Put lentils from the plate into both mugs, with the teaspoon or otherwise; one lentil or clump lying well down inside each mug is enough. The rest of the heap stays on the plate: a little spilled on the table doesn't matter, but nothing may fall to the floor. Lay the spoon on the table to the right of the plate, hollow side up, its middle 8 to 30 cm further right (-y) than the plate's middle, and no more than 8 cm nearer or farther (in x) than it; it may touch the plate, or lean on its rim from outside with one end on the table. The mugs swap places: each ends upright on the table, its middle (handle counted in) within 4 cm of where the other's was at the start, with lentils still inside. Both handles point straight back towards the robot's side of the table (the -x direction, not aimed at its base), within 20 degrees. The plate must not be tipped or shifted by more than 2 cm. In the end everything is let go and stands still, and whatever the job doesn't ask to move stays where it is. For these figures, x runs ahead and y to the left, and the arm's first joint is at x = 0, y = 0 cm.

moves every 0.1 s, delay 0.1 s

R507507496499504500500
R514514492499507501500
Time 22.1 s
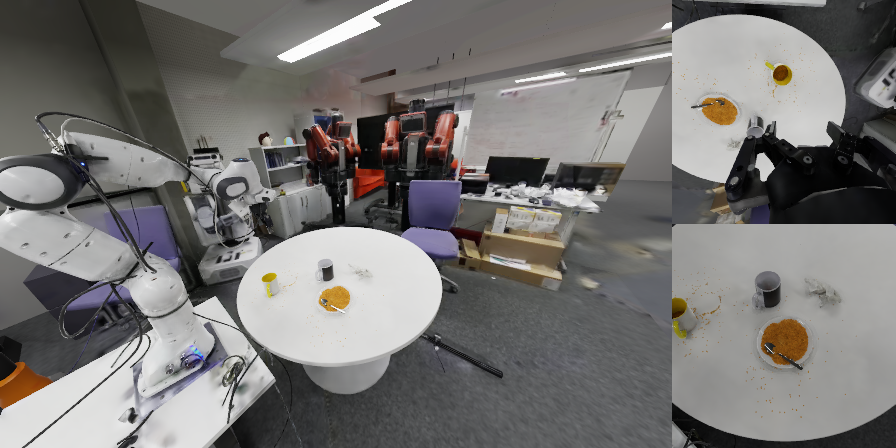C523 R405597469498597524430481569088e336510358

R529527484498515502491
R542537477497521502491
R551546472496525503487
R556551469495528503494
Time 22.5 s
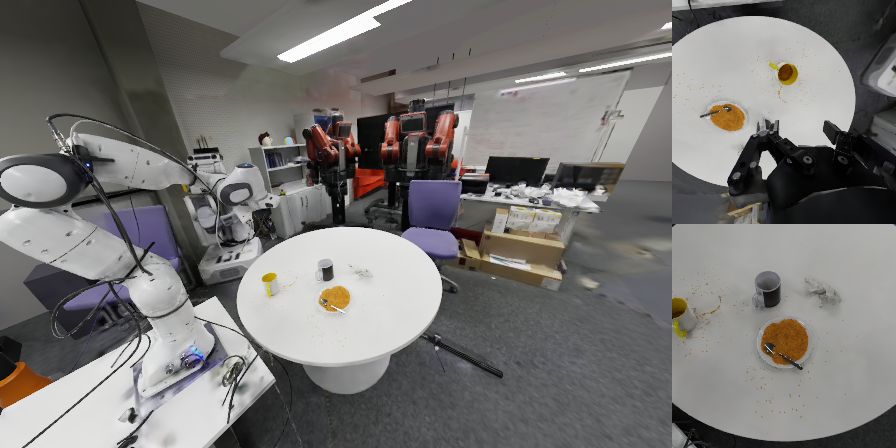C523 R416608462500597523446481582075e339509363

R558554468494529503488
R558554469494529503493
R558554469494529503488
R558554470494529503494
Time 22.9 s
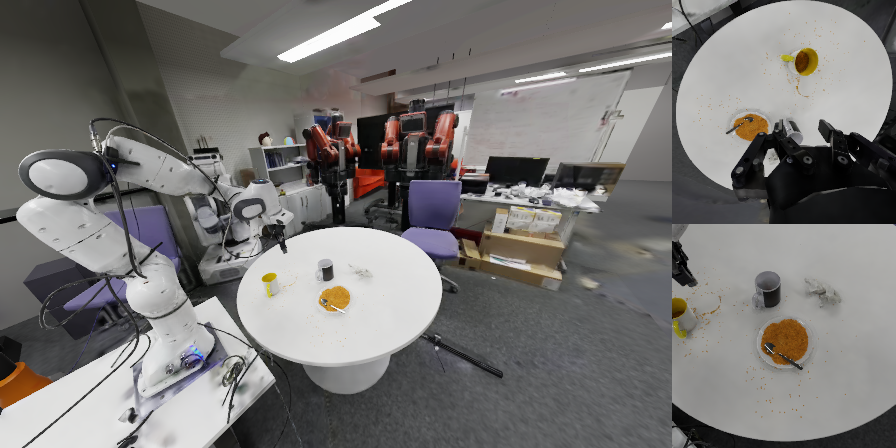C523 R430622454503598519470483594065e347508371

R559553470494529503487
R560553471494529504493
R562553472494529504487
R563553472494529504493
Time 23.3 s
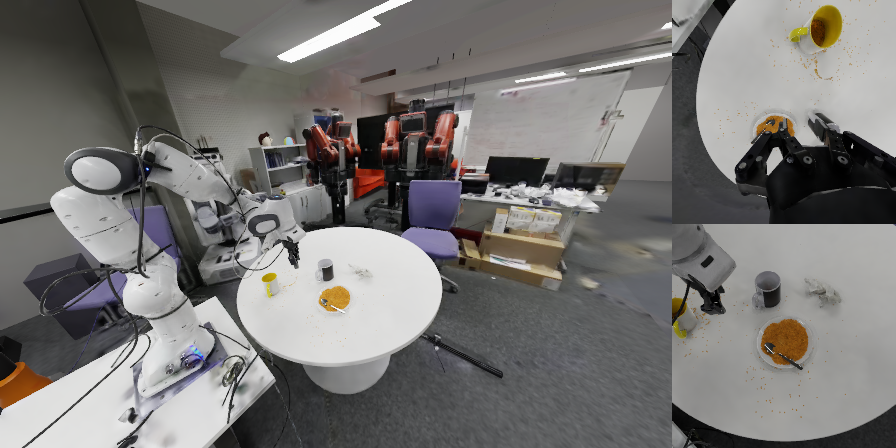C523 R445637444504599513499487599050e361509380

R563554473494529503489
R564555473494530503494
R563555473494529503489
R563555472494529504493
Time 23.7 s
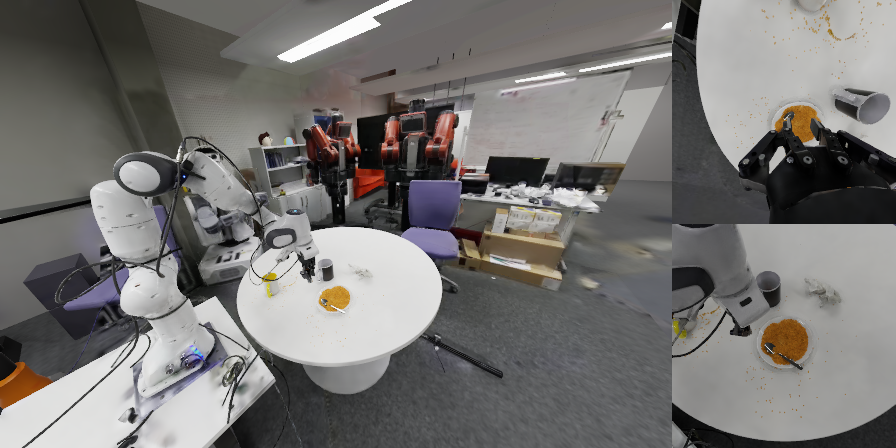C523 R461653435503600507528492596038e377515389

R559551475495526503490
R555546477495524503495
R546538483496520502494
R539532487497517502500
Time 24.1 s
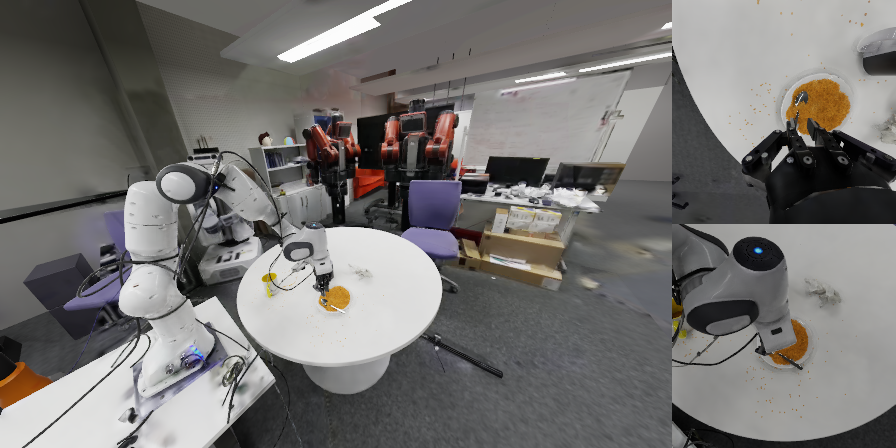C523 R475667426501600501550498586027e391523396

R530523492498514501500
R524517494499511501500
R516509497500508501500
R511504499500505501500
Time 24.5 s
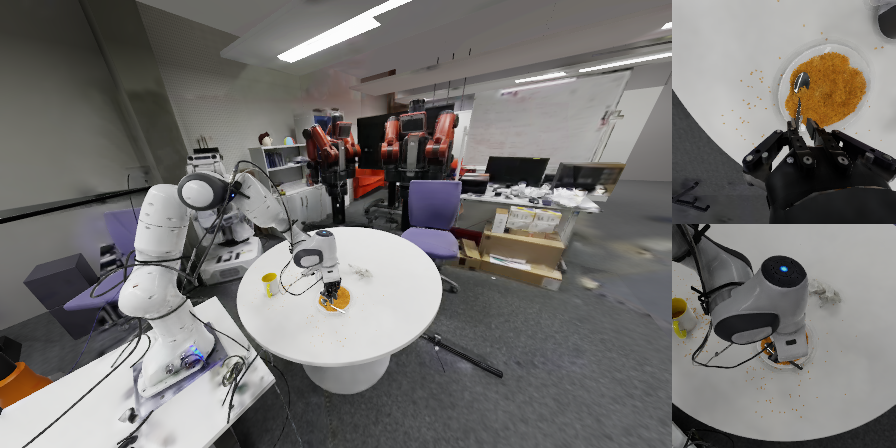C523 R482673424501600499559500581025e398529399

R508501499500504501500
R506500500500503501500
R504500499500503501500
R504500499
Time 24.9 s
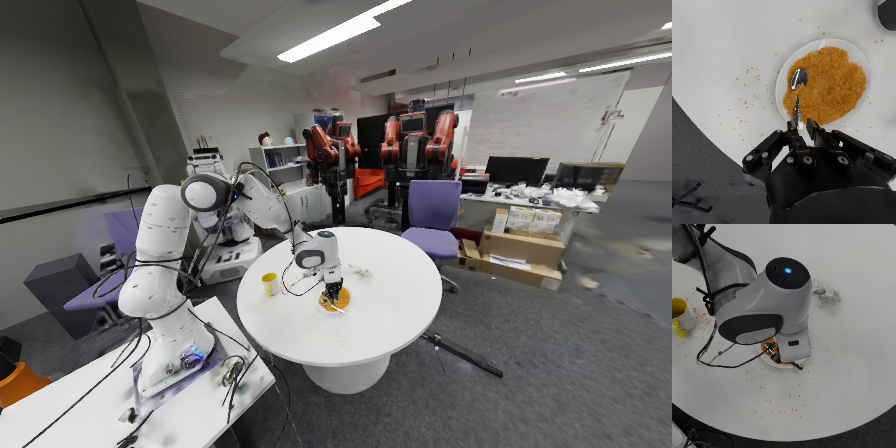C523 R483673424501600499560500580025e399530399

R503500499
hold
hold
hold
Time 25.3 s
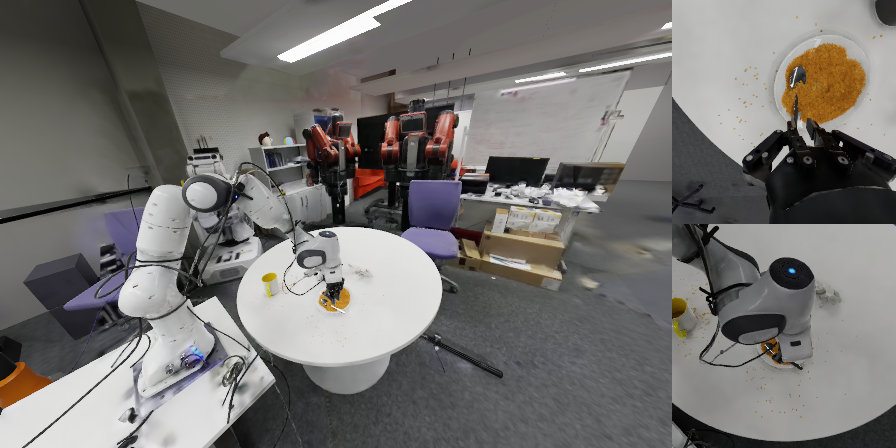C523 R484673424501600499562500579025e399530399

hold
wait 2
R496507501
R493515502
R492523502501501500500
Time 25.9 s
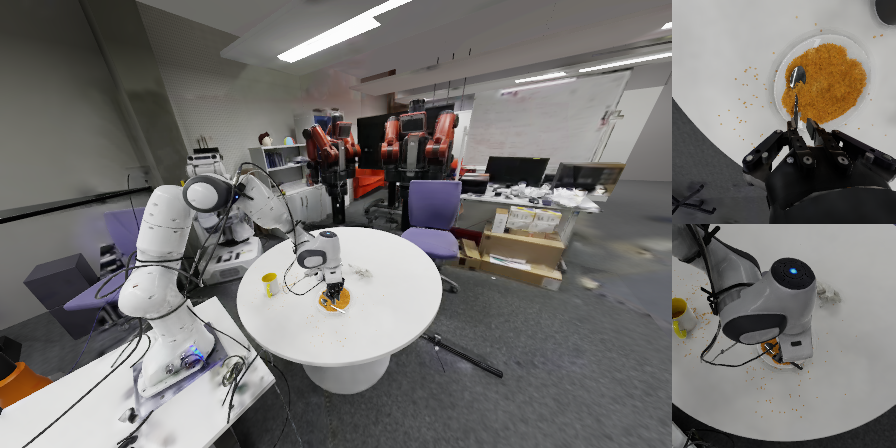C523 R483674423500600499562501578025e400531400

R492529504
R495528504
R497526503
R499520503
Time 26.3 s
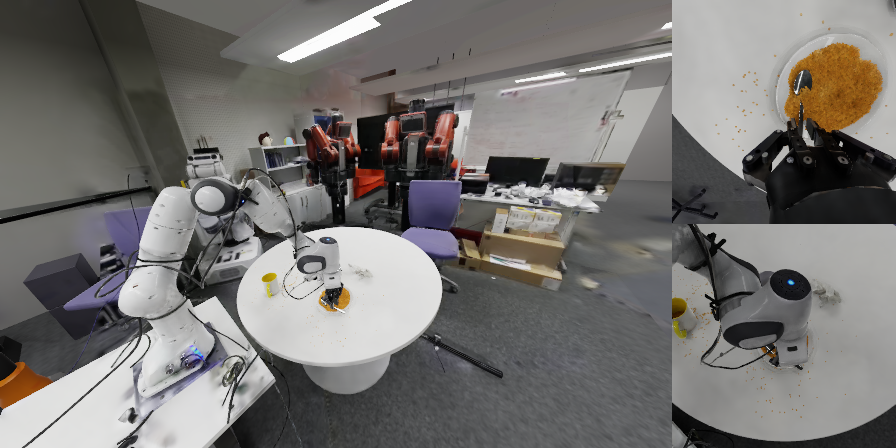C523 R481683424498600499563502577025e403534402

R502516503
R502511503
R502511500
R502511499500499499476
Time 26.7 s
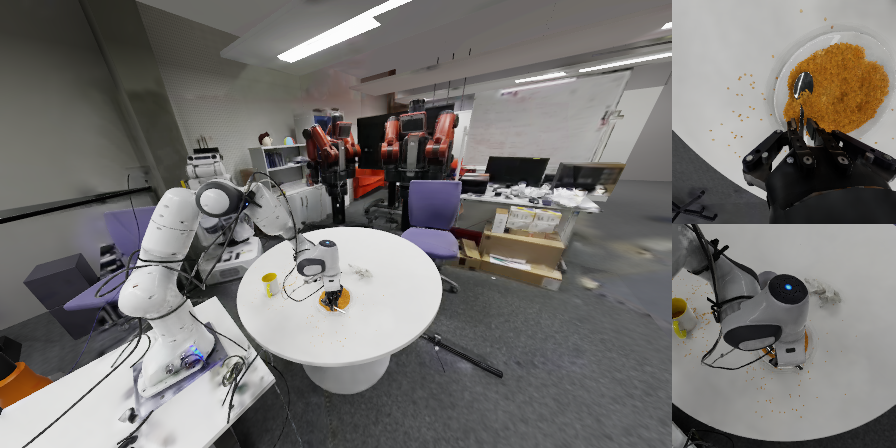C523 R481684425499600499563501577025e404536402

R501510498500499499476
R501510498500499499478
R501509498500499498488
R501500498500499498492
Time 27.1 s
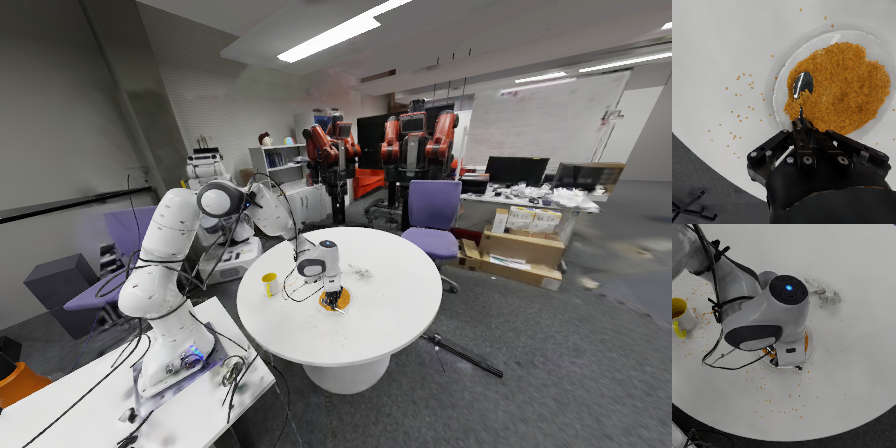C523 R481685425499600499563501577008e404536402

R501492498500499498492
R501483498500499499492
R501474498
R500475499
R498478499
R496484499
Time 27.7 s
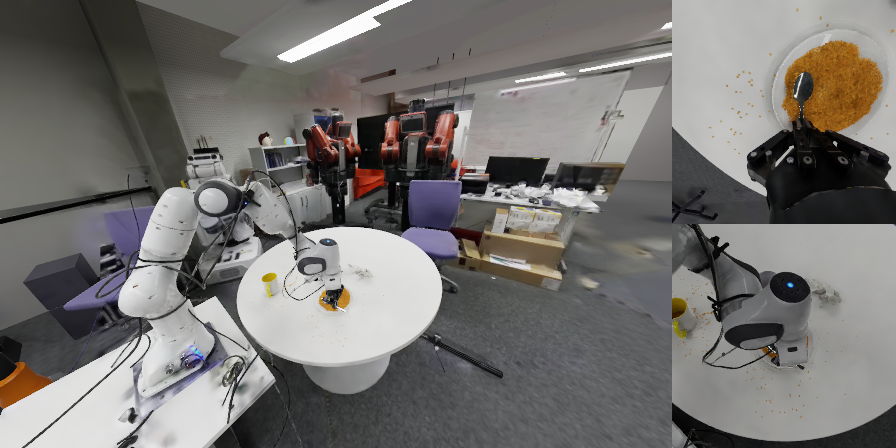C523 R483681425500600500564500577008e403535402

R494488498
R494490498
R494492498
R495493498
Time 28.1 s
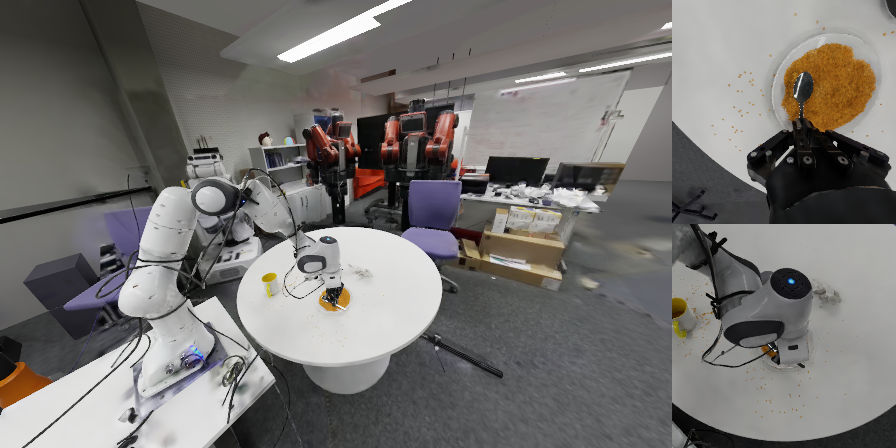C523 R482679425499600500563500577009e402533401

R496496498
R497498499
hold
hold
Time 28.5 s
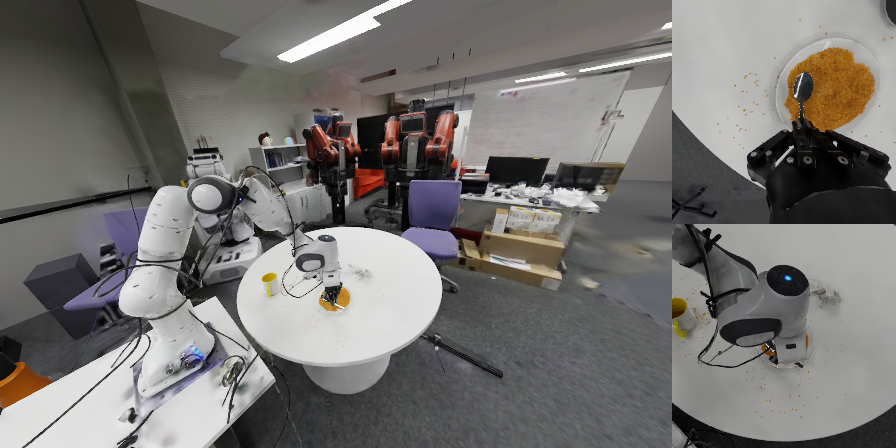C523 R481678424499600499562501578009e401532401

R502501500
R502501500
R502501500
R502501501
R502501501
R502501501
R502501501
R502501501
R502501501
R502501501
R502501501
R502501501
R501501501
R501502501
R501502500
R501502500
R509501495500491499492
R518500490501483499492
R529499482501472500492
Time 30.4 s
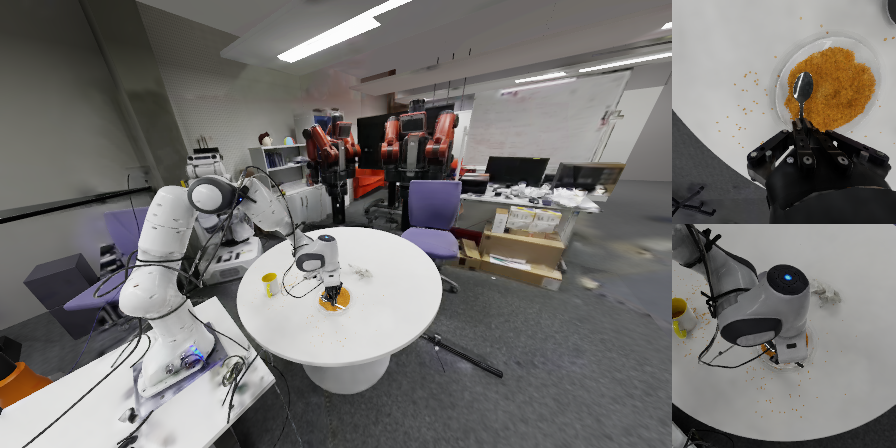C523 R483678423501600499555501583009e402533399

R538499476501465500492
R541500473501461501492
R542501474501459502492
R539507478501463502492
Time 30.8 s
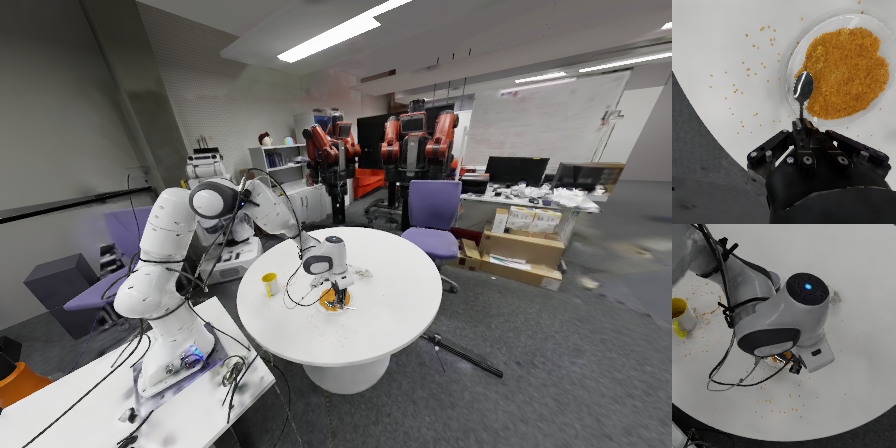C523 R494677416502600498526501596009e407536396

R536512482502467502492
R527521489502478502492
R519527494502486502492
R511526499501492502492
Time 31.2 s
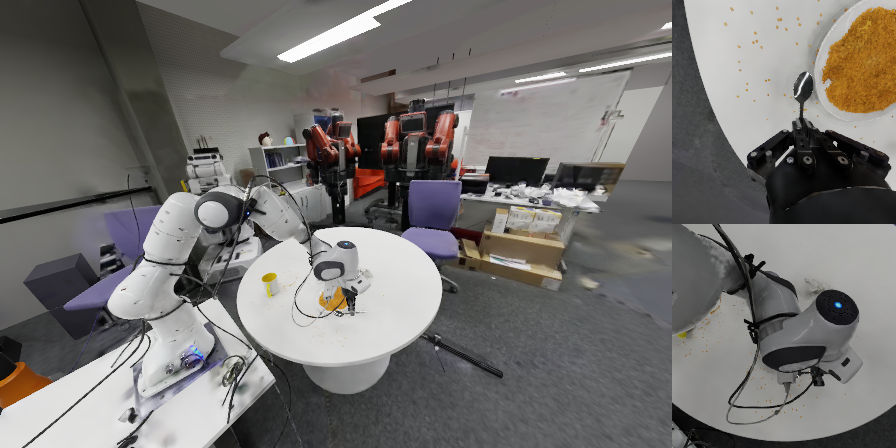C523 R503682410501600499502501600009e413542392

R506523503501495501492
R504514504502496501492
R504506503502496500492
R505501502502497499518
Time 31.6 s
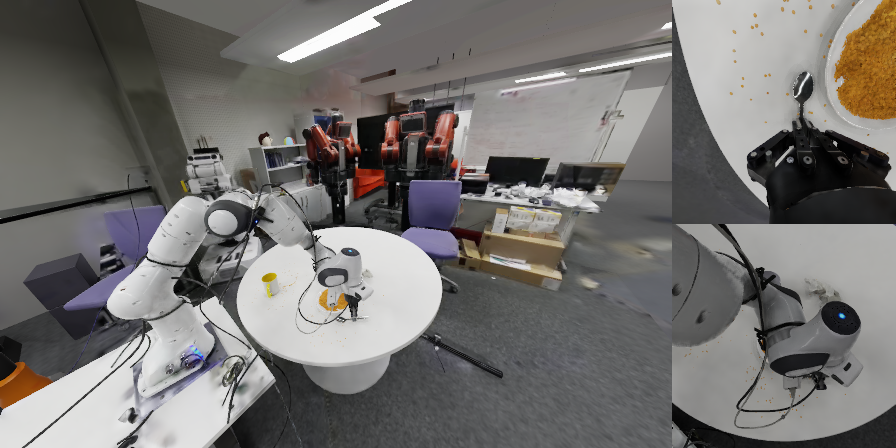C523 R503687410500600498500502600009e416546392

R503500502502497500518
R503500502502497500518
R502500501502497500508
hold
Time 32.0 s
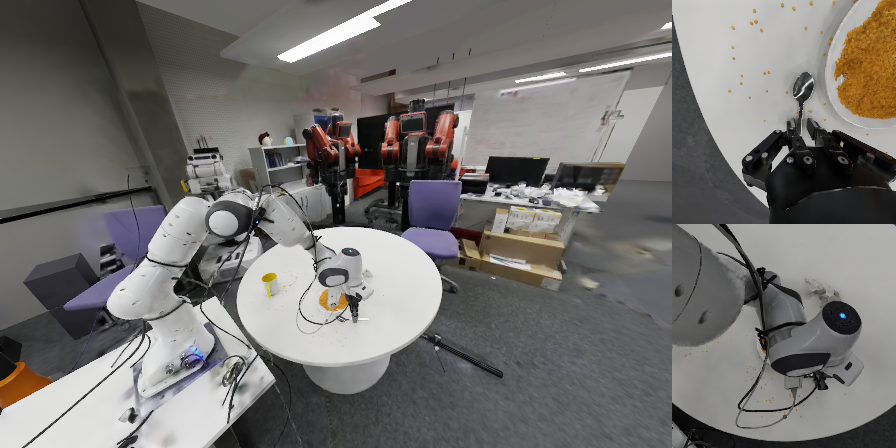C523 R504687411500600499499501600027e416546392

hold
hold
hold
hold
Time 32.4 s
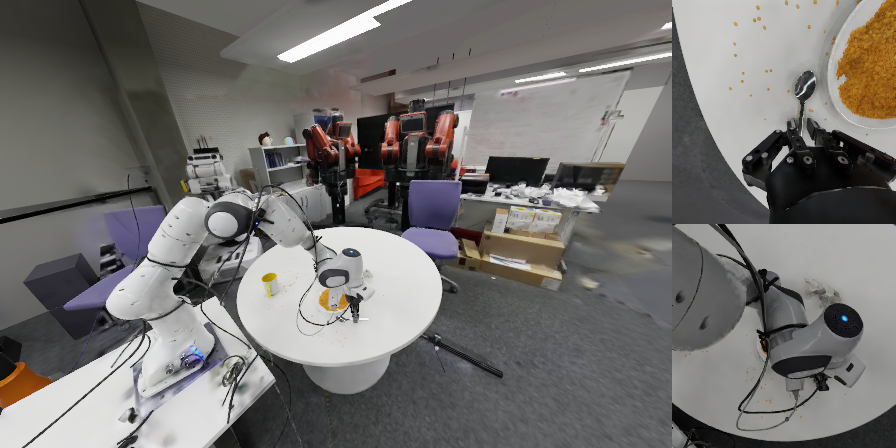C523 R504687410500600500497500600026e416546391

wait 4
R500489501
R500478501
R496468506
R490460511
R476465527500501501509
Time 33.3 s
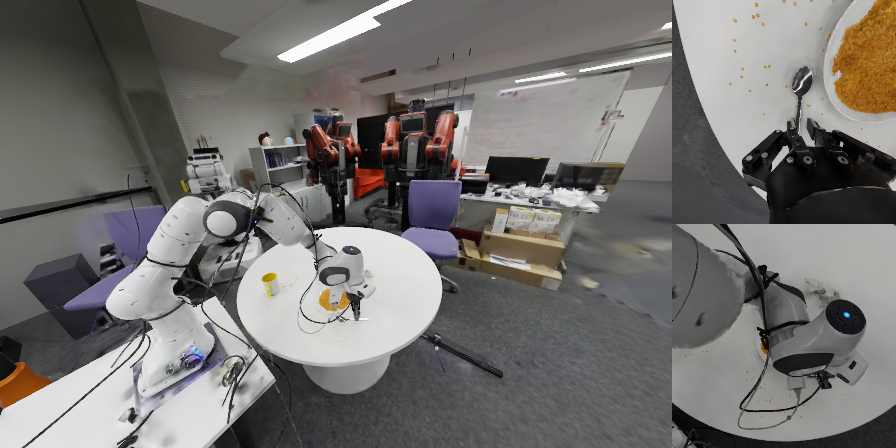C523 R506681413502600501497499600027e414544392

R463473542499501502509
R451483554499502502515
R446489560498502502508
R449495554498502502512
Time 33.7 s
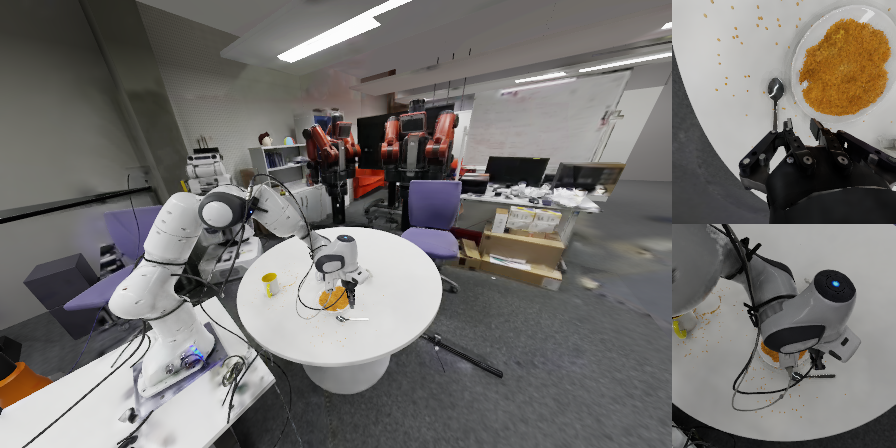C523 R498677428501600501495499600044e410540396

R456498545499503501506
R468508528499503500500
R477516516499503499500
R486520504499503499500
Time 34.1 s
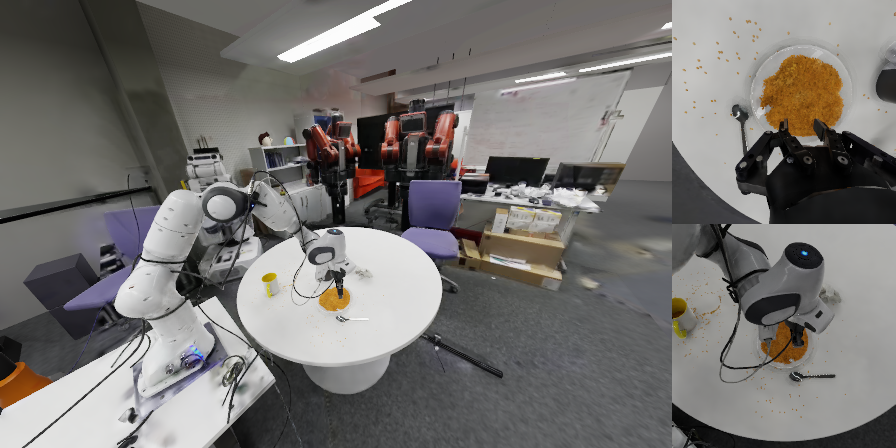C523 R487679441499600501495499600050e407539402

R492523499499503499500
R495521497499503500500
R496518498499503500500
R498515499499503499500
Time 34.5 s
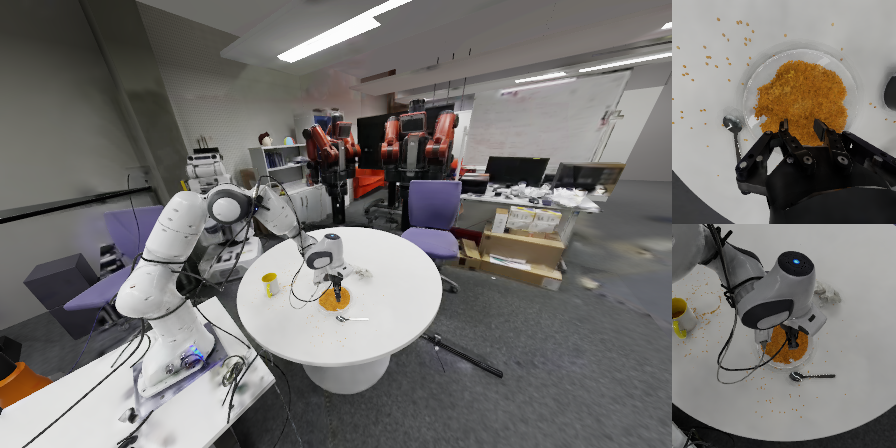C523 R485686441499600500495500600050e408541404

R500513500499503499500
R499511500499503499500
R499511499499503500500
R498510499499503500460
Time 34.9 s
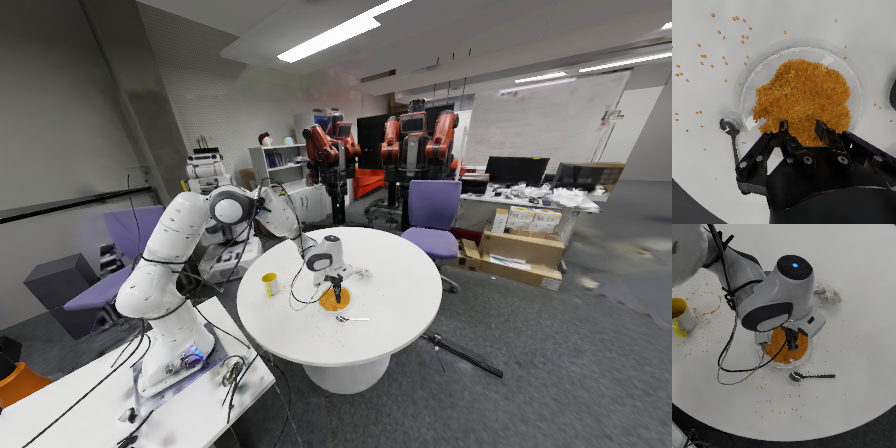C523 R486686441500600501495499600048e408542404

R498509499499503500460
R497509498499503500460
R496511497499503500464
R494512497499503501473
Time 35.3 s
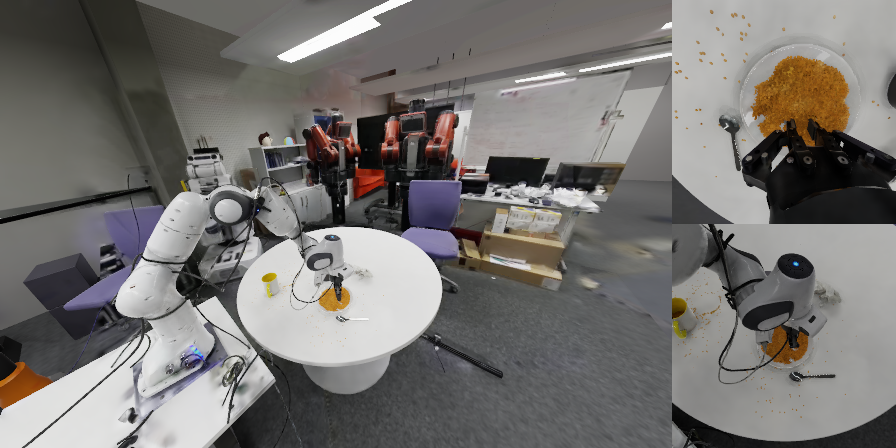C523 R487686441501600501496499600017e408542404

R493512499499502501483
R492512500499502501489
R491512500499502501492
R491509500499502501493
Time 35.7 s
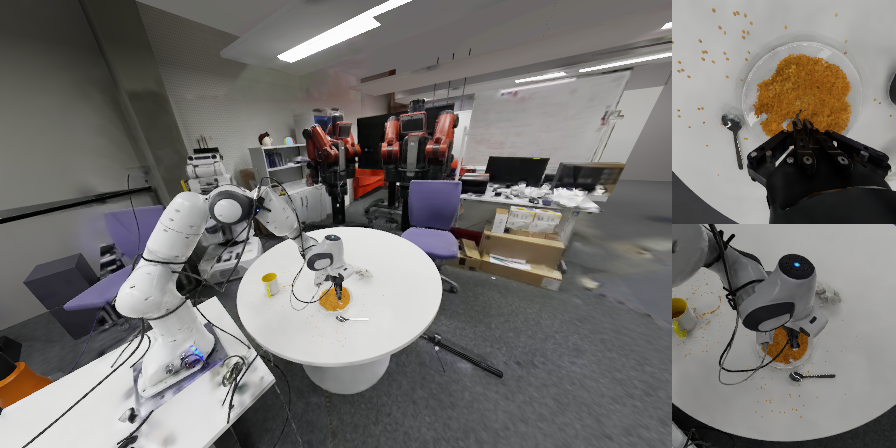C523 R487685441501600501496499600008e408542404

R491507500499502501493
R491494500
R491482500
R491470500
R489459499498502502495
R488465498498502502500
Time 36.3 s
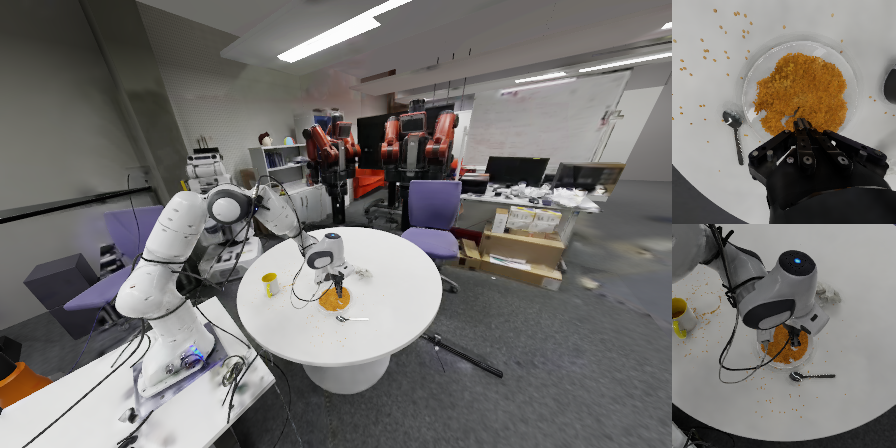C523 R488681442502600501496499600003e407540403

R488474497498502502500
R500500500500500500500
R500500500
hold
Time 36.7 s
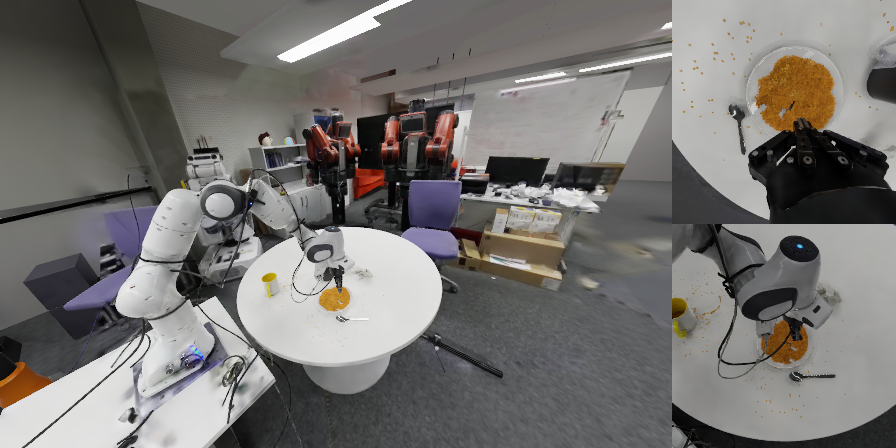C523 R488676443501600502496498600003e405537402

hold
hold
hold
R489497502500497500497
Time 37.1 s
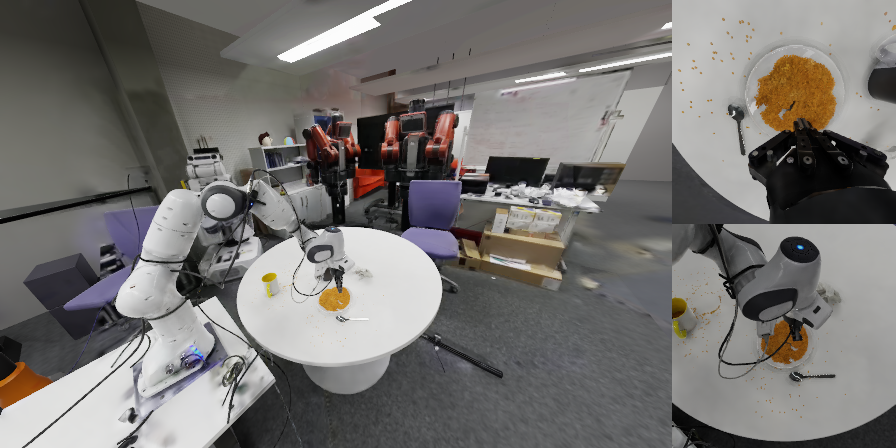C523 R489676443501600502496498600003e405537402

R478495505500495500497
R456490510500490500497
R437484512499486500497
R422478513499483500497
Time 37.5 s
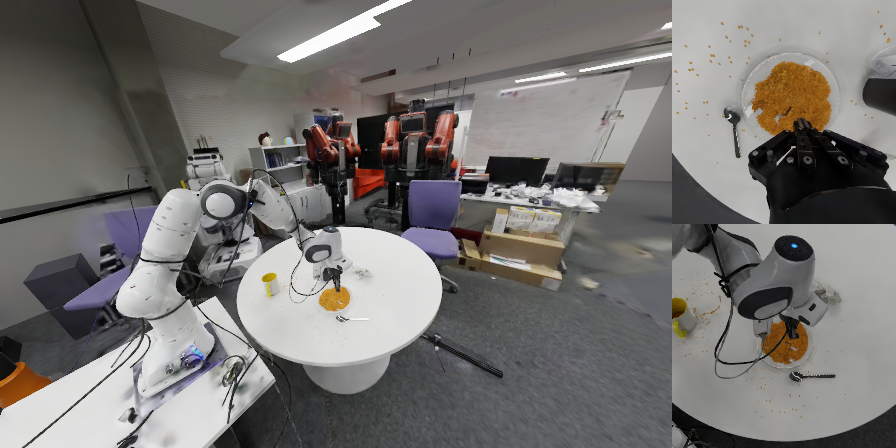C523 R479676447500600503486497599003e401534403

R414473512498481499497
R411471509498480498497
R410472507498479498497
R411473505499479498497
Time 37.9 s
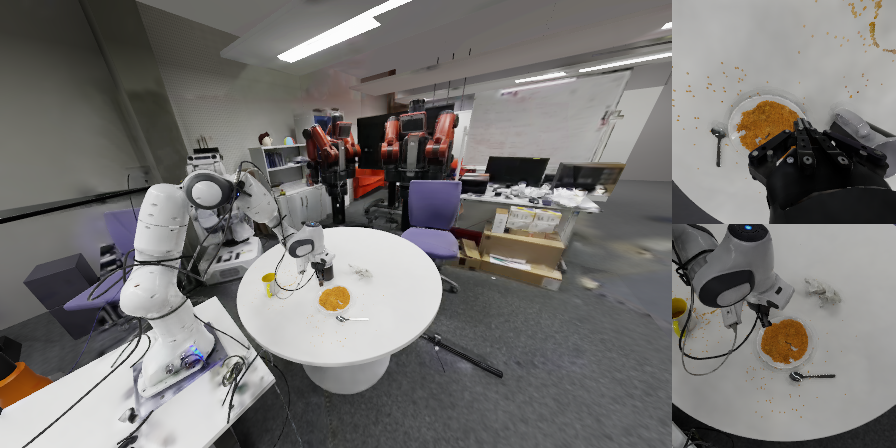C523 R455671455499600502467498594003e390525402

R412473504499479498497
R414474503499479498497
R415474503498479498497
R416477504498479498497
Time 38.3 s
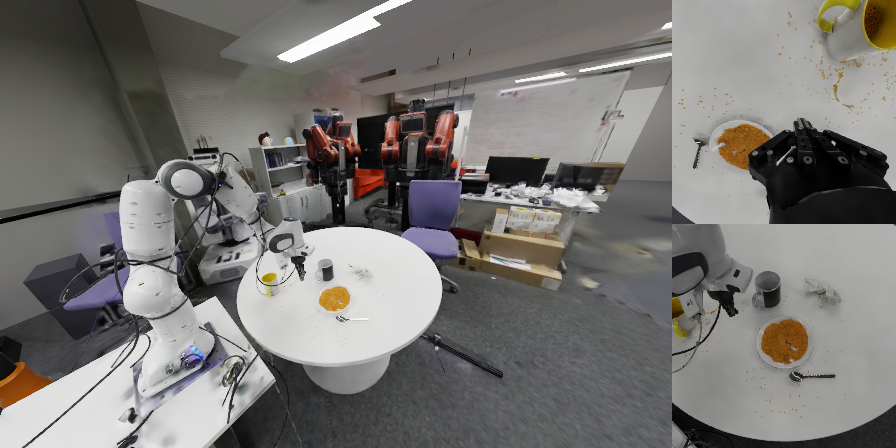C523 R433666460499600502450498587003e379518399

R416479504499479497497
R423483503499481497497
R431487501499482497497
R445491498499486498497
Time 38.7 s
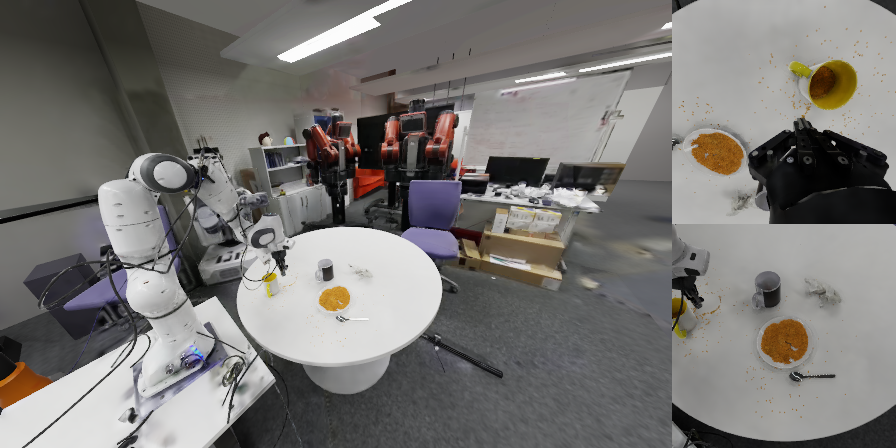C523 R409661465499600501434498575003e368513396

R455494497499488498497
R468496495500492498497
R476497495500494498497
R485497493500496498497
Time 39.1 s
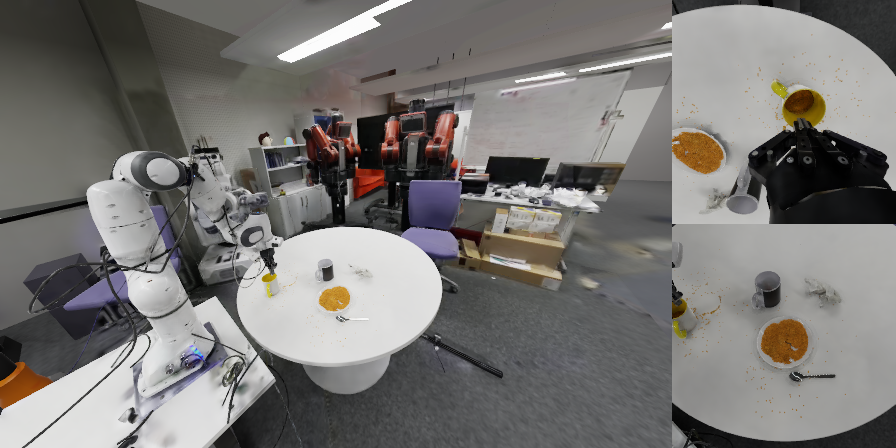C523 R397660466499600500426499568003e363512395

R492497493
R496497492
R497497492
R497498492
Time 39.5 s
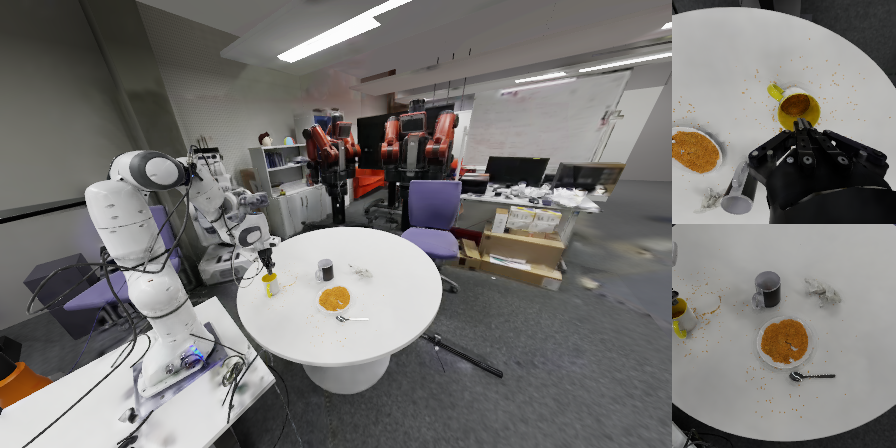C523 R396660466499600500425499567003e361511394

R497498492
R498497493
R499497495
R500498497
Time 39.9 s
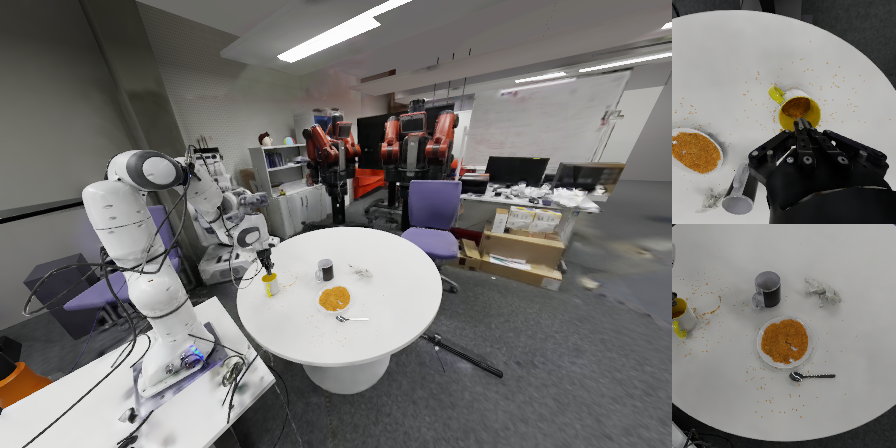C523 R395660465500600500425500566003e361511393

hold
hold
hold
R501501501
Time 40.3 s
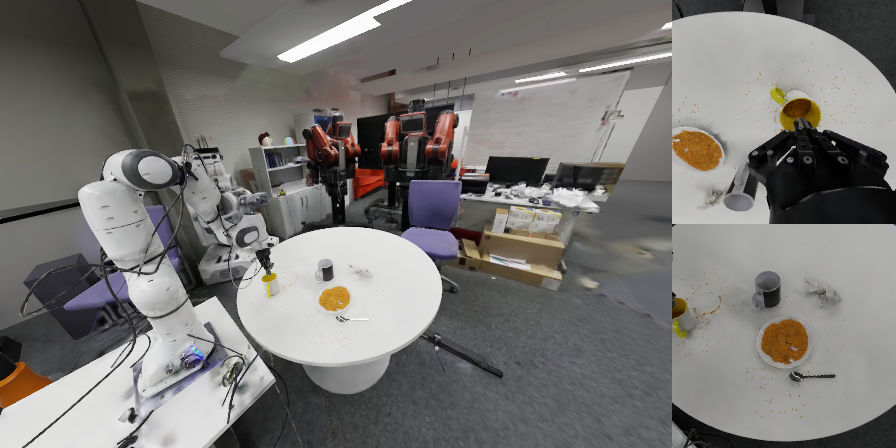C523 R395659464501600500425500566003e360511392

R501501501
R501501501
R501501501
R501501501
R500501502
R500501502
R500501502
R500501502
R500501502
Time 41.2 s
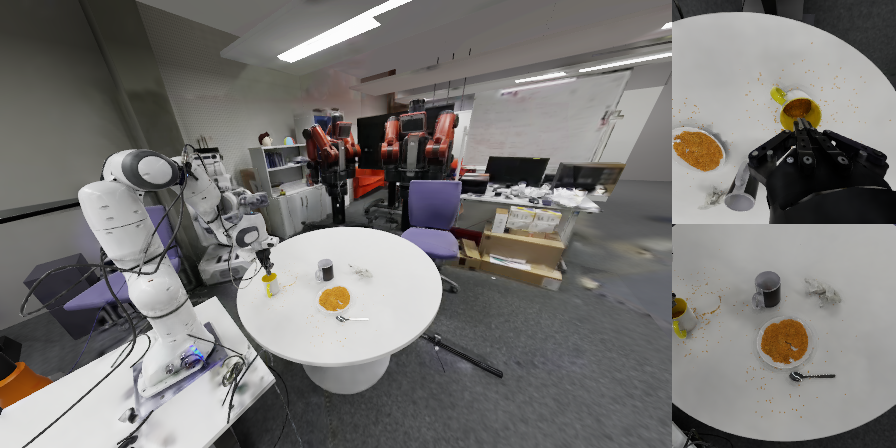C523 R395659464501600500425500566003e360511392

R500501502
hold
hold
hold
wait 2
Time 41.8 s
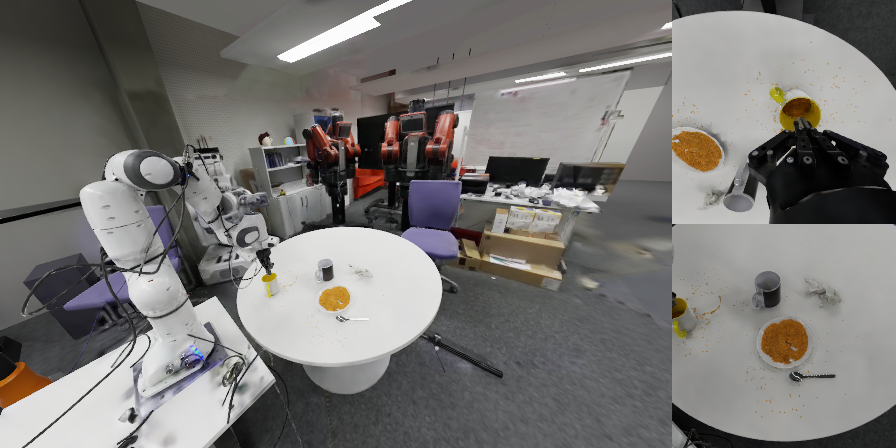C523 R395660465501600500425500566003e360511393

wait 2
R500511499
R500521500
R500531500
R499538500
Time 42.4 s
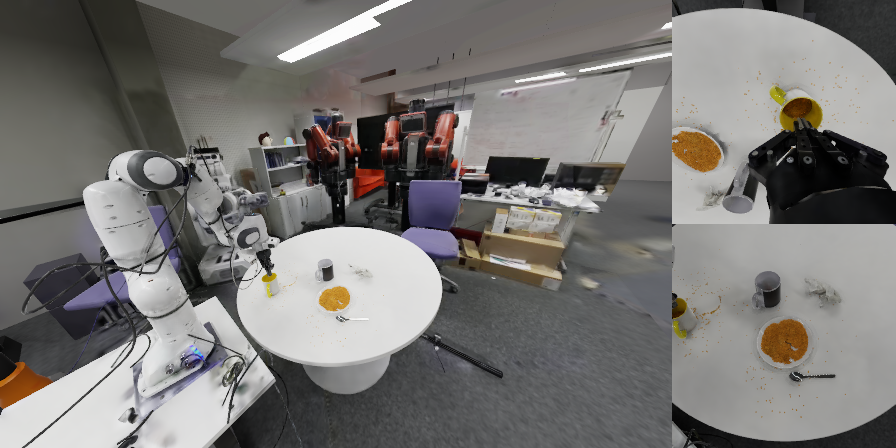C523 R396665464501600500425501566003e364513397

R499535501
R499529502
R500519504500501501517
R500510504501501500517
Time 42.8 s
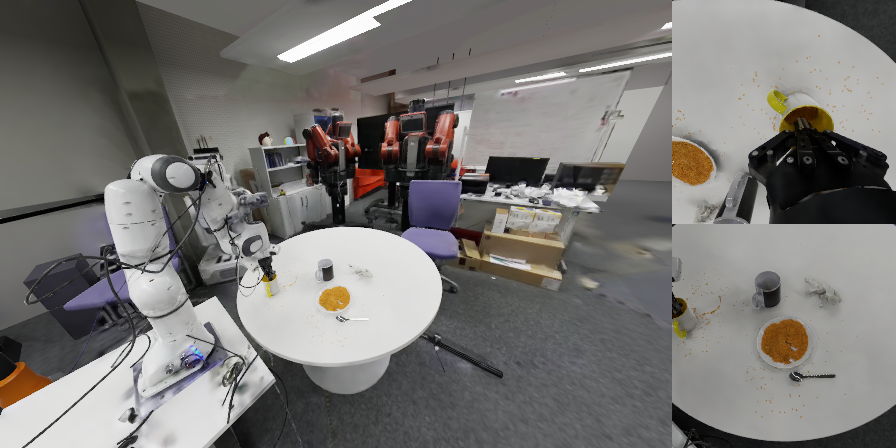C523 R395673464500600499425501566010e369516402

R500504504501500500515
R500501503501500500505
hold
hold
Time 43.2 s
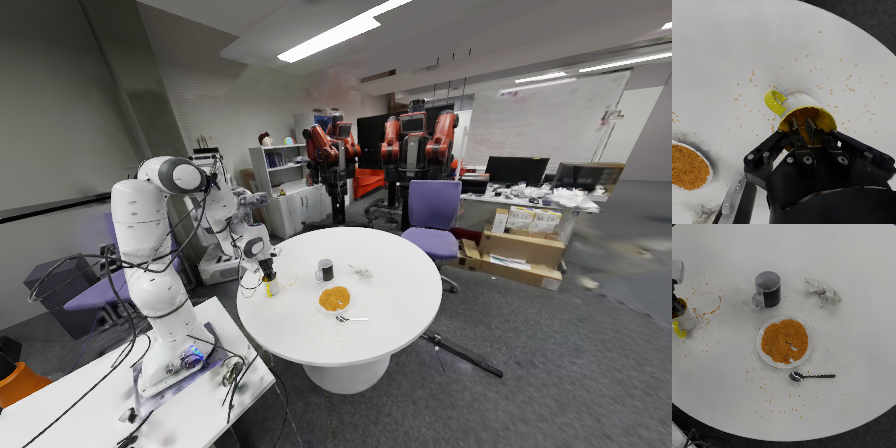C523 R395674465500600500425500566020e370517404

hold
hold
hold
hold
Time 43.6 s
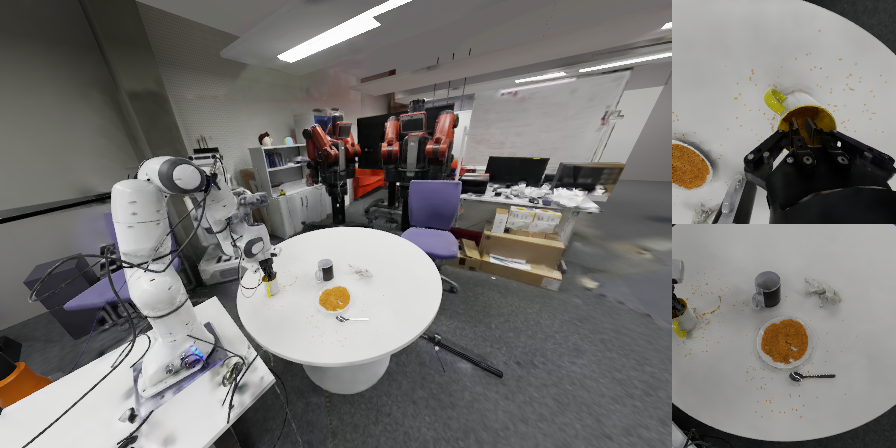C523 R395674465500600500425500566020e370517404

hold
hold
hold
R499489499
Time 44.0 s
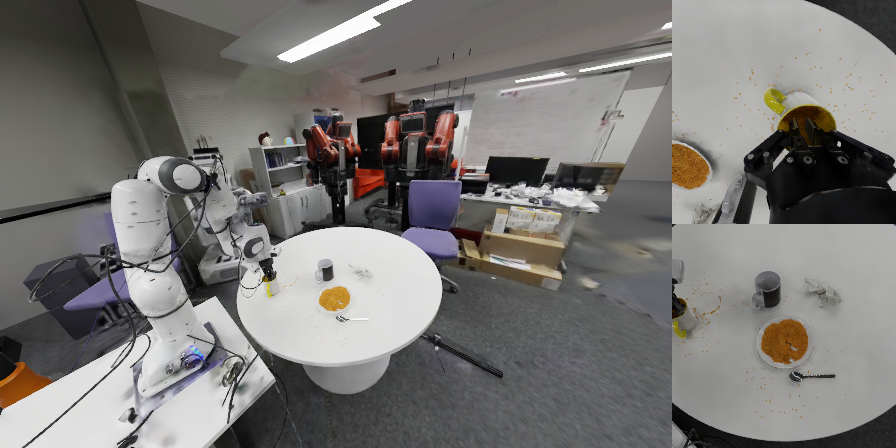C523 R395674465500600500425500566020e370516404

R499477499
R500460499500500500508
R501446496499499500508
R497441497499499499509
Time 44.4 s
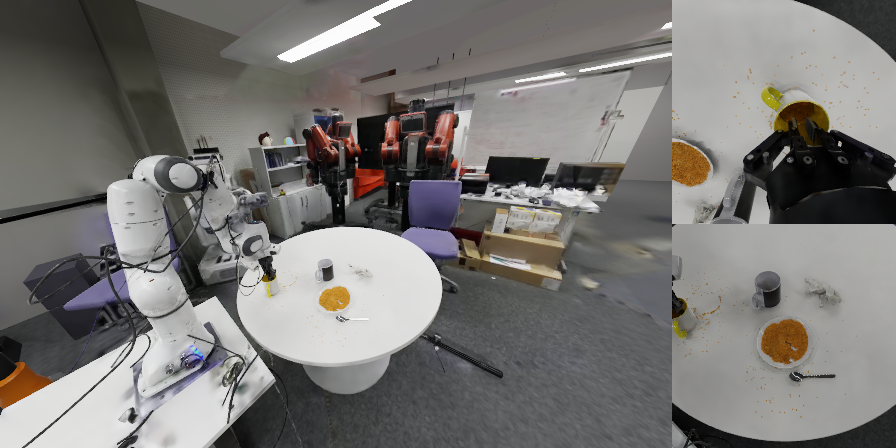C523 R395666467500600501426499567028e365514399

R492442499
R482462505
R475482509
R477510507
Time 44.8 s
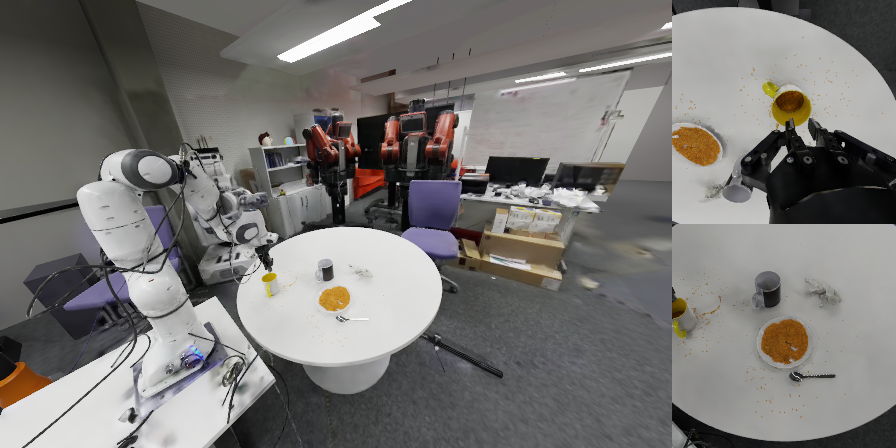C523 R392655470502600502425500566031e359511393

R482532503497500502500
R491542500
R497546500
R500539501
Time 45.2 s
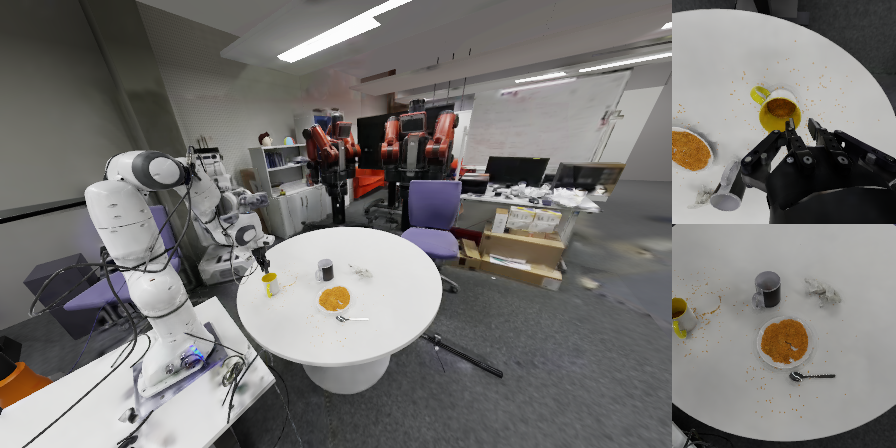C523 R387664471501600501425501566031e362512397

R502531502
R503518503
R502509504
R502503503500500499470
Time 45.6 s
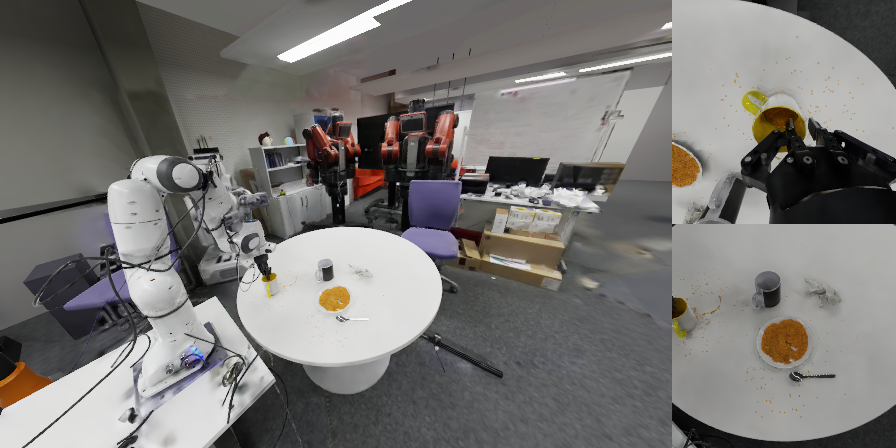C523 R387672470500600500425500566031e368516404

R502500503500500499470
R502500501500500499473
R502500501500500499483
R502501500500500499493
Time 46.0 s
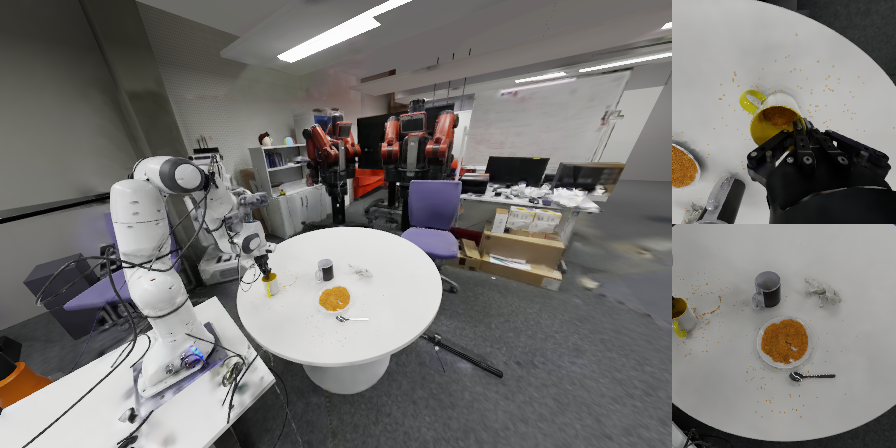C523 R387672471500600500425500566005e368516405

hold
R502493500
R502485500
R502476500
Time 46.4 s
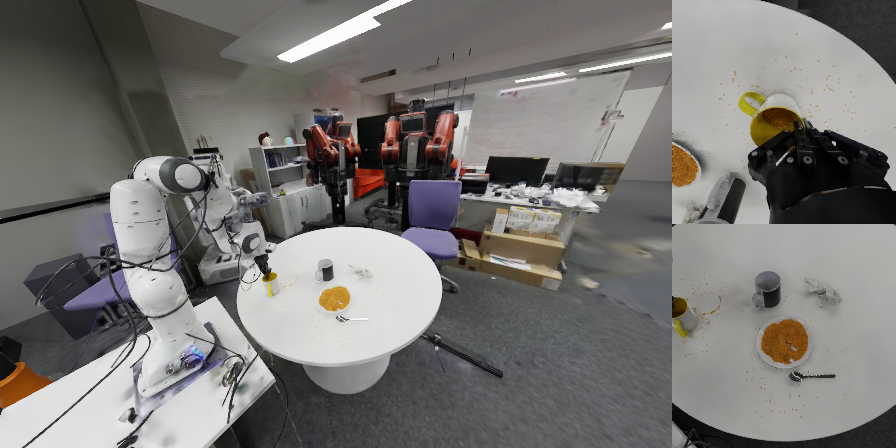C523 R388671471501600500425500567005e367516404

R501467500
R501469498
R501474496
R501482494
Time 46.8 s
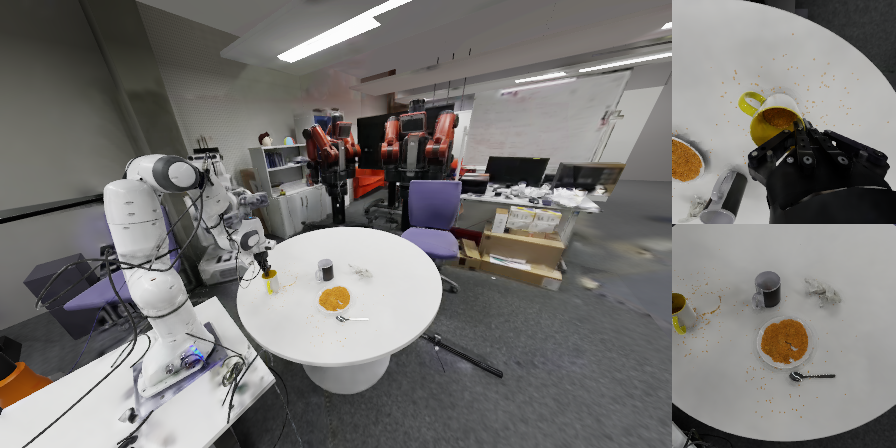C523 R388666473501600501426500567005e365514402

R501488493
R500491492
R500491492
R500491493
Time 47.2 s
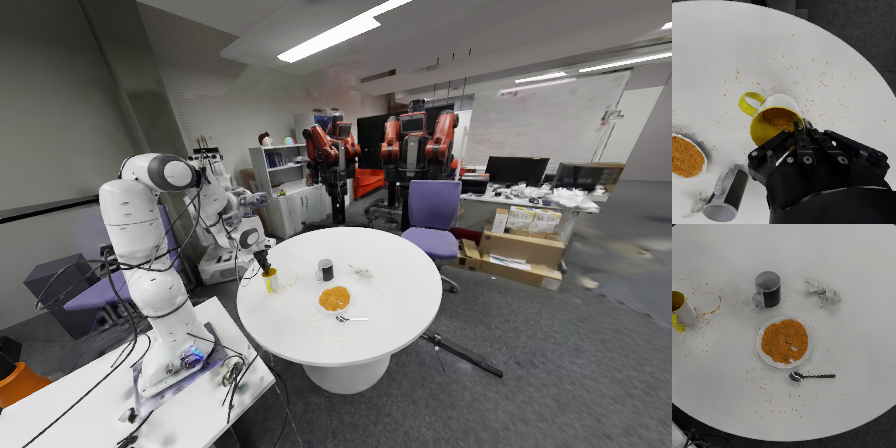C523 R388665472501600500426500567005e364513400

R500492495
R500495497
R500498499
hold
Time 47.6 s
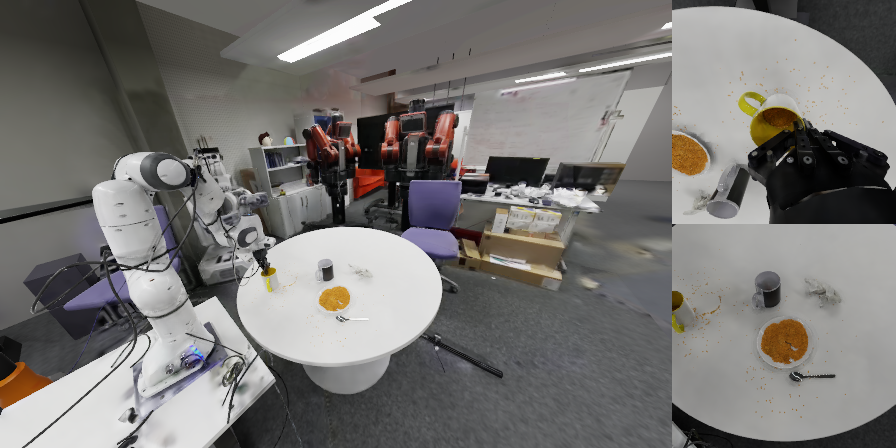C523 R388663471501600500425501566005e362513398

R500502501
R500502502
R500502502
R500502502
R500502502
R500502502
R500502502
R500502502
R500502502
R500501502
R501500503
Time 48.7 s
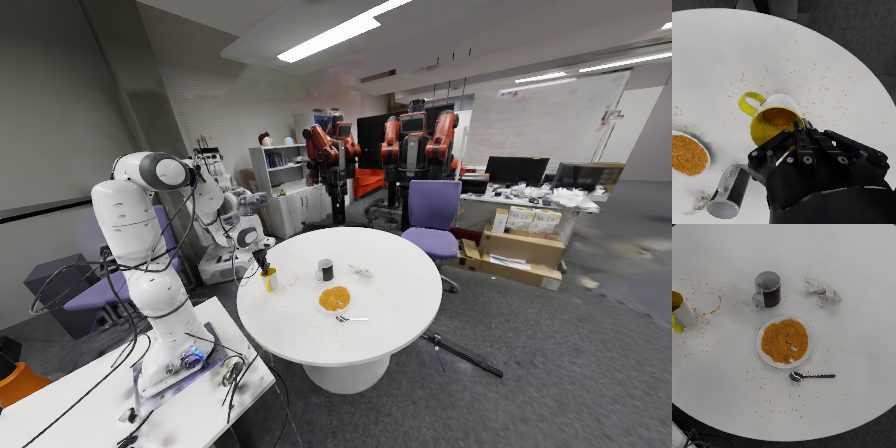C523 R388663470501600500425501566005e362512398

R501500503
R501500502
hold
hold
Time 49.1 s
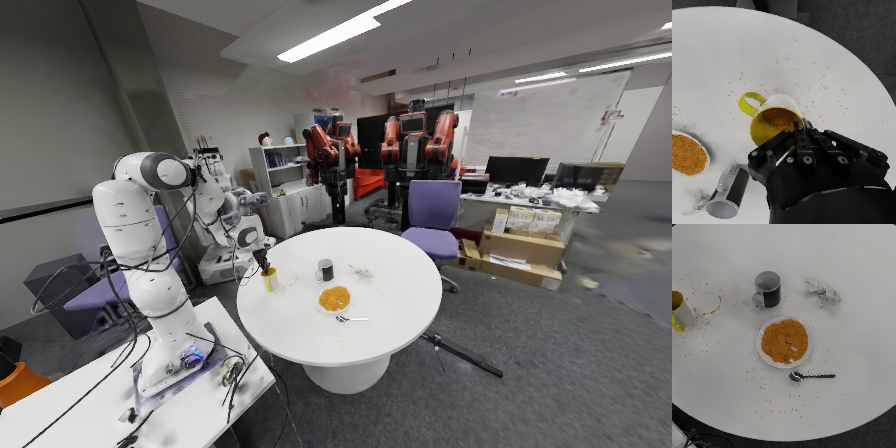C523 R388663471501600500425501566005e363513398

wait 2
R510499497500506500496
R520499495500511500496
R536499490500521500496
R548498486500527500496
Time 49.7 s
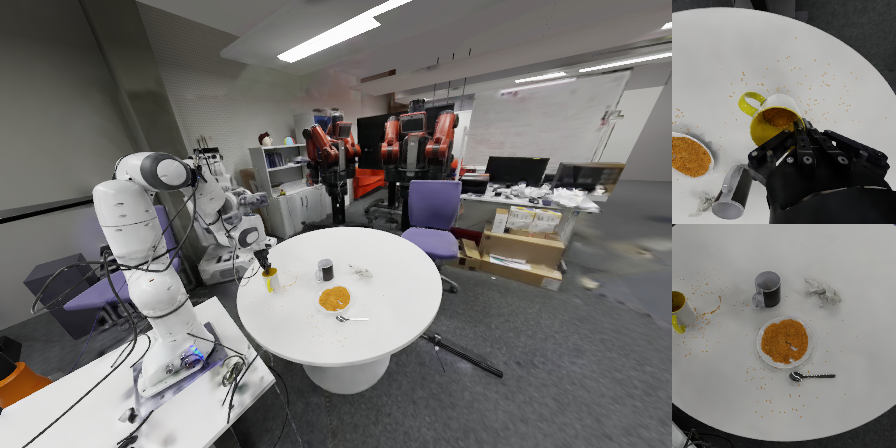C523 R392663470501600500431500572005e364513398

R556499483500532500496
R560499481499535500496
R560500480499536501496
R559501481499537501496
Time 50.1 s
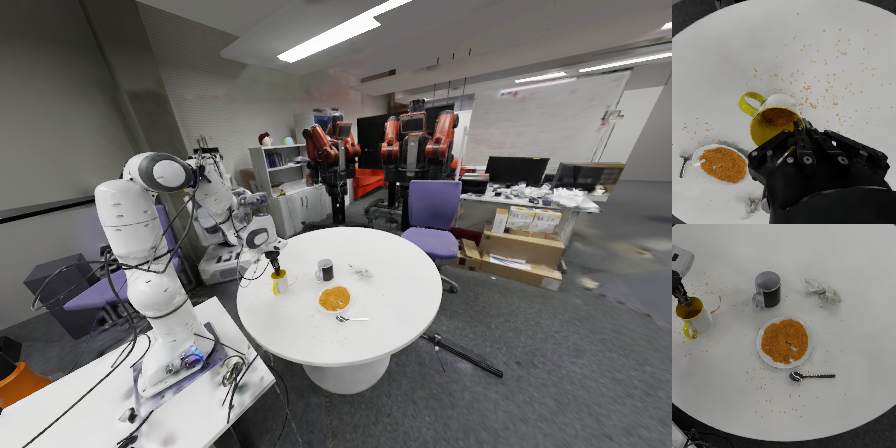C523 R411662464501600501458500591005e368513397

R557502481499536501496
R555503481499535501496
R547505483499531502496
R541506485499527502496
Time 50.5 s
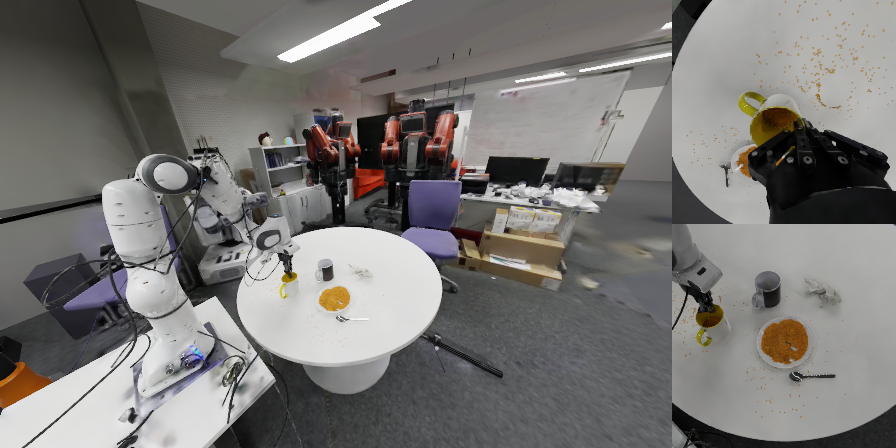C523 R429663458502600501492499600005e374515397

R529513489499519502496
R521518493498513501496
R511522497498508501496
R505524500499505501496
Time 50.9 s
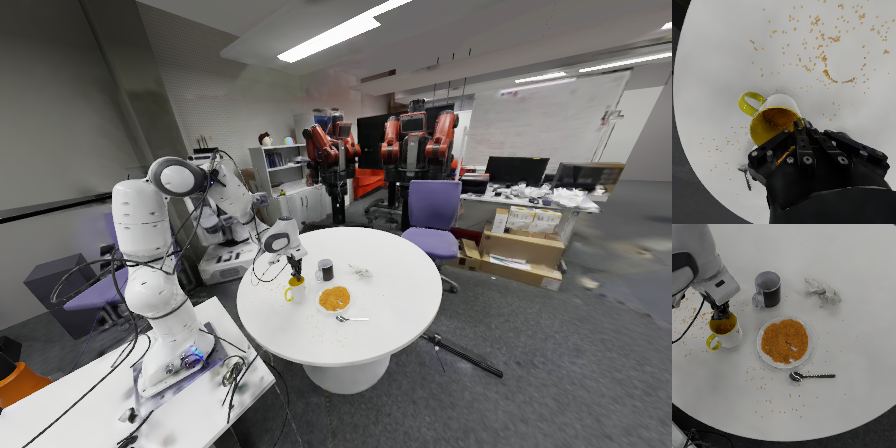C523 R438666454500600500508500600005e379518399

R502522502
R501519502
R502512501
R502506501
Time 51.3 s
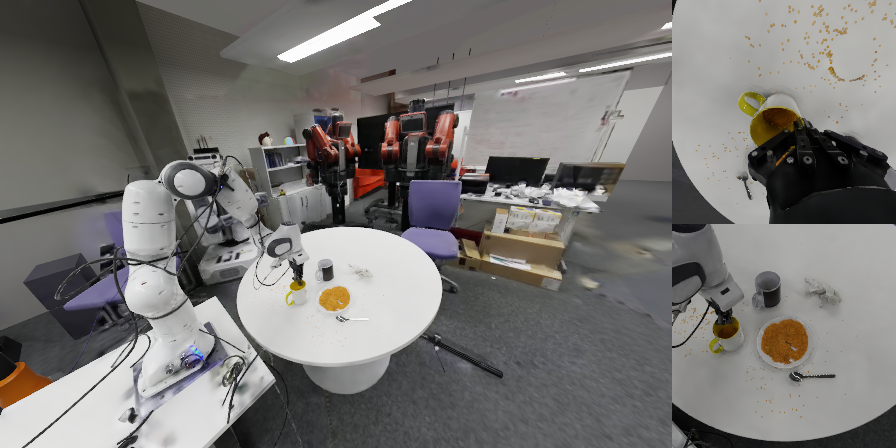C523 R438672455500600500509500600005e382520402

R501504500500501499525
R500504500500501499525
R500504500500501499523
R499504499499501500514
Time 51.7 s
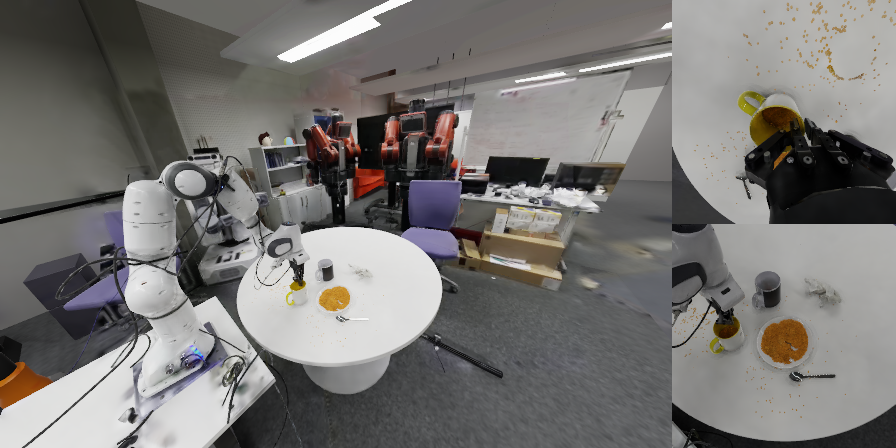C523 R438672455500600501509499600026e383521402

R499504499499501500505
R499503500
hold
hold
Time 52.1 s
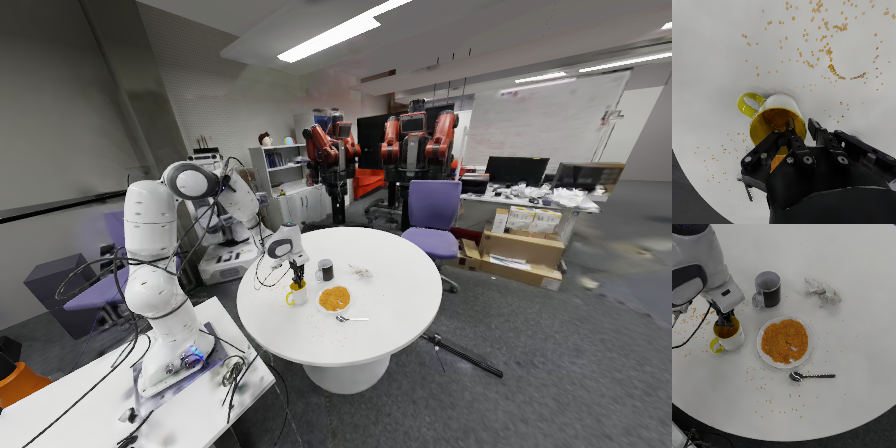C523 R438673455500600500510500599030e383521403

hold
hold
hold
hold
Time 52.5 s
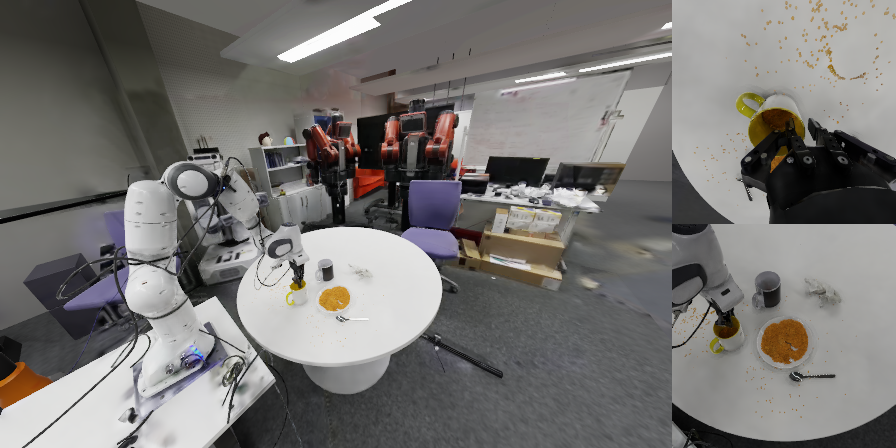C523 R438673455500600500510500599030e383521403

R500487498
R499476498
R502460496
R504447493
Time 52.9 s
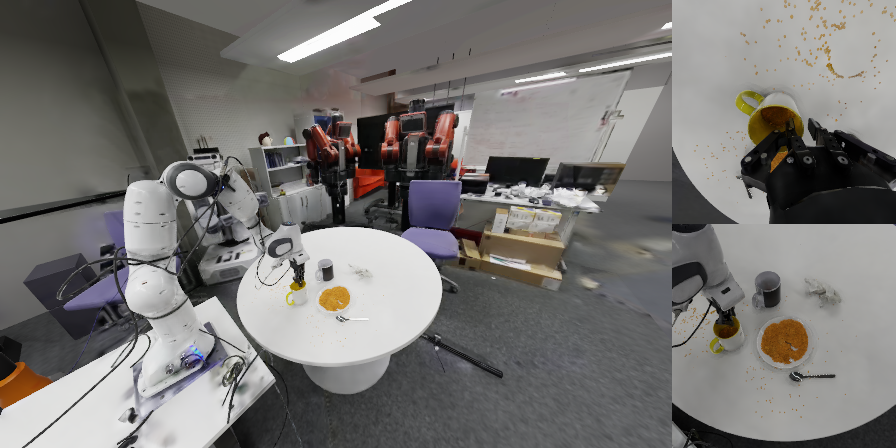C523 R439670456501600500510500599030e381520401

R521451485500498501500
R537461479500496501500
R553485472500494502510
R563506470500493503510
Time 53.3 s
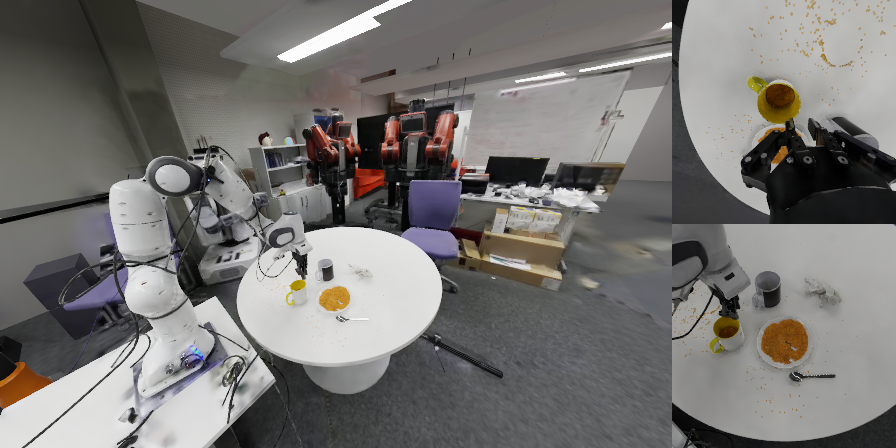C523 R452657450504600500508500600037e381518397

R565528472500492503513
R564543477500492504505
R555552485500492504508
R548555491501493503500
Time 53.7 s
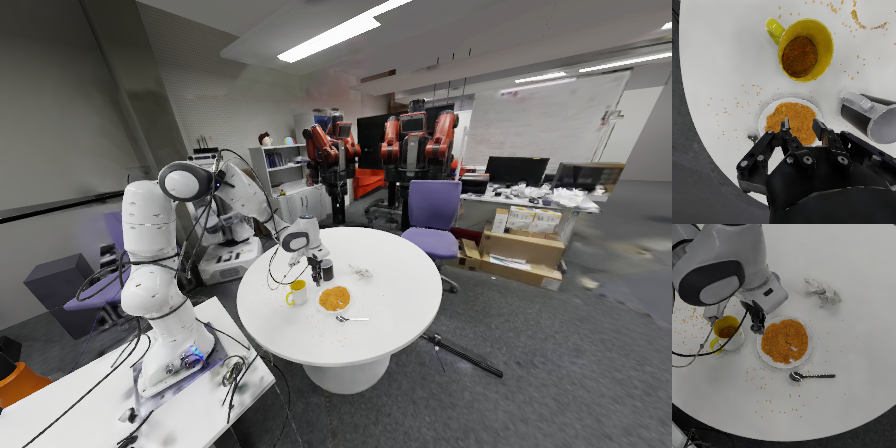C523 R468665442503600498503502600047e389523398

R535552498502494503500
R525547502503496502500
R515538505503497502500
R509531506503498501500
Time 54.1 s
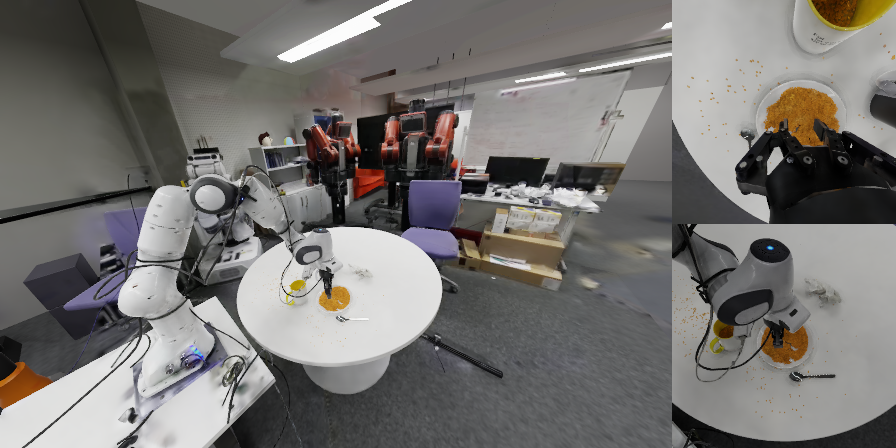C523 R477681439501600497499503600050e401534403

R505523506503498501500
R503517506503499501500
R502514505503499501500
R501515505503499501500
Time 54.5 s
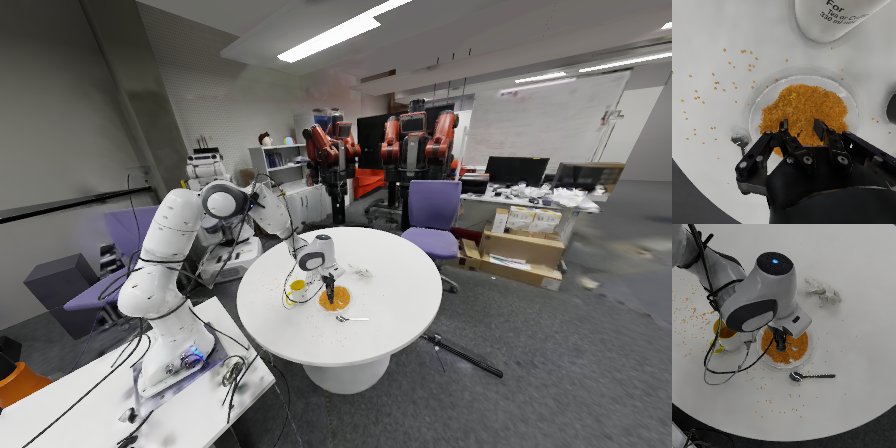C523 R478686440502600497499503600050e404538404

R501513505503499501500
R500512504503499502500
R499511503503499502460
R498510502503499502460
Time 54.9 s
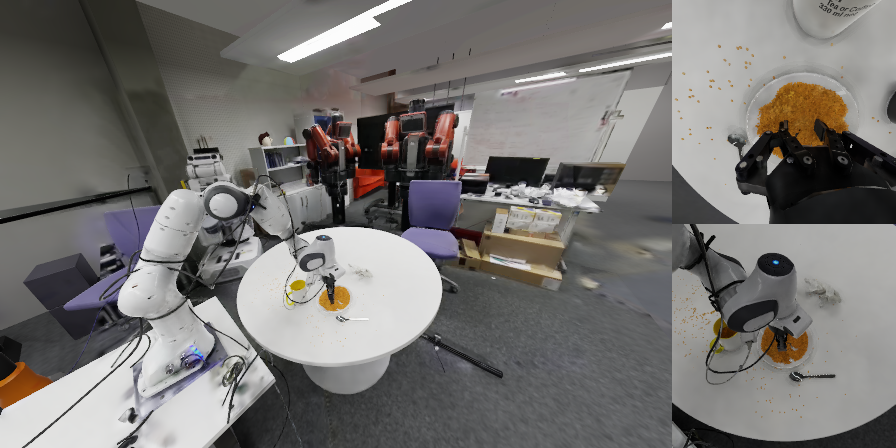C523 R479686441502600498499502600042e405538405

R498509501503499502460
R497510498502499502464
R496510496502499503473
R495510495501499503483
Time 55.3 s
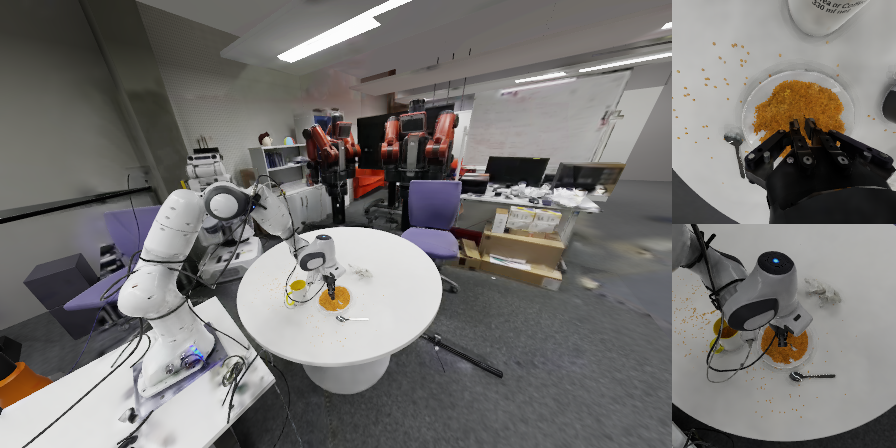C523 R479686442503600499499501600007e405539405

R495510495501499503493
R495510496501499503494
R495507496502499503494
R495504496502499503494
R495492496502499503494
R495479496501499503494
R495467496501499503494
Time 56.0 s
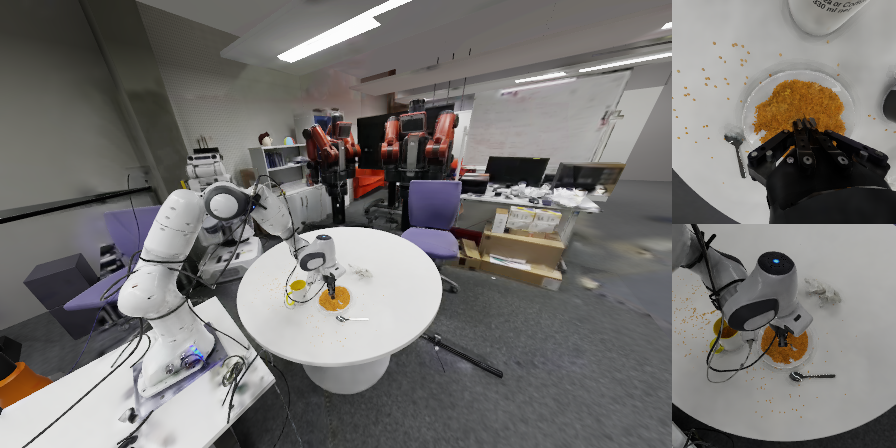C523 R479685442503600499499501600006e404538404

R494455497502499503494
R492461497502498503494
R490472497502498503494
R488485496501498503494
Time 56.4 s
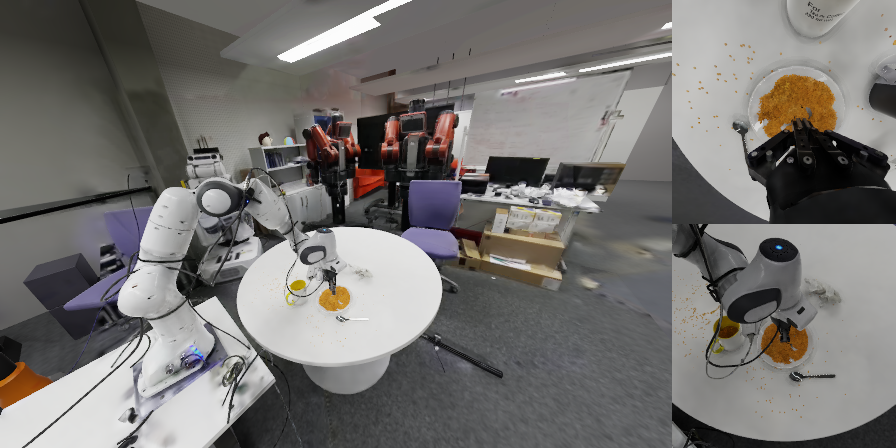C523 R481675442503600499499501600006e402534403

R487494496501499503494
R488496496501499503494
R489496496501499503494
R491495498501499503494
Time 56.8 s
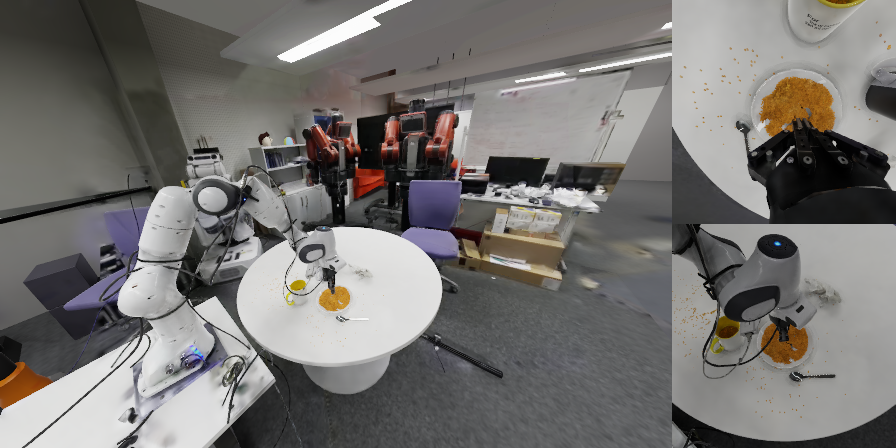C523 R479676441502600499499501600006e400532402

R494494499
R497495499
R499497500
hold
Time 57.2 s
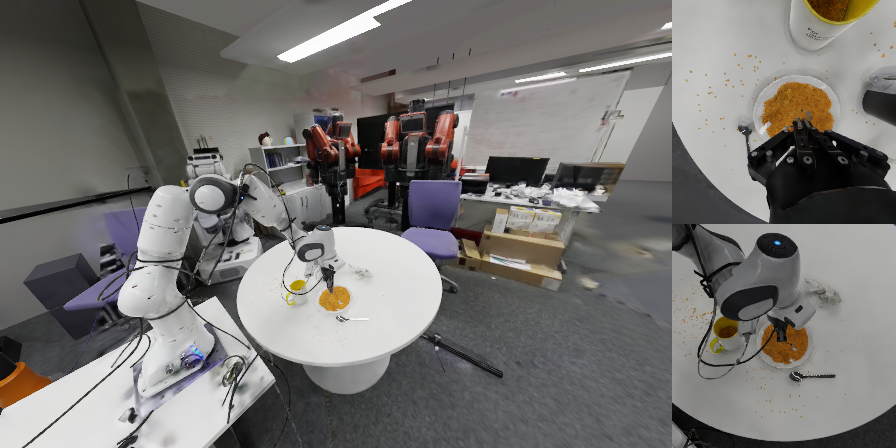C523 R478674441500600499498501600006e399531401

hold
R501502500
R501502500
R501502501
R501502501
R501502502
R501502502
R501502501
R501502501
R501502501
R501502501
R502501501
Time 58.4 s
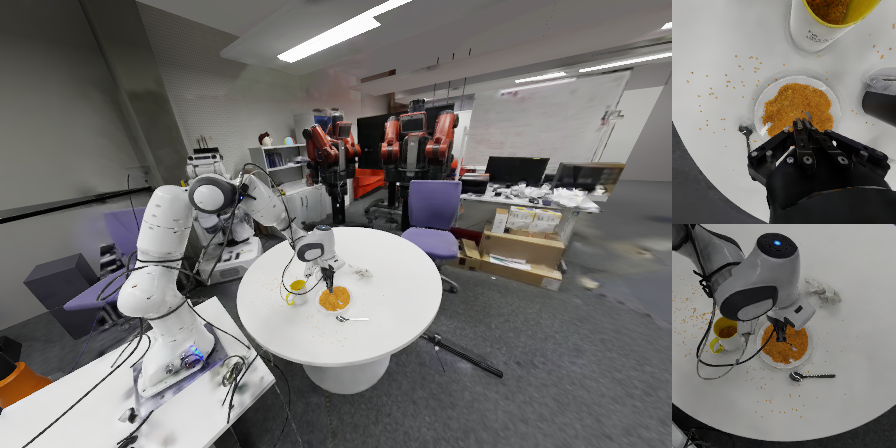C523 R477674441500600499498501600006e399531401

R502501501
R502500501
R503500501
R501494512
R499488522
R494477541500501500494
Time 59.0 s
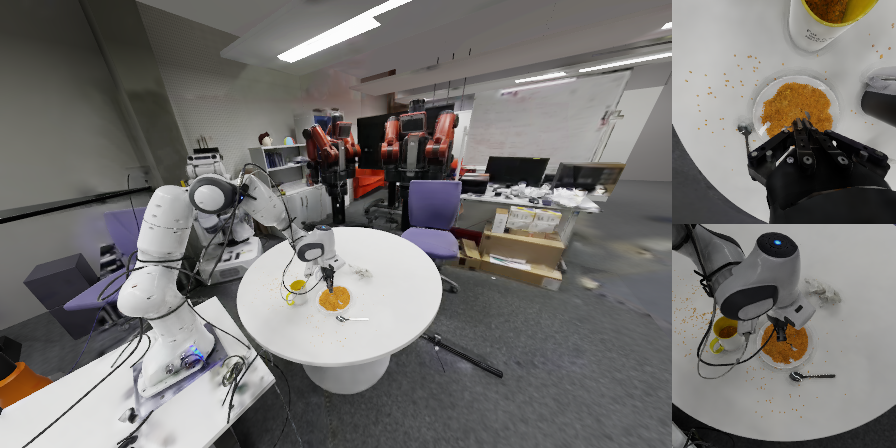C523 R478673443500600500497500600006e399531402

R490468556500503500494
R486463569499504500494
R484461574499504500494
R485468571498504500494
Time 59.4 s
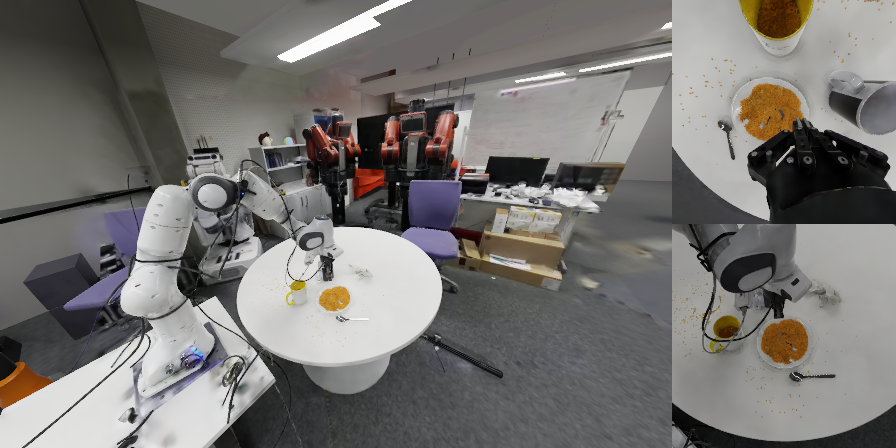C523 R475665462500600502498498600006e396531406

R487476566498505500494
R492487554498505500494
R496497546498504500494
R499503533497504499494
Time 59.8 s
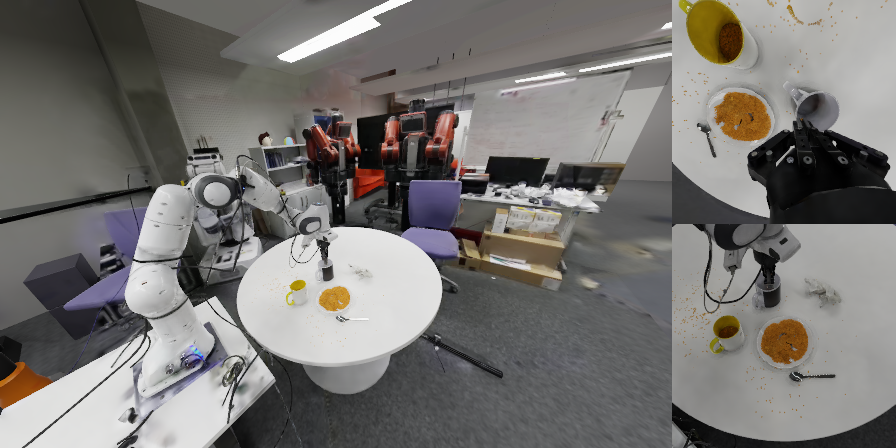C523 R470657482500600502500498600006e393532412

R500506525497503499494
R501504515497503499495
R502502507497503499495
R503500502497502499495
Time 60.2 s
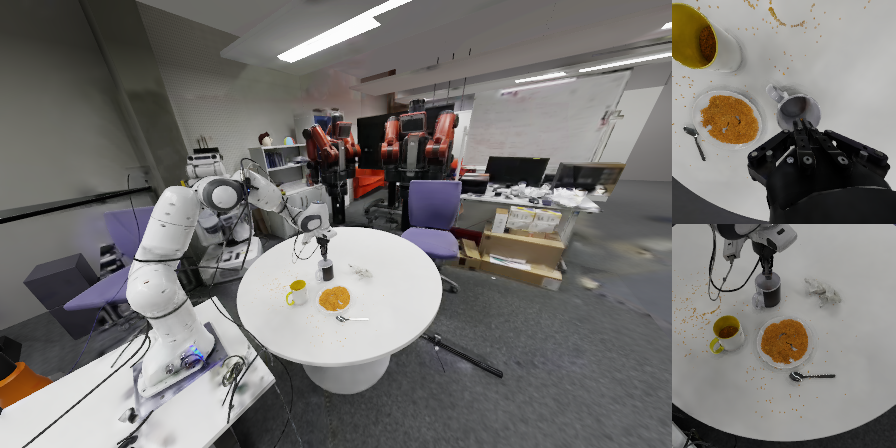C523 R470659488499600502501498600006e394535415

R502499499497502499495
R502499498497502499495
R501499498497502499495
R501499498497502499495
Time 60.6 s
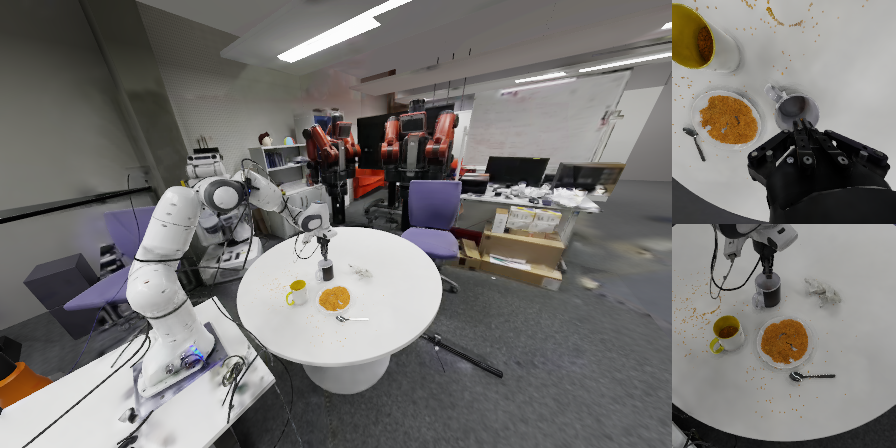C523 R470659488499600502502498600006e394536416

hold
hold
hold
hold
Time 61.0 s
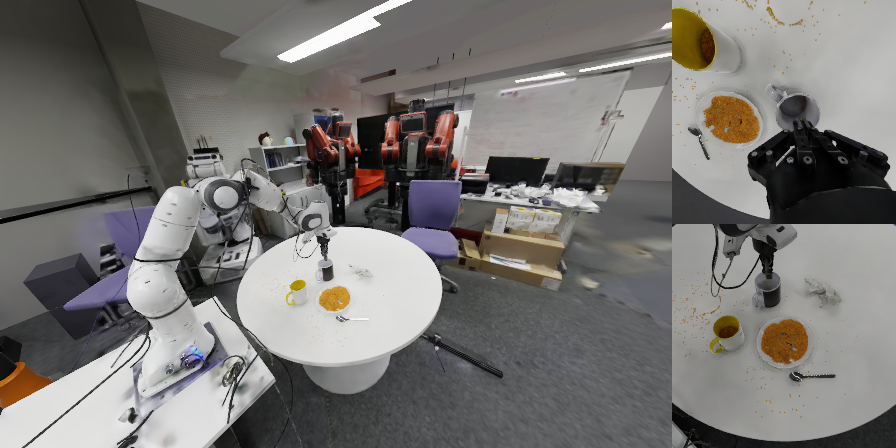C523 R470659488500600500503500600006e394536416

hold
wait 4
R499511500
R498521499
R498531498
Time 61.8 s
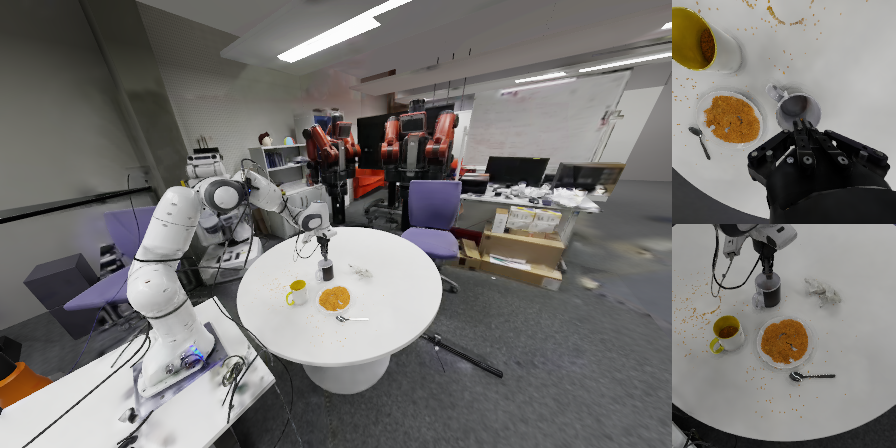C523 R470660487500600499503501600006e394537417

R499537499
R500534500
R500528500
R501517501502499498517
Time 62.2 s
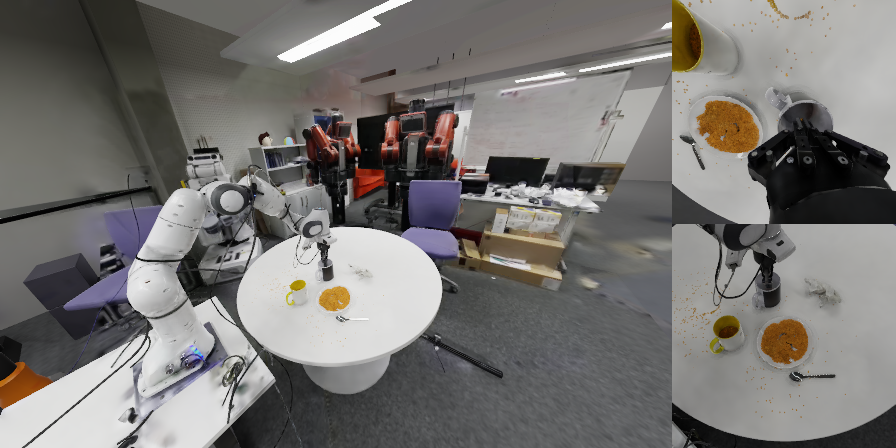C523 R469671486499600498503502600006e396541419

R502509502502499498517
R502502502502499498516
R502500502502499498507
R502500502502499498500
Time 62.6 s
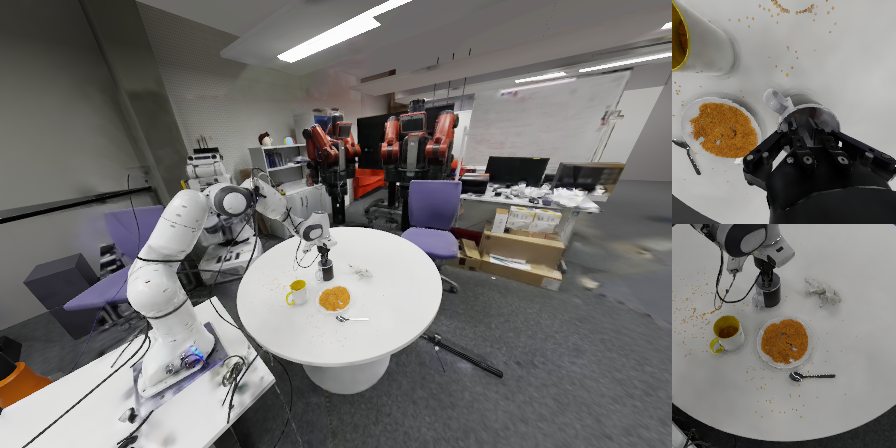C523 R469673486499600498503502600023e397542420

R502500502
hold
hold
R499501498
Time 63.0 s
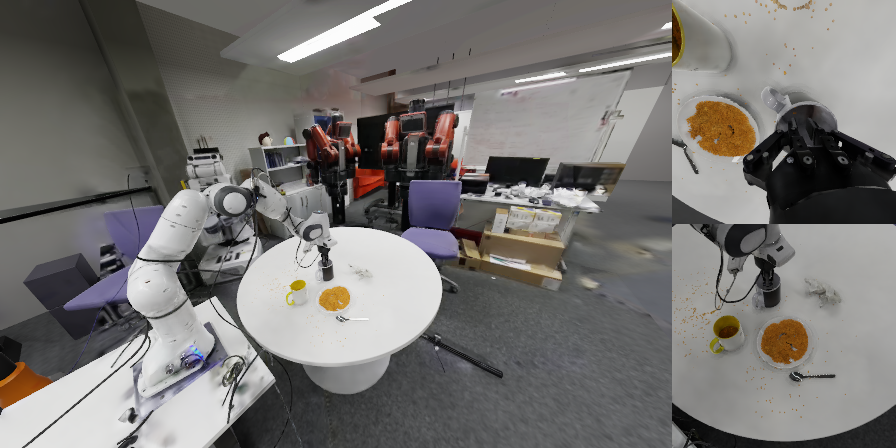C523 R470673487501600499503501600023e397542420

R499500498
R499499498
R499499499
R499499498
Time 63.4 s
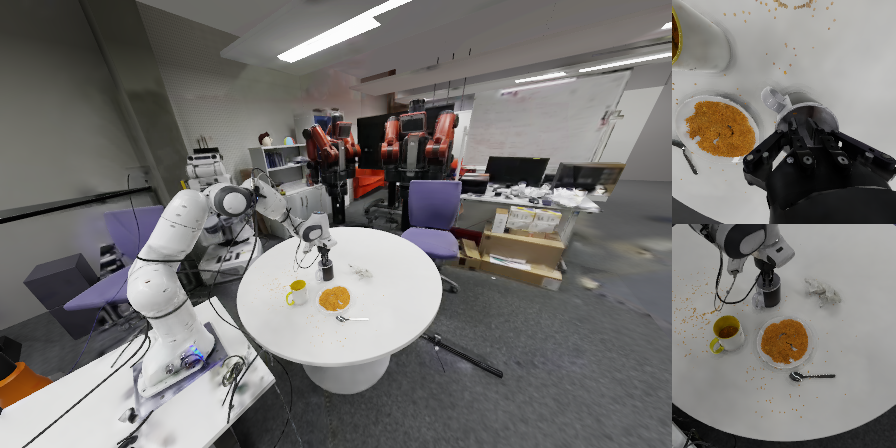C523 R470673487501600500502500600023e397542420

R499499498
R499499498
R499499498
R499499499
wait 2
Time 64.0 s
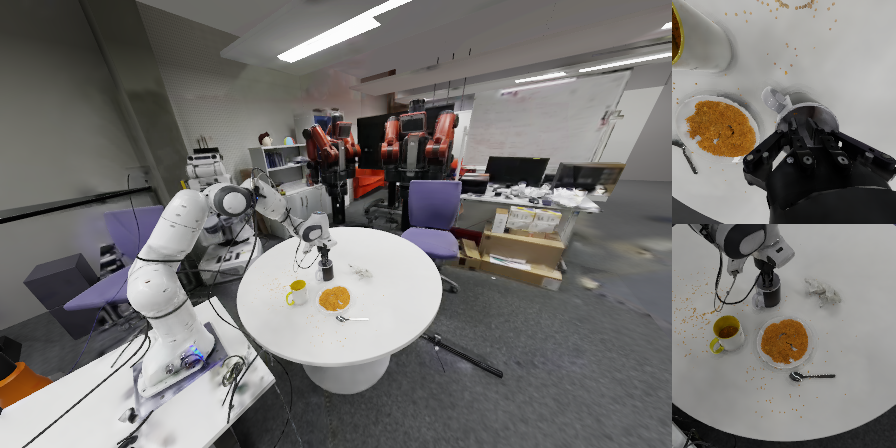C523 R469673487501600499502501600023e397541419

hold
R500487500
R500474500
R499458501500501501507
R497446501500500501507
R495452513500500502506
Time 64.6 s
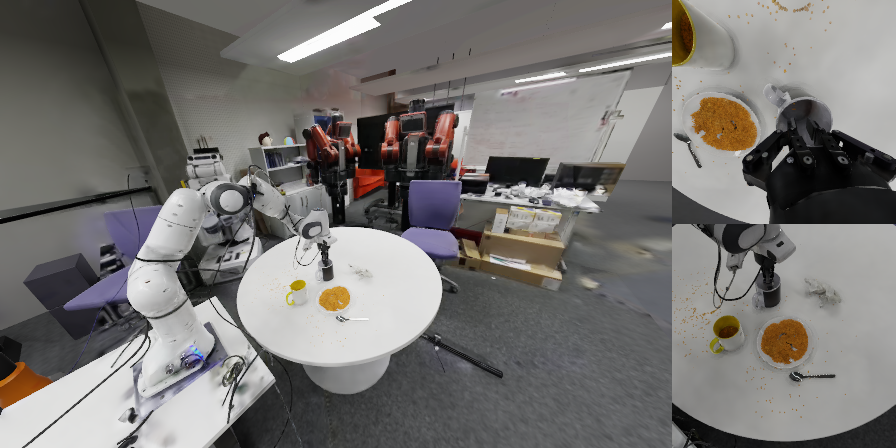C523 R471664487502600500502499600030e395538418

R494462524
R494491530
R497517532
R499536524499503502500
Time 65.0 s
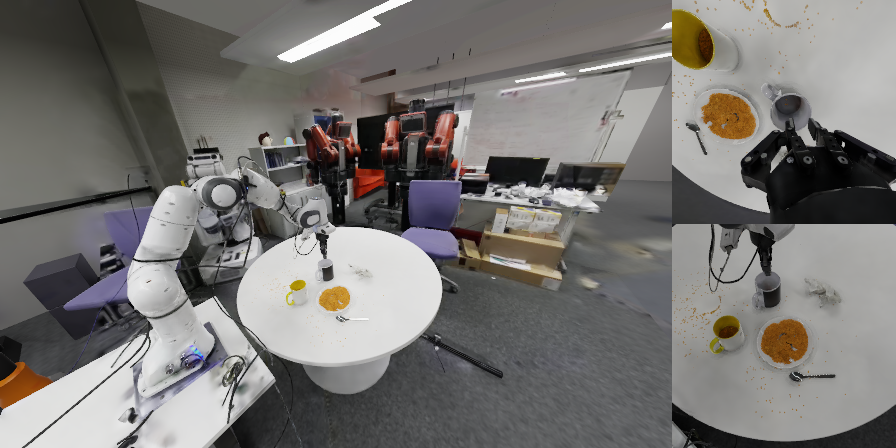C523 R469655493502600501500499600031e392536417

R503548517499503502500
R506544513500503501500
R508536512500504501500
R506533507499504501500
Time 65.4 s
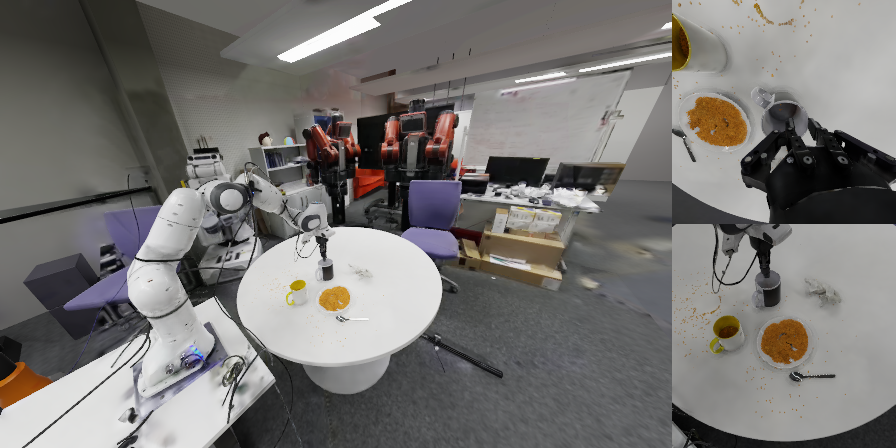C523 R468662496502600501499499600031e394540420

R505533505499504502500
R504533503499504502470
R503533501499504502470
R502534500499504502473
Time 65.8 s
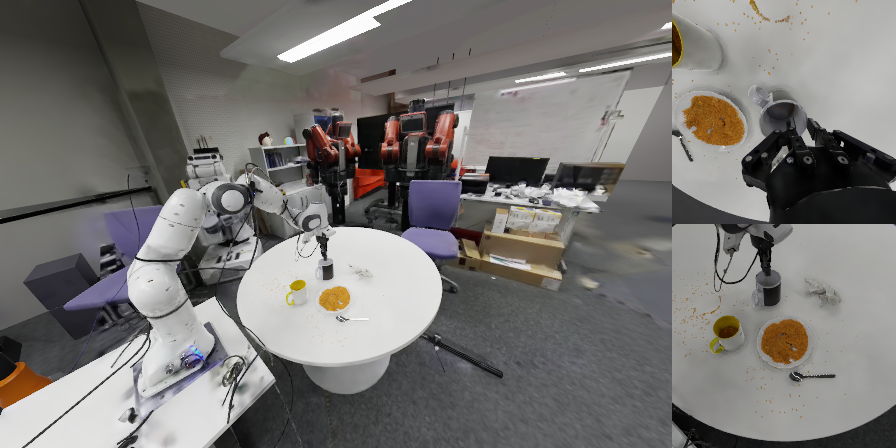C523 R469662498502600502500498600013e394540421

R502535499498504502483
R502534497498504502493e511521509
R502535497498504502500
R501526497498503502500
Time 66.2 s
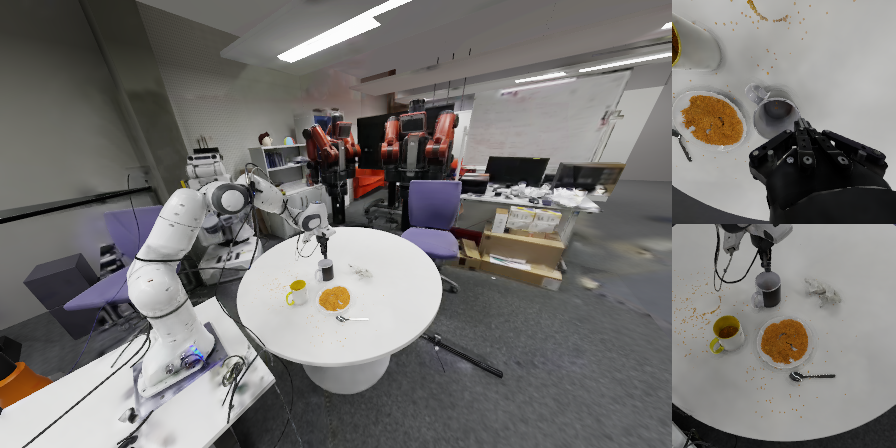C523 R469662498502600502500498600001e394540421

R501518497498503502500
R501509497498503502500
R501500497498503502500
R501500497498503503500
R501500497498503502500
R501500499498503502500
R500500500499503502500
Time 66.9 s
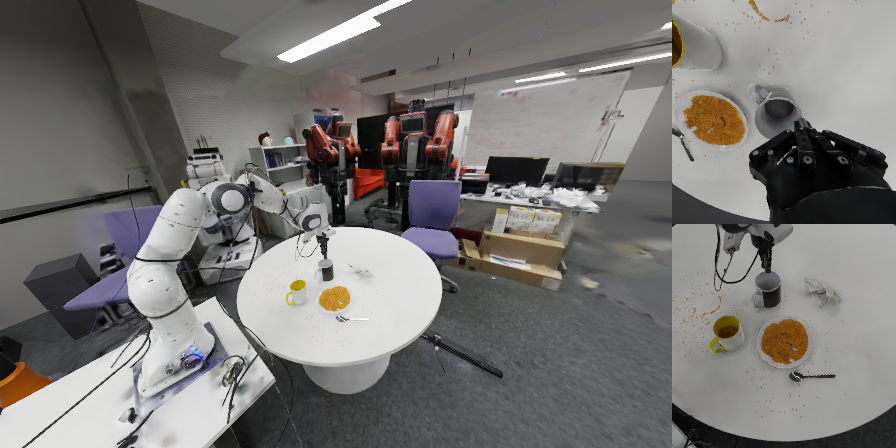C523 R469662497502600501500499600001e394540421

R500500501499503502500
R500500501499503502500
R500500501499503502500
R501501503
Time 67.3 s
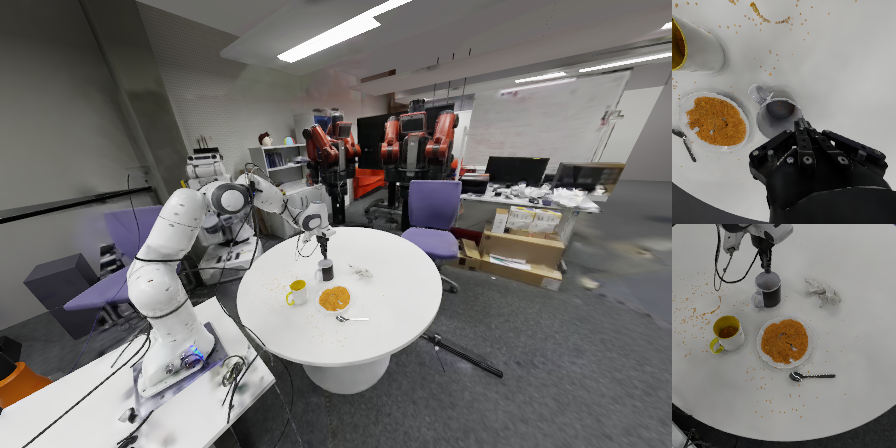C523 R469662496501600500502500600001e394540421

R502501504
R502502504
R501503504
R500503503
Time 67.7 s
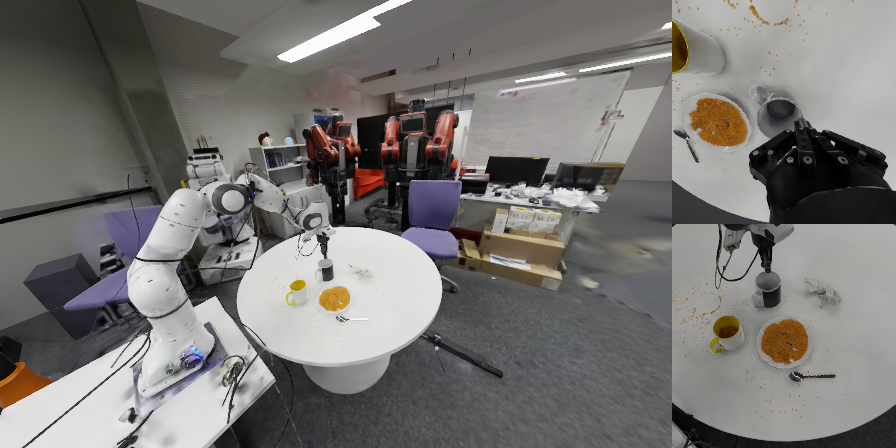C523 R469662497500600500503500600001e395541421

R500502501
hold
hold
hold
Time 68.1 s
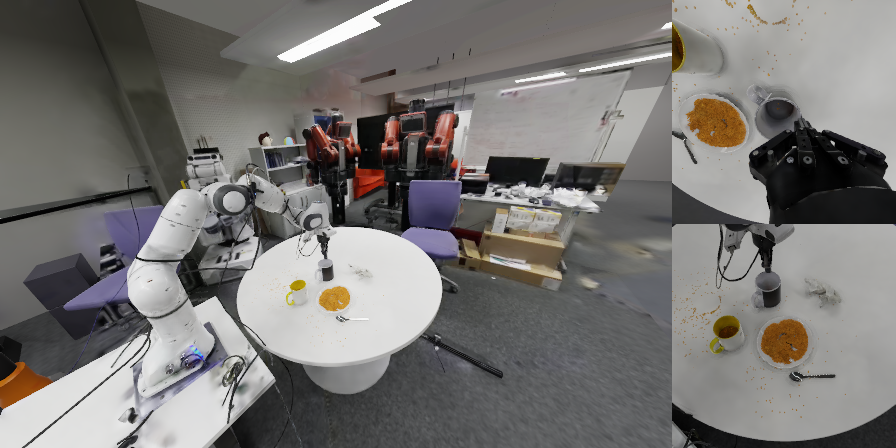C523 R469662497500600500503500600001e395541421

R496497499500487500518
R493494499500474500518
R490495498500468500527
R488496495500468500517
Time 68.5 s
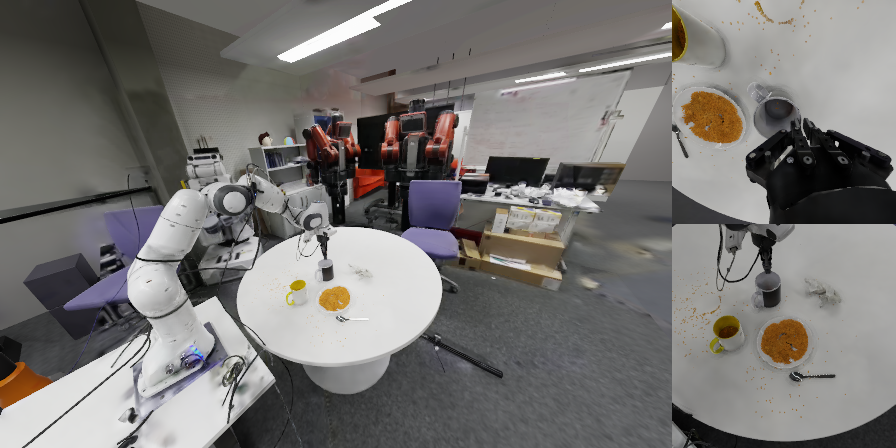C523 R468662498500600500487500599022e395541421

R490509494499477499509
R492521492499486499500
R495525493500492499500
R498526496501494499500
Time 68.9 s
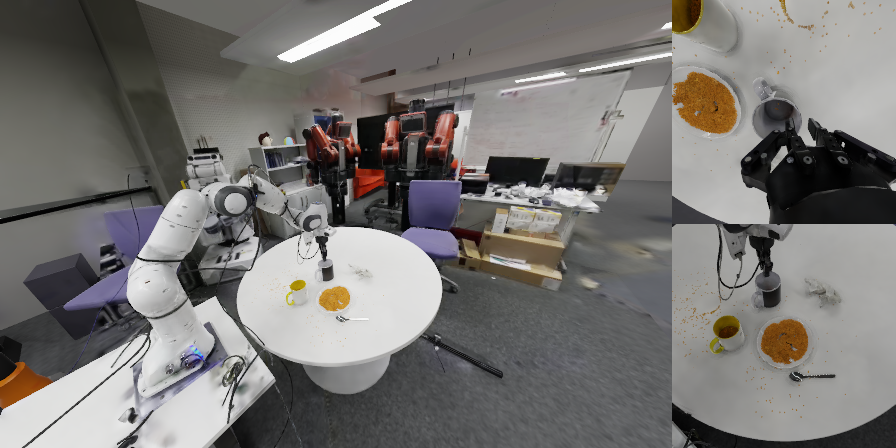C523 R466666497499600499471501596031e396542421

R500519498501496498500
R501511499501496498500
R501503500501496498470
R502499500502496498470
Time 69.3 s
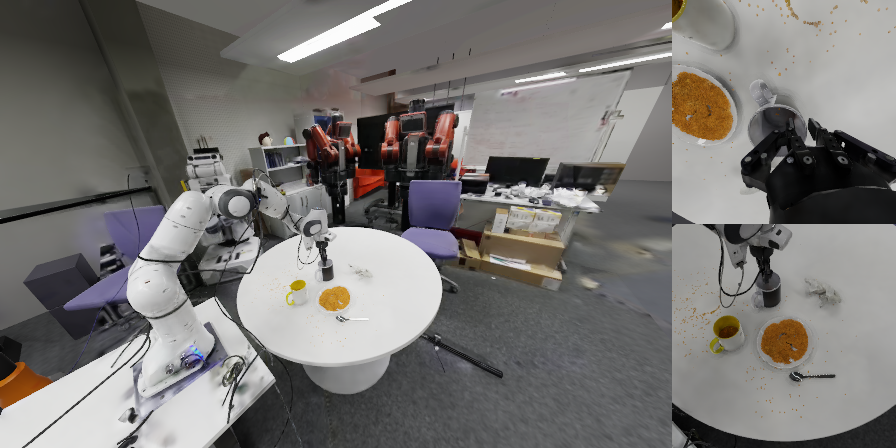C523 R465671497498600498470501596027e398544422

R502499501502496498473
R502499500502497498483
R500500499501497498493
R499501498501498499494
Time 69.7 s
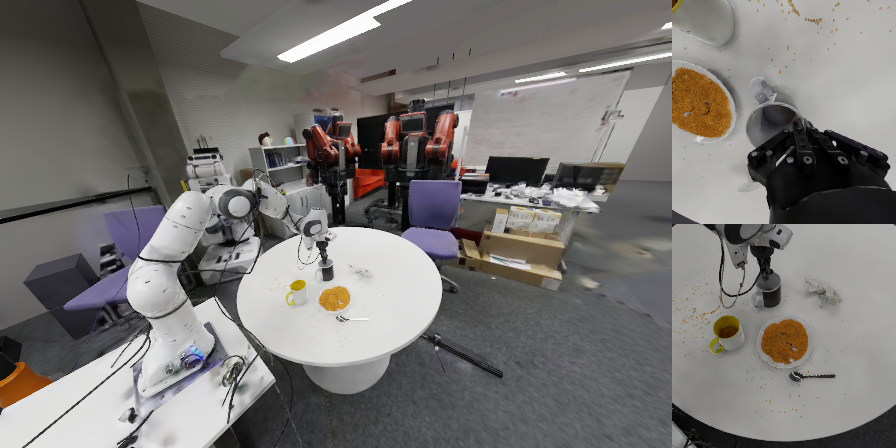C523 R466671497499600499468500595006e398544421

R499501498501499499495
R499501498501499499495
R499493498
R499485498
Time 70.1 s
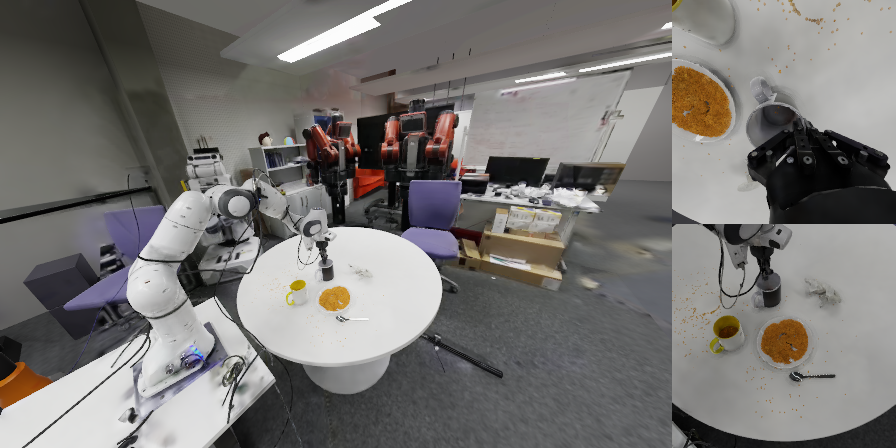C523 R466671497500600500468500595006e397544421

R499476498
R499468498
R498470498
R496476496
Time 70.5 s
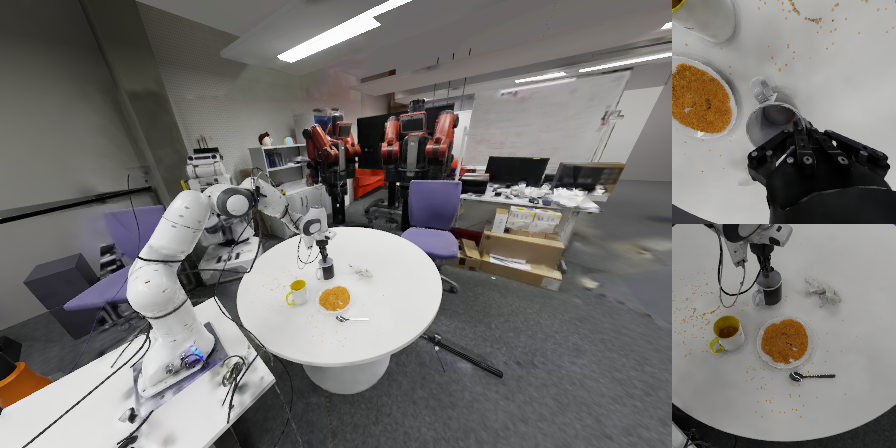C523 R467666498502600502467499594006e397542420

R495483495
R494488494
R495490494
R495489495
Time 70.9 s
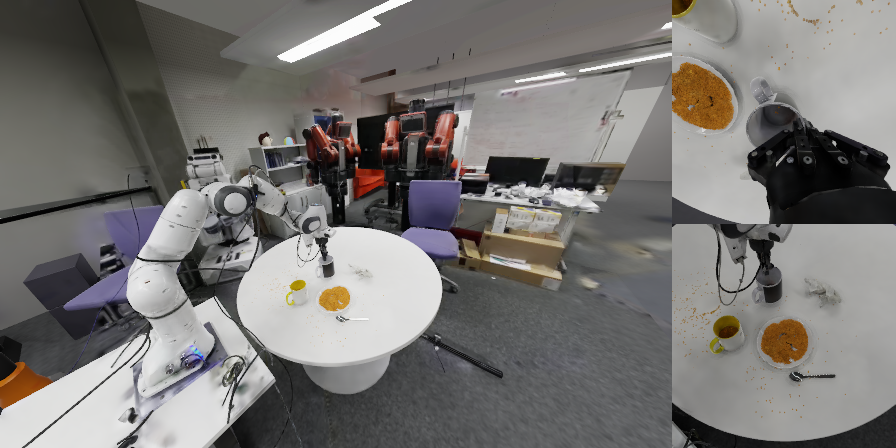C523 R467665498501600501467499594006e396541420

R496489496
R497491497
R498495498
hold
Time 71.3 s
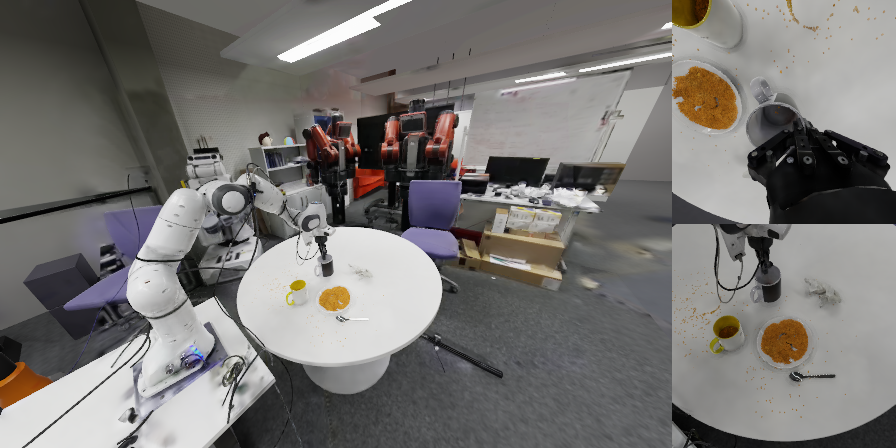C523 R466662497501600500467500594006e395539419

R499502500
R500503501
R501502502
R501501502
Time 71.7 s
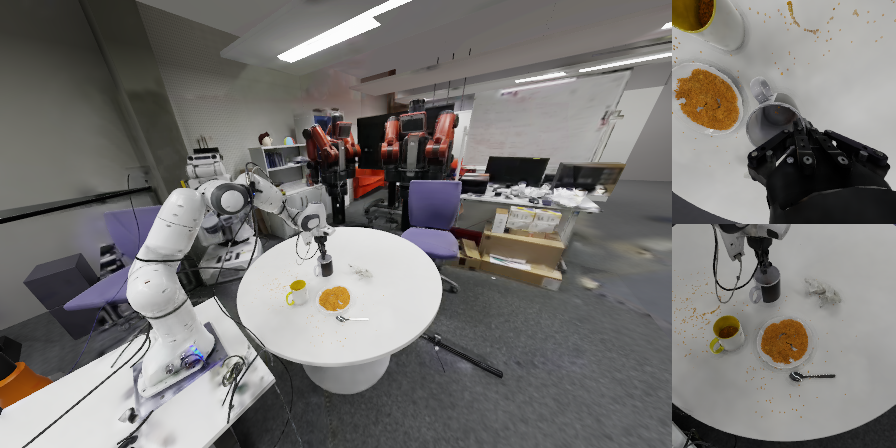C523 R465662496500600500467500594006e395539419

R502501502
R502501502
R501501502
R501501502
R501501502
R501501502
R501501502
R501501502
R501501502
R501501502
R502501502
R493501499
R484501496
R467500490
R452499484499499500495
R439495477
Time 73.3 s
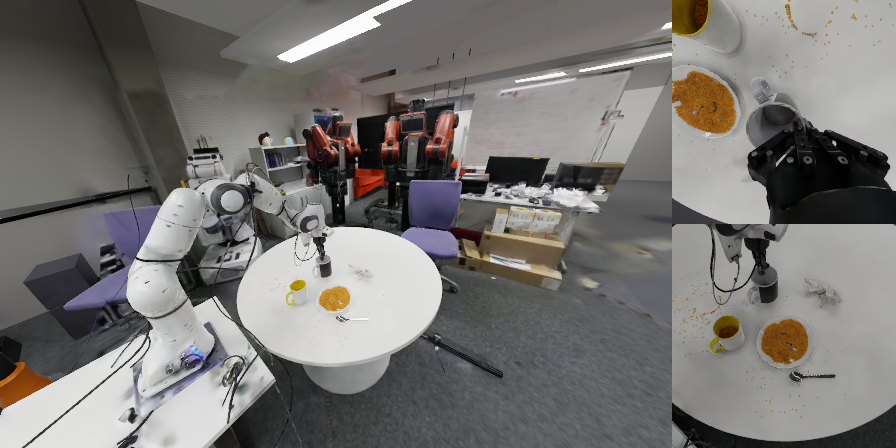C523 R460664496499600501466499594006e393537418

R431491472499500499495
R427489469
R426488466499501498495
R426489464499500498495
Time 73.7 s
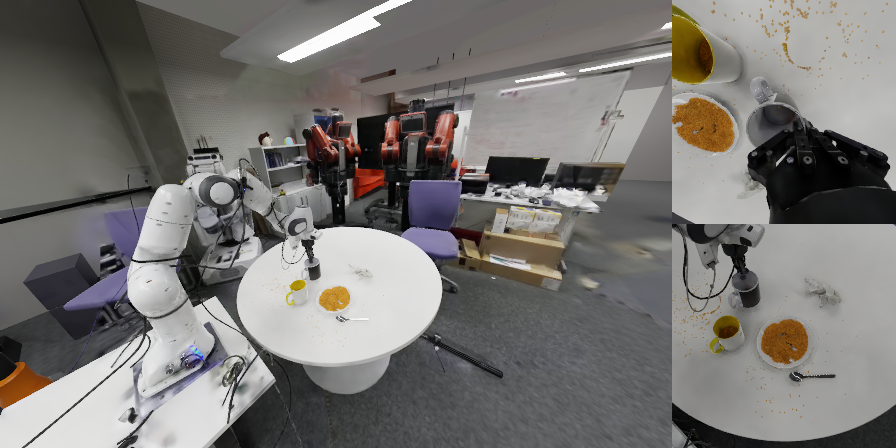C523 R442665492499600501463499593006e386530415

R428490463
R429491463
R430491464499500498495
R431492465
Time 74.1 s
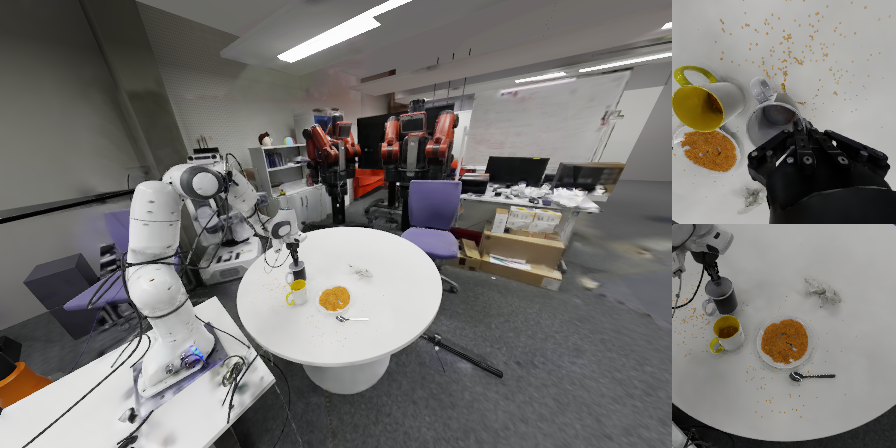C523 R422664485498600500461499592006e377522410

R433492466
R441494469500501497495
R449495471
R461502475
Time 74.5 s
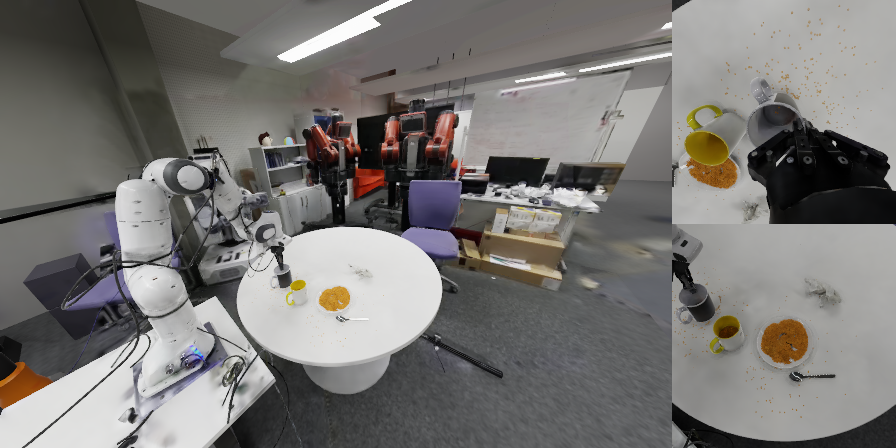C523 R403665479498600500460499592006e370517406

R471508478
R483513483
R491517487
R496516491
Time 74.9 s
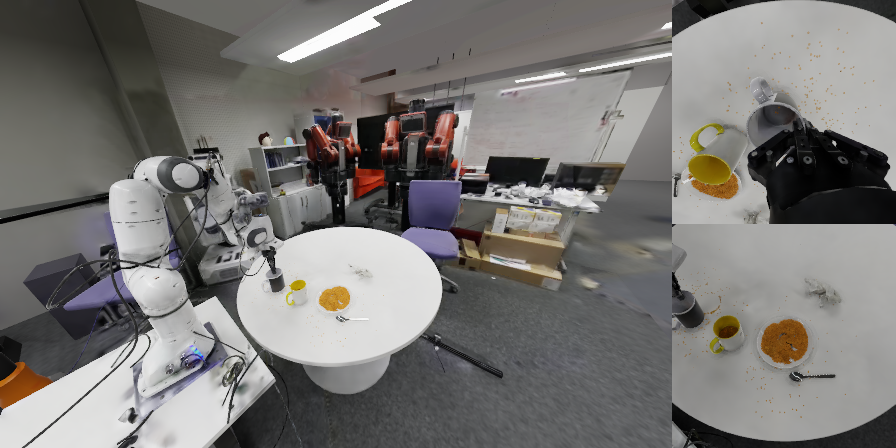C523 R397668475499600500460499592006e368516405

R498516493
R499512494
R499507494
R499505494499501498525
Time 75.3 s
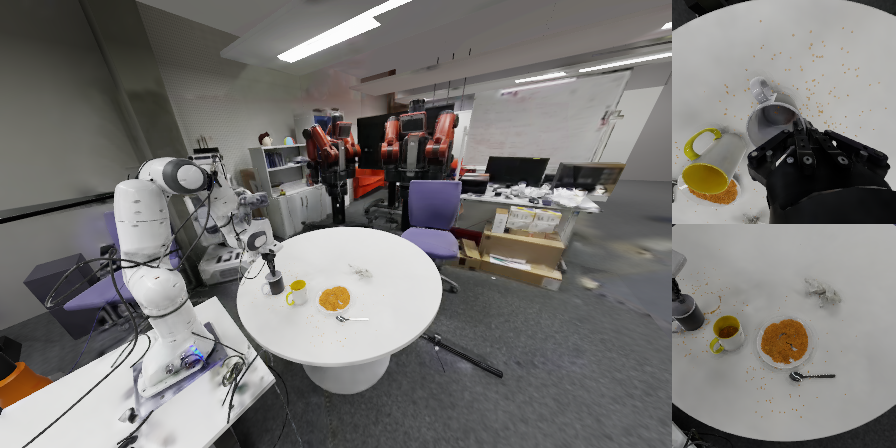C523 R396670475499600501460499592006e369517407

R499505494499500499525
R499505494499501499523
R499505493499501499513
R499504494
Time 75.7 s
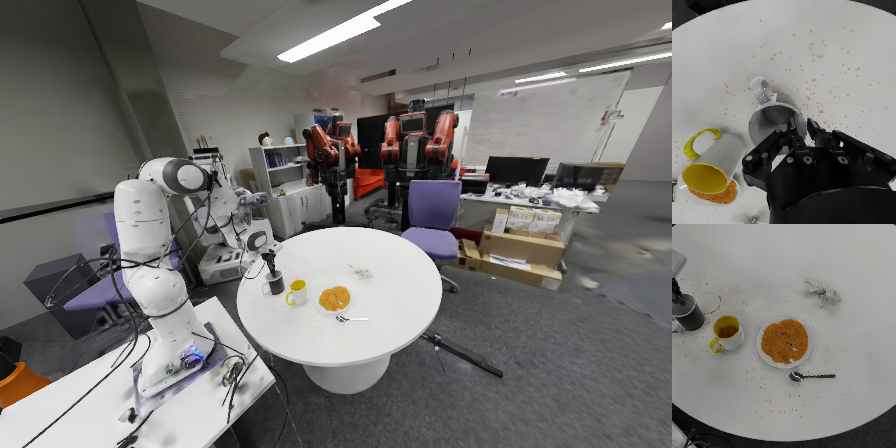C523 R396671475500600501460499592031e369518407

R498503495
R498501497
R499500498
hold
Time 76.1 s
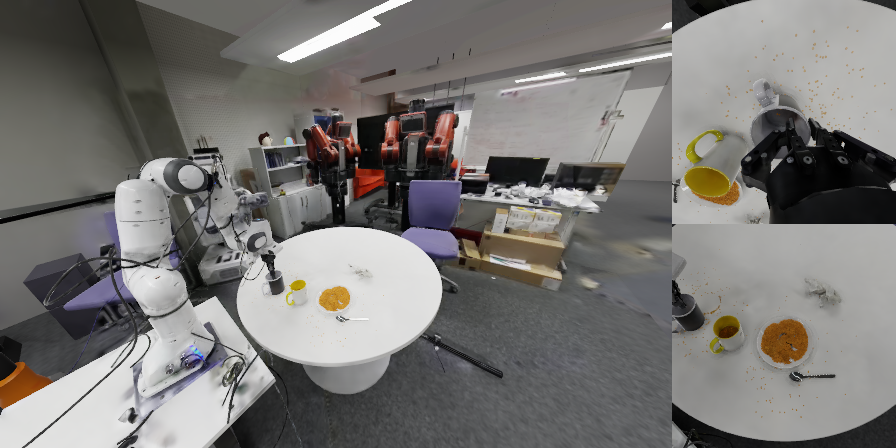C523 R396672474500600500461500592030e369518407

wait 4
R500486501
R499474502
R503457500
R506445496
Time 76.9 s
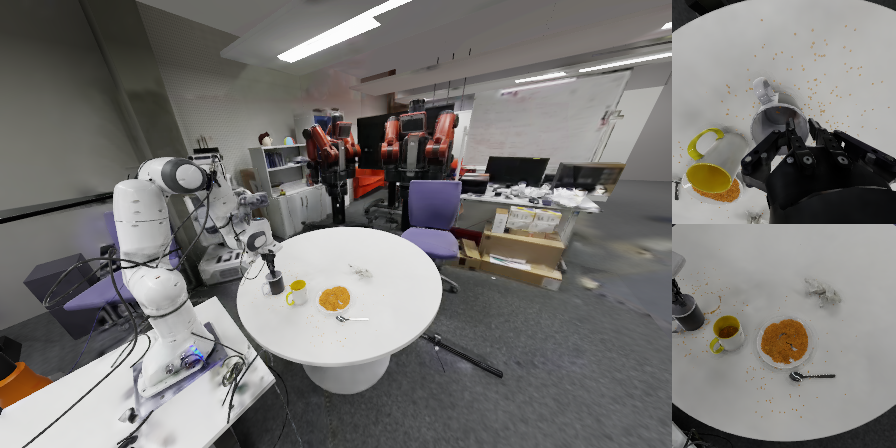C523 R397666475502600501462500592030e367515403

R520453486
R533466477
R549486465
R560500457499498503500
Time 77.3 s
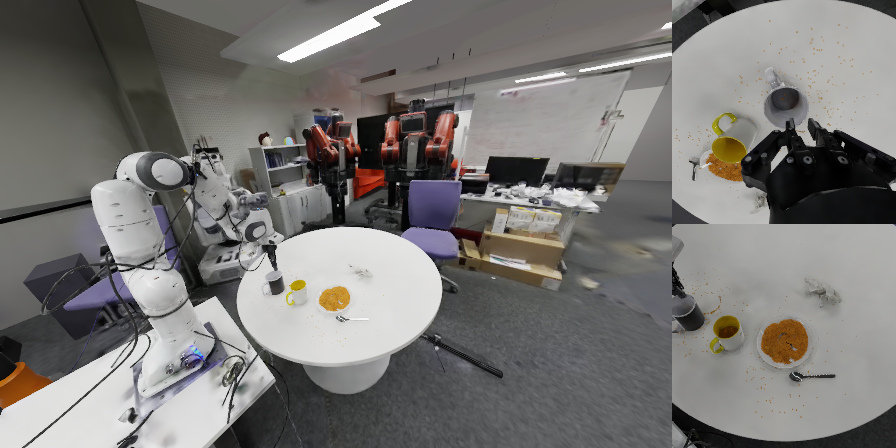C523 R406656471503600501462500593030e364512396

R561507457499498503500
R558509462499498503500
R548509472499498503500
R541509481500498503500
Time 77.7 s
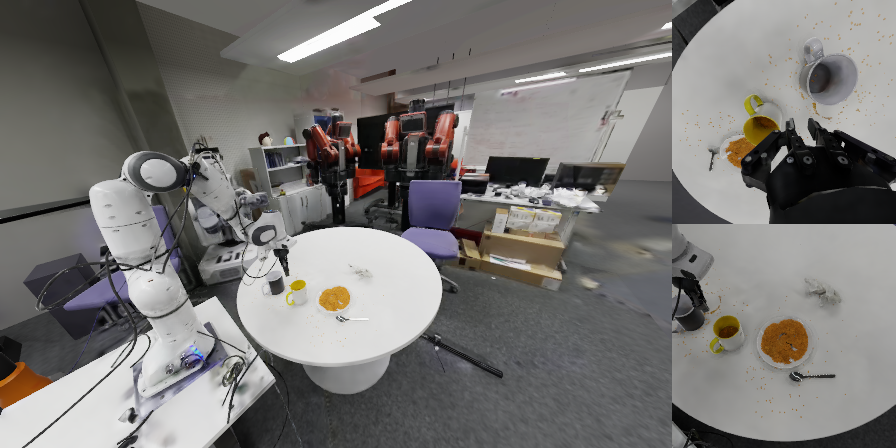C523 R425658457503600500462501593030e368512394

R532508489500498503500
R525507494501498503500
R515505499501498503500
R509504502501498502500
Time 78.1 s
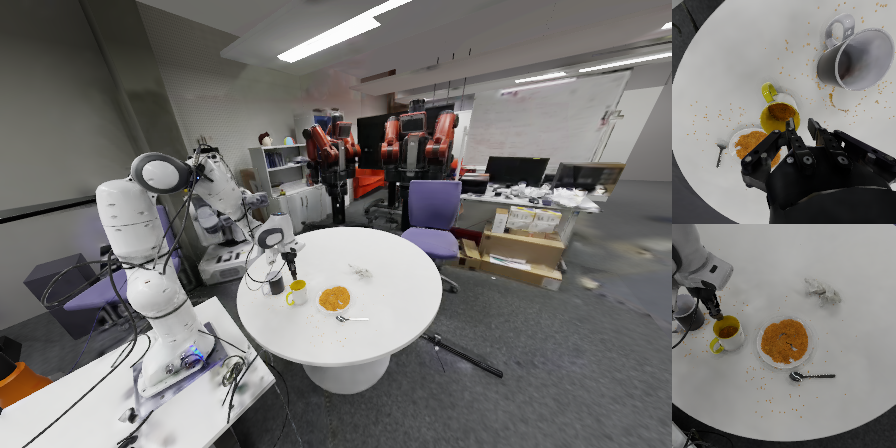C523 R433659453502600499462502593030e371513394

R505503504
R503502504
R503502504
R503502504
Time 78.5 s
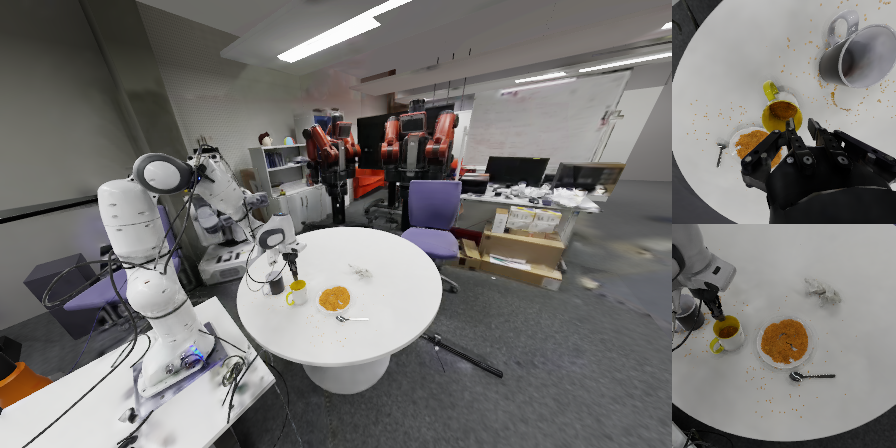C523 R433659453502600499462501592030e372514395

R503502504
R502502503
R501501501
hold
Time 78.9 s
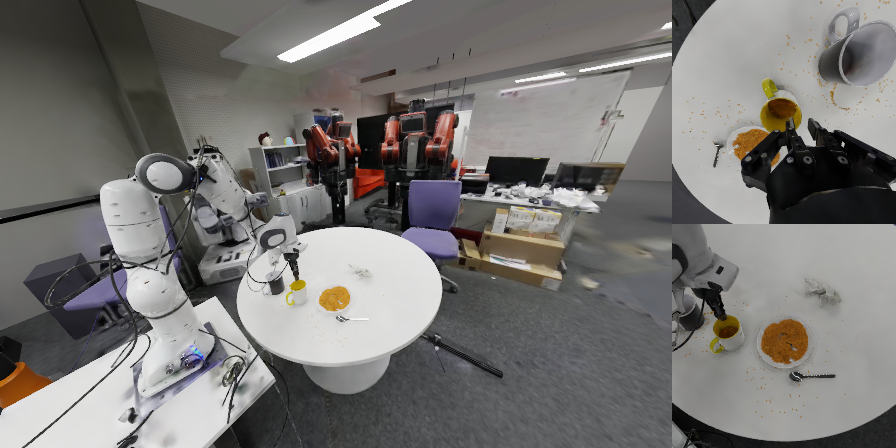C523 R434660454501600500461500592030e373514395

hold
R498499500
R498499500
hold
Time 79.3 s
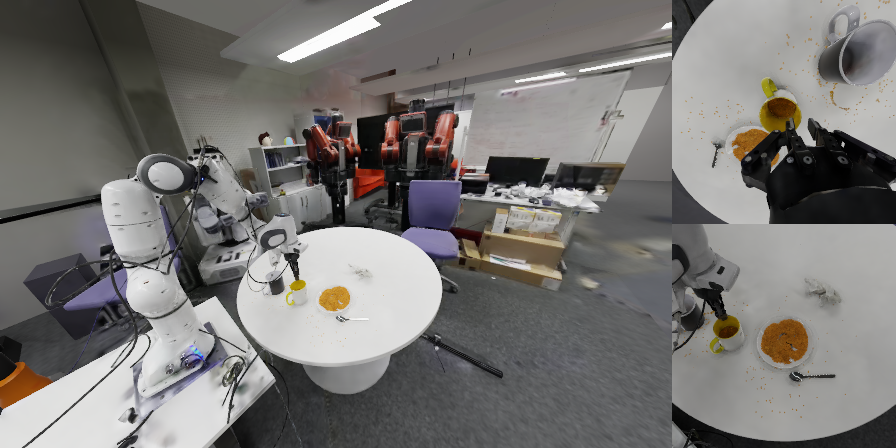C523 R434660454501600500460500592030e373514396

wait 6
R500508499
R500517500
R500526500
R501533501
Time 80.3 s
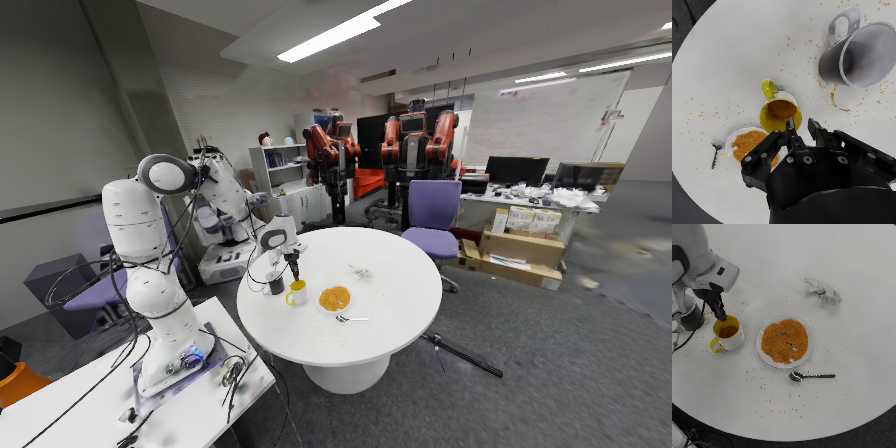C523 R433663453500600499460501592030e375516397

R503532502
R504528503
R505520503
R505513504
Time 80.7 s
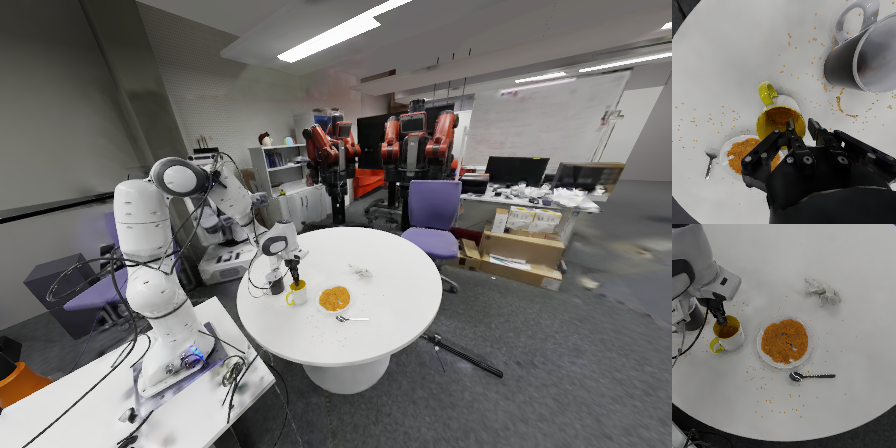C523 R433670453499600499460501592030e378518400

R505508504501500498470
R505505504501500498470
R504504503501500498473
R504505503501500498483
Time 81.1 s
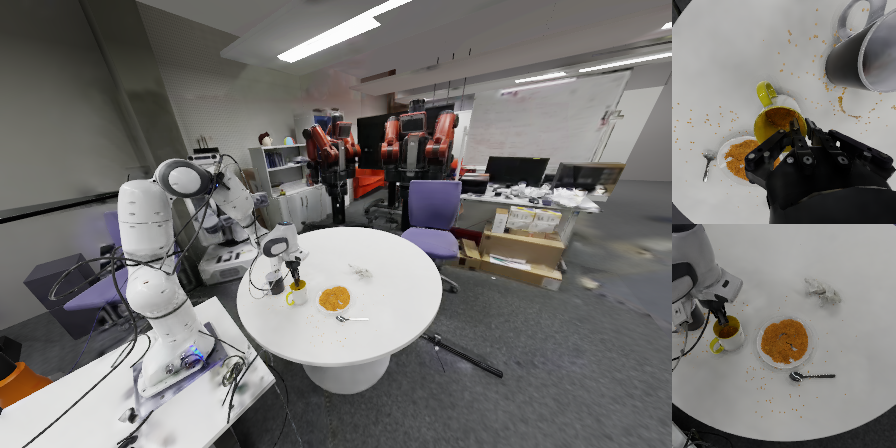C523 R433670453499600499460501592006e379519401

R503505502501500499493
R503506501501500499495
R502498501501500499495
R502489501501500499495
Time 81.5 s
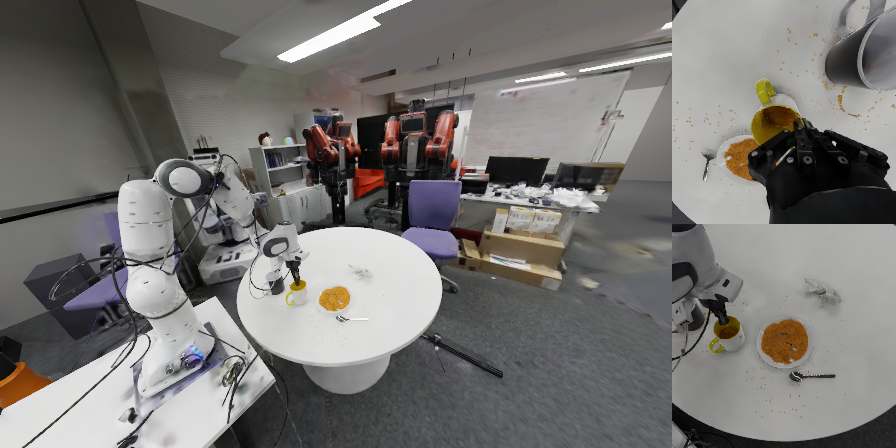C523 R434670454500600499461500592005e379518401

R502480501
R501471500
R501472500
R499475499
R498480497
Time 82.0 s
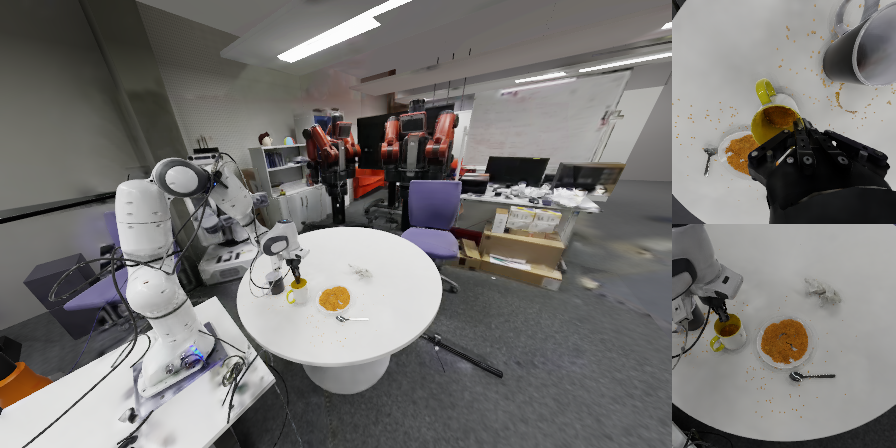C523 R435667455501600501461500592005e378518400

R497485496
R496487496
R496487496
R497488497
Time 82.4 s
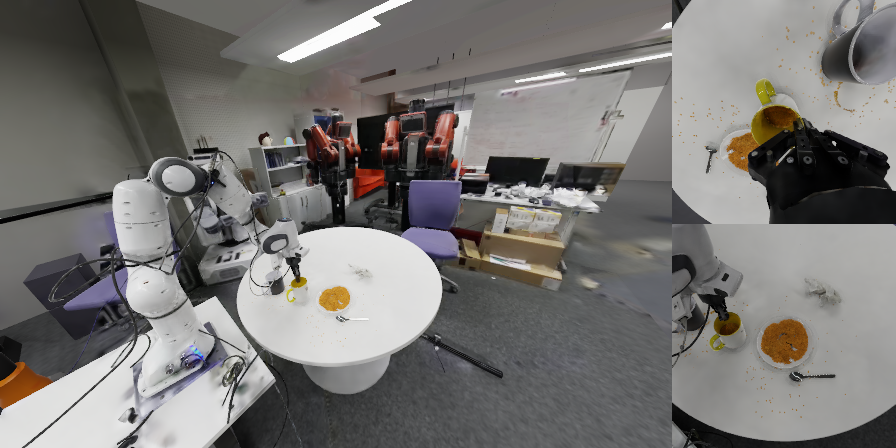C523 R435666455501600500461500592005e377517399

R497491497
R497495498
R497499498
R498501499
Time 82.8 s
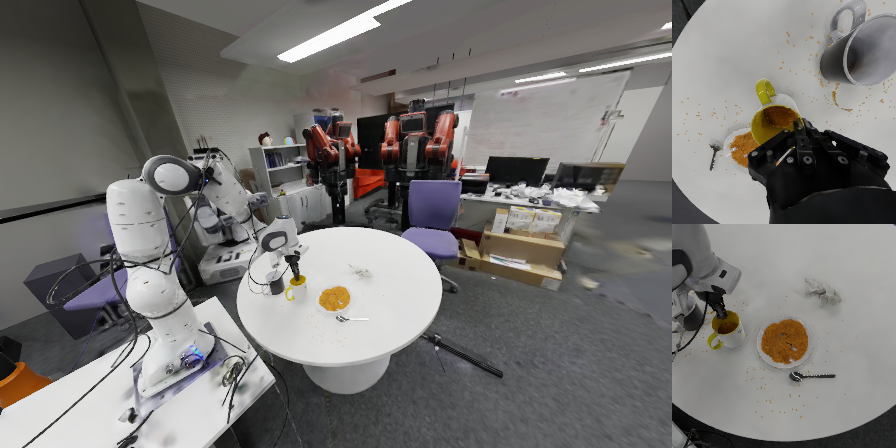C523 R434663454501600500461500592005e375515397

R500502500
R501502501
R502502502
R502502502
R502502502
R502502502
R502502502
R502501502
R502501502
R502501502
R502501502
R502501502
R501501501
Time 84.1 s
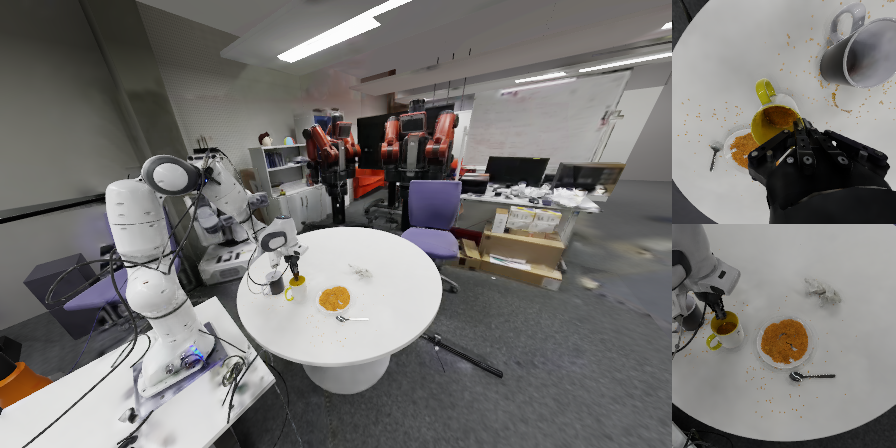C523 R434663454500600500461500592005e375515397

hold
hold
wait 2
R505500508
R510499515
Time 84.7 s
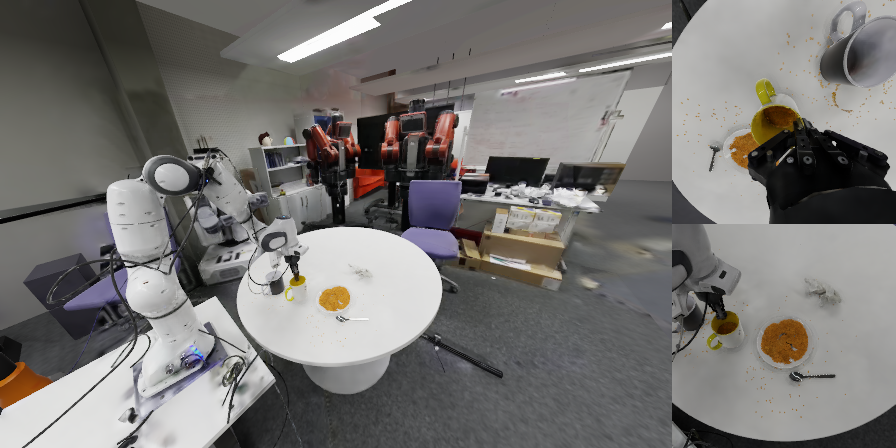C523 R435663455501600500460500592005e376516398

R519499529
R525500538
R530501547498499501495
R533502553
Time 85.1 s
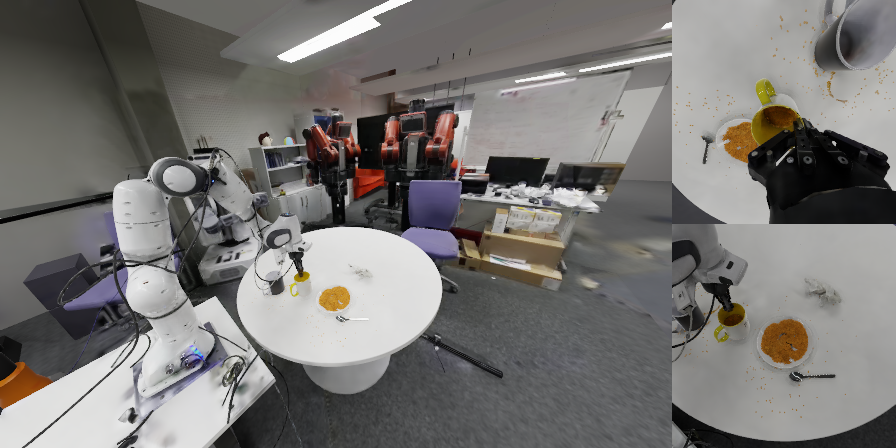C523 R442662465502600502459499591005e380520402

R535504556
R536505557497500501495
R536506556
R536506555497501501495
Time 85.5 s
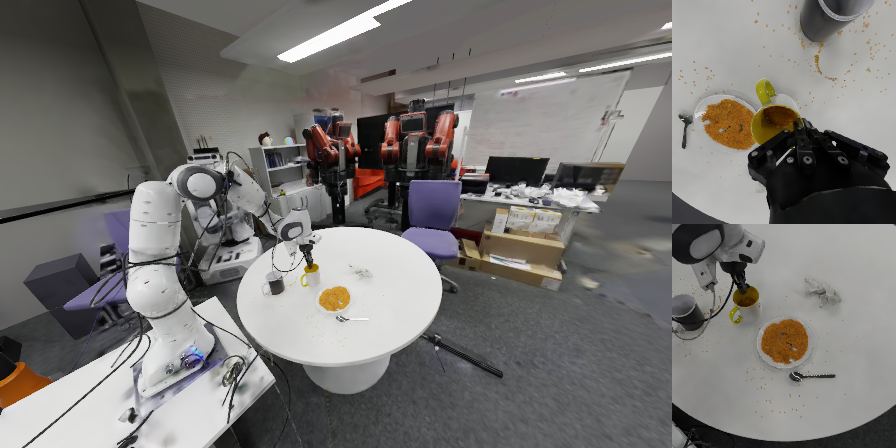C523 R452662482501600503457498590005e387527410

R532507549497501501495
R529508543497501501495
R523514534497501500495
R518519527497501500495
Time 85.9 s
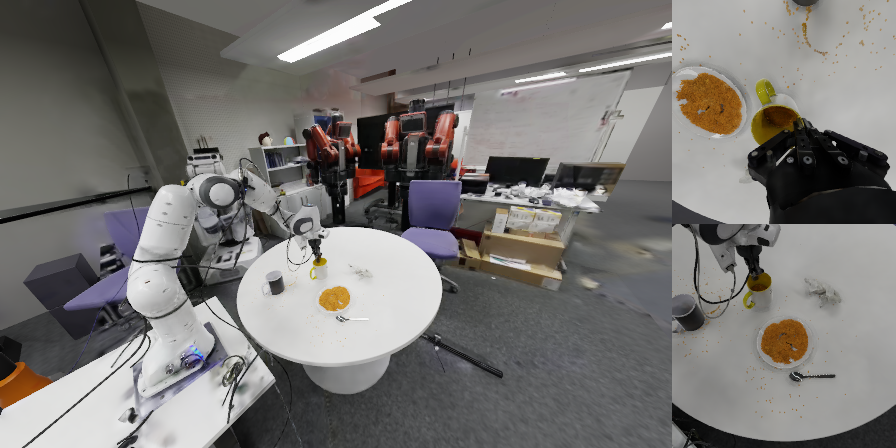C523 R460663493500600503456497590005e392534416

R511523517497502500495
R506524510496502500495
R502521505496502500495
R501516503497502499495
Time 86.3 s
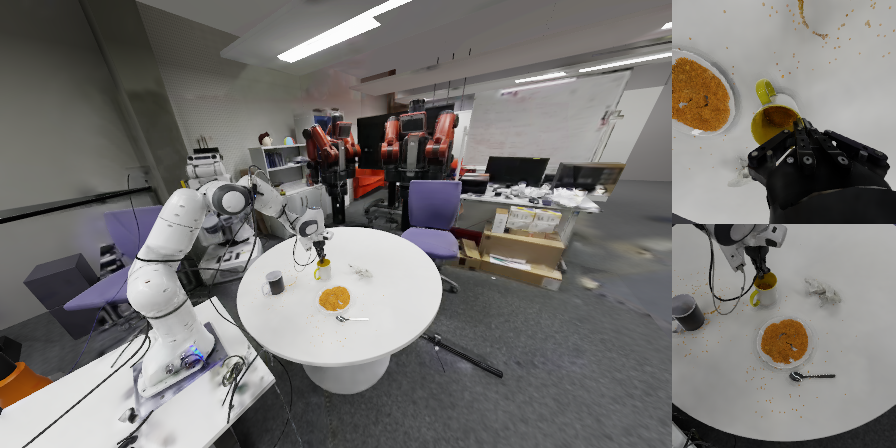C523 R462670497499600503456497590005e395540420

R501509502497502499495
R500509500497502499495
R499508500497502499525
R499507500497502499525
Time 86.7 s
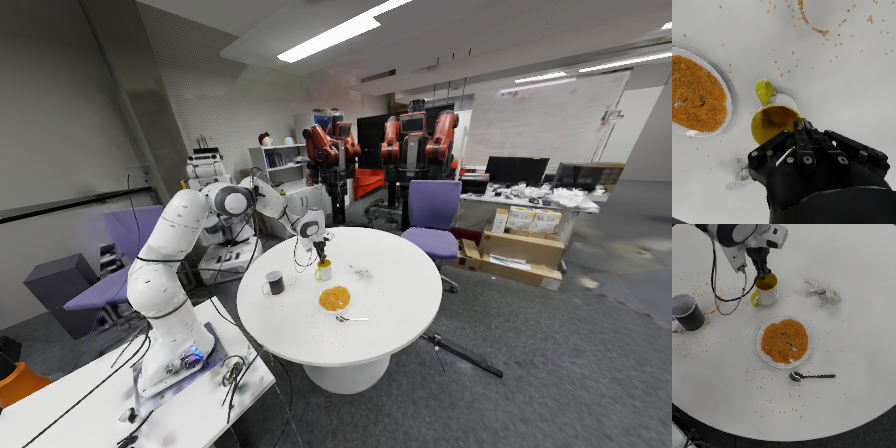C523 R463670497499600503456497590007e396542421

R499507500497502499523
R499507499497502499514
R498507499497502499500
R498508498497502499500
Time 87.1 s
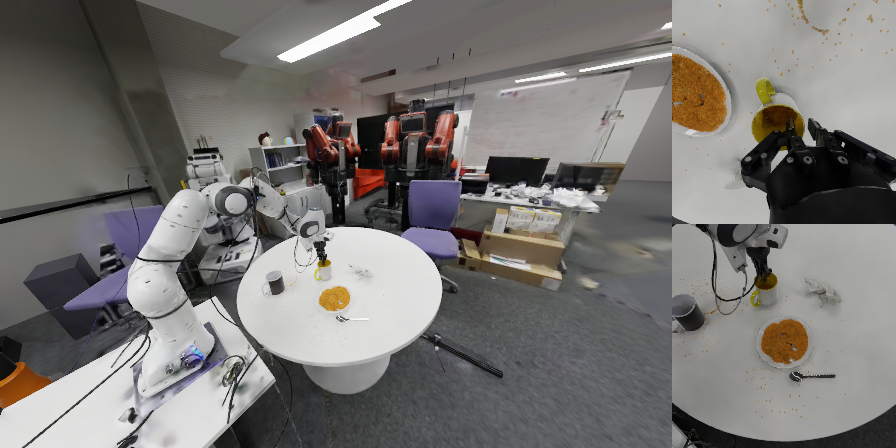C523 R463671498499600503457497590030e396542421

R499507498497501499500
R500505498497500499500
R502502498
R502499498
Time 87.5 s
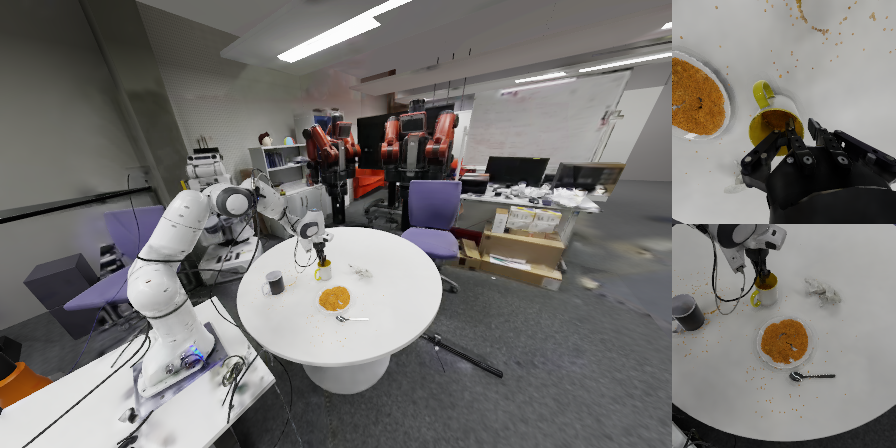C523 R462673498500600501457500590030e396543422

R501498498
R500498498
hold
hold
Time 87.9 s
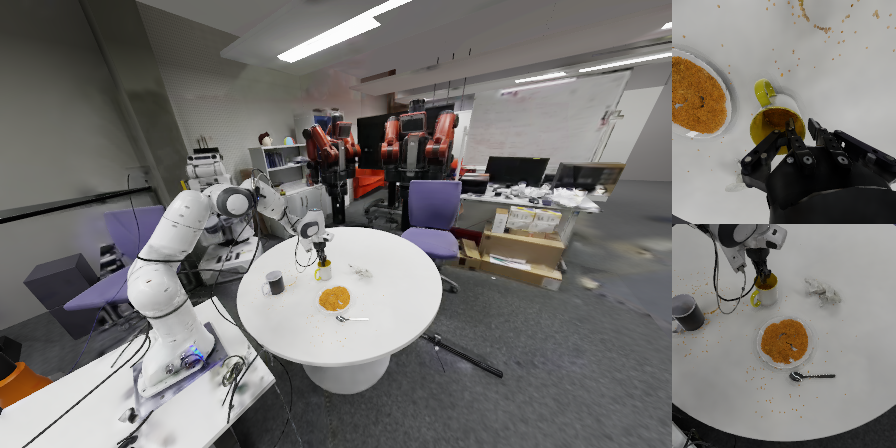C523 R463672497500600500457500590030e396543422

hold
R499488499
R499477499
R498455497
R496437495
R490430490
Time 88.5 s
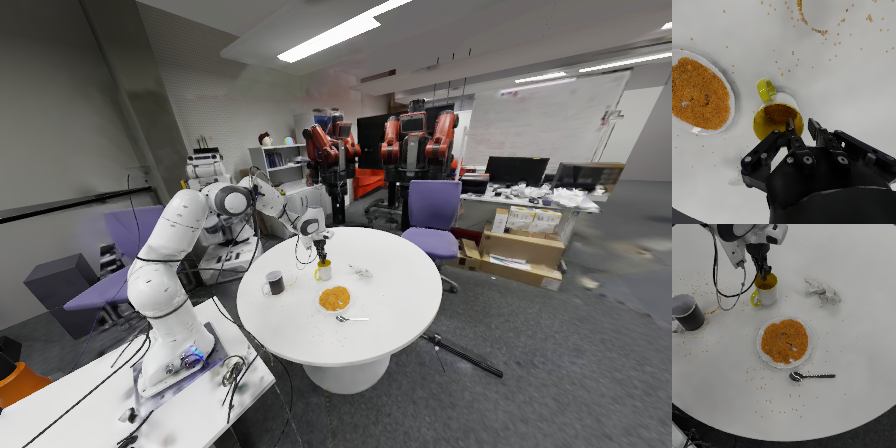C523 R463664498500600500457501590030e394539420

R485431486
R481444482
R478455481
R479469483
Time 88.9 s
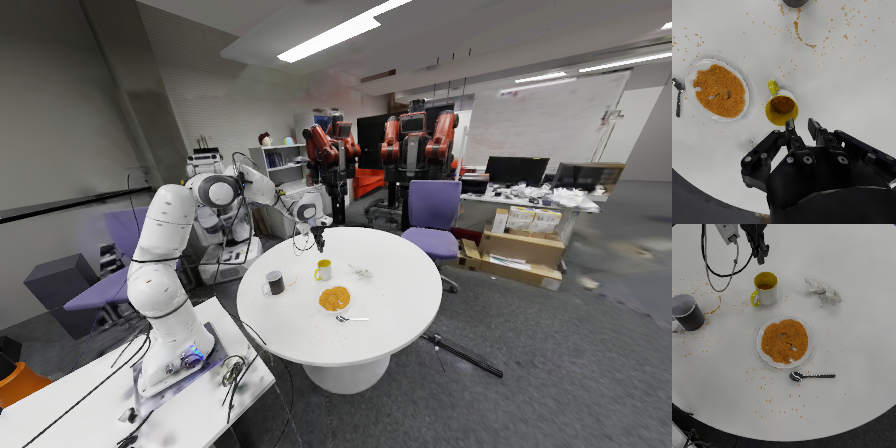C523 R462645495501600499457501590030e389531414

R481478486
R485488490
R487494493
R489498495
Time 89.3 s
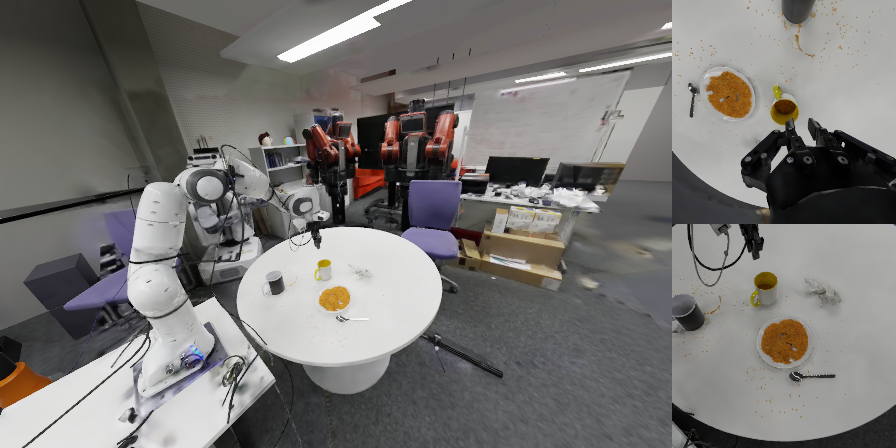C523 R460639493501600499457501590030e385526411

R490500496
R491500497
R492499497
R493498498
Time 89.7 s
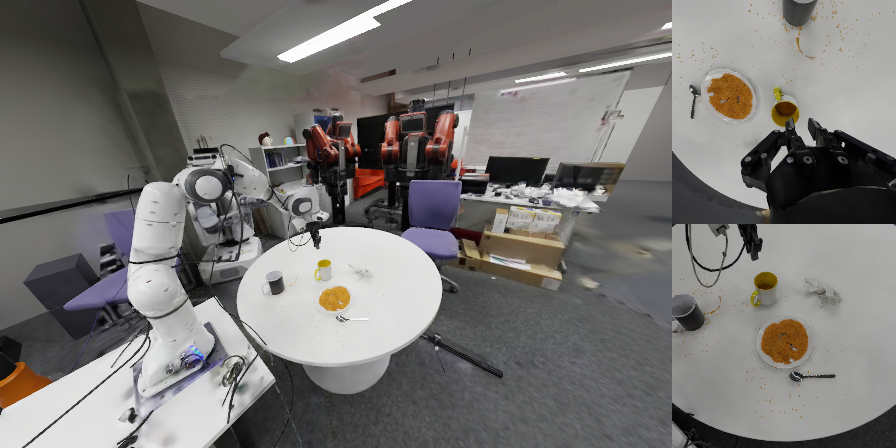C523 R458640492501600499457502590030e385526410

R495498499
R498498500
hold
R501501502
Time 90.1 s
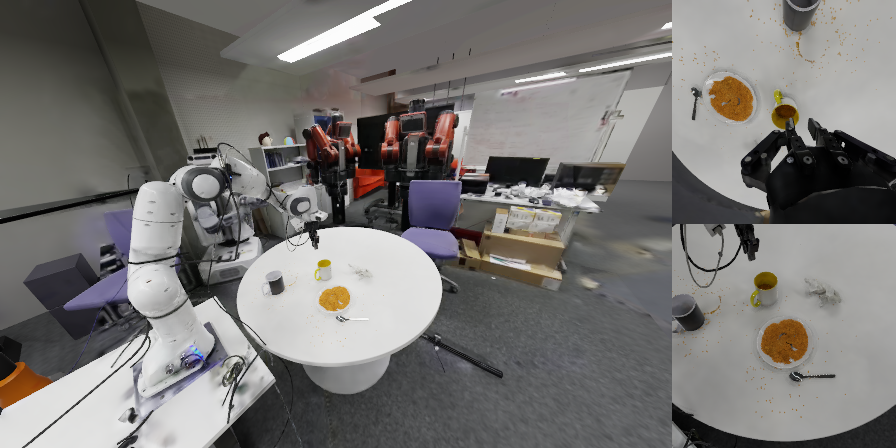C523 R457639491500600499457501590030e384525410

R502502502
R502502502
R502501502
R501501502
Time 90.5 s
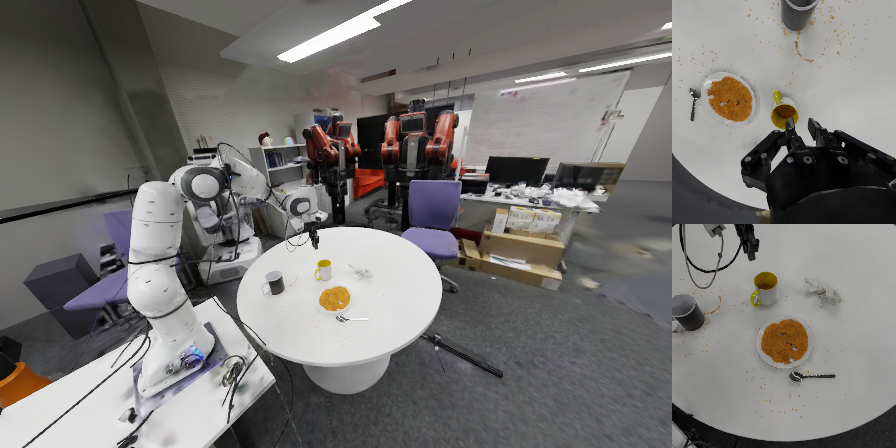C523 R457639491500600500457500591030e384525409

R501501502
R501501501
R501501501
R502501501
R502501501
R501501501
R501501501
R501501501
R501501501
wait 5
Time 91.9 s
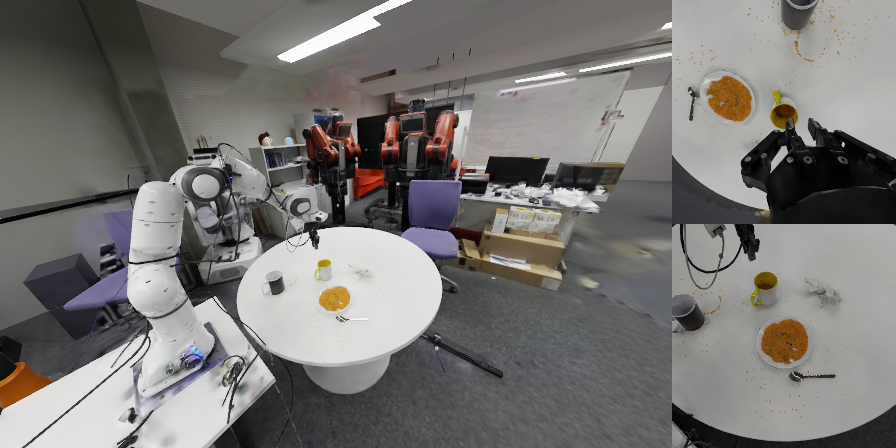C523 R457639492500600500457500590030e384525409

hold
hold
hold
hold
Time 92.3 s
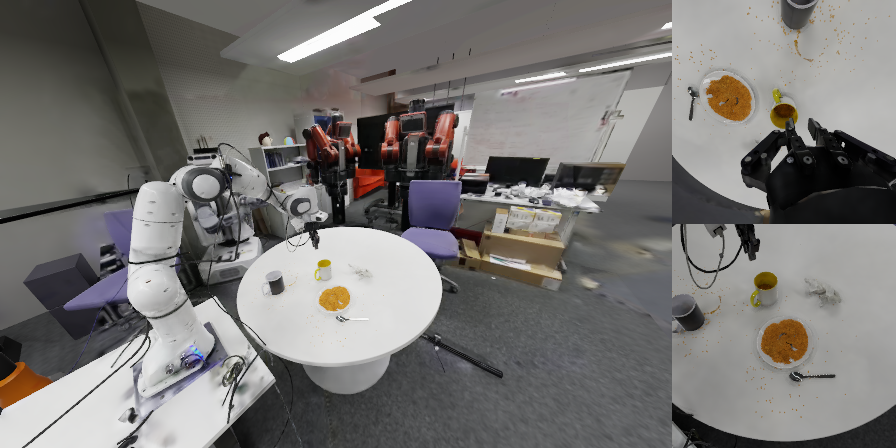C523 R457639492500600500457500590030e384525410

hold
hold
hold
hold
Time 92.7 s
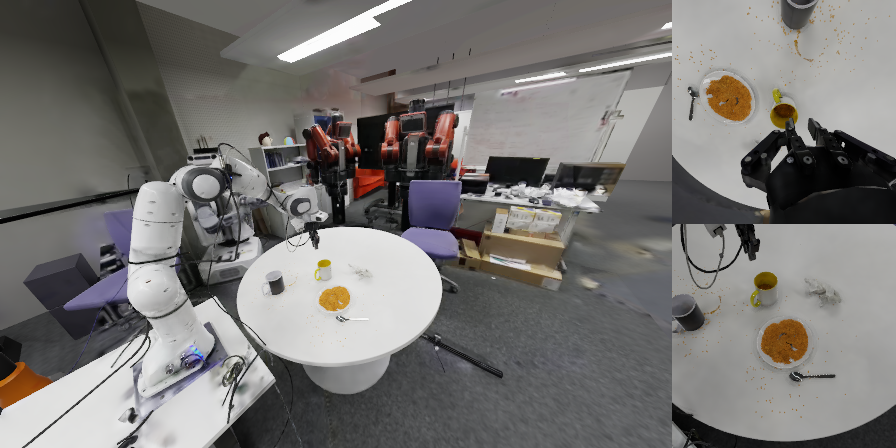C523 R457639492500600500457500590030e384525410

hold
hold
hold
hold
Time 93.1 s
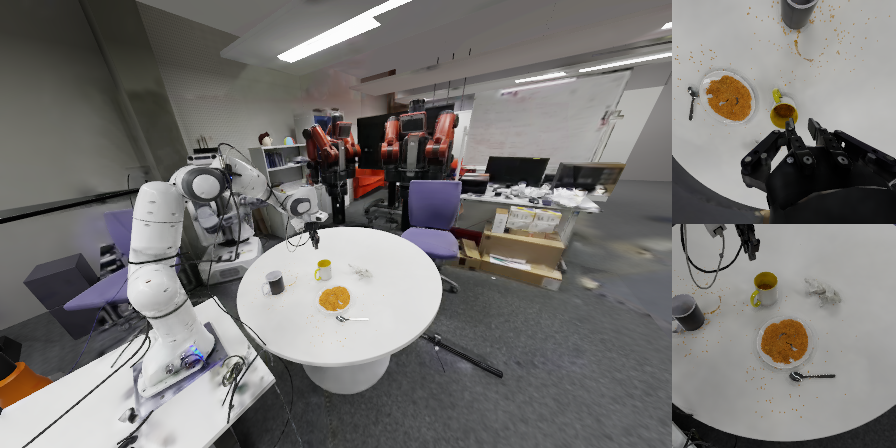C523 R457639492500600500457500590030e384525410

done
